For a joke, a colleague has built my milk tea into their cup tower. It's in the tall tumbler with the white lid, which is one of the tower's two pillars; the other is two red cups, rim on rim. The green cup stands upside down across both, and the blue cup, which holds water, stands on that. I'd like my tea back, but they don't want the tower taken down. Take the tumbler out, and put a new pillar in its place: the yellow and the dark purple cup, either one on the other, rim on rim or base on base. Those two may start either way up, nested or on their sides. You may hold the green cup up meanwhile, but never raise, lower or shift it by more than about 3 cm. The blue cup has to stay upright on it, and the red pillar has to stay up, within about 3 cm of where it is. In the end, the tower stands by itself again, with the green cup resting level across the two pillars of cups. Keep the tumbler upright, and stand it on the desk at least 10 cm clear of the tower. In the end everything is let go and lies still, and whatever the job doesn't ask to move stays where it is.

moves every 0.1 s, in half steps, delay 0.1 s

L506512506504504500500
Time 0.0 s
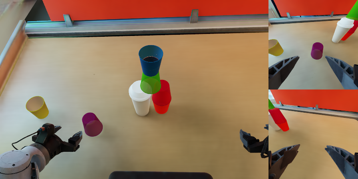C553 R587682341485557580598499520079e570669220 L432685347524560576596499471079e437669224

L515524509508508497500
L525542512510514495500
L529552516512518495500
L525548514510514495500
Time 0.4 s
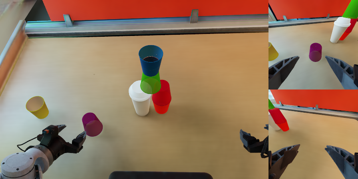C553 R587682341485557580598499520079e570669220 L436690349531554578593500463079e438669224

L521538511508510495500
L513520507504506498500
L504508502
hold
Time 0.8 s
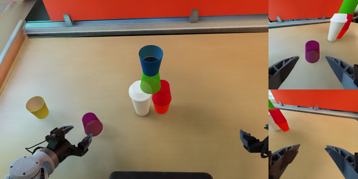C553 R587682341485557580598499520079e570669220 L439696351537550579591500458079e439670225

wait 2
L505508514
L512516525
L521526541
L526532552
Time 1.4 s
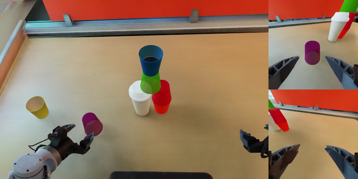C553 R587682341485557580598499520079e570669220 L440699355537550578591500458079e439671227

L526530550
L521524543
L514516529
L509512519
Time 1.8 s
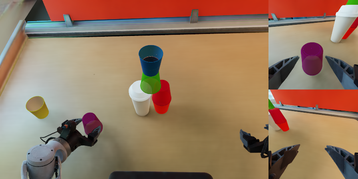C553 R587682341485557580598499520079e570669220 L445704363537550578591500458079e439674235

L505506510500500500471
L502502504500500500471
L500500502500500500482
L500502500500500500487
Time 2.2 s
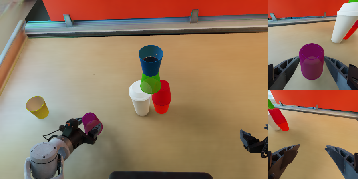C553 R587682341485557580598499520079e570669220 L445705365537550578590500457064e439674237

L500502500500500500487
L500500500500500500487
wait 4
L498490500
L498480500
L480460507500498500490
L465448512502496500490
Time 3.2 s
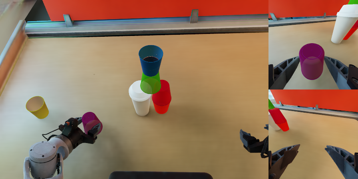C553 R587682341485557580598499520079e570669220 L445703365537551578591499458064e439674237

L433440523504492502490
L412444528502488502490
L394444535502486502490
L388448538500484500490
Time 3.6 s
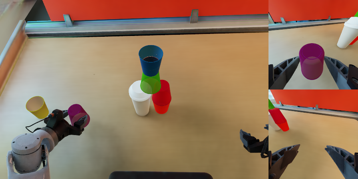C553 R587682341485557580598499520079e570669220 L431693369532550580593500463064e433674242

L386448538500484500490
L388446540502484500490
L386454540502482500490
L386464540502482500490
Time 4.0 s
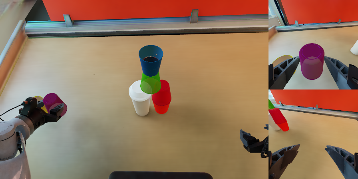C553 R587682341485557580598499520079e570669220 L409683377523551583596500474064e425671252

L396480537502484500490
L406490535500484500490
L432496525500488500490
L453496517502492500490
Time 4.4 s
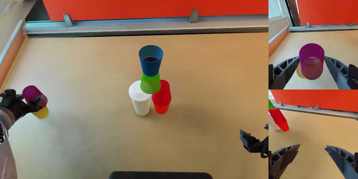C553 R587682341485557580598499520079e570669220 L390680384513550585599500484064e419668261

L476500508
L490498503
L496496500
L498496500
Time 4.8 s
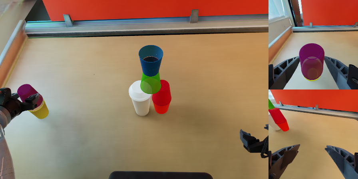C553 R587682341485557580598499520079e570669220 L386680385511550586599500487064e417667263

L498496500
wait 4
L500506500
L500512500
L500520500
L500524500
L502522498
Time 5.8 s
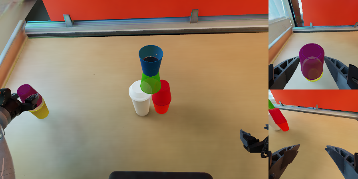C553 R587682341485557580598499520079e570669220 L385681386511549586599500487064e418667263

L502518498
L502512498498500500514
L502508498498500500514
L502506498498500500511
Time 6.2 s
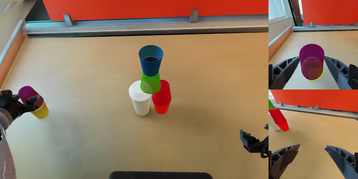C553 R587682341485557580598499520079e570669220 L385683386511549586599500487070e418668263

L502506498
L502506500
L502504500
hold
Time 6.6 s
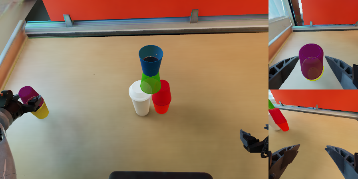C553 R587682341485557580598499520079e570669220 L385684385511550586599500487076e418668262

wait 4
R486494507502496502500 L499494488
R471488514504492504500 L498488478
R440476528508484505500 L503478454502504498500
R418466538513478507500 L507476433504508498500
R397454547515474511500 L524488410508518495500
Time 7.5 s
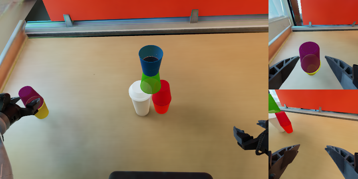C553 R579680344477554581596501527079e570670223 L386681379513550586599499485076e418668257

R387452552517472511500 L543500399512526495500
R383450554517470511500 L562516412512528493500
R383450554517470511500 L582520432512530493500
R386450556519470511500 L604520471512526493500
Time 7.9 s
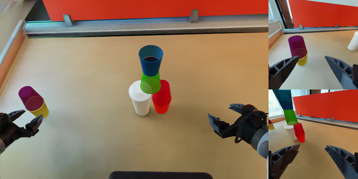C553 R558671354458543580589504545079e570674232 L398682362532541585594497466076e422669243

R383450554517470513500 L616518498510522495500
R383450552517470513500 L632516519510522495500
R383448554517470513500 L632516525508520495500
R393452549515472511500 L636514529510520495500
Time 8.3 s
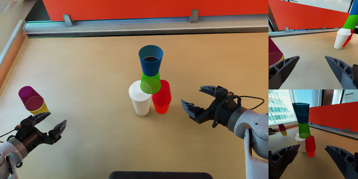C553 R535661365439529574578504563079e569676247 L421686361546534582588497452076e430672240

R403456545515474509500 L636510529510522495500
R428468531511482507500 L638512527510524493500
R451478521506488506500 L636512527510524493500
R477488510504494504500 L636516523510524493500
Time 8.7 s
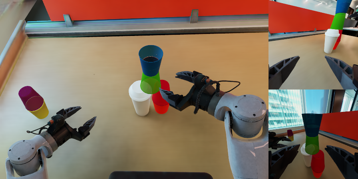C553 R518655372427520566567503574079e566676259 L448689367559528576579497439076e436675243

R490494503 L636514523512524493500
L626512519510522493500
L616512518508520495500
L583508514506514498500
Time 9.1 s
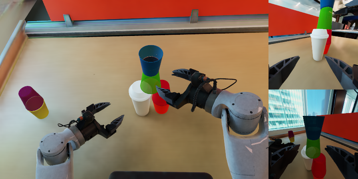C553 R517653373426518565566502575079e566676261 L474693371571520567569499427076e442677249

L557504510504510498500
L524500506
L508498503
hold
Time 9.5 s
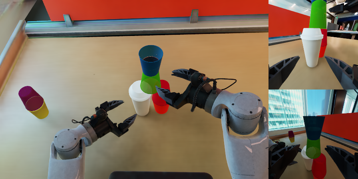C553 R516653373426518565566503575079e565676261 L484694372576518563564500423076e445677252

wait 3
R491502511 L511502509
R479506521 L521504521
R464510537 L540506533
R455512545 L551510541
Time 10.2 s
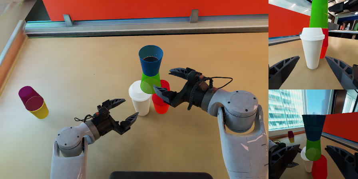C553 R513654376426518565566503575079e564676264 L486694375575518563564500423076e446678255

R455508541 L549508537
R462506533500498498500 L540506531
R476504524 L528504522
R483502517 L521502515
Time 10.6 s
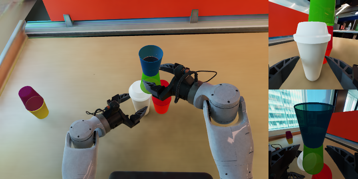C553 R505657383425519564565503576079e560675270 L495696382575518563564500423076e449678261

R493500509500502500464 L511502507500500498480
R498500504500502500464 L504500502500500498480
R502500502500500498477 L500500500500500500487
R502500500500500498486 L500500500500500500487
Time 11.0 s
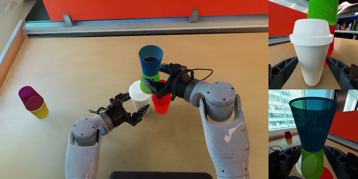C553 R504657385426518564566503575058e559674271 L496696383576517563564500423070e450678263

R502500500500500500486 L500500500500500500487
R502502502500500500486
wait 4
R502498500
R502494500500500498490
R500488500502500496490
R500482500502500496490
R498480498 L500496500
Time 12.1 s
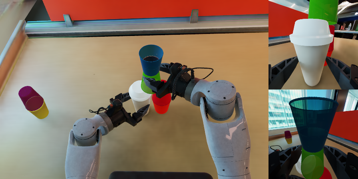C553 R504656385426520564566502575058e560674272 L496696383576517563564500423070e450678263

R498482500502500498490 L500492500
R496490500 L500492500
R496492498 L500494500
R498494498 L500494500
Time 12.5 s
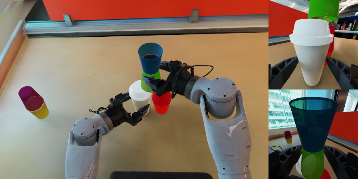C553 R504654385426521564566501575058e560674273 L496696383575518563564499423070e450678263

R498494500 L500494500
L500494500
L500494500
L502494500
L502494500
hold
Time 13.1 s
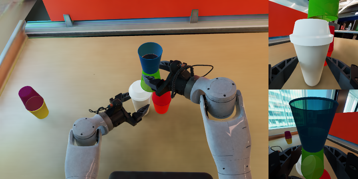C553 R504654385426521564566501575058e560674273 L496696383575518563564500423070e450678263

hold
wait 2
L490500503
L482500503
L457500509
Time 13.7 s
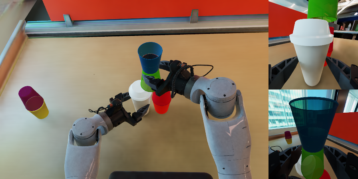C553 R504653385426521564566501575058e560673273 L496695383576517563564500423070e450677263

L441498512
L421496523500494500490
L412492532500490500490
L403488545500486500490
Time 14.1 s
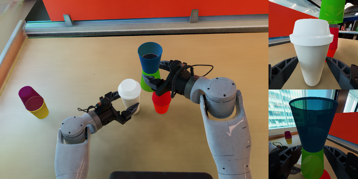C553 R504653385426521564566501575058e560673273 L484695386575517564565499424070e445677265

L397488553500482502490
L396494557500478502490
L394498557500476500490
L405506551500478498490
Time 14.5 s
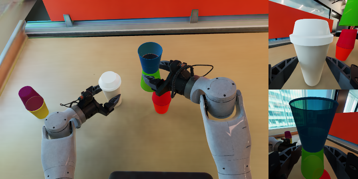C553 R504653385426521564566501575058e560673273 L464693396566518573574500433070e440675271

L415510546500480500490
L442514530500486500490
L461512521500492500490
L483510509
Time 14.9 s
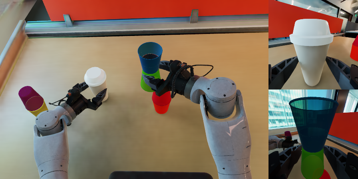C553 R504653385426521564566501575058e560673273 L451696403557517580581500442070e438673276

L490506505
L494504502500498500514
L494502502500498500510
L494502500498498500508
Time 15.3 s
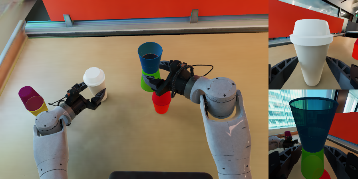C553 R504653385426521564566501575058e560673273 L449696404557517581582500442074e438672277

L496506500
L498508500
L498508498
L500504498
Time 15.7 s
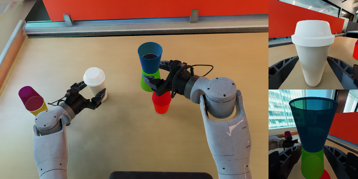C553 R504653385426521564566501575058e560673273 L449696404556517581582500443078e438672277

hold
hold
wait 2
L493498490
L487496483
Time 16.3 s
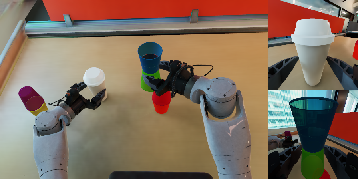C553 R504653385426521564566500575058e560673273 L449696404556518581582500443078e437673276

L467494462
L452494447500498500500
L427498435500492502500
L415502428500490502500
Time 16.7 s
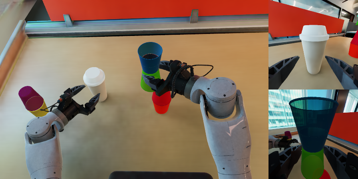C553 R504653385426521564566500575058e560673273 L442695396555517582583500444078e435674269

L401508425498488502500
L395510425498488500500
L393510425500488500500
L392512423500490502500
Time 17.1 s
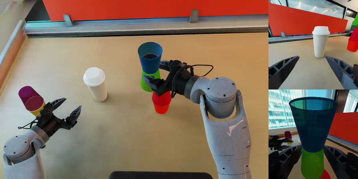C553 R504653385426521564566500575058e560673273 L423696381549517586587499451078e431674258

L394512423498492502500
L392512423498490500500
L394512443498488500500
L393514461498488500500
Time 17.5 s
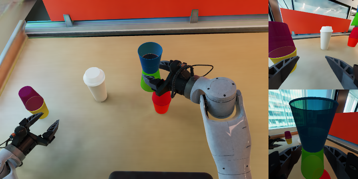C553 R504653385426521564566500575058e560673273 L402698367543518588590500456078e425671251

L405506495498488500500
L413504522498486500500
L440500532500488502500
L462500529500492500500
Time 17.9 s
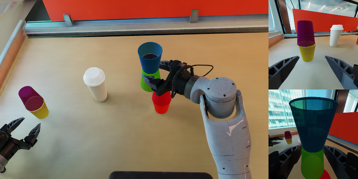C553 R504653385426521564566500575058e560673273 L383699366535519592594500465078e418668254

L485500517
L494498506
hold
hold
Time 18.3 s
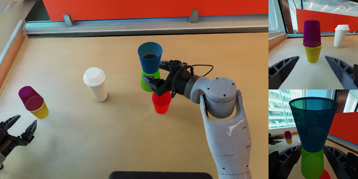C553 R504653385426521564566500575058e560673273 L380699369533519593594499467078e417667258

L507504516
L512508529
L521510549
L526514562
L526510558
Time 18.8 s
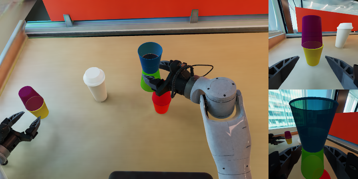C553 R504653385426521564566500575058e560673273 L382701375532520593594500467078e417667262

L521508549
L512506535
L510504525
L505500512500500500475
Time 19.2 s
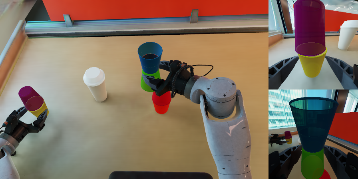C553 R504653385426521564566500575058e560673273 L386703384533519593594500467078e418666269

L500498504502500500475
L500500502502500500484
L500500502500500500486
L500500500500500500486
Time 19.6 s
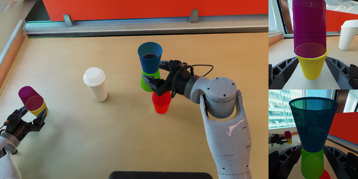C553 R504653385426521564566500575058e560673273 L386703385532519593594500467067e418666270

L500500500500500500486
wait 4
L502498500
L502496500
L514492499500502500490
L526490496500504500490
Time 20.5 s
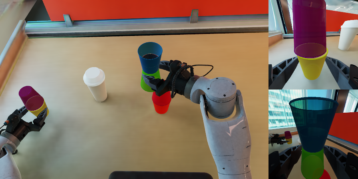C553 R504653385426521564566500575058e560673273 L387703385533519593594500467067e418666270

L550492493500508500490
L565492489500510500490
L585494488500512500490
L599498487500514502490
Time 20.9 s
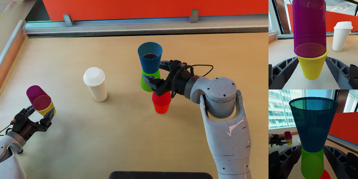C553 R504653385426521564566500575058e560673273 L398701383538519591592499461067e422669265

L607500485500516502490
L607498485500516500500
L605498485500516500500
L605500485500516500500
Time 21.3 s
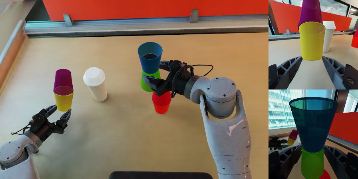C553 R504653385426521564566500575058e560673273 L418701381547519586588500452054e429673259

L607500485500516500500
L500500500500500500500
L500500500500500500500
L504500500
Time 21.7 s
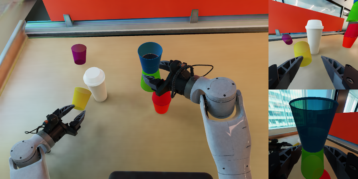C553 R504653385426521564566500575058e560673273 L430701379552519583585500447053e433675256

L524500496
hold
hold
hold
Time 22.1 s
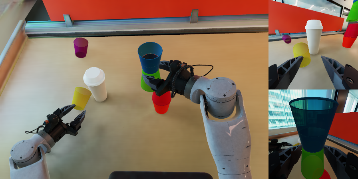C553 R504653385426521564566500575058e560673273 L431701379553519583584500446053e433675255

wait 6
L500492496
L498484494
L512470505498488500526
L529460518498478502526
L561458538498468502516
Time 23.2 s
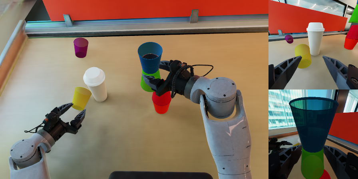C553 R504653385426521564566500575058e560673273 L432698380547521586588499452069e437676253

L578462555496458502500
L575466547498468500500
L557470536500480500500
L525484520500490500500
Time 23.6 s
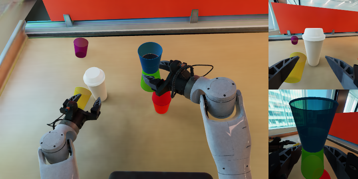C553 R504653385426521564566500575058e560673273 L443692388524525594597500475078e453678251

L517492509
L500498502
hold
L506502522
L509506541
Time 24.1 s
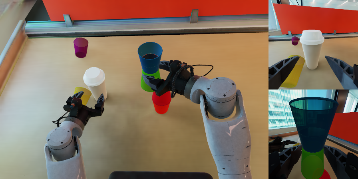C553 R504653385426521564566500575058e560673273 L446691390522525594597500478078e456678253

L516510557
L516512561
L513510549
L508506536
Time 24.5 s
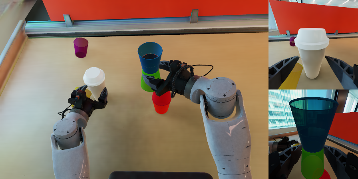C553 R504653385426521564566500575058e560673273 L448693401522525594597500478078e455678262

L505504518500502500480
L505500508500502500480
L502500502500500500487
L502500502500500500487
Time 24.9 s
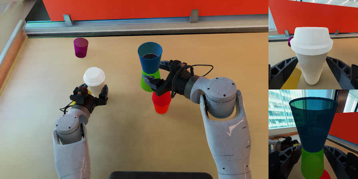C553 R504653385426521564566500575058e560673273 L449694404522525594597500477072e455677265

L502500502500500500487
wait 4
L502490500
L502482500
L501470488
L498460478
L489466451
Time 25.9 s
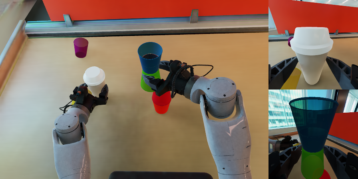C553 R504653385426521564566500575058e560673273 L449692402522526594597499477072e455677263

L481476429
L471494406
L469502396
L453506403502496502490
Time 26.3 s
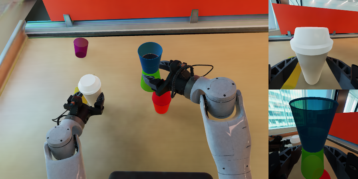C553 R504653385426521564566500575058e560673273 L446689387523526594597499477072e455678251

L444504418
L424498445
L408498468
L389494490
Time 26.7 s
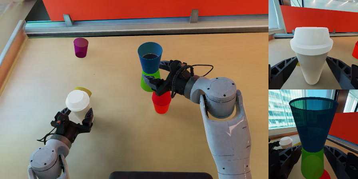C553 R504653385426521564566500575058e560673273 L435691373522525594597499478072e452676239

L384496498
L378492504504496502490
L378492504
L380494504
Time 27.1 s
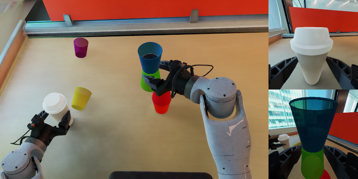C553 R504653385426521564566500575058e560673273 L412692372521525594598499478072e441676243

L380492504
L382492504502496500490
L386492502
L408494502
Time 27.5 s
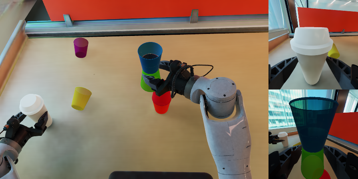C553 R504653385426521564566500575058e560673273 L390693373520525595598499479072e428673250

L428498503
L460502503
L478502502
L492502503
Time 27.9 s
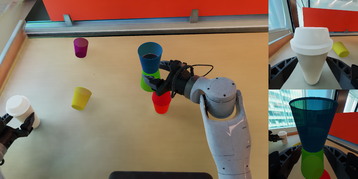C553 R504653385426521564566500575058e560673273 L378694373519525595598499480072e421670254

L494502500
L498502500500498500514
L498502498498498500508
L498502498498500500506
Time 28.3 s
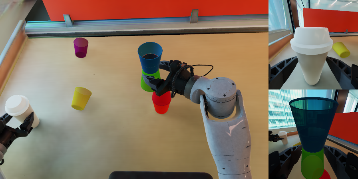C553 R504653385426521564566500575058e560673273 L378694373519524595598499481075e421670255

hold
hold
hold
hold
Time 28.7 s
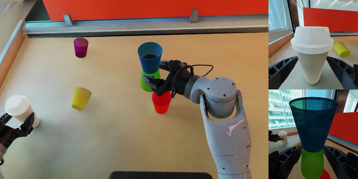C553 R504653385426521564566500575058e560673273 L377694373519525595598499481078e421670255

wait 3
L497496490
L496494478
L499492456
L506492437
L527500422498500502500
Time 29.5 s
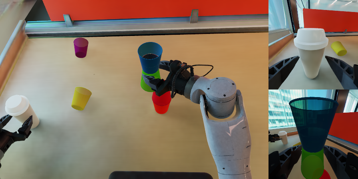C553 R504653385426521564566500575058e560673273 L378693367519525595598499480078e422670250

L546506417496500502500
L570516439494502500500
L582520464494504502500
L593520510492504503500
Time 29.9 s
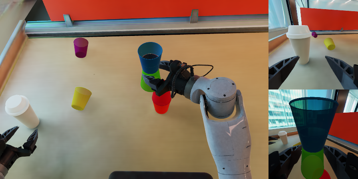C553 R504653385426521564566500575058e560673273 L388695354520528594598500479078e431672237

L597522541492504501500
L605516565496504500500
L605518575498504500500
L601514571
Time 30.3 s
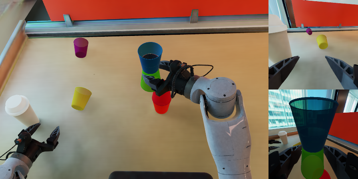C553 R504653385426521564566500575058e560673273 L406700362521533592598500478078e439674237

L591512566498504500500
L565508548
L544500533
L521500515
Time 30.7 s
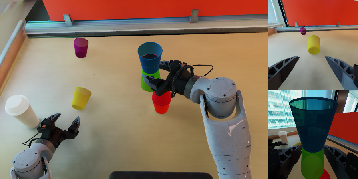C553 R504653385426521564566500575058e560673273 L422703372522535591597500476078e444676242

L509500507
hold
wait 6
L505506518
L510514535500498500500
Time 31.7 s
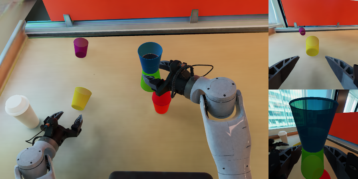C553 R504653385426521564566500575058e560673273 L423703374522534591597500476078e445677244

L516518551
L518520557
L513514545
L508508534
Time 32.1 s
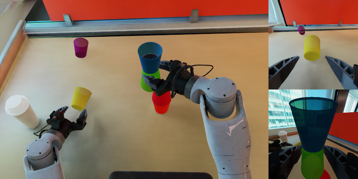C553 R504653385426521564566500575058e560673273 L426707384522535591597500477078e445677251

L503504516500498500465
L502500506500498500465
L502500500500500500477
L500498500500500500487
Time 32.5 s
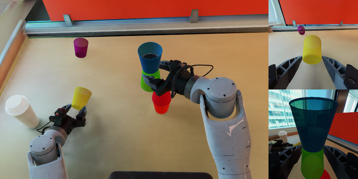C553 R504653385426521564566500575058e560673273 L427708387521535591598500478057e445677255

L500498500500500500487
L500498500500500500487
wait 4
L500494500
L500488502
L499476508500498498490
L497466514500496496490
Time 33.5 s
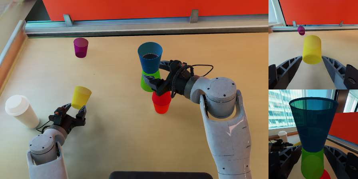C553 R504653385426521564566500575058e560673273 L427706387521535591598499478057e445677255

L494458532501490488490
L489458545501482482490
L484464561498474474490
L481468569498470470490
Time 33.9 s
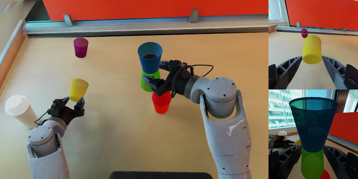C553 R504653385426521564566500575058e560673273 L425700394515535593599490488057e448677261

L481472575498468466490
L479474578498466464490
L481480579498468466490
L481484579500470468490
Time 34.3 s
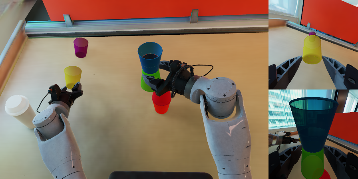C553 R504653385426521564566500575058e560673273 L421695408501535594594467511057e457674277

L483494577498470470490
L483498577498472470490
L485500579498474470490
L483504577498474470490
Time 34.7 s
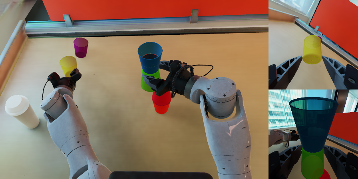C553 R504653385426521564566500575058e560673273 L416695423489538592581450531057e462666294

L489504569498478474490
L488504561498480478490
L493502543499486484490
L498502528499492488490
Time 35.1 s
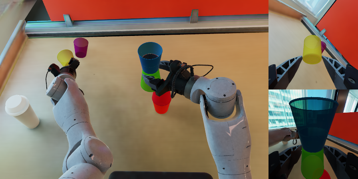C553 R504653385426521564566500575058e560673273 L413695436481542589566438543057e460656306

L499502514500496494490
L498502504
L500502500
hold
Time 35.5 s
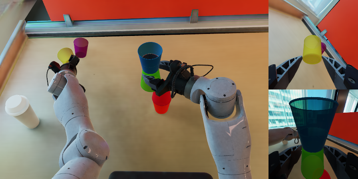C553 R504653385426521564566500575058e560673273 L413696439480543588562436545057e458652310

hold
L498506506
L497508514
L498510524
L498512530
L500512526
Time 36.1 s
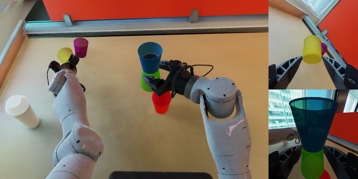C553 R504653385426521564566500575058e560673273 L412698442479542588562436545056e453649312

L503508518
L505504512
L505502508
L502500504
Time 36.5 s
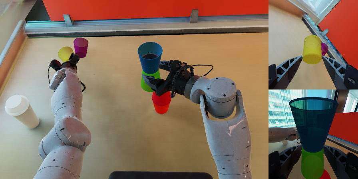C553 R504653385426521564566500575058e560673273 L411699445480543588562436545056e446643316

hold
hold
hold
L506498502
L510500503
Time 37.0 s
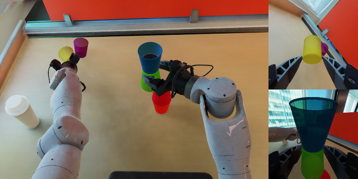C553 R504653385426521564566500575058e560673273 L412699445480543588562436545056e446642316

L520496505500504500490
L528494506
L534484506502506502490
L540484503502506502490
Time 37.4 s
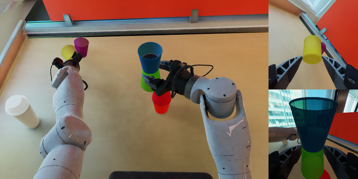C553 R504653385426521564566500575058e560673273 L416698446482542589563436543056e448643316

L540482499502506502490
L540484497502506500490
L538486497502504500490
L538488497500504500490
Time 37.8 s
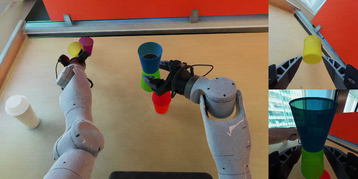C553 R504653385426521564566500575058e560673273 L424694446486541590565435539056e456647314

L532492498500504502490
L522494496500504502490
L510500497
hold
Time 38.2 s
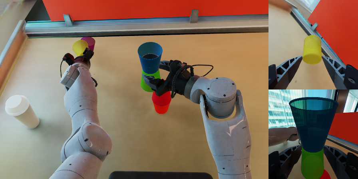C553 R504653385426521564566500575058e560673273 L430692446488541591567436538056e460648313

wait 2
L500496500
L498492500500500502490
L490490505499506516490
L487492511498512530490
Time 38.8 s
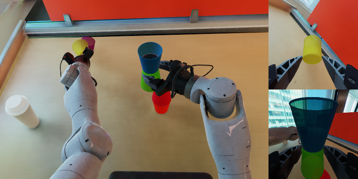C553 R504653385426521564566500575058e560673273 L430691446488541591569437537056e460648313

L475502510495516542490
L471508510493518551490
L464516502490518553490
L464518498487518551490
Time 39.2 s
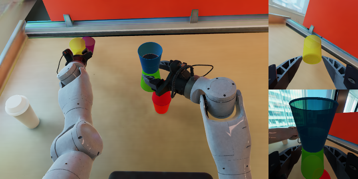C553 R504653385426521564566500575058e560673273 L424692448486540590588464530056e453647314

L466518496489518551490
L466518496489520551490
L476516498491516539490
L482510497492510527490
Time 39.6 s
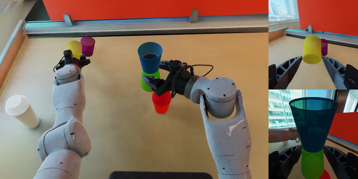C553 R504653385426521564566500575058e560673273 L417696447483541589598499519056e446644315

L494504500497504512490
hold
hold
hold
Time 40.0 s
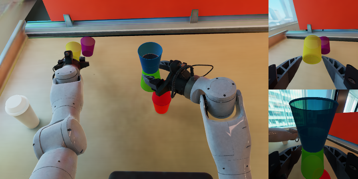C553 R504653385426521564566500575058e560673273 L415697447482542589598508516056e444642316

hold
L504498502501494488490
L510500503504490476490
L521502507508488465490
L524506506507486459490
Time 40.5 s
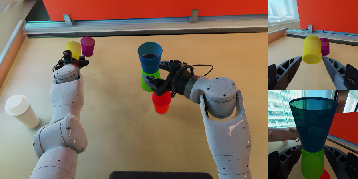C553 R504653385426521564566500575058e560673273 L416697448482542589598496521056e444641317

L531502508505486462490
L535494510506488466490
L539488511508490465490e518502503
L539486513508490465490
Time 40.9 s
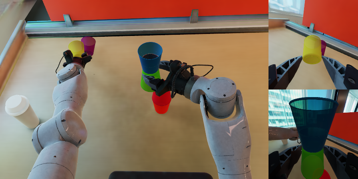C553 R504653385426521564566500575058e560673273 L422696449485542590591470529056e445637319

L535486512507488463490
L539484513507490463490e516498503
L539484511507490463490
L539484511507490463490e518500503
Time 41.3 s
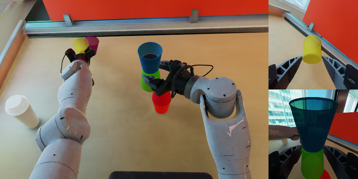C553 R504653385426521564566500575058e560673273 L429693452489540591578447533056e447636320

L539486511507488463490
L539486509505488462490
L537484507504492468490e534514496
L528484502504494474490
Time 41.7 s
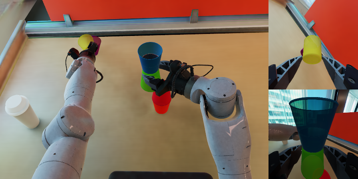C553 R504653385426521564566500575058e560673273 L437690454492539592559427536056e451636320

L504492494502498496490
L489496491499502512490
L471508490496508532490
L463516491493514545490
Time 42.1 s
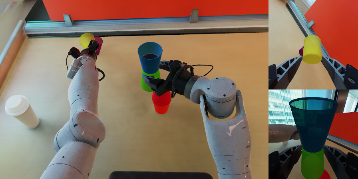C553 R504653385426521564566500575058e560673273 L437688453492538592559428535056e456640318

L461526489491516549490
L463526489491516551490
L471528490491518551490
L473526492489518549490
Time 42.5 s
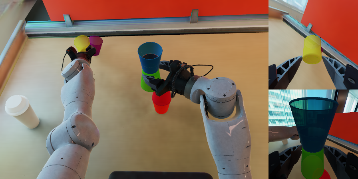C553 R504653385426521564566500575058e560673273 L429692451488540591584455531056e452641317

L478522494491516539490
L484514495494514532490
L492510497497508516490
L502504498
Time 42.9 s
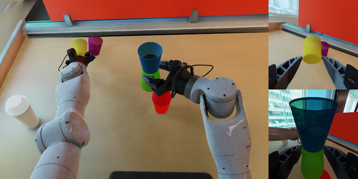C553 R504653385426521564566500575058e560673273 L425696450486541590595480523056e446639318

hold
Le500498502
L502504500e498492504
Le496492504
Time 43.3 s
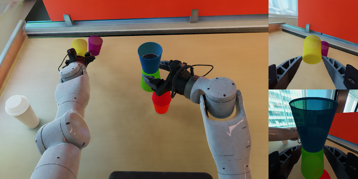C553 R504653385426521564566500575058e560673273 L425696450487541590596481523056e446639318

hold
hold
hold
hold
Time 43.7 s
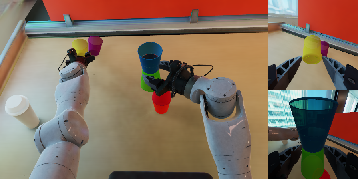C553 R504653385426521564566500575058e560673273 L425696450487541590595481523056e446638319

hold
hold
hold
hold
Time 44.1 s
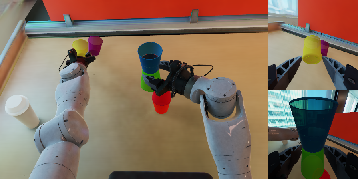C553 R504653385426521564566500575058e560673273 L425696450487541590595481523056e446638319

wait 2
L504506498498500504490
L510512495496502506490
L524508498499500492490
L530504504503496480490
L535494508506492470490e510492505
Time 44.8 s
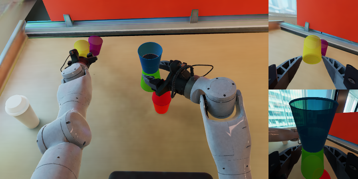C553 R504653385426521564566500575058e560673273 L428697450488542590595478523056e448639318

L539488509505488464490e516498503
L539482511505488462490
L539486509505488462490
L535484512507488461490
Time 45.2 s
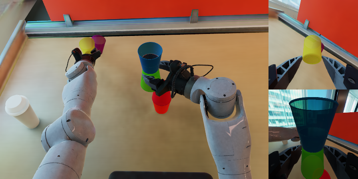C553 R504653385426521564566500575058e560673273 L435695452491541591584454529056e450638319

L539482511507488459490
L539484509503488460490
L539484509503488462490
L537484509505490462490
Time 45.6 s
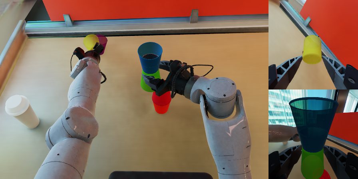C553 R504653385426521564566500575058e560673273 L442691454494539592565432533056e453637320

L539484507505490462490
L526484500502494476490e545520491
L512484493499498490490
L481498491499502516490
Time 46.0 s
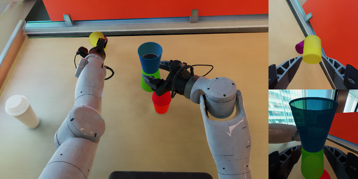C553 R504653385426521564566500575058e560673273 L449688455498538593548419534056e458637319

L467510490498508536490
L463522489495514546490
L461524491493516551490
L461524493493516551490
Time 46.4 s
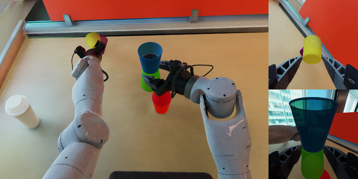C553 R504653385426521564566500575058e560673273 L443689453495539592569434532056e459641318

L469526492493518551490
L473528490491518551490
L473526490491518551490
L478522494493516543490
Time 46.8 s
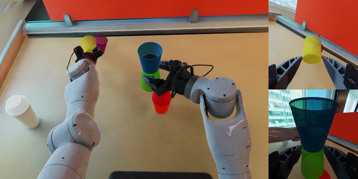C553 R504653385426521564566500575058e560673273 L436693452491540591591465524056e453640318

L482518495494514532490
L492508497495508516490
L500502498498502506490e500502498
hold
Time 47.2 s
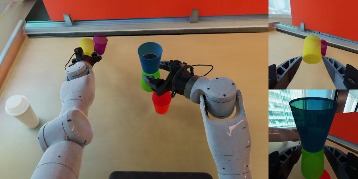C553 R504653385426521564566500575058e560673273 L432696451490541590597484518056e448638319

L502504500
hold
Le500500500
Le504508498
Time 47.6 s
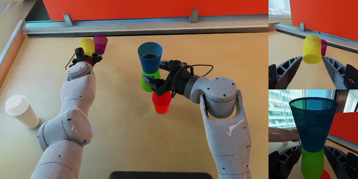C553 R504653385426521564566500575058e560673273 L433696451490541591597484518056e448637319

Le504508496
Le504508496
Le506508496
Le506510496
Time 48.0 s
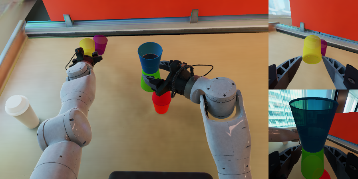C553 R504653385426521564566500575058e560673273 L433696451490541590597484518056e448637319

Le506510496
Le508512495
Le508512495
Le508512495
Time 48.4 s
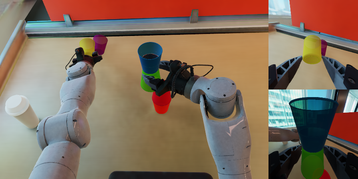C553 R504653385426521564566500575058e560673273 L433696451490541591597484518056e448636319

Le508514495
Le508514495
Le508514495
Le510514495
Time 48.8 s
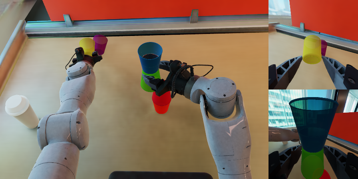C553 R504653385426521564566500575058e560673273 L433696451490541591597484518056e448636320

Le510514495
Le510514495
Le510514495
Le510514495
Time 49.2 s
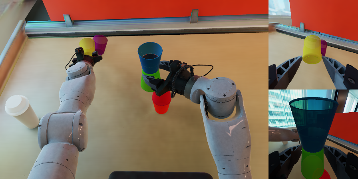C553 R504653385426521564566500575058e560673273 L433696451490541591597484518056e448636320

Le510514495
Le510514495
Le510514495
Le510512495
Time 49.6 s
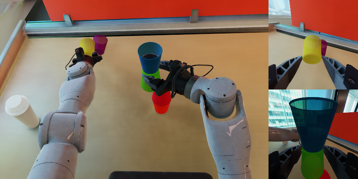C553 R504653385426521564566500575058e560673273 L433696451490541591597484518056e448636319

Le510512495
Le510512495
Le510512495
Le510512495
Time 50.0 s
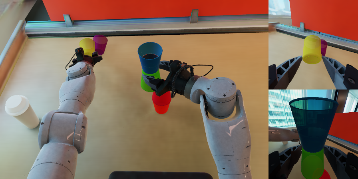C553 R504653385426521564566500575058e560673273 L433696451490541590597484518056e447636319

Le510512495
Le510512495
Le510512495
Le510512495
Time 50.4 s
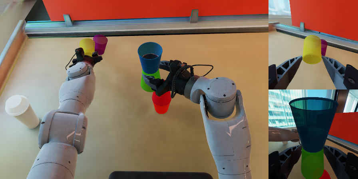C553 R504653385426521564566500575058e560673273 L433696451490541590597484518056e447636319

Le510512495
Le510512495
Le510512495
Le510514495
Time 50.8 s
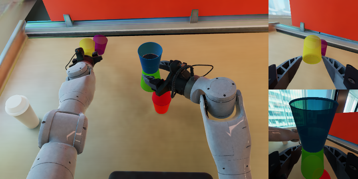C553 R504653385426521564566500575058e560673273 L433696451490541590597484518056e447636319

Le510514495
Le510514495
Le510514495
Le510514495
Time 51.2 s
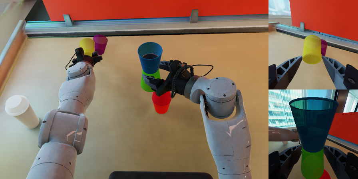C553 R504653385426521564566500575058e560673273 L433696451490541590597484518056e447636319

Le510514495
Le510514495
Le510514495
Le510514495
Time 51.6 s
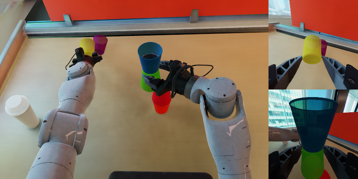C553 R504653385426521564566500575058e560673273 L433696451490541590597484518056e447636319

Le510514495
L498506496
L496510494498500498490
L510510495499496486490
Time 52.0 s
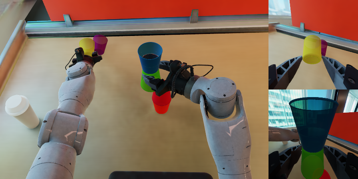C553 R504653385426521564566500575058e560673273 L432696451490541590597484518056e447637319

L524502500502492476490e504512496
L536494505504490468490
L541490509505488462490
L543486511505488460490
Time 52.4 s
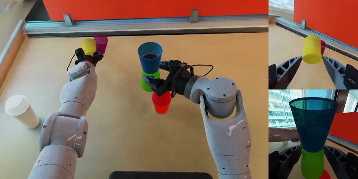C553 R504653385426521564566500575058e560673273 L436696451491541591591467524056e448639318

L541484511505488460490
L541484509505488460490
L541486509505490460490e512504499
L541486507503490460490
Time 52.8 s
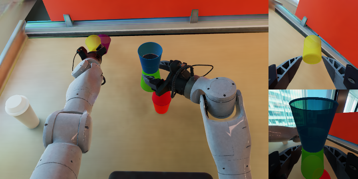C553 R504653385426521564566500575058e560673273 L444693453495540592576442529056e451637320

L541486507503488460490e514502499
L543482507503490462490
L540488505503490462490
L524484500502494476490
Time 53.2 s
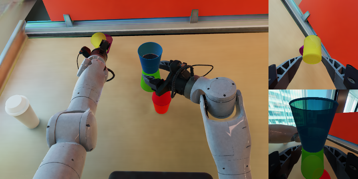C553 R504653385426521564566500575058e560673273 L451689455498538592555423533056e453638319

L514484493499498490490
L491496491501506516490
L479510491498512534490
L467522490497514544490
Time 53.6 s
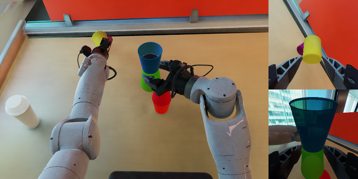C553 R504653385426521564566500575058e560673273 L452688454499538592556424533056e454643316

L465522492497516550490
L467528492495518550490
L469528492493518551490
L472520494493518551490
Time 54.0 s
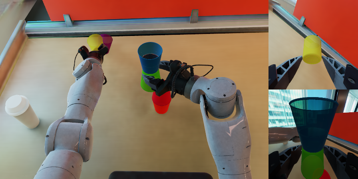C553 R504653385426521564566500575058e560673273 L444692452495540592582449526056e450643316

L474522494493520551490
L478518496495516540490
L482516495494512532490
L492508499497506518490
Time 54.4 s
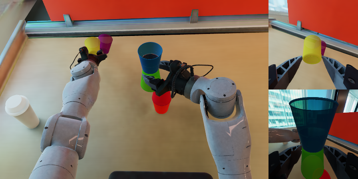C553 R504653385426521564566500575058e560673273 L439696451493541591596479517056e448640318

L498504498
L506502500e500504498
L504502500
L502504498
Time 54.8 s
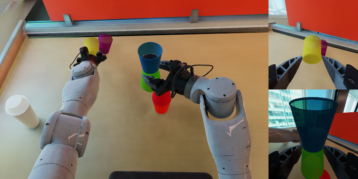C553 R504653385426521564566500575058e560673273 L438696451492541591598485516056e448638319

L504500500
hold
hold
hold
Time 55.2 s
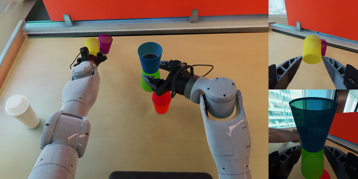C553 R504653385426521564566500575058e560673273 L438696451492541591598484515056e448639318

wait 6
L502504498499494486490
L502508494500488474490
L508508493502488468490
L514510495502488468490
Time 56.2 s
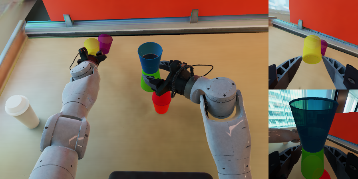C553 R504653385426521564566500575058e560673273 L439697451493542590594473520056e448640318

L522498500503484460490
L532490506505482454490
L535482510507482451490
L535482512507482449490
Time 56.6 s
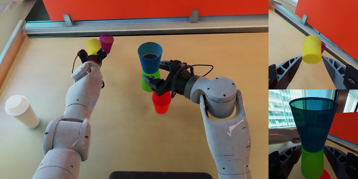C553 R504653385426521564566500575058e560673273 L443696451495542591579446529056e450642317

L533478512507482449490
L533478512505482450490
L527480508503486456490
L523482508504488464490
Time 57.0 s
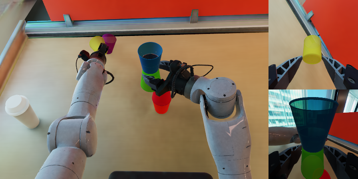C553 R504653385426521564566500575058e560673273 L450693453498540592551422535056e453641318

L504490502503492484490
L492500497500498500490
L480504495499504512490
L476506494497506520490
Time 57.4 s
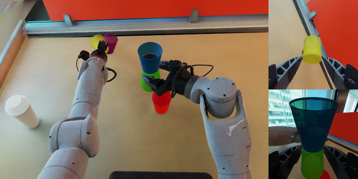C553 R504653385426521564566500575058e560673273 L450691453498539592543417536056e453642317

L479508493498510532490
L486512495497516542490
L486516495495520546490
L486514495495518546490
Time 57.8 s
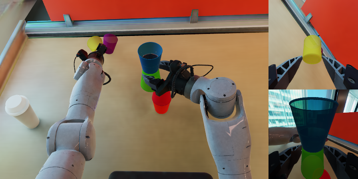C553 R504653385426521564566500575058e560673273 L446693452496540591565431533056e451643316

L486512495497518544490
L488512497497518544490
L486514495497516538490
L492508497496512530490
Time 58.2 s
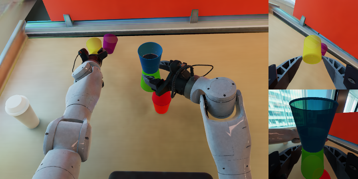C553 R504653385426521564566500575058e560673273 L443696451495541591586456525056e449642316

L496504498497506516490
hold
hold
hold
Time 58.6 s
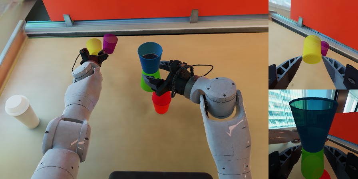C553 R504653385426521564566500575058e560673273 L442697451494542591591466522056e448642317

hold
L496502500
L492504499500498498490
L488508495500496494490
L481512493499494492490
L481514491500494494490
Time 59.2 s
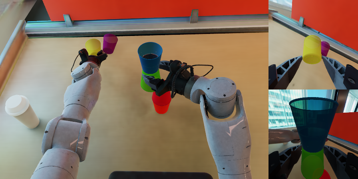C553 R504653385426521564566500575058e560673273 L440697450493542590590464523056e448642317

L487512493
L494506496
hold
hold
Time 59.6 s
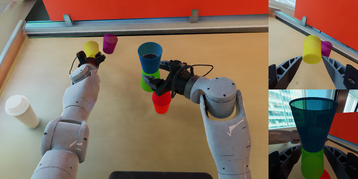C553 R504653385426521564566500575058e560673273 L438699449492543590589462525056e448643316

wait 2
L551484511502506498490
L602466521504514500490
L638450527506520500490
L636448523508520499490
L579470513504512500490
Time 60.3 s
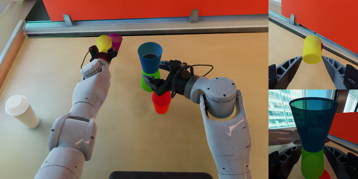C553 R504653385426521564566500575058e560673273 L457693453501540592591461516056e453641317

L528488504
hold
hold
hold
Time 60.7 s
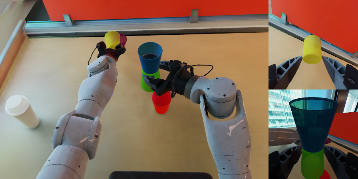C553 R504653385426521564566500575058e560673273 L464690454505539592591460512056e456640318

hold
L496502500
L490504499
L480506497500496502490
L474510498
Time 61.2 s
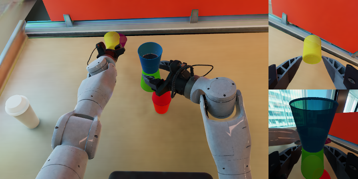C553 R504653385426521564566500575058e560673273 L463691454504539592591461513056e455640318

L474514496498496500490
L468516494
L478510496498496498490
L486512495
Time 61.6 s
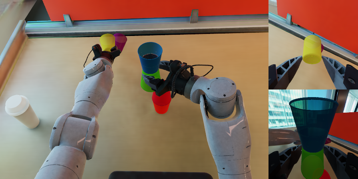C553 R504653385426521564566500575058e560673273 L457694453501540592591462515056e454640318

L496504498
hold
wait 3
L506498500
L512496501500502500490
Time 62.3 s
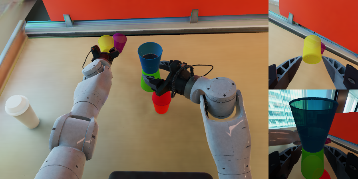C553 R504653385426521564566500575058e560673273 L456694452501541591591461516056e453641318

L518498499
L522500496500504500490
L528500494
L528496492500504500490
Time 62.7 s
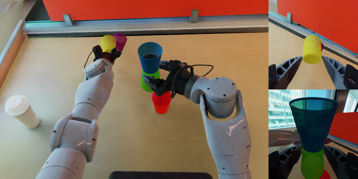C553 R504653385426521564566500575058e560673273 L459694452502541591591461515056e454643316

L530494492
L528494492500504502490
L528496492500504502490
L529494490502506500490
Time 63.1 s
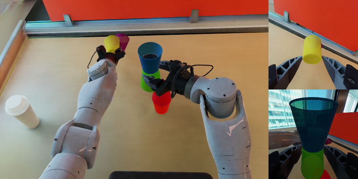C553 R504653385426521564566500575058e560673273 L464693450504541591591461513056e454647314

L527496490
L525498490500504500490
L521494491
L519488491
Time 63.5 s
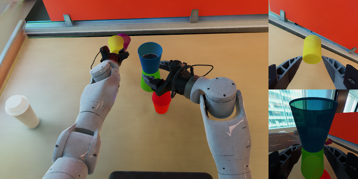C553 R504653385426521564566500575058e560673273 L468693448507541591592461511056e454650312

L498490502
L479492513502498500490
L461500521502494500490
L459506523500494500490
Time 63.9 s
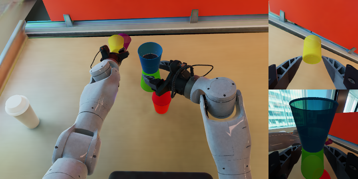C553 R504653385426521564566500575058e560673273 L467692449506540591591461511056e454649312

L463516517498494500490
L469516512
L486510505
L494502500
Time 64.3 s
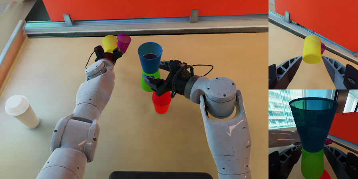C553 R504653385426521564566500575058e560673273 L460695452503541591591461514056e454642317

hold
hold
hold
hold
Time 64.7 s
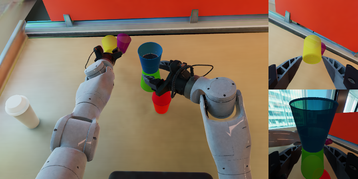C553 R504653385426521564566500575058e560673273 L460695452503541591591461514056e454642317

hold
L494504494501500508490
L485508489501502516490
L474520478504506526490
L464526468506510534490
L465532464504510534490
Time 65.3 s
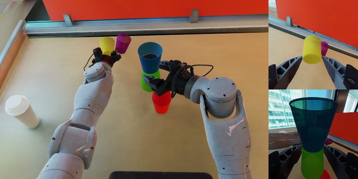C553 R504653385426521564566500575058e560673273 L456696449500539592596474511056e451648313

L470530468504508532490
L484524477504506522490
L489524481501504514490
L493520484501504510490
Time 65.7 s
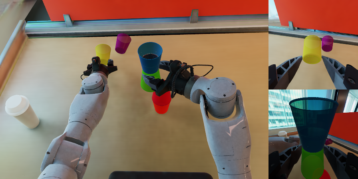C553 R504653385426521564566500575058e560673273 L450702444497536593600492506056e445654307

L493520484501504510490
L495520486501504508490
L495518488500502506490
L498514494
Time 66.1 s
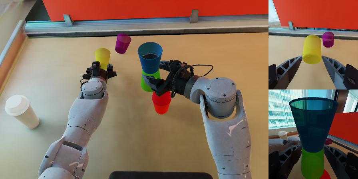C553 R504653385426521564566500575058e560673273 L448706441497536593600499503056e444656305

L500514498
L502510500
L502504500
hold
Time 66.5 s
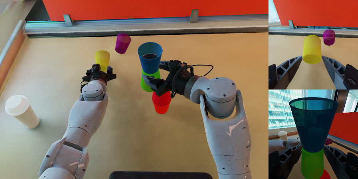C553 R504653385426521564566500575058e560673273 L448708440497536593600500504056e444656305

hold
L502502500502500500514
L502502500502500500508
L502502500500502500505
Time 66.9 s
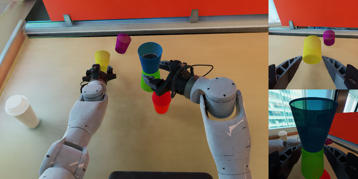C553 R504653385426521564566500575058e560673273 L448708440497535594600500504061e444656305

hold
hold
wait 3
L500500498
L500500494
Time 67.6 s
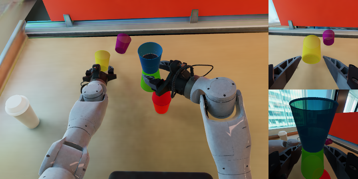C553 R504653385426521564566500575058e560673273 L448708440497535594600500503064e444657305

L501502492
L501504490
L502502494
L500502498
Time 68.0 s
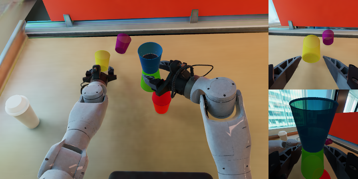C553 R504653385426521564566500575058e560673273 L449708439498535594600500502064e443658303

hold
hold
hold
hold
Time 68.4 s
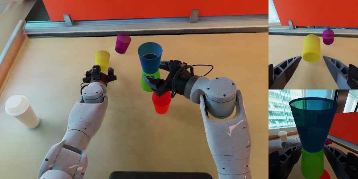C553 R504653385426521564566500575058e560673273 L448708439497535594600500503064e443658303

L498500500
L498500502
L498500502500500500495
L500500502500500500495
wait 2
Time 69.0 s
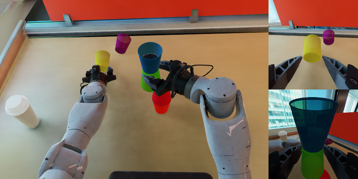C553 R504653385426521564566500575058e560673273 L448708439497535594600500503060e443658304

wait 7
L500500500500500500494
L500500500500500500494
hold
hold
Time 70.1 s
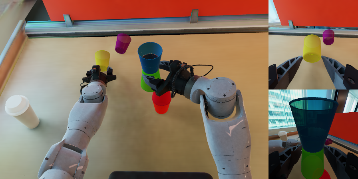C553 R504653385426521564566500575058e560673273 L448708439497535594600500503055e443657304

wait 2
L500500500500500500494
L500500500500500500494
L500500500500500500494
L500500500500500500505
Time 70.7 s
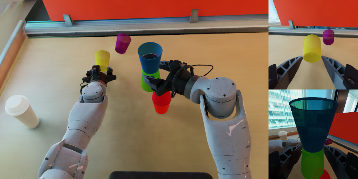C553 R504653385426521564566500575058e560673273 L448708439497535594600500503055e443657304

hold
L500500500500500500490
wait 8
L500490502
L502480504
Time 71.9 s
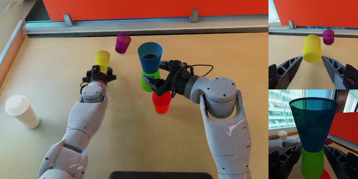C553 R504653385426521564566500575058e560673273 L448708439498535594600500503055e443657304

L509464513499496490490
L513458521497494482490
L522456529498492476490
L522462533498490472490
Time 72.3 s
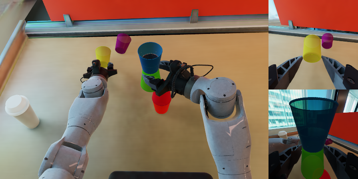C553 R504653385426521564566500575058e560673273 L451702442498537593599491505055e444656305

L522480527496492472490
L518484523496492474490
L517490519496492476490
L519490519498492476490
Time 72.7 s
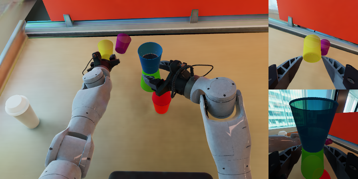C553 R504653385426521564566500575058e560673273 L455698447500539592596473511055e449651311

L519490519498492476490
L519490519496492476490
L513490515497494482490
L509492511499496486490
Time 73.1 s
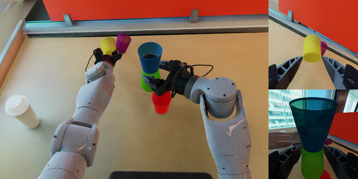C553 R504653385426521564566500575058e560673273 L460696451502541591589458517055e454645315

L502496506499498492490
hold
hold
hold
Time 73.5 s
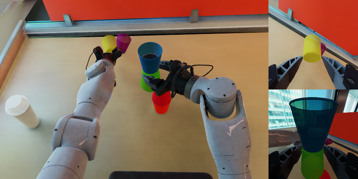C553 R504653385426521564566500575058e560673273 L460695452503541591587454518055e455641317

hold
L504504500
L508506497498502500490
L516500499500502498490
L518494501502500496490
L522494500499500492490
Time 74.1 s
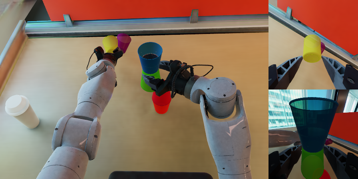C553 R504653385426521564566500575058e560673273 L462695452504541591587453518055e456641318

L524492500499500492490
L522492500501498492490
L524492500501500492490
L524494500501500492490
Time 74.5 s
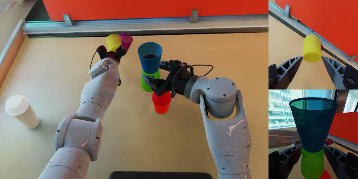C553 R504653385426521564566500575058e560673273 L467694452506541591584448518055e457642317

L522492500501500492490
L524494500499500492490
L522494500499498492490
L524492500499500492490
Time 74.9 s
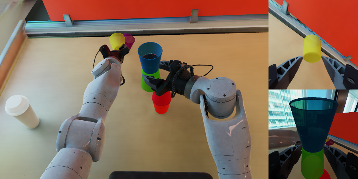C553 R504653385426521564566500575058e560673273 L471692452508540591581444518055e458642317

L524492498501500492490
L520490499501500492490
L520494499500500494490
L504492502502500500490
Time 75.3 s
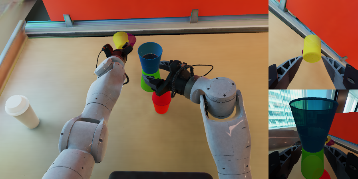C553 R504653385426521564566500575058e560673273 L475691452510539591577439518055e460643316

L494492502502500504490
L474500504501500510490
L462510503499500514490
L458518501499502518490
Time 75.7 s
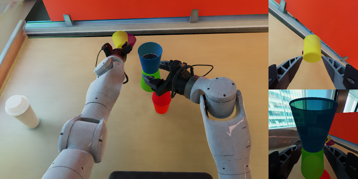C553 R504653385426521564566500575058e560673273 L473690453509539592580442517055e459643316

L464520498499504518490
L470522496497502516490
L474518496499502516490
L486510497501502510490
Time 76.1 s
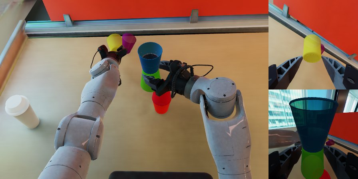C553 R504653385426521564566500575058e560673273 L467694452506541591586452516055e457641318

L492504499
hold
hold
hold
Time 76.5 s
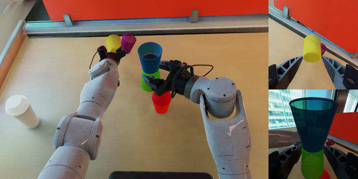C553 R504653385426521564566500575058e560673273 L465695452505541591587454516055e457641318

L506494502500504506490
L514488503503506510490
L528478506506512522490
L539474507506518532490
L550476503505524538490
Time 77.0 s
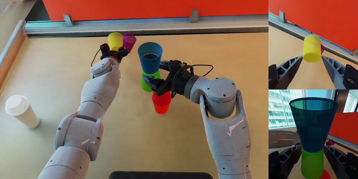C553 R504653385426521564566500575058e560673273 L468692453506539592593465509055e457641317

L552480500505526540490
L550496495505526542490
L545508491505528542490
L543516487505528542490
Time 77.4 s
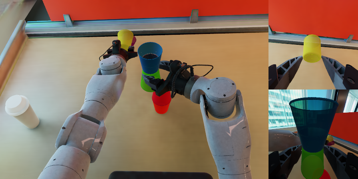C553 R504653385426521564566500575058e560673273 L478690452512539591599493491055e458641317

L535526484503528540490
L523534482500524534490
L515534483500520530490
L507534485500516524490
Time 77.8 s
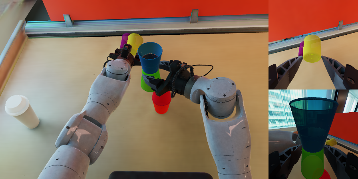C553 R504653385426521564566500575058e560673273 L485694449518541589594519472055e458642317

L505530486499512518490
L501528488499508514490
L505524488499508512490
L501522490499506510490
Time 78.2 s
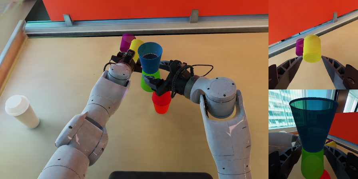C553 R504653385426521564566500575058e560673273 L486700447520543588588530465055e458643317

L502514494498504506490
L500508496
hold
hold
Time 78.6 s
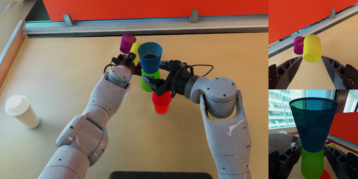C553 R504653385426521564566500575058e560673273 L486702446521545587586533462055e458643316

hold
hold
L474502496500488500490
L449504489500478500490
L467504490500486498490
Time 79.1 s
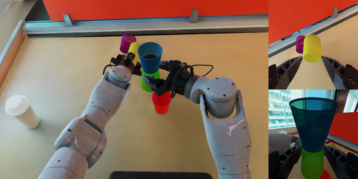C553 R504653385426521564566500575058e560673273 L482703445515545588588534467055e457645315

L498502496
L506496500
L502496500
L500498502
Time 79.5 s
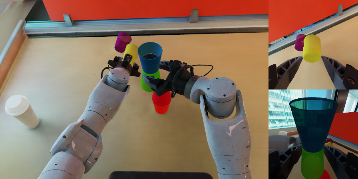C553 R504653385426521564566500575058e560673273 L480703444512545588590533470055e454648313

hold
hold
L502496500
hold
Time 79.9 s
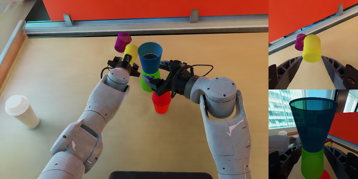C553 R504653385426521564566500575058e560673273 L480703444512545588590533471055e454648313

hold
hold
hold
L498494504500498496490
L501486510501496492490
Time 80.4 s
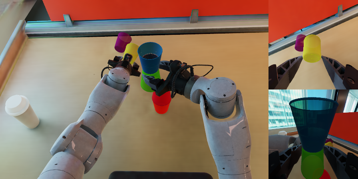C553 R504653385426521564566500575058e560673273 L480703444512545588590533471055e454648313

L500466522503490484490
L500454528504486476490
L488446533504482466490
L480452531503480460490
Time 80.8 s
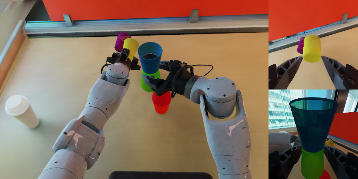C553 R504653385426521564566500575058e560673273 L479697448511542590596520479055e456645315

L468458528501476456490
L463466523499474454490
L455476517499472452490
L455486511499472452490
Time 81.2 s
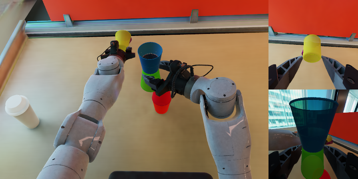C553 R504653385426521564566500575058e560673273 L473690453509539592599488496055e457641318

L458500505497476456490
L464506502497478460490
L474512498498482466490
L484514495496486472490
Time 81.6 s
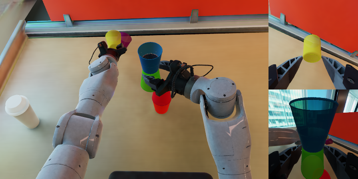C553 R504653385426521564566500575058e560673273 L465690454505539592590459513055e456639318

L492514495497490480490
L494510496499492486490
L498506498500496494490
hold
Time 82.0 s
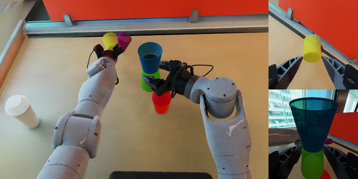C553 R504653385426521564566500575058e560673273 L462693453503540592583448519055e456640318

hold
L504496502
L502496502
hold
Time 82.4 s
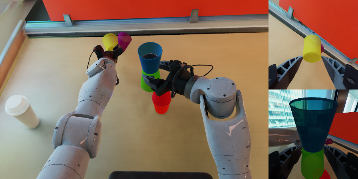C553 R504653385426521564566500575058e560673273 L462693453503540592583448520055e456640318

hold
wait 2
L500502498
L500506498
L500510496
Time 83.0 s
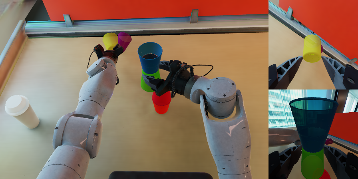C553 R504653385426521564566500575058e560673273 L463693453503539592583447519055e456640318

L500510496498500500490
L502508496
L502510496
L502508496
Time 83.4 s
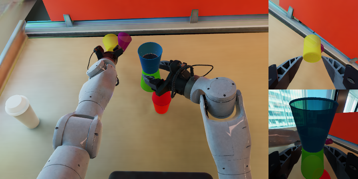C553 R504653385426521564566500575058e560673273 L463694453503540592583448520055e456640318

L502506498
hold
hold
hold
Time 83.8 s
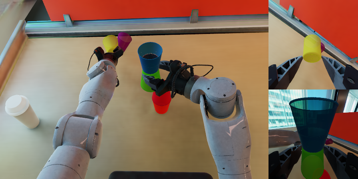C553 R504653385426521564566500575058e560673273 L462695452503540591583448520055e456640318

hold
L504498500498502500490
L506496500
L506496502
L504500500
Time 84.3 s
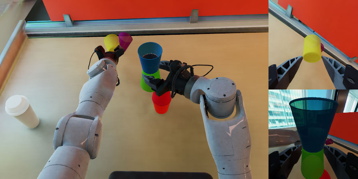C553 R504653385426521564566500575058e560673273 L464694452504541591583448520055e457640318

L504500500
hold
hold
hold
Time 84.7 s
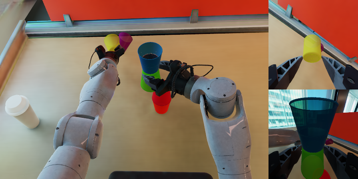C553 R504653385426521564566500575058e560673273 L464694452504541591583448520055e457640318

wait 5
L504500500
L508498501502502500490
L508498501
L506496502
L504496502
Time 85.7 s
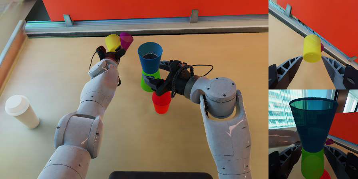C553 R504653385426521564566500575058e560673273 L465694452505540591583448519055e457640318

L502496502
L500496502
L502496502
L502496502
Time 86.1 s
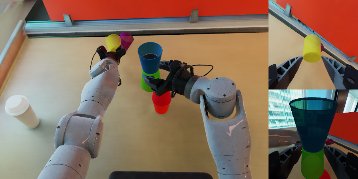C553 R504653385426521564566500575058e560673273 L466694452505540591583448519055e457640318

hold
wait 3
L500500498
L500500496
L500504496
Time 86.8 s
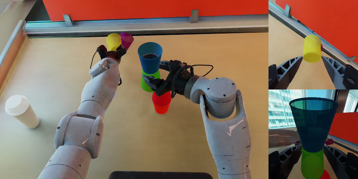C553 R504653385426521564566500575058e560673273 L466693453505540592583448518055e457640318

L500504496
L502502496
L502502494
L500502494
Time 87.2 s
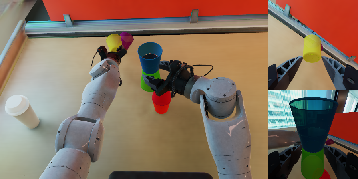C553 R504653385426521564566500575058e560673273 L467694452505540592583448518055e457643317

L500502496498500498490
L500502496
L498502496
L498504496
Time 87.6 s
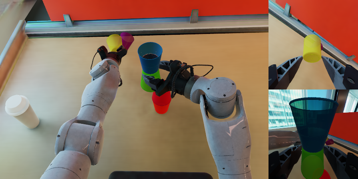C553 R504653385426521564566500575058e560673273 L467694451506541591583447518055e457644315

L498504498
hold
hold
hold
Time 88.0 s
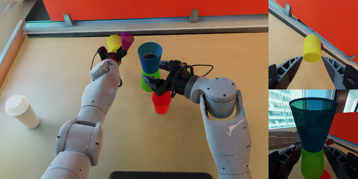C553 R504653385426521564566500575058e560673273 L467694451505541591583447518055e457645315

hold
L508498499500502500490
L516494499
L520494501502504500490
L524494502
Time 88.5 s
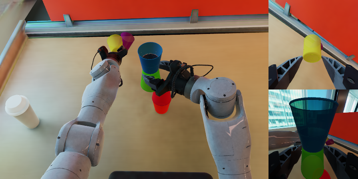C553 R504653385426521564566500575058e560673273 L468693451506541591583447518055e457645315

L514498501
L508498499
hold
hold
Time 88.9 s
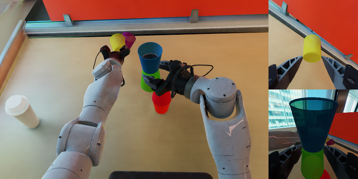C553 R504653385426521564566500575058e560673273 L471693451508540591583447516055e458645315

hold
hold
L498494504500502504490
L495488508502502506490
L493488509503502510490
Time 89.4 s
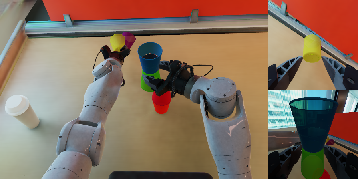C553 R504653385426521564566500575058e560673273 L471693451508540591584448516055e458645315

L492496507501504512490
L494500504501504512490
L492498505501504510490
L496500504501504508490
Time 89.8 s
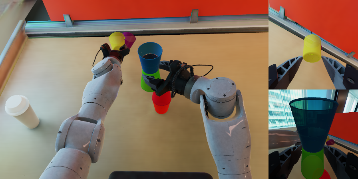C553 R504653385426521564566500575058e560673273 L470692452507540591588455513055e457642317

L494502504501504508490
L496502502501502508490
L500502502501502508490
hold
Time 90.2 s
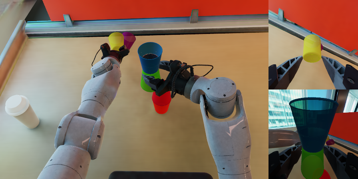C553 R504653385426521564566500575058e560673273 L468693453506540591591460511055e458640318

hold
hold
hold
L502502498
L504508496
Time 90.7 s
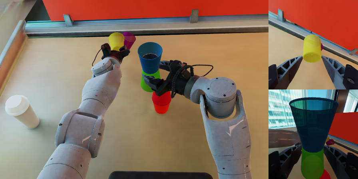C553 R504653385426521564566500575058e560673273 L469693453506540591591461511055e458639319

L502510494498502504490
L502508494499504508490
L502502496501506510490
L502504496501506512490
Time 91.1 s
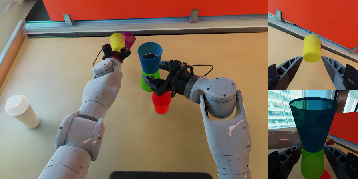C553 R504653385426521564566500575058e560673273 L470693452507540591593464509055e458641317

L504502496501506512490
L506502494499506514490
L504502494499506514490
L506502494501508514490
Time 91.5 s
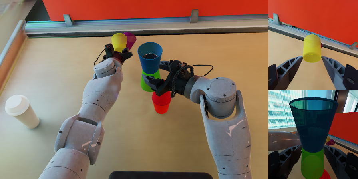C553 R504653385426521564566500575058e560673273 L471693451508541591596473504055e457643316

L504502494501508516490
L506504494501508518490
L508502493501510520490
L507504491501510520490
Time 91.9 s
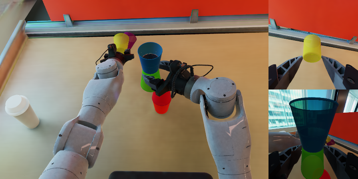C553 R504653385426521564566500575058e560673273 L473693450508540591599484498055e455646315

L505502492502510522490
L507504489502512522490
L504496496501508514490
L502490498502502506490
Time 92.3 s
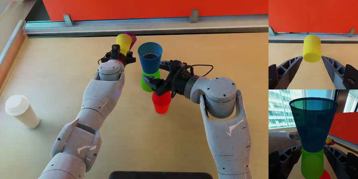C553 R504653385426521564566500575058e560673273 L474693449509541591600498491055e453648313

L500490500
hold
L496504498
L498502500
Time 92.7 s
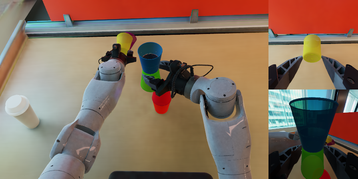C553 R504653385426521564566500575058e560673273 L475691449509540591599500490055e453648313

L498502500
hold
hold
hold
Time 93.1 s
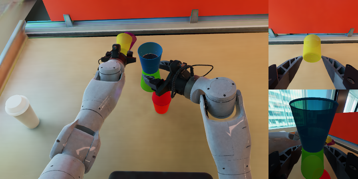C553 R504653385426521564566500575058e560673273 L474692449509540591600500490055e453648313

L496498504499496492490
L493498509499492484490
L489496509499490480490
L489496509499490480490
L491498509499490482490
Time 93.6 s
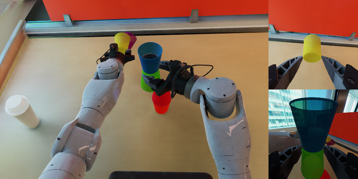C553 R504653385426521564566500575058e560673273 L472692450508540591599490496055e454647314

L492500507499492482490
L492500507499492484490
L490502507499492484490
L492500505499492484490
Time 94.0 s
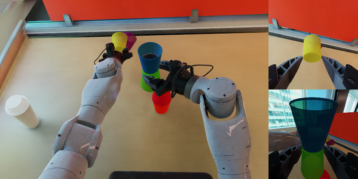C553 R504653385426521564566500575058e560673273 L471692451507540592598478502055e455645315

L490502505499492486490
L492502505499494488490
L496504502497496488490
L496504502499494488490
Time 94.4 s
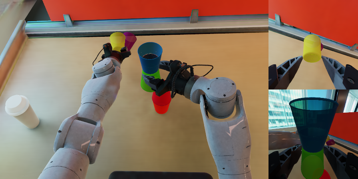C553 R504653385426521564566500575058e560673273 L469692452507540591595470506055e456643317

L498504502499494490490
L498506500497496490490
L496504502499496490490
L498502502500498494490
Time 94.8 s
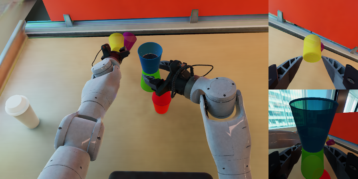C553 R504653385426521564566500575058e560673273 L468694452506540591592463510055e457641318

hold
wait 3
L504504498
L504508496
L506508496498502502490
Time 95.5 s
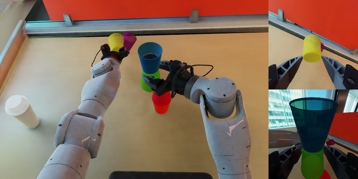C553 R504653385426521564566500575058e560673273 L468694452506540591592462510055e458639318

L506504496498504506490
L506500496501504510490
L502502496503504512490
L504502496501506514490
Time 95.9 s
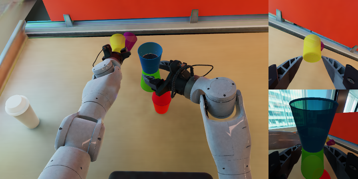C553 R504653385426521564566500575058e560673273 L469694452507541591594466508055e457641317

L504500496501508514490
L504500496501508516490
L504502494501508516490
L508500493501508518490
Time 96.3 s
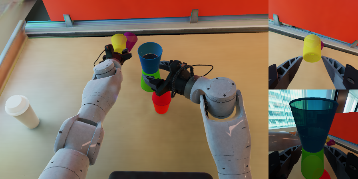C553 R504653385426521564566500575058e560673273 L470694451508541591597475503055e456644316

L506502494501508518490
L508500493501510520490
L508500493502512522490
L507500491502512522490
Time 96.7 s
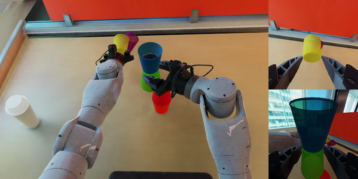C553 R504653385426521564566500575058e560673273 L472694450508541591599488496055e455646315

L509500491502512522490
L508494495503506514490
L506486500
L500490502
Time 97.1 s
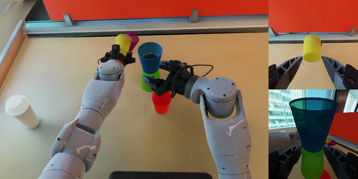C553 R504653385426521564566500575058e560673273 L474693449509541591600500491055e453647313

L498496500
hold
hold
hold
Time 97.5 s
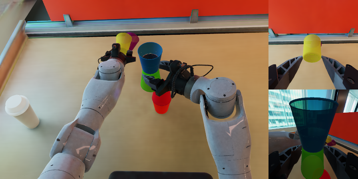C553 R504653385426521564566500575058e560673273 L474691449509540591600500490055e453648313

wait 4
L498500504499496488490
L498498506498490476490
L499496508498488472490
L499496510498488474490
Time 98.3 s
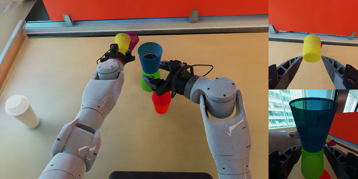C553 R504653385426521564566500575058e560673273 L473692450509540591599490495055e454647314

L497498508498488476490
L498498506498490476490
L498500506498490478490
L498498506498490478490
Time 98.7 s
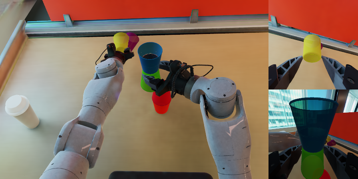C553 R504653385426521564566500575058e560673273 L473692451508540591596473503055e456645315

L500498506498490478490
L498498506500490478490
L500500506499492482490
L500502504499494486490
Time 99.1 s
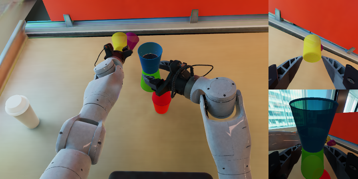C553 R504653385426521564566500575058e560673273 L472692452508540591591460510055e458643316

L502498504499494486490
L502502502499494486490
L502500504499494486490
L502502502499496486490
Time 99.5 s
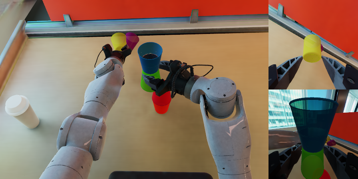C553 R504653385426521564566500575058e560673273 L472693452508540591586451514055e459641318

L502498502499498492490
hold
L502496502
hold
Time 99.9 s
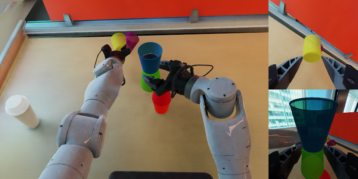C553 R504653385426521564566500575058e560673273 L472693452508540591584448515055e459639318

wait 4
L502504498
L504508496
L504510496498502502490
L504508496498504506490
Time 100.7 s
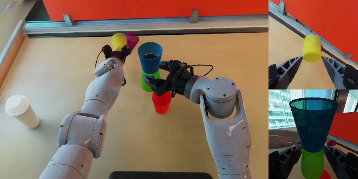C553 R504653385426521564566500575058e560673273 L472694452508540591584448515055e460639318

L504502496501504510490
L502502496501506512490
L502504496501506512490
L500502496501506512490
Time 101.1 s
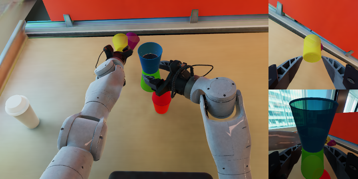C553 R504653385426521564566500575058e560673273 L473694452509540591587453512055e459641317

L502502494501506514490
L502502494501508516490
L504504494501508518490
L502502494501508518490
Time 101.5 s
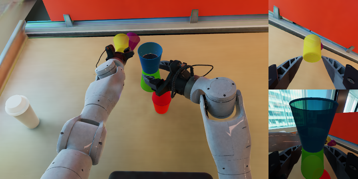C553 R504653385426521564566500575058e560673273 L474694451509540591592462508055e458644316

L504502494501510520490
L504502494502510522490
L503504492502510522490
L503504492502512522490
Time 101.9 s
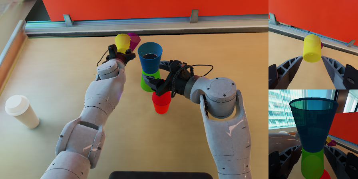C553 R504653385426521564566500575058e560673273 L475694450509540591597475501055e457646315

L503504492502512524490
L505502492502512526490
L505500492502512524490
L503500492502512524490
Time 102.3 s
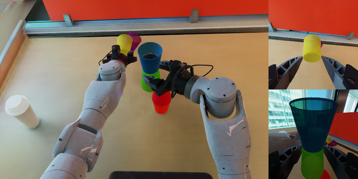C553 R504653385426521564566500575058e560673273 L476694449510541591599492493055e455648313

L504494496503506514490
L506488500
L502492500
hold
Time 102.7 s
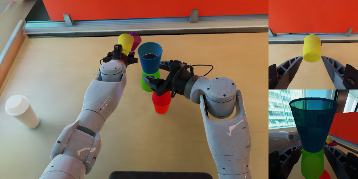C553 R504653385426521564566500575058e560673273 L477692448510540591599500489055e453649313

hold
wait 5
L500500504499496490490
L499498508499492480490
L499496510498490476490
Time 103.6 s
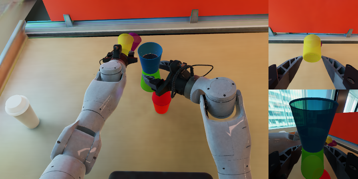C553 R504653385426521564566500575058e560673273 L476692448510540591599495491055e453649313

L499494510498490476490
L499498508498490476490
L499498508498490478490
L498498506499490480490
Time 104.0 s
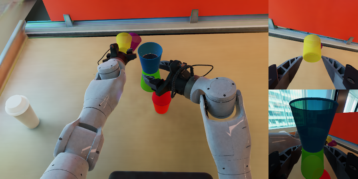C553 R504653385426521564566500575058e560673273 L475692450510540591598479499055e456647314

L500498506499492480490
L498498506499492482490
L498498506499492482490
L500498506499492482490
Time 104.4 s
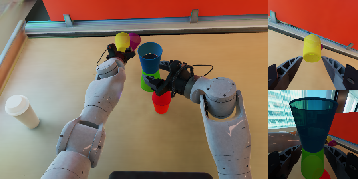C553 R504653385426521564566500575058e560673273 L475692451510540591594466505055e457645315

L500500506499492484490
L500500506499494486490
L500500504497496488490
L500500504497494488490
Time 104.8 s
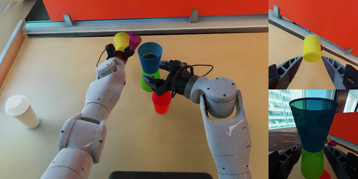C553 R504653385426521564566500575058e560673273 L475693452509540591589456510055e459642317

L502500504499494488490
L504500502499496488490
L500500502499496488490
L502498502499498492490
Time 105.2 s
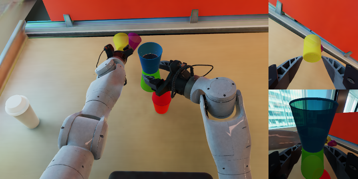C553 R504653385426521564566500575058e560673273 L474693452509540591585449514055e460640318

hold
L504498502
L502498502
L502498502
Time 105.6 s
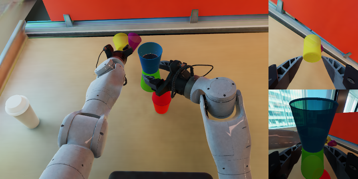C553 R504653385426521564566500575058e560673273 L474693452510540591584447514055e460639318

hold
hold
hold
hold
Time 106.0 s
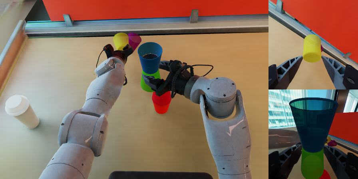C553 R504653385426521564566500575058e560673273 L475693452510540591584447514055e460638319

L502502498
L504506496
L504510494498502504490
L502510494498502506490
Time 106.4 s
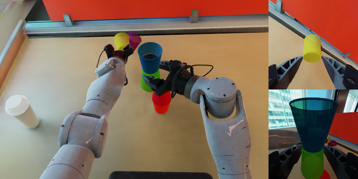C553 R504653385426521564566500575058e560673273 L475693452510540591584447514055e460639318

L502504496501504510490
L500504496501506512490
L500504496501506512490
L500504494501506512490
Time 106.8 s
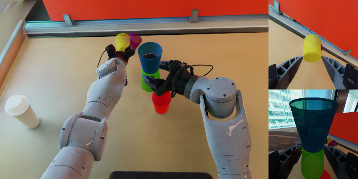C553 R504653385426521564566500575058e560673273 L476693451510540591587453511055e460641317

L502504494501506516490
L502504494501506518490
L504504494501508518490
L502504494501508518490
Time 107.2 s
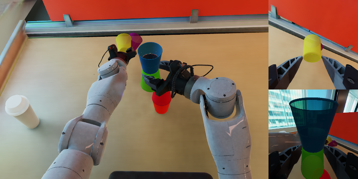C553 R504653385426521564566500575058e560673273 L477693451510540591592462507055e459644316

L500504494501510520490
L502504494501510520490
L501504492502510522490
L505502492502512524490
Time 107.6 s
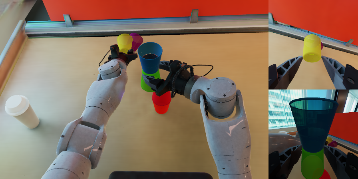C553 R504653385426521564566500575058e560673273 L477694450511540591597475500055e457646314

L503502492502512524490
L503502492502512524490
L505502492502512524490
L505500492504512524490
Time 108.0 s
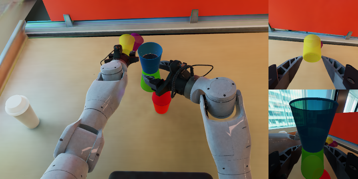C553 R504653385426521564566500575058e560673273 L478693448511541591599492492055e455648313

L504494496503506514490
L502490500
L502492502
hold
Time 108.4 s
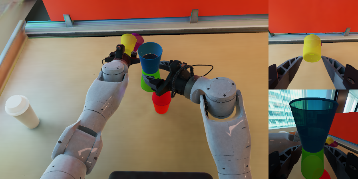C553 R504653385426521564566500575058e560673273 L479692448511541591599499488055e454649313

hold
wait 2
L498498504499496490490
L496498506499492480490
L495498508498488476490
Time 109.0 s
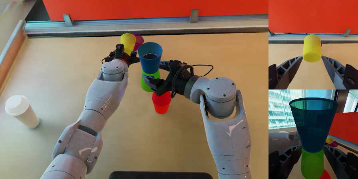C553 R504653385426521564566500575058e560673273 L479692448511540591599495490055e454648313

L497500508498488476490
L497500508498490476490
L494500506496490478490
L494502506497490480490
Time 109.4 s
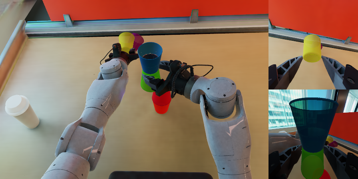C553 R504653385426521564566500575058e560673273 L478691450511540591598478497055e457647314

L498500506499492482490
L496502504499492482490
L496502504497492480490
L498502504497492482490
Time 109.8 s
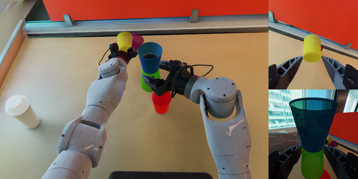C553 R504653385426521564566500575058e560673273 L478692451511540591594466504055e458645315

L498500506499492484490
L498502504499494486490
L498504502497494488490
L498504502499494488490
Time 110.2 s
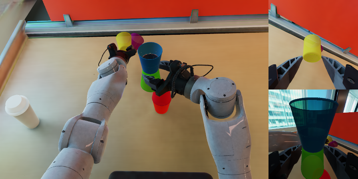C553 R504653385426521564566500575058e560673273 L477692452511540591589456509055e460642317

L500502502499494488490
L498504502497496488490
L500504502497496488490
L498502502500496494490
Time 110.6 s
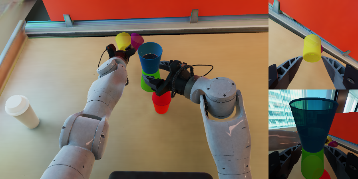C553 R504653385426521564566500575058e560673273 L477693452511540591585449513055e461640318

hold
hold
hold
hold
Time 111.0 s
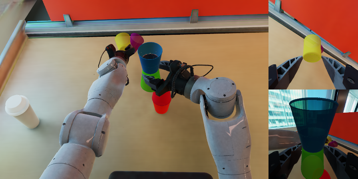C553 R504653385426521564566500575058e560673273 L477693452510540591584448514055e461638319

L504504498
L504508496
L504508494498502502490
L504506494498504506490
L502504496501504510490
L500504496501506512490
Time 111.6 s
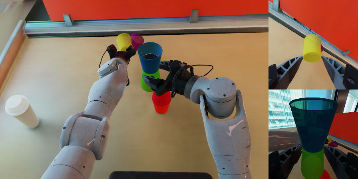C553 R504653385426521564566500575058e560673273 L478694451511540591586450512055e461640318

L500504496501506512490
L500504496501506512490
L502504494501506514490
L502502494501506516490
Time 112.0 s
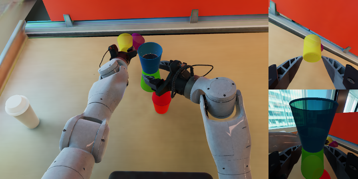C553 R504653385426521564566500575058e560673273 L478694451511540591590457508055e460642317

L502502494501508518490
L504502494501508518490
L502504494501508520490
L504504494501510520490
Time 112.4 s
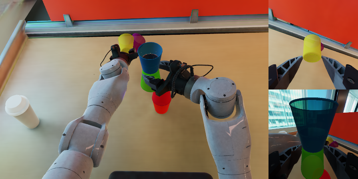C553 R504653385426521564566500575058e560673273 L479693450511541591595468503055e459645315

L501502492502512522490
L503502492504512522490
L505502492504512524490
L505504492502512524490
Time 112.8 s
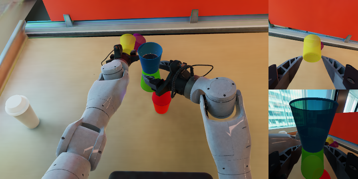C553 R504653385426521564566500575058e560673273 L480693449512541591598483494055e457647314

L503502492502512524490
L503500492504512524490
L504494496503506514490
L504488500502502504490
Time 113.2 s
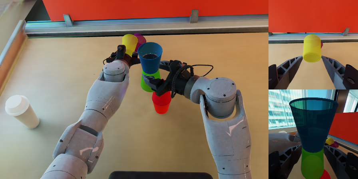C553 R504653385426521564566500575058e560673273 L481693447512541590599499487055e455648313

L502490502
hold
L498502498
L498504498
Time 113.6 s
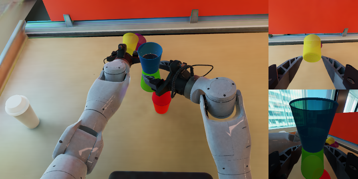C553 R504653385426521564566500575058e560673273 L481691448513540591599500486055e454649313

L498504498
hold
hold
hold
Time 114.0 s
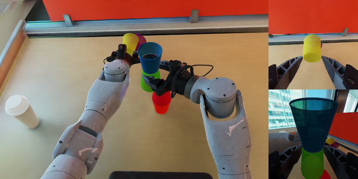C553 R504653385426521564566500575058e560673273 L481692447513540591599500486055e454649313

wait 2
L498498504500498496490
L497498508499496492490
L497496510499494488490
L497496510499494488490
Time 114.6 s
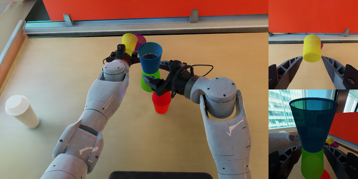C553 R504653385426521564566500575058e560673273 L480692448512540591599497488055e455648313

L497496508499494490490
L497498508499496490490
L499498508499496490490
L496498506499496490490
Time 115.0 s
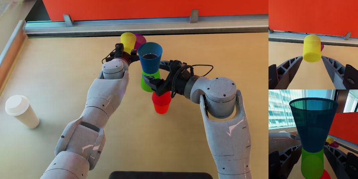C553 R504653385426521564566500575058e560673273 L479692450512540591599490492055e457646315

L498498506499496490490
L496500506499496492490
L498500506499496492490
L500498506499496492490
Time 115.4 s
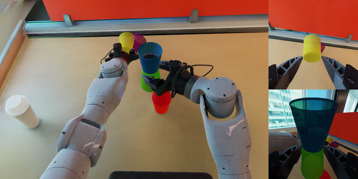C553 R504653385426521564566500575058e560673273 L478692451511540591599484495055e458644316

L500500504500496494490
L500500504500498494490
L500502502498498494490
L500500504500498494490
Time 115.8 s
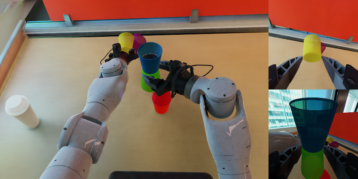C553 R504653385426521564566500575058e560673273 L478693451511540591598480497055e459642317

L502500504500498494490
L500502502498498494490
hold
L502496502
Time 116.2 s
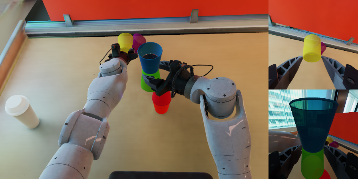C553 R504653385426521564566500575058e560673273 L477694452511541591597477499055e461639318

L504496502
L504496502
hold
hold
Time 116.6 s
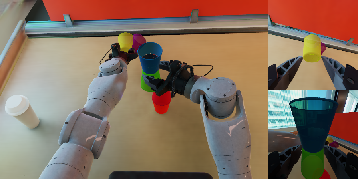C553 R504653385426521564566500575058e560673273 L478694452511541591597476499055e461639318

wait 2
L502504498
L502508496
L504508494
L504506496
L502504496500502502490
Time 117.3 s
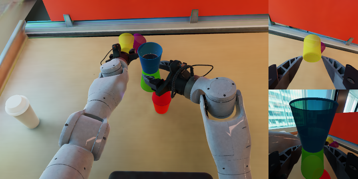C553 R504653385426521564566500575058e560673273 L479694451511540591597476499055e461640318

L502502496
L502502496
L504502496500500502490
L504502494498502504490
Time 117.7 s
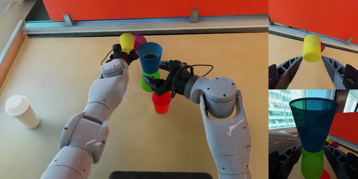C553 R504653385426521564566500575058e560673273 L479694451512540591597476498055e460642317

L504502494
L502502494
L504502494500502504490
L506502494
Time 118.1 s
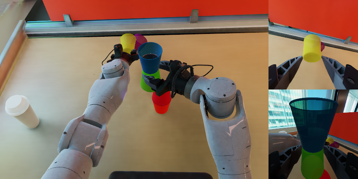C553 R504653385426521564566500575058e560673273 L480694450512541590597478497055e459644315

L505502492500504504490
L505502492500504504490
L503502492500504504490
L505502492500506504490
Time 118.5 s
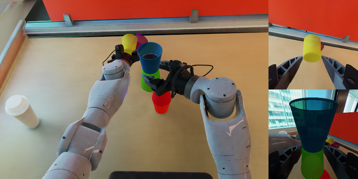C553 R504653385426521564566500575058e560673273 L482693449513541590598480495055e458647314

L505502492500506504490
L505502490500506504490
L507502489500506504490
L507502489500506504490
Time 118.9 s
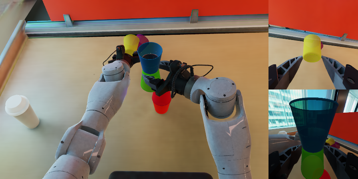C553 R504653385426521564566500575058e560673273 L483693447516541590598482491055e456649312

L509502489500506504490
L506494494
L502488498
L500490500
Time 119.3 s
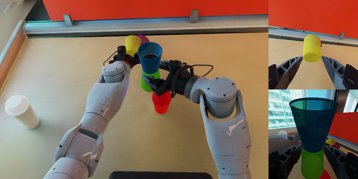C553 R504653385426521564566500575058e560673273 L485692446518541589598484488055e455651311

hold
L498504498
hold
hold
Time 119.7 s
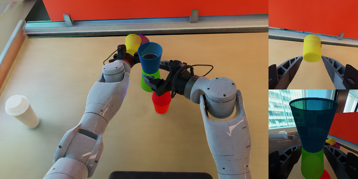C553 R504653385426521564566500575058e560673273 L485691446518541589598484487055e455651311

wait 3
L498498504502498494490
L497498508499494490490
L497500510497492488490
L499496512499492486490
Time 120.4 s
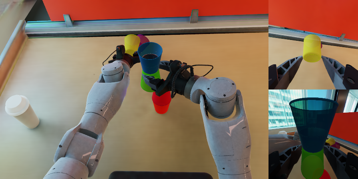C553 R504653385426521564566500575058e560673273 L484692446518541590597480490055e455650311

L497498510499492486490
L497500508497492488490
L499498508499494490490
L499498508499494490490
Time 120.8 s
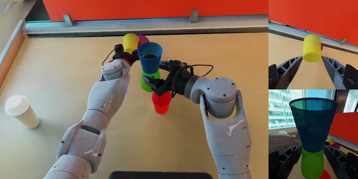C553 R504653385426521564566500575058e560673273 L483692448516540590596471496055e457648313

L499500508499494490490
L499498508499494490490
L499500508497494490490
L499500508497494490490
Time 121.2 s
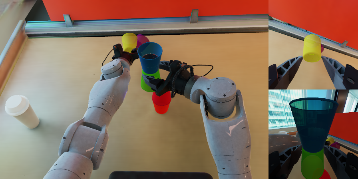C553 R504653385426521564566500575058e560673273 L483692449515540590594465500055e459646314

L500498506499496490490
L500500504499496492490
L500502504500496494490
L504500504500498494490
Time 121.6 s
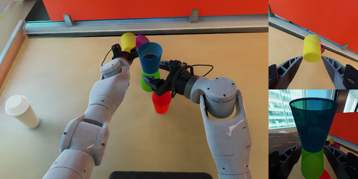C553 R504653385426521564566500575058e560673273 L482693450514540591591460504055e460643316

L502500504500498494490
L500502504500496494490
L502502502500496494490
L502502502498498494490
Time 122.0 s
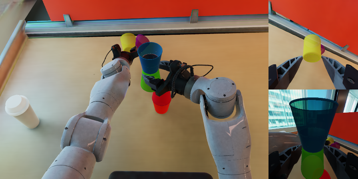C553 R504653385426521564566500575058e560673273 L482694451513540591590456506055e462641317

hold
L500496502
L504496502
hold
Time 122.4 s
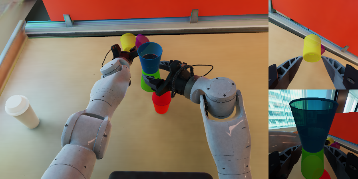C553 R504653385426521564566500575058e560673273 L482694451514541590589455507055e462639318

hold
hold
hold
hold
hold
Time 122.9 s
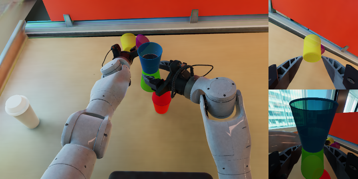C553 R504653385426521564566500575058e560673273 L482694451514541590589454507055e462639318

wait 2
L502504498
L502508496
L504508494500504502490
L504506494500504504490
L500504496500504506490
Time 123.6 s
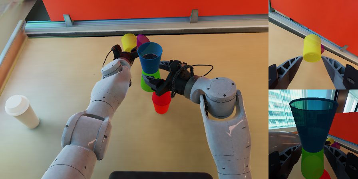C553 R504653385426521564566500575058e560673273 L483694451515540590589455506055e462640318

L502504494501504508490
L500504494501506508490
L502504494501506508490
L500502494501504508490
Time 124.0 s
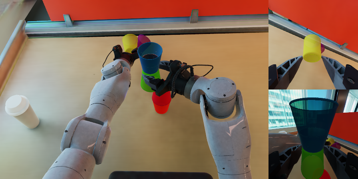C553 R504653385426521564566500575058e560673273 L484694450516540590591459503055e461643316

L502502496501504508490
L502502494501506508490
L502502494501506510490
L501502492503506512490
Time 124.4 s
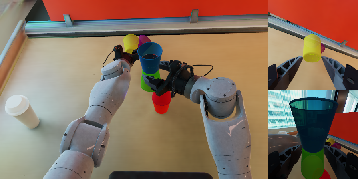C553 R504653385426521564566500575058e560673273 L484694449517541590593463499055e460645315

L503502492501508512490
L501504492501508512490
L501502492501508512490
L503504490503508512490
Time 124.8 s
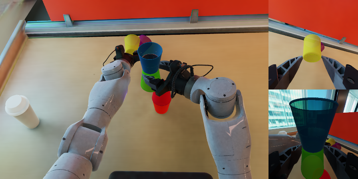C553 R504653385426521564566500575058e560673273 L485694448518541589595471494055e458647313

L503504490503508514490
L505504490501510514490
L505502490501510514490
L503504488503510516490
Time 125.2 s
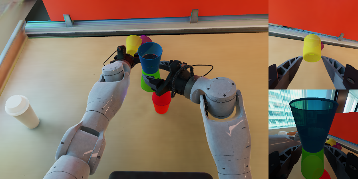C553 R504653385426521564566500575058e560673273 L486693446520541589597480487055e456650312

L505504488503510516490
L505504488503512516490
L505504488503512518490
L505504486503510518490
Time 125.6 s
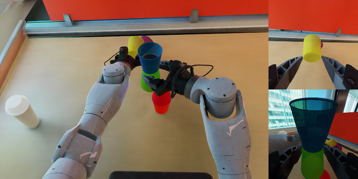C553 R504653385426521564566500575058e560673273 L487693444522541588597491480055e453651311

L507502485503512518490
L505494492503508510490
L502488498
L504492500
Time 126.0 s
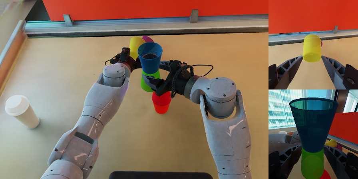C553 R504653385426521564566500575058e560673273 L488692442524541588596500474055e451653309

hold
hold
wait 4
L510502499503510510490
L522502498507520518490
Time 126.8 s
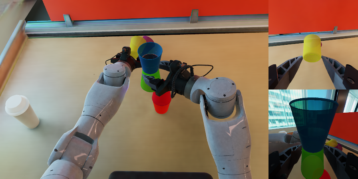C553 R504653385426521564566500575058e560673273 L489692442525541588596501472055e451652310

L526502496508524522490
L526506496506524524490
L522512494508522524490
L518518493508520524490
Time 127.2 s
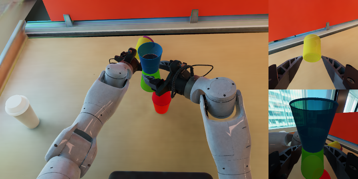C553 R504653385426521564566500575058e560673273 L494693441533541585589517458055e449650311

L511526489506518522490
L511524491506518522490
L505526492504514522490
L501528492503512520490
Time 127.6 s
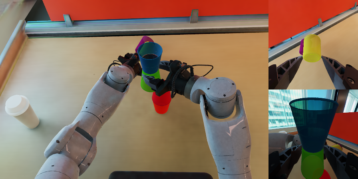C553 R504653385426521564566500575058e560673273 L497698439537543582579532448055e449649312

L502516494503508510490
L500506498
hold
hold
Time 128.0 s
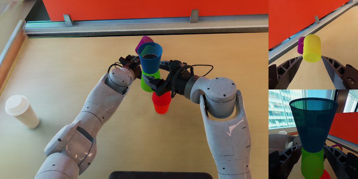C553 R504653385426521564566500575058e560673273 L497701438538544581575538445055e449649312

hold
L496502500500498500490
L492504501500496500490
L488504503500494500490
L486502505500492500490
L486500505498492500490
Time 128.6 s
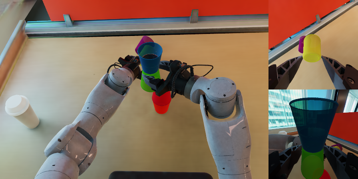C553 R504653385426521564566500575058e560673273 L495701439535544583576538447055e449649312

L488502503498492500490
L492496505
L496496504502496498490
L500490504
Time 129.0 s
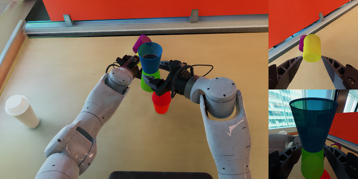C553 R504653385426521564566500575058e560673273 L492701440531545584578538451055e449649312

L502486504
L504482506502502498490
L502480506
L500486504
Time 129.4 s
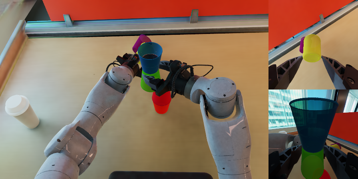C553 R504653385426521564566500575058e560673273 L493698441531544584578538451055e449649312

L500492502
L500496502
hold
hold
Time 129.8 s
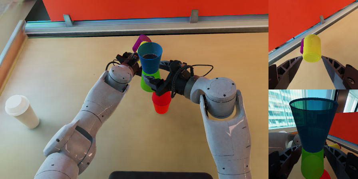C553 R504653385426521564566500575058e560673273 L493697441532543584578538451055e449648313

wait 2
L502498502497494486490
L506496502490488473490
L508498499488486467490
L506498500488486467490
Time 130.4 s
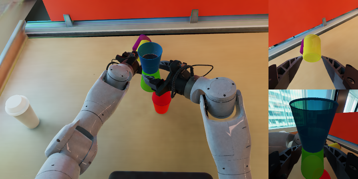C553 R504653385426521564566500575058e560673273 L494696442533543584585525454055e450649312

L504500500488486469490
L504498502488486469490
L506498502486486467490
L504498500486486467490
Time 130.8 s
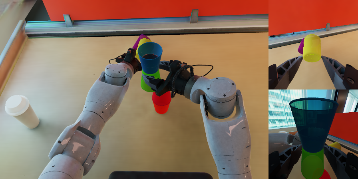C553 R504653385426521564566500575058e560673273 L495695442535542584592501462055e452649312

L504498500488486469490
L506498500488486469490
L508498501488486467490
L506498502488486467490
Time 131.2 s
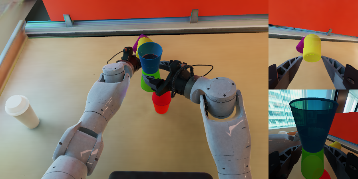C553 R504653385426521564566500575058e560673273 L497694442536542583593476472055e455650312

L502498502488486469490
L500496506488486473490
L495490512492486478490
L491480521497486484490
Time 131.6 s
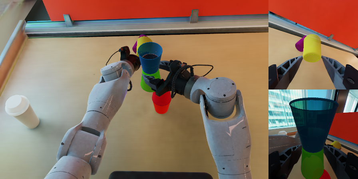C553 R504653385426521564566500575058e560673273 L497693443537541584588455484055e457649312

L485482521499486488490
L485486519499486490490
L483492517497486490490
L485492515497488490490
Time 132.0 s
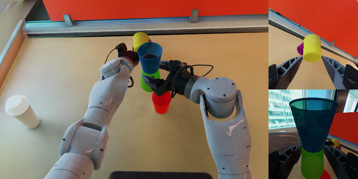C553 R504653385426521564566500575058e560673273 L494690447532539587584447493055e460646314

L483496513497488490490
L483500511497486490490
L485504509497488492490
L484504507497488492490
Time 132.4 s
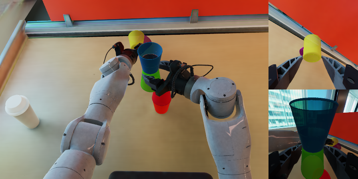C553 R504653385426521564566500575058e560673273 L491689450526538589581441501055e461644316

L486506505497490492490
L490508503498492494490
L490510503498492496490
L490510503496492494490
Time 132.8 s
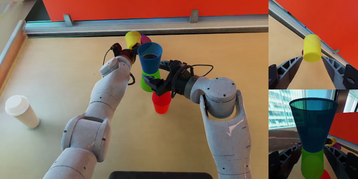C553 R504653385426521564566500575058e560673273 L488690451522538590578438508055e462641317

L490510503496492494490
L488508503498492494490
L496504500
hold
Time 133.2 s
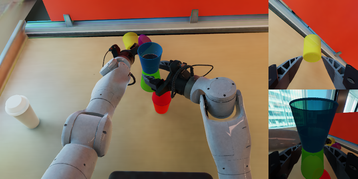C553 R504653385426521564566500575058e560673273 L486692451519539590575435513055e463638319

hold
hold
hold
hold
hold
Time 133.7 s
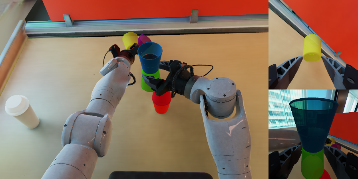C553 R504653385426521564566500575058e560673273 L486692451519539590575435513055e463638318

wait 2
L502506498
L504510494498502502490
L506508494498504504490
L504502496503506508490
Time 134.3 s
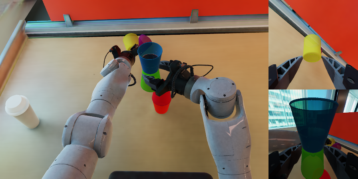C553 R504653385426521564566500575058e560673273 L486693451519540590575435513055e463639318

L500502496503506508490
L500502496503506508490
L502500496501506510490
L502500494501506510490
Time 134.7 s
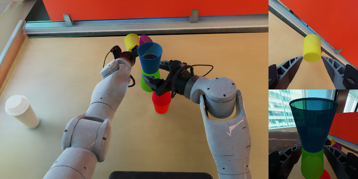C553 R504653385426521564566500575058e560673273 L487693450521540589579439509055e462642317

L502500496503506510490
L500502496503506510490
L502500494503506510490
L502500494503506512490
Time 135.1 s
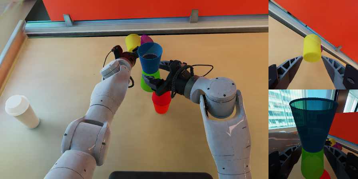C553 R504653385426521564566500575058e560673273 L488693449522540589583444505055e461644315

L504502494503508512490
L503500492503510514490
L501500492503510514490
L503502492503508514490
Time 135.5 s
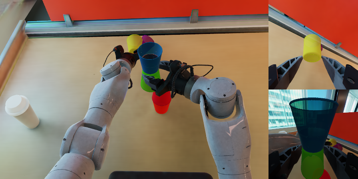C553 R504653385426521564566500575058e560673273 L488693447523541588587451499055e460647314

L503502492505510516490
L505502490505510518490
L503502490503510518490
L505500490503512518490
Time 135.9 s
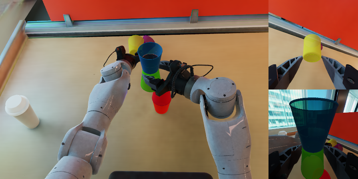C553 R504653385426521564566500575058e560673273 L489693446525541588592461492055e457650312

L503502490505512518490
L503502488505512520490
L507502487505514520490
L507502487505514520490
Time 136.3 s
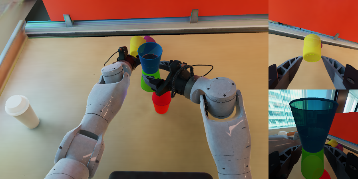C553 R504653385426521564566500575058e560673273 L490693444527541587595474483055e455652310

L505504488506514522490
L505502488506514522490
L503496490505510516490
L504490494505508510490
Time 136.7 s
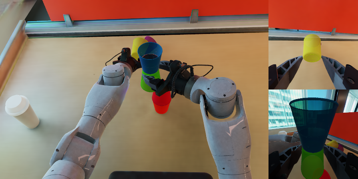C553 R504653385426521564566500575058e560673273 L491693441529542586596488474055e452653309

L502488502505504508490
L497492510505502508490
L495494514505500508490
L493496515505500508490
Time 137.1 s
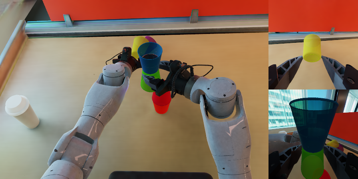C553 R504653385426521564566500575058e560673273 L491692442529541587596494471055e451652310

L493496515505500508490
L493496515503500508490
L497498512500498502490
L497498512500496498490
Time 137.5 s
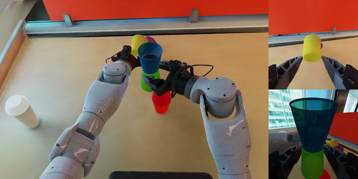C553 R504653385426521564566500575058e560673273 L490691444526540588596499471055e452650312

L497500510500496494490
L495498510500494494490
L495500508498494494490
L497500510498496494490
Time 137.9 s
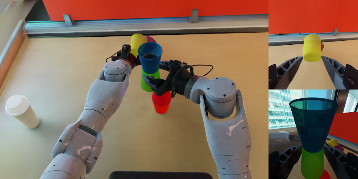C553 R504653385426521564566500575058e560673273 L489692446525540588597495475055e454648313

L495500510500496494490
L495500508500496496490
L496500506500496496490
L496500506
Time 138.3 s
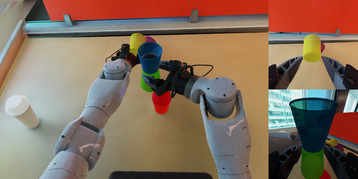C553 R504653385426521564566500575058e560673273 L489692448524540588597492477055e456646314

L496500506500496496490
L496500506
L498500506498498496490
L498500504
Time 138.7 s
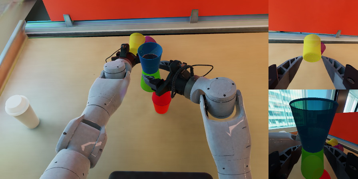C553 R504653385426521564566500575058e560673273 L488693448523540589597489480055e458644315

L496500504500496496490
L498500506
L498502506500498496490
L496500506500498496490
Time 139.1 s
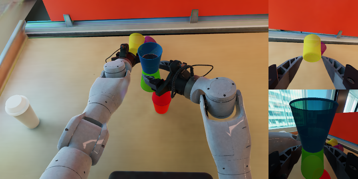C553 R504653385426521564566500575058e560673273 L488693449523540589597486481055e459642317

L494500504498496498490
L498500504498496498490
L500498504
hold
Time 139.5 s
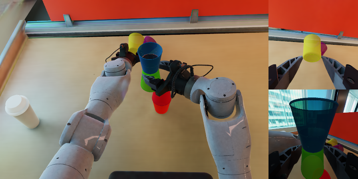C553 R504653385426521564566500575058e560673273 L488694450521541589597484484055e461639318

hold
hold
hold
hold
hold
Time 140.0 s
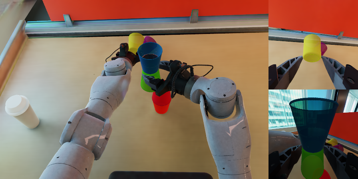C553 R504653385426521564566500575058e560673273 L488693450521541589597484484055e462639318

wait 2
L498506498
L498510496
L498512494
L499514492498500502490
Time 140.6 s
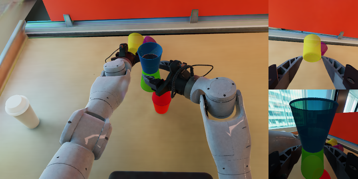C553 R504653385426521564566500575058e560673273 L487694450521540589597484484055e462639318

L499508492499504508490
L503502492501508512490
L503500492503508512490
L505502492503508512490
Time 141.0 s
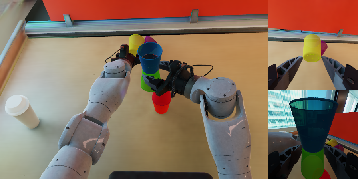C553 R504653385426521564566500575058e560673273 L488695449522541588598489481055e459642317

L505500490505510516490
L505500488505512518490
L507500485505514520490
L509500485506514522490
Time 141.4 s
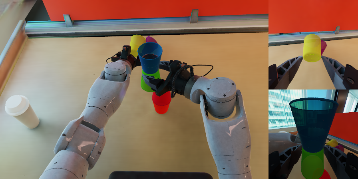C553 R504653385426521564566500575058e560673273 L488694447524541588596501473055e456646314

L511500485506516524490
L511498483506518524490
L511500481506518526490
L511500481508518526490
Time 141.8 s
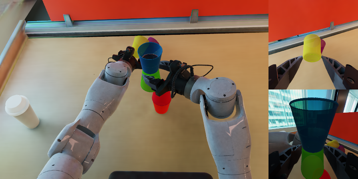C553 R504653385426521564566500575058e560673273 L490693444527541587591518463055e451649313

L513500479508518526490
L511500479508518528490
L511494485507514520490
L507490491505508510490
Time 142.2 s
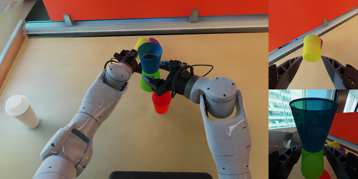C553 R504653385426521564566500575058e560673273 L492692441530541586582536454055e446650311

L506492498497500492490
L506496500493494480490
L506500502490490473490
L506504502488488471490
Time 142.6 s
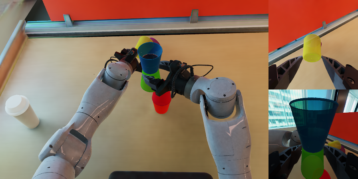C553 R504653385426521564566500575058e560673273 L493690441533540585584529454055e446650311

L506504502488488471490
L506502502488488471490
L504504502488486469490
L504504502488486469490
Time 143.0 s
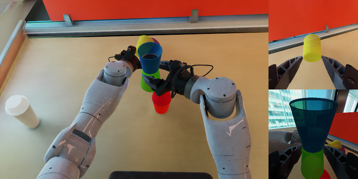C553 R504653385426521564566500575058e560673273 L495690441534540585592506460055e449651311

L504506502486488471490
L504504502486488471490
L504500504488488471490
L506500504488488469490
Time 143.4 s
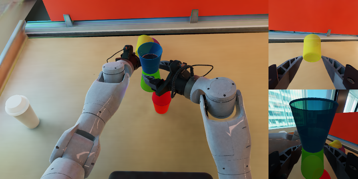C553 R504653385426521564566500575058e560673273 L496690442536540584593482469055e452651311

L499504508493492482490
L495504512498494494490
L491504515502496504490e519486511
L491504517503498508490
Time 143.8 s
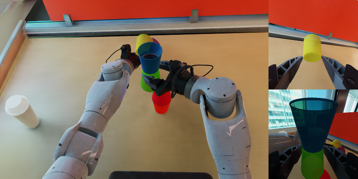C553 R504653385426521564566500575058e560673273 L496690444535540585593472475055e455649312

L491506515502498506490
L491504513503498508490
L497508508501500508490
L497506508503500508490
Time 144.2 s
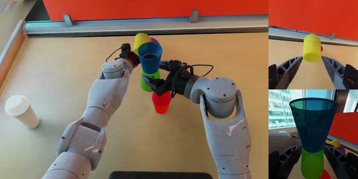C553 R504653385426521564566500575058e560673273 L494691446532540586594477475055e458646314

L495506508502500506490
L494508506500500506490
L495506508501500508490
L497506508501500508490
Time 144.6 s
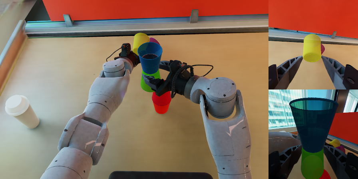C553 R504653385426521564566500575058e560673273 L493693448530540587595482475055e460642317

L498504504
hold
hold
hold
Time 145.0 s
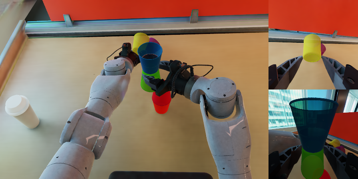C553 R504653385426521564566500575058e560673273 L492693449529540587596484475055e462638319

L496502500
L494502500500498500490
L498502500497492488490
L504502498492490474490
L508502497490488469490
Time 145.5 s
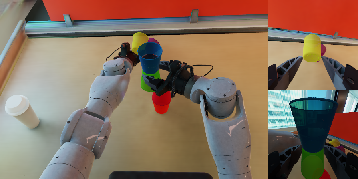C553 R504653385426521564566500575058e560673273 L492693449529540587595478479055e462638319

L508502497490488467490
L508500497488488467490
L506496500488488469490
L508496499492490472490
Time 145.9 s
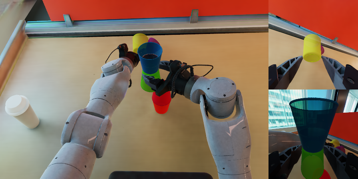C553 R504653385426521564566500575058e560673273 L493693449531540586589456489055e462638319

L508500497492492474490
L506506494495496486490
L503510492498502500490
L503508490503506510490
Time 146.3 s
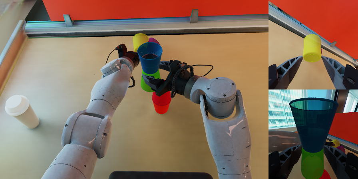C553 R504653385426521564566500575058e560673273 L495693448532540586583444495055e462639318

L501508490503510514490
L505508488505512518490
L503510486505512520490
L505512484508514522490
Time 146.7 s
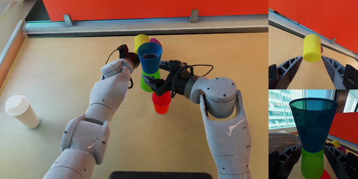C553 R504653385426521564566500575058e560673273 L495693446534540585588453487055e461644316

L505512482508514524490
L505514480508516526490
L506514478508518528490
L504514478508518530490
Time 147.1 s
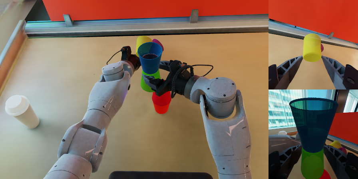C553 R504653385426521564566500575058e560673273 L496694444536540584592470475055e457648313

L506514478508518530490
L506514478510518529490
L506512478510520529490
L507506483507514520490
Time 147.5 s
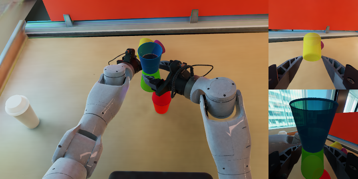C553 R504653385426521564566500575058e560673273 L497695440538542583592492462055e453651311

L507498489505508510490
L508492497
L508486503502504498490
L509486511500502494490
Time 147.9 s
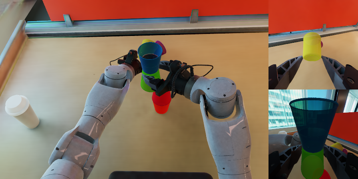C553 R504653385426521564566500575058e560673273 L499694439540542582590499456055e452652310

L507488518497498490490
L505492518497496490490
L505496516497496492490
L505502512495498492490
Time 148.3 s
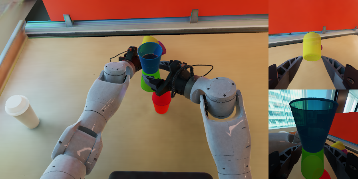C553 R504653385426521564566500575058e560673273 L500692441541540582590494457055e454649313

L507500512497498492490
L503500510498498494490
L504500506498500494490
L503498508498500494490
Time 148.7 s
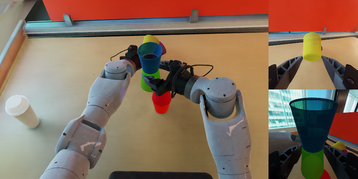C553 R504653385426521564566500575058e560673273 L501693443543540581590489458055e458645315

L503500508498498494490
L503500508498498494490
L502500506
L500500504
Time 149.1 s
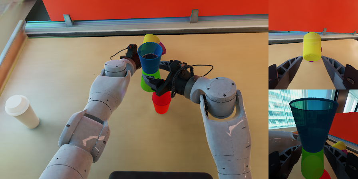C553 R504653385426521564566500575058e560673273 L502693445544540581590485459055e460640318

hold
hold
hold
hold
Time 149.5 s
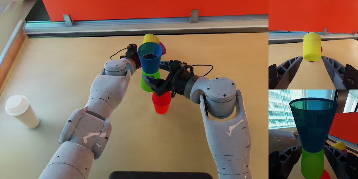C553 R504653385426521564566500575058e560673273 L502693445543540581590485459055e461638319

L494496502501500508490
L488496503503502516490
L482496503506502522490
L478502502506502526490
L478502504508504530490
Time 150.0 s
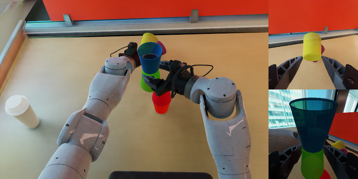C553 R504653385426521564566500575058e560673273 L499692446539543581591496458055e459640318

L474506504508504534490
L472508504506504534490
L472506504506504534490
L468508506506504534490
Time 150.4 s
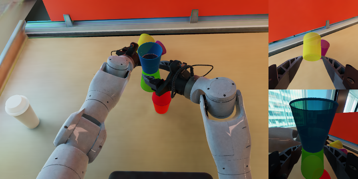C553 R504653385426521564566500575058e560673273 L494693447531547583588519456055e457641318

L470508508508504534490
L472512508506502528490
L478516506506502522490
L482516503505502520490
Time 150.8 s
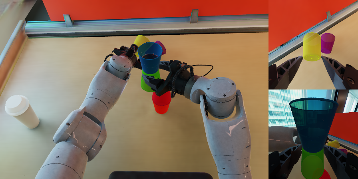C553 R504653385426521564566500575058e560673273 L489695448524548584581539455055e458639318

L480518501503502520490
L494514498501504510490
L504510496
L512506495498504496490
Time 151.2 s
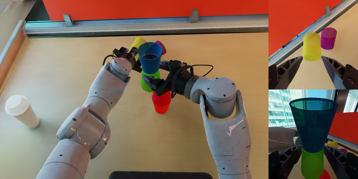C553 R504653385426521564566500575058e560673273 L487697448521549585576547455055e460637319

L516504495497504492490
L514500495495502490490
L516498495495502490490
L518498495497502490490
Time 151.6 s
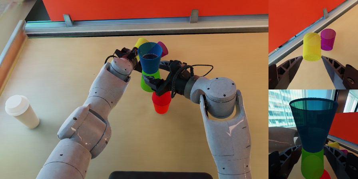C553 R504653385426521564566500575058e560673273 L490698447526549583577542452055e461637319

L516502493495502490490
L516504493495504490490
L514502495495504490490
L514500495495502490490
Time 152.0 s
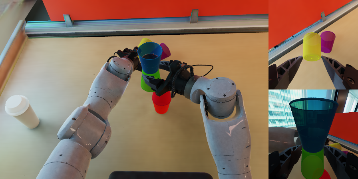C553 R504653385426521564566500575058e560673273 L494698446531550581578534448055e461637319

L514496495495502490490e496504498
L516498493495504492490
L514502493495502492490
L513502491495502490490
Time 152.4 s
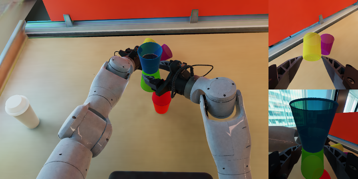C553 R504653385426521564566500575058e560673273 L497697445536550579579528446055e462636320

L515502491493504490490
L508502495496502494490
Le498502498
Le492510497
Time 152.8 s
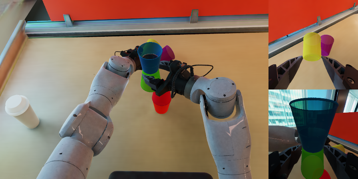C553 R504653385426521564566500575058e560673273 L500697444540550576580521444055e463635320

Le490512495
L494502500e490514495
L494502500e488514495
Le490514495
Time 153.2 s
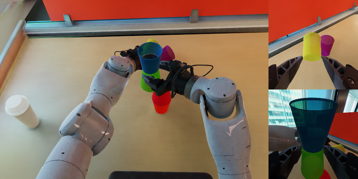C553 R504653385426521564566500575058e560673273 L500697444540550577580522444055e463634320

Le494512494
Le494512496
hold
hold
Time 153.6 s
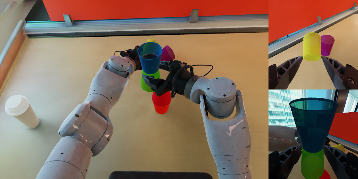C553 R504653385426521564566500575058e560673273 L500697444540550577580522444055e462635320

hold
hold
hold
hold
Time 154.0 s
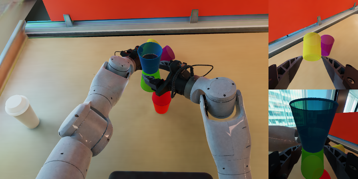C553 R504653385426521564566500575058e560673273 L500697444540550576580522444055e462635320

hold
L502496496491496493490
L505492492481490483490
L510492493481492481490
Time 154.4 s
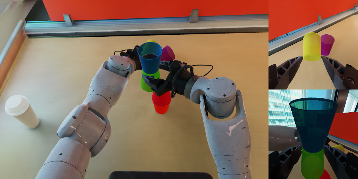C553 R504653385426521564566500575058e560673273 L500697443540553575582516445055e461636320

L512494493483494485490
L506496496494504504490e511482507
L506492498505518518490
L506492496510524523490
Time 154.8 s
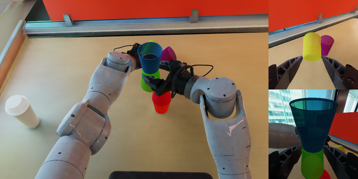C553 R504653385426521564566500575058e560673273 L501697441542557570582509444055e461634321

L502494496508522526490e498492502
L502496496508522526490
L504494496510522525490
L504492496510524523490e494496502
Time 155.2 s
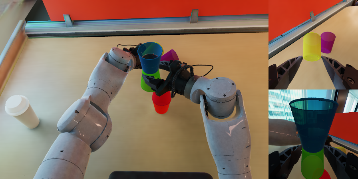C553 R504653385426521564566500575058e560673273 L502696440543561567569526432055e462631322

L506496494510524523490
L502494494510524523490
L504492494510526523490
L502496498505514514490e508490503
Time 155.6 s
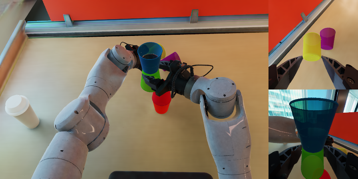C553 R504653385426521564566500575058e560673273 L503695439544564563551541424055e461631322

L502496502
hold
hold
hold
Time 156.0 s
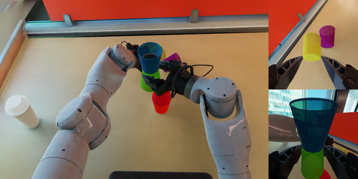C553 R504653385426521564566500575058e560673273 L503695439544565563546544423055e462630322

hold
hold
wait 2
L508500497499496490490
L518500495496492478490
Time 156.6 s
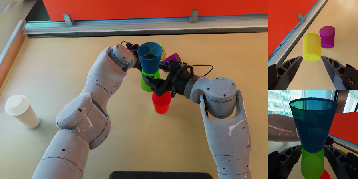C553 R504653385426521564566500575058e560673273 L503694439544564563547543423055e462630322

L522506492496488470490
L522508494496488470490
L518516493496488472490
L514520495496488474490
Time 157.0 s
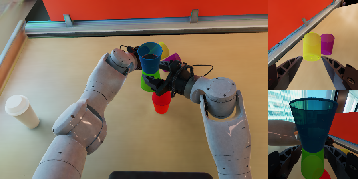C553 R504653385426521564566500575058e560673273 L507695438551556565560531426055e459634321

L516514493503502490490
L512506493511514507490
L506500494513516513490
L506498494511514513490
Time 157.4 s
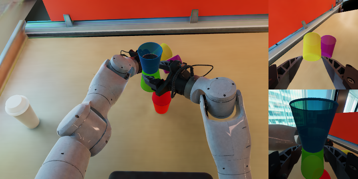C553 R504653385426521564566500575058e560673273 L510696437556551566559532426055e461635320

L503500492509510511490
L501500490507508508490
L499502490507508508490
L499504490507508508490
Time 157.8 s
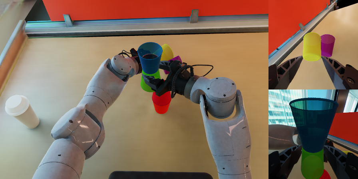C553 R504653385426521564566500575058e560673273 L511695435557551565551540424055e456638319

L501502490509508509490
L499502488509508509490
L501502486511508511490
L501502486511510511490
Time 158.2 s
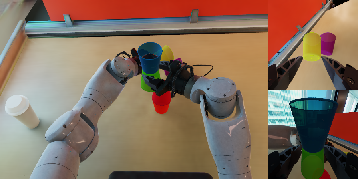C553 R504653385426521564566500575058e560673273 L510695434557550565544548424055e451640318

L503500484511512513490
L501500484511512513490
L501502488507508508490
L502504494
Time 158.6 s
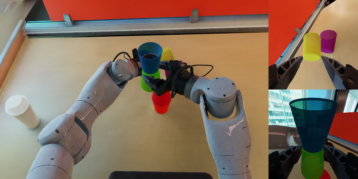C553 R504653385426521564566500575058e560673273 L511694431557550565534557425055e447642317

hold
hold
hold
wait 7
L492496503493500509490
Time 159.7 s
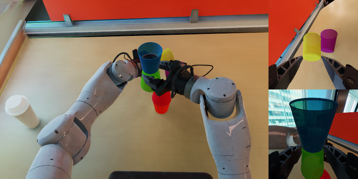C553 R504653385426521564566500575058e560673273 L511695431558550564533558425055e446642317

L484494505483500515490
L486488507487500515490
L490490507493502511490
L500496498495512512490
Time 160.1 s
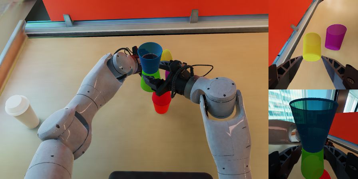C553 R504653385426521564566500575058e560673273 L509695431553561559528553420055e448637319

L508490493499520514490
L510486495501520512490
L506490496501518512490
L504492498501516510490
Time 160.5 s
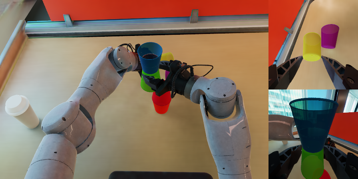C553 R504653385426521564566500575058e560673273 L510694429555566551512554417055e452633321

L504492500501514508490
L502492498501512508490
L500492496503512508490
L499494492503516510490
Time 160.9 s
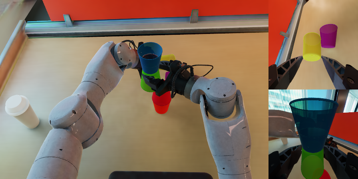C553 R504653385426521564566500575058e560673273 L512693428556569545500555417054e458628323

L499494490501518512490e528478504
L497492488501518514490
L491492489503518514490e500488504
L491494493503510508490e490496503
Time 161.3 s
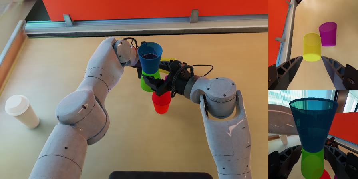C553 R504653385426521564566500575058e560673273 L512692425556573539484555418054e462625324

L496496498
Le506498500
Le516496501
Le516494501
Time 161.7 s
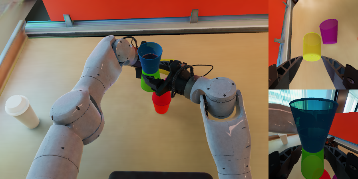C553 R504653385426521564566500575058e560673273 L511691425555574538480556419054e459625324

Le516494501
Le514494501
Le516494501
Le516494501
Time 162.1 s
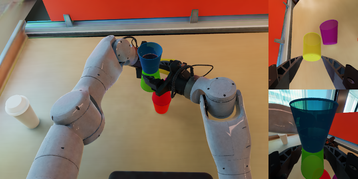C553 R504653385426521564566500575058e560673273 L511691425555574538480556419054e459625324

Le516494501
Le516492501
Le516492501
Le516492501
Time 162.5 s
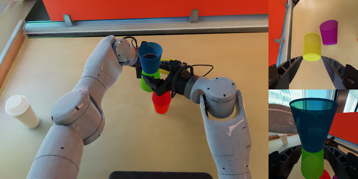C553 R504653385426521564566500575058e560673273 L511692424556574537481555419054e459626324

L498498502e516492501
L500496502e516492501
Le516492501
Le516492501
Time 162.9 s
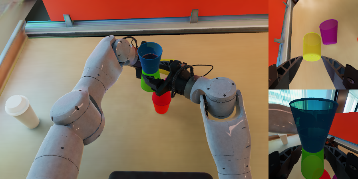C553 R504653385426521564566500575058e560673273 L511691424555574538480556419054e459626324

Le516492501
Le516494501
Le516494501
Le516494501
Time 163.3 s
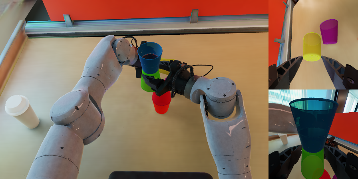C553 R504653385426521564566500575058e560673273 L511691425555574538480556419054e459626324

L500504498e516494501
Le516494501
Le516494501
Le516492501
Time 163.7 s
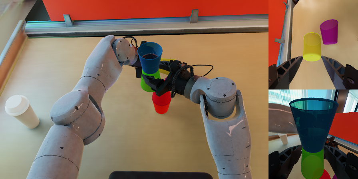C553 R504653385426521564566500575058e560673273 L511691425555574538480556419054e459626324

Le514492501
Le514492501
Le514492501
Le514492501
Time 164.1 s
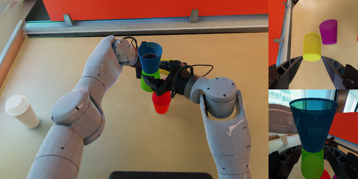C553 R504653385426521564566500575058e560673273 L511692424555574537480555419054e459626324

Le514492501
Le514494501
Le514494501
Le514494501
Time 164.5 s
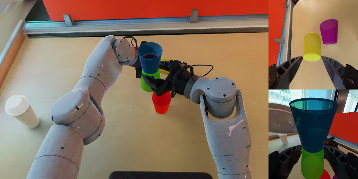C553 R504653385426521564566500575058e560673273 L511691425555574538480556419054e459625324

Le514494501
Le514494501
Le514494501
Le514494501
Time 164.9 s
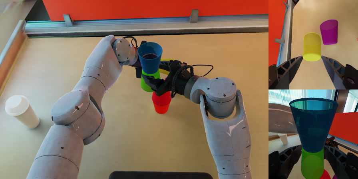C553 R504653385426521564566500575058e560673273 L511691425555574538480556419054e459625324

L492498501e510492501
L486494503e504492502
L466488496504508504490e452506499
L453480491508516505490e420512496
L436480470521530511490
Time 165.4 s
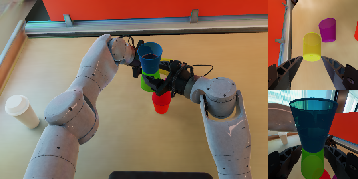C553 R504653385426521564566500575058e560673273 L506690424556574537477557421054e452626323

L434478450529544514490
L427482427538560521490
L432482414544568525490
L447492401544570525490
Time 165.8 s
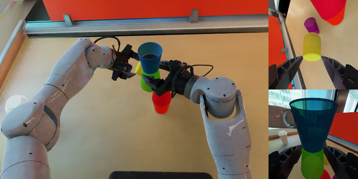C553 R504653385426521564566500575058e560673273 L491685414559573535446567450054e427628317

L463500394542572525490
L486512387542572523490
L498516384544570523490
L518522376542570523490
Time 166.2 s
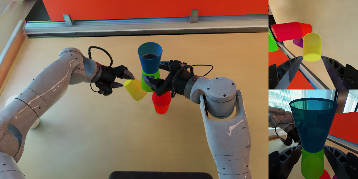C553 R504653385426521564566500575058e560673273 L483685394561574529421561507054e408626306

L530520378542570523490
L546516383540568521490
L554510388538564521490
L569506391537564519490
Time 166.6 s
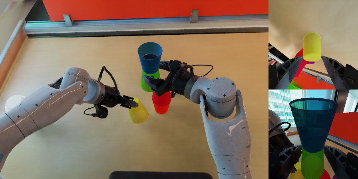C553 R504653385426521564566500575058e560673273 L488689372559577523429536561054e400625297

L577500396537562519490
L574502409531554518490
L568504417527550514490
L548510441521536511490
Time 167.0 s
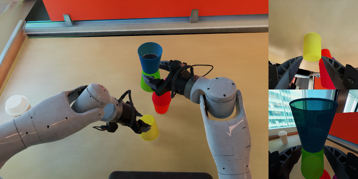C553 R504653385426521564566500575058e560673273 L501691353556581519457508590054e400623297

L533514458513524507490
L515516481506512504490e507490512
L507516491e505490508
L500514498
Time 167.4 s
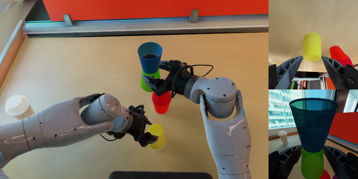C553 R504653385426521564566500575058e560673273 L507693346555582518471499596054e401623300

L502510500
L502504500500500498514
L502502498500500498514
L500502498500500500511
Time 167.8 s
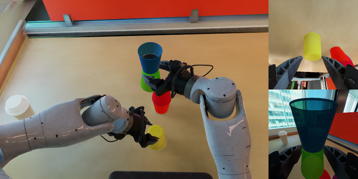C553 R504653385426521564566500575058e560673273 L507695347555581518471499596061e402622300

hold
hold
hold
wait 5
L494490498500500500512
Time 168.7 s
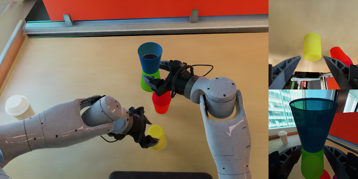C553 R504653385426521564566500575058e560673273 L507695346555581518471499596067e401622300

L486480497500500500512
L466466496502502506507
L450458497507504510500
L424464503514512523500
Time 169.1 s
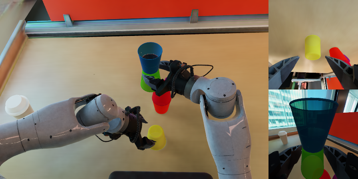C553 R504653385426521564566500575058e560673273 L502691345553583518472497596078e399619298

L402476507519516537500
L385488512523522549500
L377500515526526554500
L373504515528526556500
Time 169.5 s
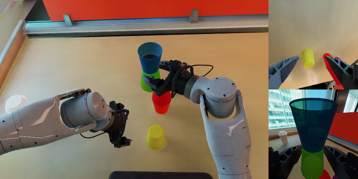C553 R504653385426521564566500575058e560673273 L481688347530592525490477597078e394611292

L373506513526526558500
L372508511526526558500e491448481
L372508511526526558500e501424488
L368508507526526558500
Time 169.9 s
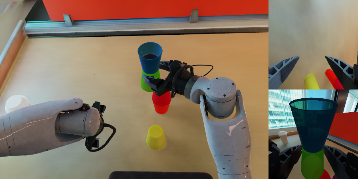C553 R504653385426521564566500575058e560673273 L455690350497591541522460589078e393600290

L366506511526526560500
L356506510527526564500e565392546
L356506508526524562500
L360506508526526562500
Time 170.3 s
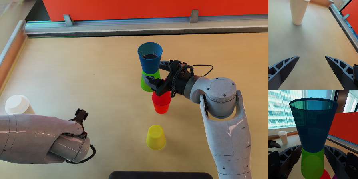C553 R504653385426521564566500575058e560673273 L430691354473574562556459572078e402581296

L410508500515512541500e695456629
L400502509524516550500e706524640
L373500517533528566500e692600635
L341498523538536582500e671672621
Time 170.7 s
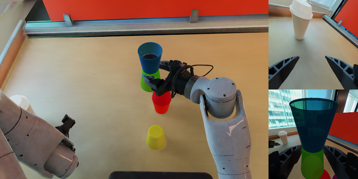C553 R504653385426521564566500575058e560673273 L414693354464561571569467564078e424577311

L335496527538542588500e627708591
L346494531538546590500e612746560
L384496526529542574500e654768525
L430500525520538555500e628734493
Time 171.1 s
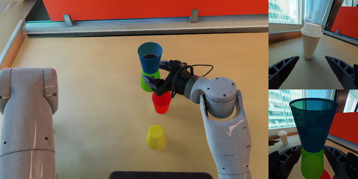C553 R504653385426521564566500575058e560673273 L388693355454531583584486552078e443600324

L486504523510530529500e575642481
L505512508501514510500
hold
hold
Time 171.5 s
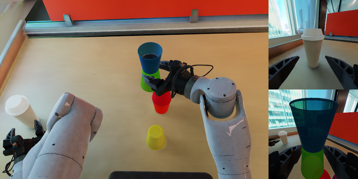C553 R504653385426521564566500575058e560673273 L382693358463518591593500538078e457626324

hold
hold
L495500514
L490504527
L485506547e524522492
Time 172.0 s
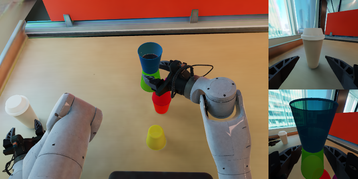C553 R504653385426521564566500575058e560673273 L382694360463518591593500538078e457627324

L480508560e525530490
L490512557
L487508545
L490506531
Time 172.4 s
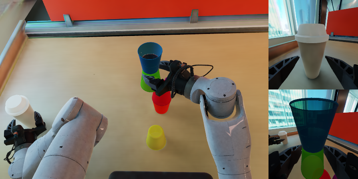C553 R504653385426521564566500575058e560673273 L378696370463517591592500538078e460630322

L491502521e508514493
L495502510500500498478e510514495
L502502504498502500478
L502502500498500500486
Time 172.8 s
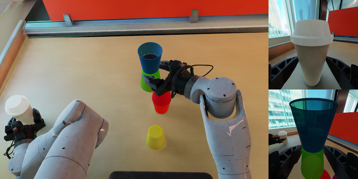C553 R504653385426521564566500575058e560673273 L376696373463517591593500538070e460632322

L502502500500500500487
L502502500500500500487
hold
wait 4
L500500500500500500514
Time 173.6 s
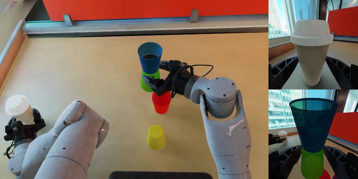C553 R504653385426521564566500575058e560673273 L377696374463517591593500538070e460632321

L500500500500500500510
L500500500500500500508
hold
hold
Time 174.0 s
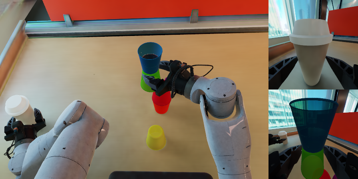C553 R504653385426521564566500575058e560673273 L377696373463518591593500538078e460632321

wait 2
L508496477
L519490455
L527488428
L532484416
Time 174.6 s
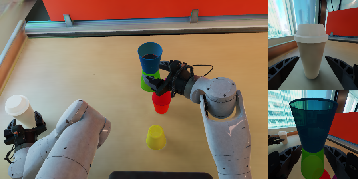C553 R504653385426521564566500575058e560673273 L380695368463517591593500537078e462632321

L532486412e545524483
L532488416e558540472
L565462449498500466500
L589432482497498432500
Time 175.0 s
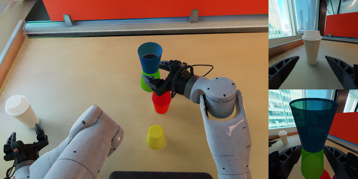C553 R504653385426521564566500575058e560673273 L388692352464519591592495538078e471633319

L586412502492492416500
L570422501482490413500e533348516
L550426503478480415500
L540434505476472419500
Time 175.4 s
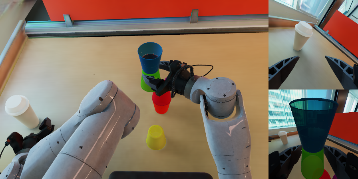C553 R504653385426521564566500575058e560673273 L405681350480549585571447547078e481609321

L535442508475462422500e486314471
L531446508475452422500e469312454
L531450514479444425500
L529460516479444433500
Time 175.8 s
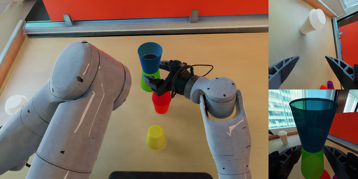C553 R504653385426521564566500575058e560673273 L412673348492574566514435575078e479577315

L527470512480436437500e453384433
L525472508477424433500e403354408
L535474508481412427500e387360400
L545474511483404423500e393386403
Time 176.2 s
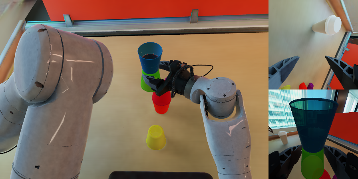C553 R504653385426521564566500575058e560673273 L412670348493584553463448577078e472560306

L551476513486398421500e404416414
L545476517493400430500e423446433
L523484514496412448500
L509492507497418456500
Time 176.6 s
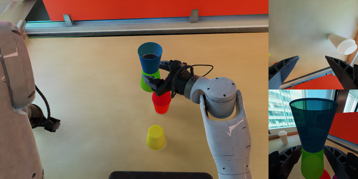C553 R504653385426521564566500575058e560673273 L417667349500591543406486530078e456545292

L506494504500456476500
L504496504502490494500
hold
hold
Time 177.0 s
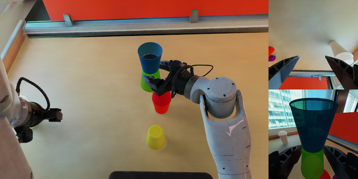C553 R504653385426521564566500575058e560673273 L418666349502591542400501503078e451543289

hold
L498500500501464482500
L498500500502428466500
L498502500503416458500
L498504500507418457500
L494506498511418455500
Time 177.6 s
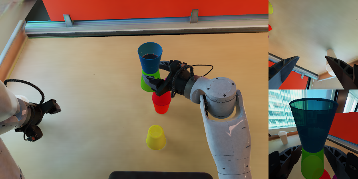C553 R504653385426521564566500575058e560673273 L417666350502589546414524455078e445542286

L494508496511420455500
L488512495515418451500
L486512497520416446500e413514466
L482514495522422446500e405522464
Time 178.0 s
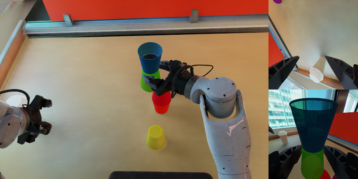C553 R504653385426521564566500575058e560673273 L415668350501583556467553422078e434544282

L484514497524430448500
L478518498530428446500
L474522496534426440500
L470528494536434437500
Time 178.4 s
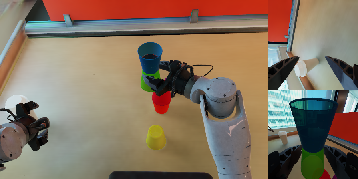C553 R504653385426521564566500575058e560673273 L410671351497570572533568435078e414552275

L466528496540440439500
L454534495544444439500
L449540493548448439500
L433552493550454438500e430640477
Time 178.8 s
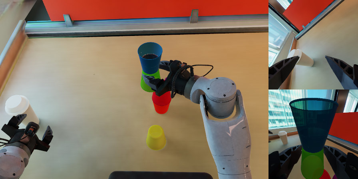C553 R504653385426521564566500575058e560673273 L403676351490546588582554480078e394572268

L423560493552458436500e446652474
L403578489542466437500
L395584489536476437500
L427550493520488469500
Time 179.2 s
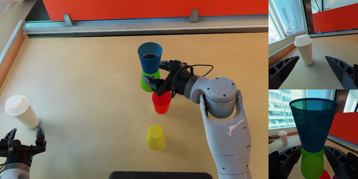C553 R504653385426521564566500575058e560673273 L388688350482522596598509517078e384599263

L476514500508496495500
L496496504
hold
hold
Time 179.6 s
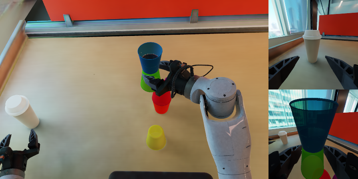C553 R504653385426521564566500575058e560673273 L382692349480518596598500520078e383607259

hold
hold
L495504520
L491508543
L485508573
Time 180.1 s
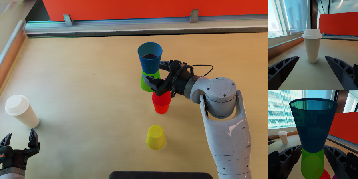C553 R504653385426521564566500575058e560673273 L382693352480518596598500520078e383609259

L480510592
L480504588
L481502573
L485500551
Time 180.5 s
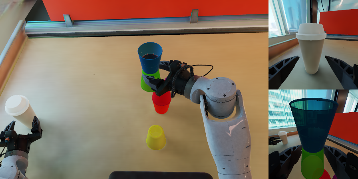C553 R504653385426521564566500575058e560673273 L379696367480518596598500520078e384617261

L491500537
L493498519500500500478e503518492
L499498508500500500478e501512490
L498498500500500500486
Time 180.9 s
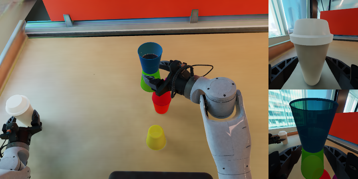C553 R504653385426521564566500575058e560673273 L377696374480518596598500520070e385622261

L498498500500500500487
L498498500500500500487
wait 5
L500496500
L502494500
L518490501502504500490
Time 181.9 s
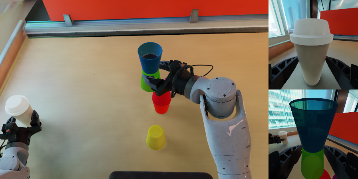C553 R504653385426521564566500575058e560673273 L377696373480518596598500520070e385622261

L534486502502510500490
L560488500502518500490
L580490498500524500490
L600496499500530498490
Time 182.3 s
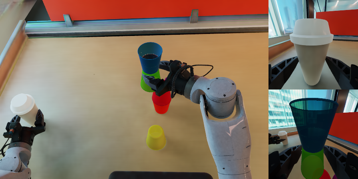C553 R504653385426521564566500575058e560673273 L385695373489518598599500512070e385621260

L606498499500534500490
L610500498502536500490e503520488
L612498500502534498490e505526486
L608494499502534498490
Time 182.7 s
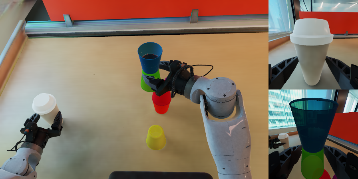C553 R504653385426521564566500575058e560673273 L407695373513519597599501487070e385622260

L610492498502536498490
L610490500502536498490
L610488502502536498490
L610488502502534498490e515548491
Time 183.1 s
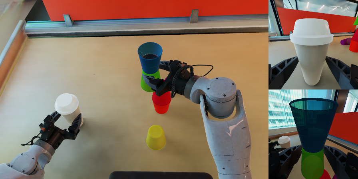C553 R504653385426521564566500575058e560673273 L429695372538519591592500462070e386627259

L610490502502530498490e521558489
L606488501504524496490
L608490501504522498490
L612490500502522498490
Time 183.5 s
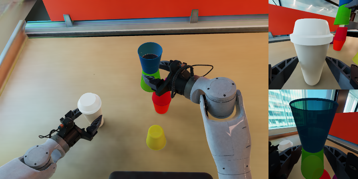C553 R504653385426521564566500575058e560673273 L451696371556519581582500443070e390637258

L614492498502522496490e536564504
L614492498504522496490e542568503
L610490498504520496490
L596490501502518498490
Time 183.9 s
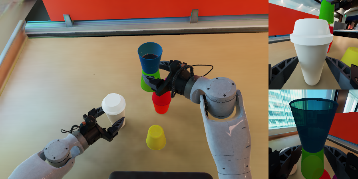C553 R504653385426521564566500575058e560673273 L474696370568519571572500431070e397648260

L588492500502518498490
L562492502502512498490e533536510
L542492501502508498490e526528502
L518492503
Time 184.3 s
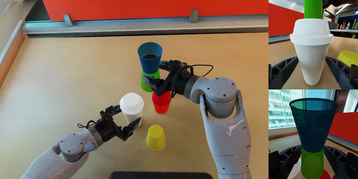C553 R504653385426521564566500575058e560673273 L489696369575519563564500423070e402654263

L506494504
L504492504
L504492502
L504492502
L504492502
L504492502
L504494502
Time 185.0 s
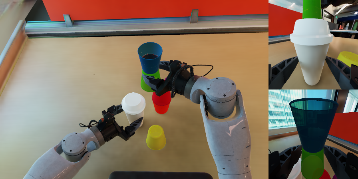C553 R504653385426521564566500575058e560673273 L490696369576518563564500423070e404656263

L502496500
hold
hold
hold
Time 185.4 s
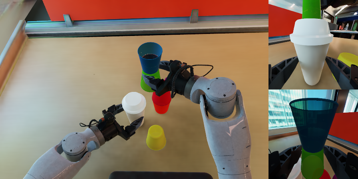C553 R504653385426521564566500575058e560673273 L490695369576518563564500423070e404656264

hold
L505502510
L508502522
L514504535
L517506543
L519504541
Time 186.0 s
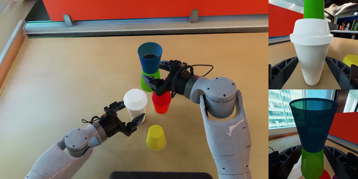C553 R504653385426521564566500575058e560673273 L492696374576518563564500423070e407658266

L515502537
L512504531
L512504529e527518516
R500506500 L509506517e523514508
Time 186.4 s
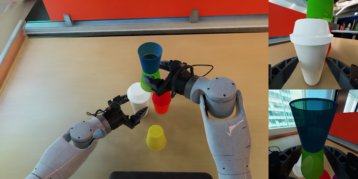C553 R504653385426521564566500575058e560674273 L495696381576518563564500423070e411661272

R500510500500500504490 L503504512
R500514500498500506490 L498506506
R500514500498500506490 L498504502
R500510500
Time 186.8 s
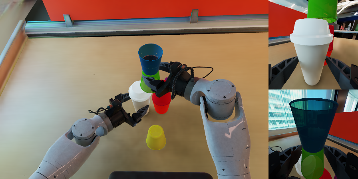C553 R504655385426519564565502576058e559674272 L496696383576517563564500423070e414662273

R500508500
R500504500
hold
hold
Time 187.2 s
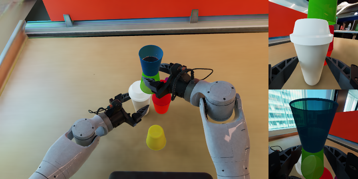C553 R504656385425518564565503576058e559674272 L496696383576517563564500423070e414662273

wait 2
R500500500500500500514
R500500500500500500514
R500502500500500500511
hold
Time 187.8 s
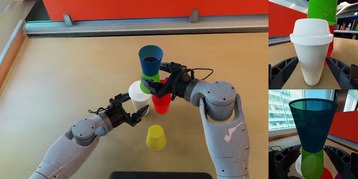C553 R504656385425518564565503576070e559674271 L496696383576517563564500423070e414662273

hold
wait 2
R508498495500500500508
R515496489500500500508
R530496476500500496505
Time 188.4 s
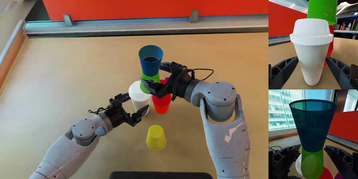C553 R504656384425518564565503576075e560674271 L496696383576517563564500423070e414662273

R544498467
R556518472498492478500
R565540479497486462500
R574562501498480442500
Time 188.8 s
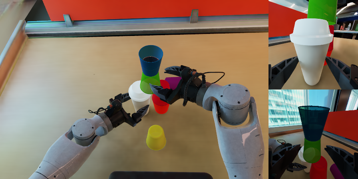C553 R513658379425526561562498578077e568673269 L496696383576517563564500423070e414662273

R575580513497474430500
R573580535499476434500
R566578550498480442500
R551580567497484454500
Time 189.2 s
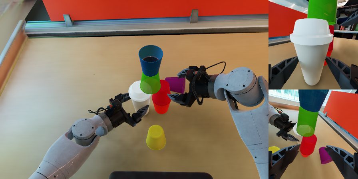C553 R527674382434558548543475587077e585663280 L496696383576517563564500423070e414662273

R542576581499486462500
R533570578498488470500
R527562572498490474500
R520542555499494482500
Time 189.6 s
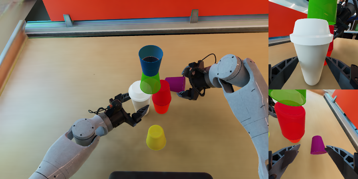C553 R535690397447574542526467591077e585654293 L496696383576517563564500423070e414662273

R511526537499496488500
R505510518500498494500
R502502506
hold
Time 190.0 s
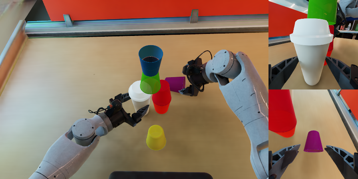C553 R538695403451578540522466592077e581650300 L496696383576517563564500423070e414662273

hold
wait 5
R494512506
R487524513
R475540522
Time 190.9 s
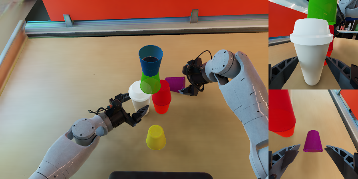C553 R537697404452578540522466592077e580650301 L496696383576517563564500423070e414662273

R470550528
R472548524
R475538520
R483526513
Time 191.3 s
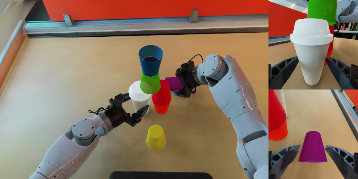C553 R532706409452578540522466592077e573648305 L496696383576517563564500423070e414662273

R487518509
R494508506500498500472
R498502502500498500472
R500498502500500500483
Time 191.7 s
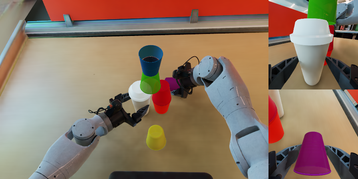C553 R530709410451578540521466592067e569647307 L496696383576517563564500423070e414662273

R500500500500500500483
R500500500500500500483
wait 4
R508492499
R514486497
R532470494
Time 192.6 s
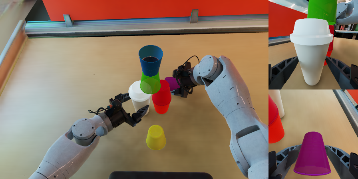C553 R530708410451578539520466592067e571647307 L496696383576517563564500423070e414662273

R545460489502500500490
R556448476508494495490
R560446462510490493490
R558448444513482489490
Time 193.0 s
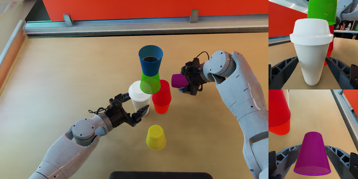C553 R539699406451578540516463592067e579648302 L496696383576517563564500423070e414662273

R558448434519476487490
R544458435525470482490
R532468438527466478490
R512480445530458476490
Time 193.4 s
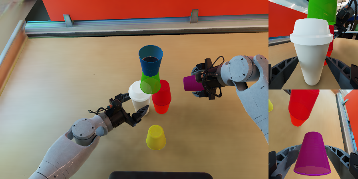C553 R548689394452577542495449586067e593651291 L496696383576517563564500423070e414662273

R503486452534456474490
R495492452534454472490
R491494451534452472490
R491492453534452472490
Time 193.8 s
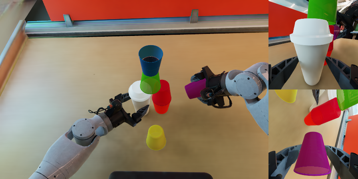C553 R548685385452575546458435563067e602650281 L496696383576517563564500423070e414662273

R493494452534454472490
R491494453534452474490
R491494451534452474490
R485494451534454472490
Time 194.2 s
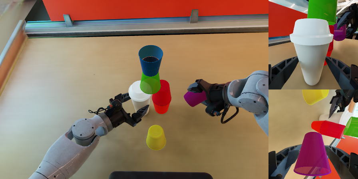C553 R545683377451572548429434525067e609647273 L496696383576517563564500423070e414662273

R479494451534454472490
R465494452534452474490
R459498453532452472490e523472484
R449498451532452472490e522468492
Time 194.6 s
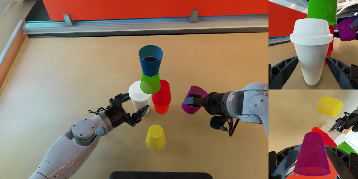C553 R540681368449570550415450483066e614643267 L496696383576517563564500423070e414662273

R449496453534450472490
R445496454534450474490
R447496456534452474490
R445496458530456476490
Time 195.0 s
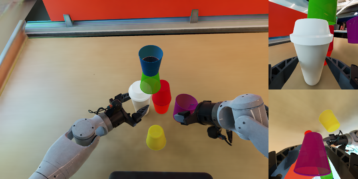C553 R530680359445568549421477444066e616639267 L496696383576517563564500423070e414662273

R443496460527462478490e503482520
R438498466519474485490e494496524
R434500470511482491490
R432502475504490498490
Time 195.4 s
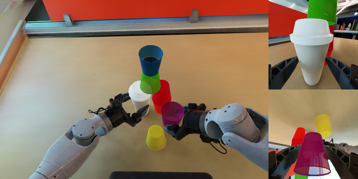C553 R518680353444567548434499425066e616638270 L496696383576517563564500423070e414662273

R434504478
R451502485
R463502487e489504521
R483502493e499492514
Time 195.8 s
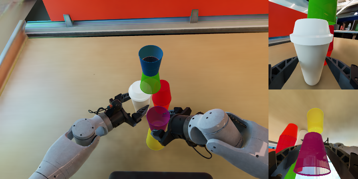C553 R508681349443567547436500423066e611643274 L496696383576517563564500423070e414662273

R494498496
hold
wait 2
R502508500
R502516498
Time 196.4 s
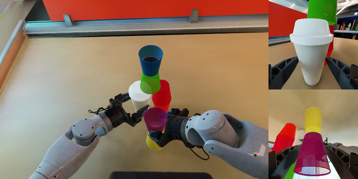C553 R506681349443567547437500423066e611643276 L496696383576517563564500423070e414662273

R504522498
R504524496
R504520498e506488504
R502516498e506486506
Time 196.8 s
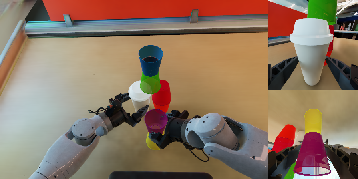C553 R506684348442567547437500423066e611642275 L496696383576517563564500423070e414662273

R504506502500500498514
R502502502500500500512
R502502502500502500510
hold
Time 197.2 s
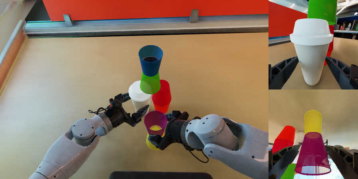C553 R506685349443567547436500423077e612641276 L496696383576517563564500423070e414662273

hold
hold
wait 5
R504494496
R508488493
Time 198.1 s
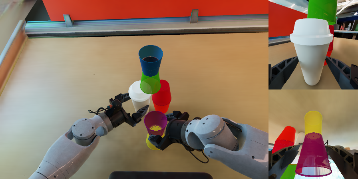C553 R507686348443567547436500423077e612641276 L496696383576517563564500423070e414662273

R521478487
R529472482
R538460475
R544452469
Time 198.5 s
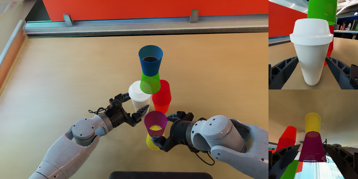C553 R510681345443567547436499423077e616636272 L496696383576517563564500423070e414662273

R544446473492506507500
R543446479483512515500
R536450500464524531500e524446470
R531454514449536542500
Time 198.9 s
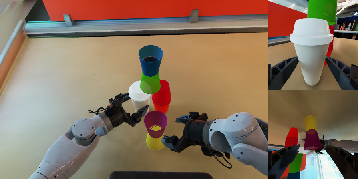C553 R517671339439567542432483428077e622626265 L496696383576517563564500423070e414662273

R528454534441544550500
R523458539436546555500
R521466545432548555500
R517470545432550557500
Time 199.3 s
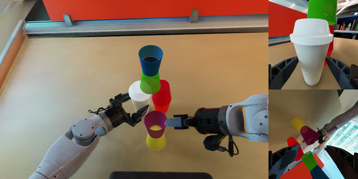C553 R521663342425558532433431471077e624622263 L496696383576517563564500423070e414662273

R509476547432548557500
R505484546430548557500
R501486548430548557500
R501492546430546557500e488536503
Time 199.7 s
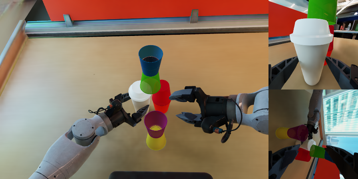C553 R522656352415540535470410532077e623624264 L496696383576517563564500423070e414662273

R499494546430546559500e486542503
R497492546428546559500
R491494549428546559500
R486494553430546559500
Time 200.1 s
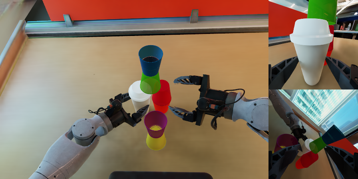C553 R521654361415524547524439575077e620632265 L496696383576517563564500423070e414662273

R480498552436542555500
R477500550443538548500
R483500537460526535500
R488498523474516524500e470544506
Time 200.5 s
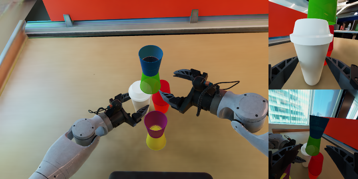C553 R518654371423518561561491579077e615641268 L496696383576517563564500423070e414662273

R497500514487510511500e482528501
R498500506496504504500
hold
hold
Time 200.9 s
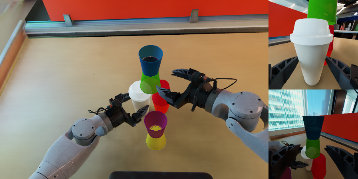C553 R516654374425518564566503575077e611646269 L496696383576517563564500423070e414662273

hold
R491504511
R479506519
R460508533
R451510541
R453508539
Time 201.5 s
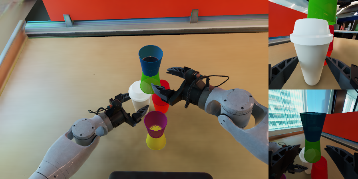C553 R511655378426518564566503575077e607649273 L496696383576517563564500423070e414662273

R462506533
R474504524
R481504517
R491502509502500498466
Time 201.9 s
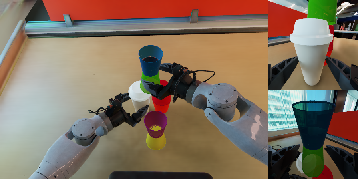C553 R504657384425518564566503575077e601652280 L496696383576517563564500423070e414662273

R496502502500500498466
R500500502500500498478
R500500500500500498486
R500500500500500498486
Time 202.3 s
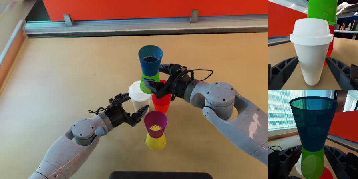C553 R504657385426518564566502575058e600652281 L496696383576517563564500423070e414662273

R500500500500500500486
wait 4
R500498500
R500494500500500498490
R500488500500500496490
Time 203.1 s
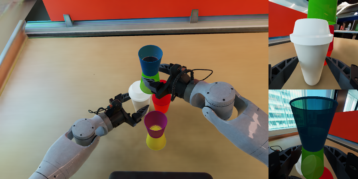C553 R503657385426519564566502575058e600652281 L496696383576517563564500423070e414662273

R500480500502500496490
R502480502 L500496500
R502482502502500498490 L500490500
R502488502 L500492500
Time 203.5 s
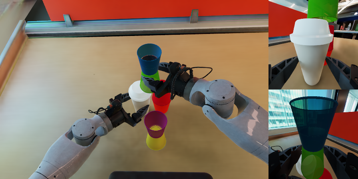C553 R503655384426520564565501576058e600651282 L496696383576518563564500423070e414662273

R502490502 L502492500
R502494502 L504492500
R502494502 L504492500
R502494502 L504492500
R502494502 L504492500
R502496502 L504492500
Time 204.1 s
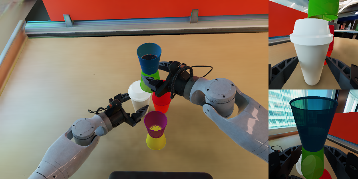C553 R503654384426520564565500576058e600651282 L496696383576518563564500423070e413662273

L504494500
L502494500
L502494502
L502494502
L502494502
L502496502
L502496502
L500496502
hold
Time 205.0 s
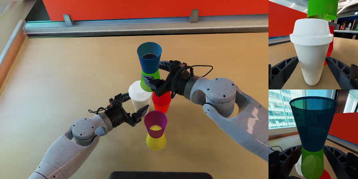C553 R504653385426520564566500576058e600651282 L496696383576518563564500423070e413662273

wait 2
L490500501
L480500499
L456502499
L440504498
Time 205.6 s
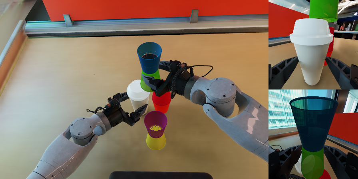C553 R504653385426520564566500576058e600651282 L494695383576517562563500423070e412661272

L416502502498494502490
L404498503498490502490e476488470
L392494503498486502490e477490459
L386490506498480500490
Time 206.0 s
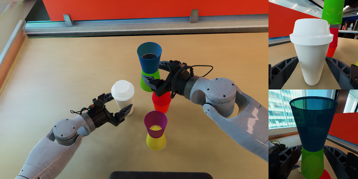C553 R504653385426520564566500576058e600651282 L477694383573518566567500425070e407658268

L380496508500476500490
L382504506500476500490
L392514505498478500490
L402518507498480502490e502506476
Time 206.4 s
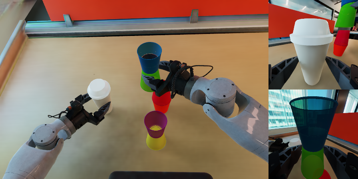C553 R504653385426520564566500576058e600651282 L455693385563517576577499437070e402655261

L434520505498488502490e511512485
L456518503498492500490
L478514502
L492512501
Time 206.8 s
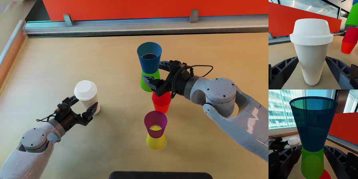C553 R504653385426520564566500576058e600651282 L443696386556518581582500443070e403656259

L498508498500500500514
L500504498500500500510
L500504498498500500508
L500510498
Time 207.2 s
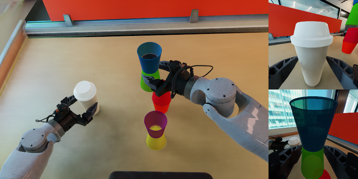C553 R504653385426520564566500576058e600651282 L442695386556517581582500443077e403656259

L498510498
L498508498
L500508496
L500506498
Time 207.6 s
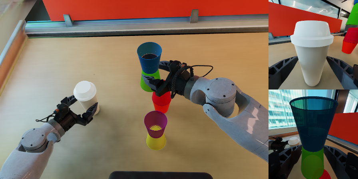C553 R504653385426520564566500576058e600651282 L442696386556518581582500443078e403656259

L500504498
hold
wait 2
L493498490
L487496479
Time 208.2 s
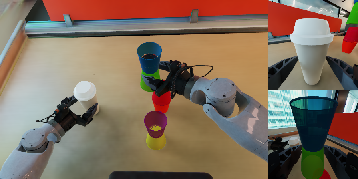C553 R504653385426520564566500576058e600651282 L442697386556518581582499443078e403655258

L473490458
L464486442
L483490431500502500500
L509494427500506500500
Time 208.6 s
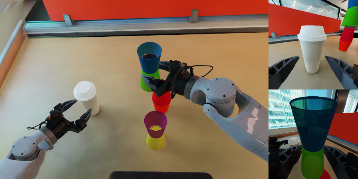C553 R504653385426520564566500576058e600651282 L437695377556518581582500443078e399651251

L555502430500510500500e501492450
L584506436500512502500e511506457
L608506436500514498500
L612506438500516498500
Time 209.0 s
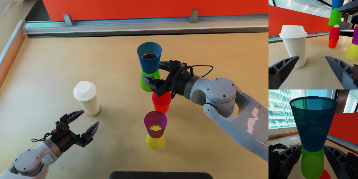C553 R504653385426520564566500576058e600651282 L448695364562519577578501437078e398649242

L618508436498518498500
L618508436498516498500
L620508438500516498500e530526474
L620508436500516498500e536532475
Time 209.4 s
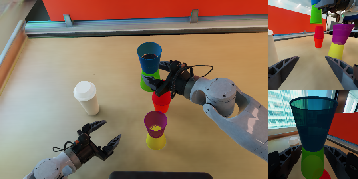C553 R504653385426520564566500576058e600651282 L471698351570520569570501429078e401651238

L608504442500514498500
L599504447500512498500
L572502463500510498500
L550498476500506498500
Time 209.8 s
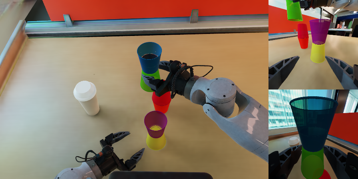C553 R504653385426520564566500576058e600651282 L491700340576520562563500422078e406655235

L524496492
L510496497
L500496502
L500496504
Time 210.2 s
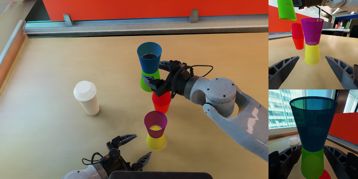C553 R504653385426520564566500576058e600651282 L496700338577520560561500421078e408657235

L500498504
L500498502
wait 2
L513502509
L525506518
L540510531
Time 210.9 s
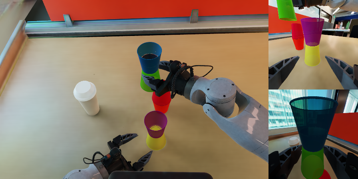C553 R504653385426520564566500576058e600651282 L498700339577519560562500421078e409658236

L551514539
L549510537
L540508531
L526506522
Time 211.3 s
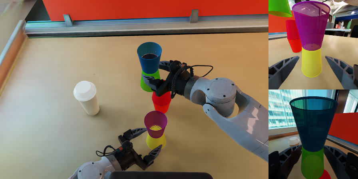C553 R504653385426520564566500576058e600651282 L507702345577519560562500421078e416665241

L517506515
L509504507500500500471
L504502504500500500470
L500502502500500500481
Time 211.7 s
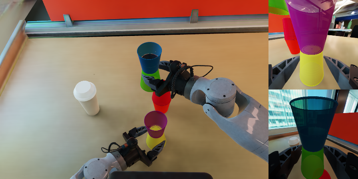C553 R504653385426520564566500576058e600651282 L510703348577519560562500421065e419667244

L500502500500500500487
L500502500498500500487
L500502500498500500487
hold
hold
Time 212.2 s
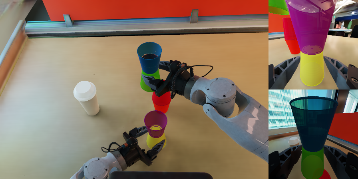C553 R504653385426520564566500576058e600651282 L510703348577519560562500421063e419667244

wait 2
L498500500
L498498500
L496496504
L493494509
L483492521
L476490530
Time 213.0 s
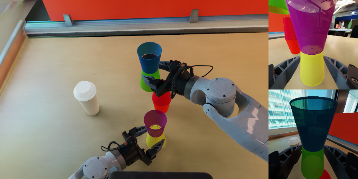C553 R504653385426520564566500576058e600651282 L509703349577520560561499421063e418667245

L469490542
L465492549502498500490
L462494553504496502490
L460496553
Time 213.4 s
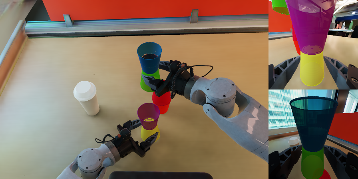C553 R504653385426520564566500576058e600651282 L503702357577520560562499421063e418667249

L462494553502496500490
L462494553e512508523
L469494544e511508519
L473494538
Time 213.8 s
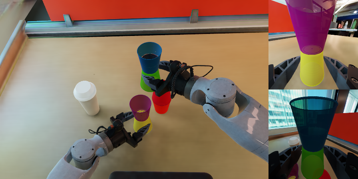C553 R504653385426520564566500576058e600651282 L496702366576520562563500422063e418668254

L482494527
L487494519
L495494510
L498494506
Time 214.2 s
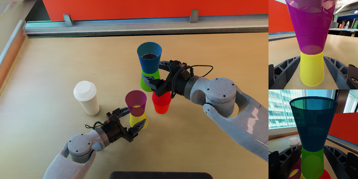C553 R504653385426520564566500576058e600651282 L493702370576520562563500423063e419668257

L500494502
L500494502
L500494502
L500496502
L500496502
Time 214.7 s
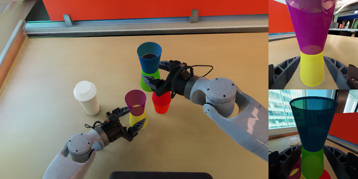C553 R504653385426520564566500576058e600651282 L493702371576520562564500423063e419668257

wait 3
L502498506
L505500512
L510504523
L514508529
L516506533
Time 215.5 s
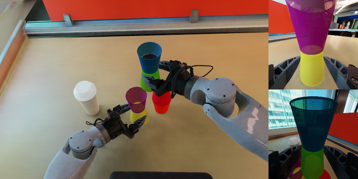C553 R504653385426520564566500576058e600651282 L494701374576519562564500423063e421669260

L516506533
L514504531
L512506529
L509508521
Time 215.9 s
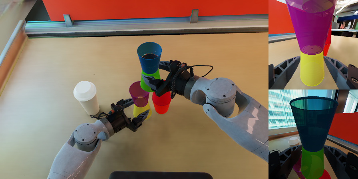C553 R504653385426520564566500576058e600651282 L497702381576519563564500423063e424670266

L507510516
R498504500 L505508508
R498508500 L502508502e510506497
R496512500 L500506498e508504495
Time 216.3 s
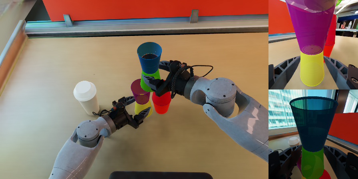C553 R504654385426520564566500575058e600651282 L498703384576519562563500423063e426671269

R494516498 L498506498
R492516497 L498506498
R494514498 L498506498
R496510498 L498506498
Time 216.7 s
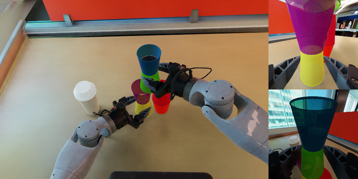C553 R503656385426520564566500575058e600652282 L498703384576519562563500423063e427671269

R498508500
R498504498
R498502498
R496502498
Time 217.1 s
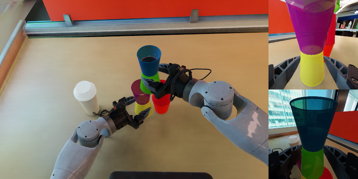C553 R503657385426520564566500575058e600652282 L498703383576519562563500423063e427671268

R496502498
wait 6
R500500500498500500514 L500500500500498500514
R500500500498500500514 L500500500500498500514
R502500500498500500511 L502500500500500500511
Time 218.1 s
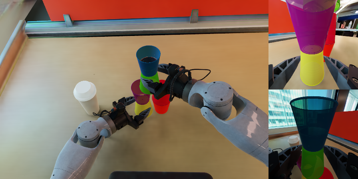C553 R503657385426520564566500575065e600652282 L498704383575520563564500423069e427671268

L502492504
L502492504
L502494502
L502496500
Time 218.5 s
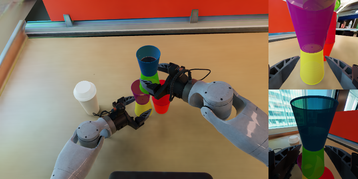C553 R503657384426521564566501576070e600652282 L498704383575520563564500423075e427671268

R508498493 L494494494
R515496487 L485494487
R536492469 L462494471
R551490456 L447490456
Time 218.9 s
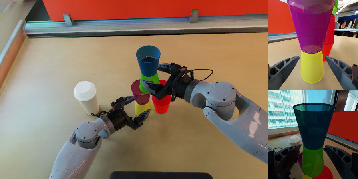C553 R505656382426521564565501576070e602651280 L496702382576519563564500423075e425670266

R566486445 L432486443
R574486437 L427484437
R561490448 L440490448
R544496463e531474452 L457494463e483488457
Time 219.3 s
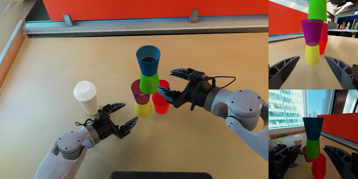C553 R517652372426520564566501576070e612644269 L483699371575519563564500423075e416667256

R519500481e512492473 L481496479e496498476
R508502493 L492500495
hold
hold
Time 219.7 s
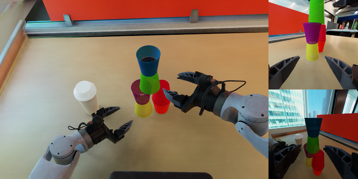C553 R521652369426521564566501576070e616642264 L479698368575519563564500423075e414665251

hold
hold
hold
hold
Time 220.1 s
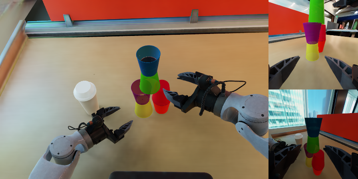C553 R521652368426521564566501576070e616641264 L479698368575519563564500423075e414665251

hold
hold
hold
hold
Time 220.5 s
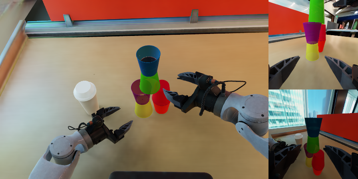C553 R521652368426521564566501576070e616641264 L479698368575519563564500423075e414665251

hold
hold
hold
hold
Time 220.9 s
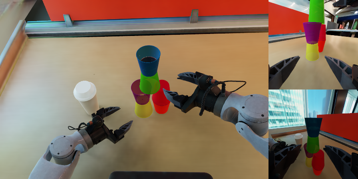C553 R521652368426521564566501576070e616641264 L479698368575519563564500423075e414665251

done
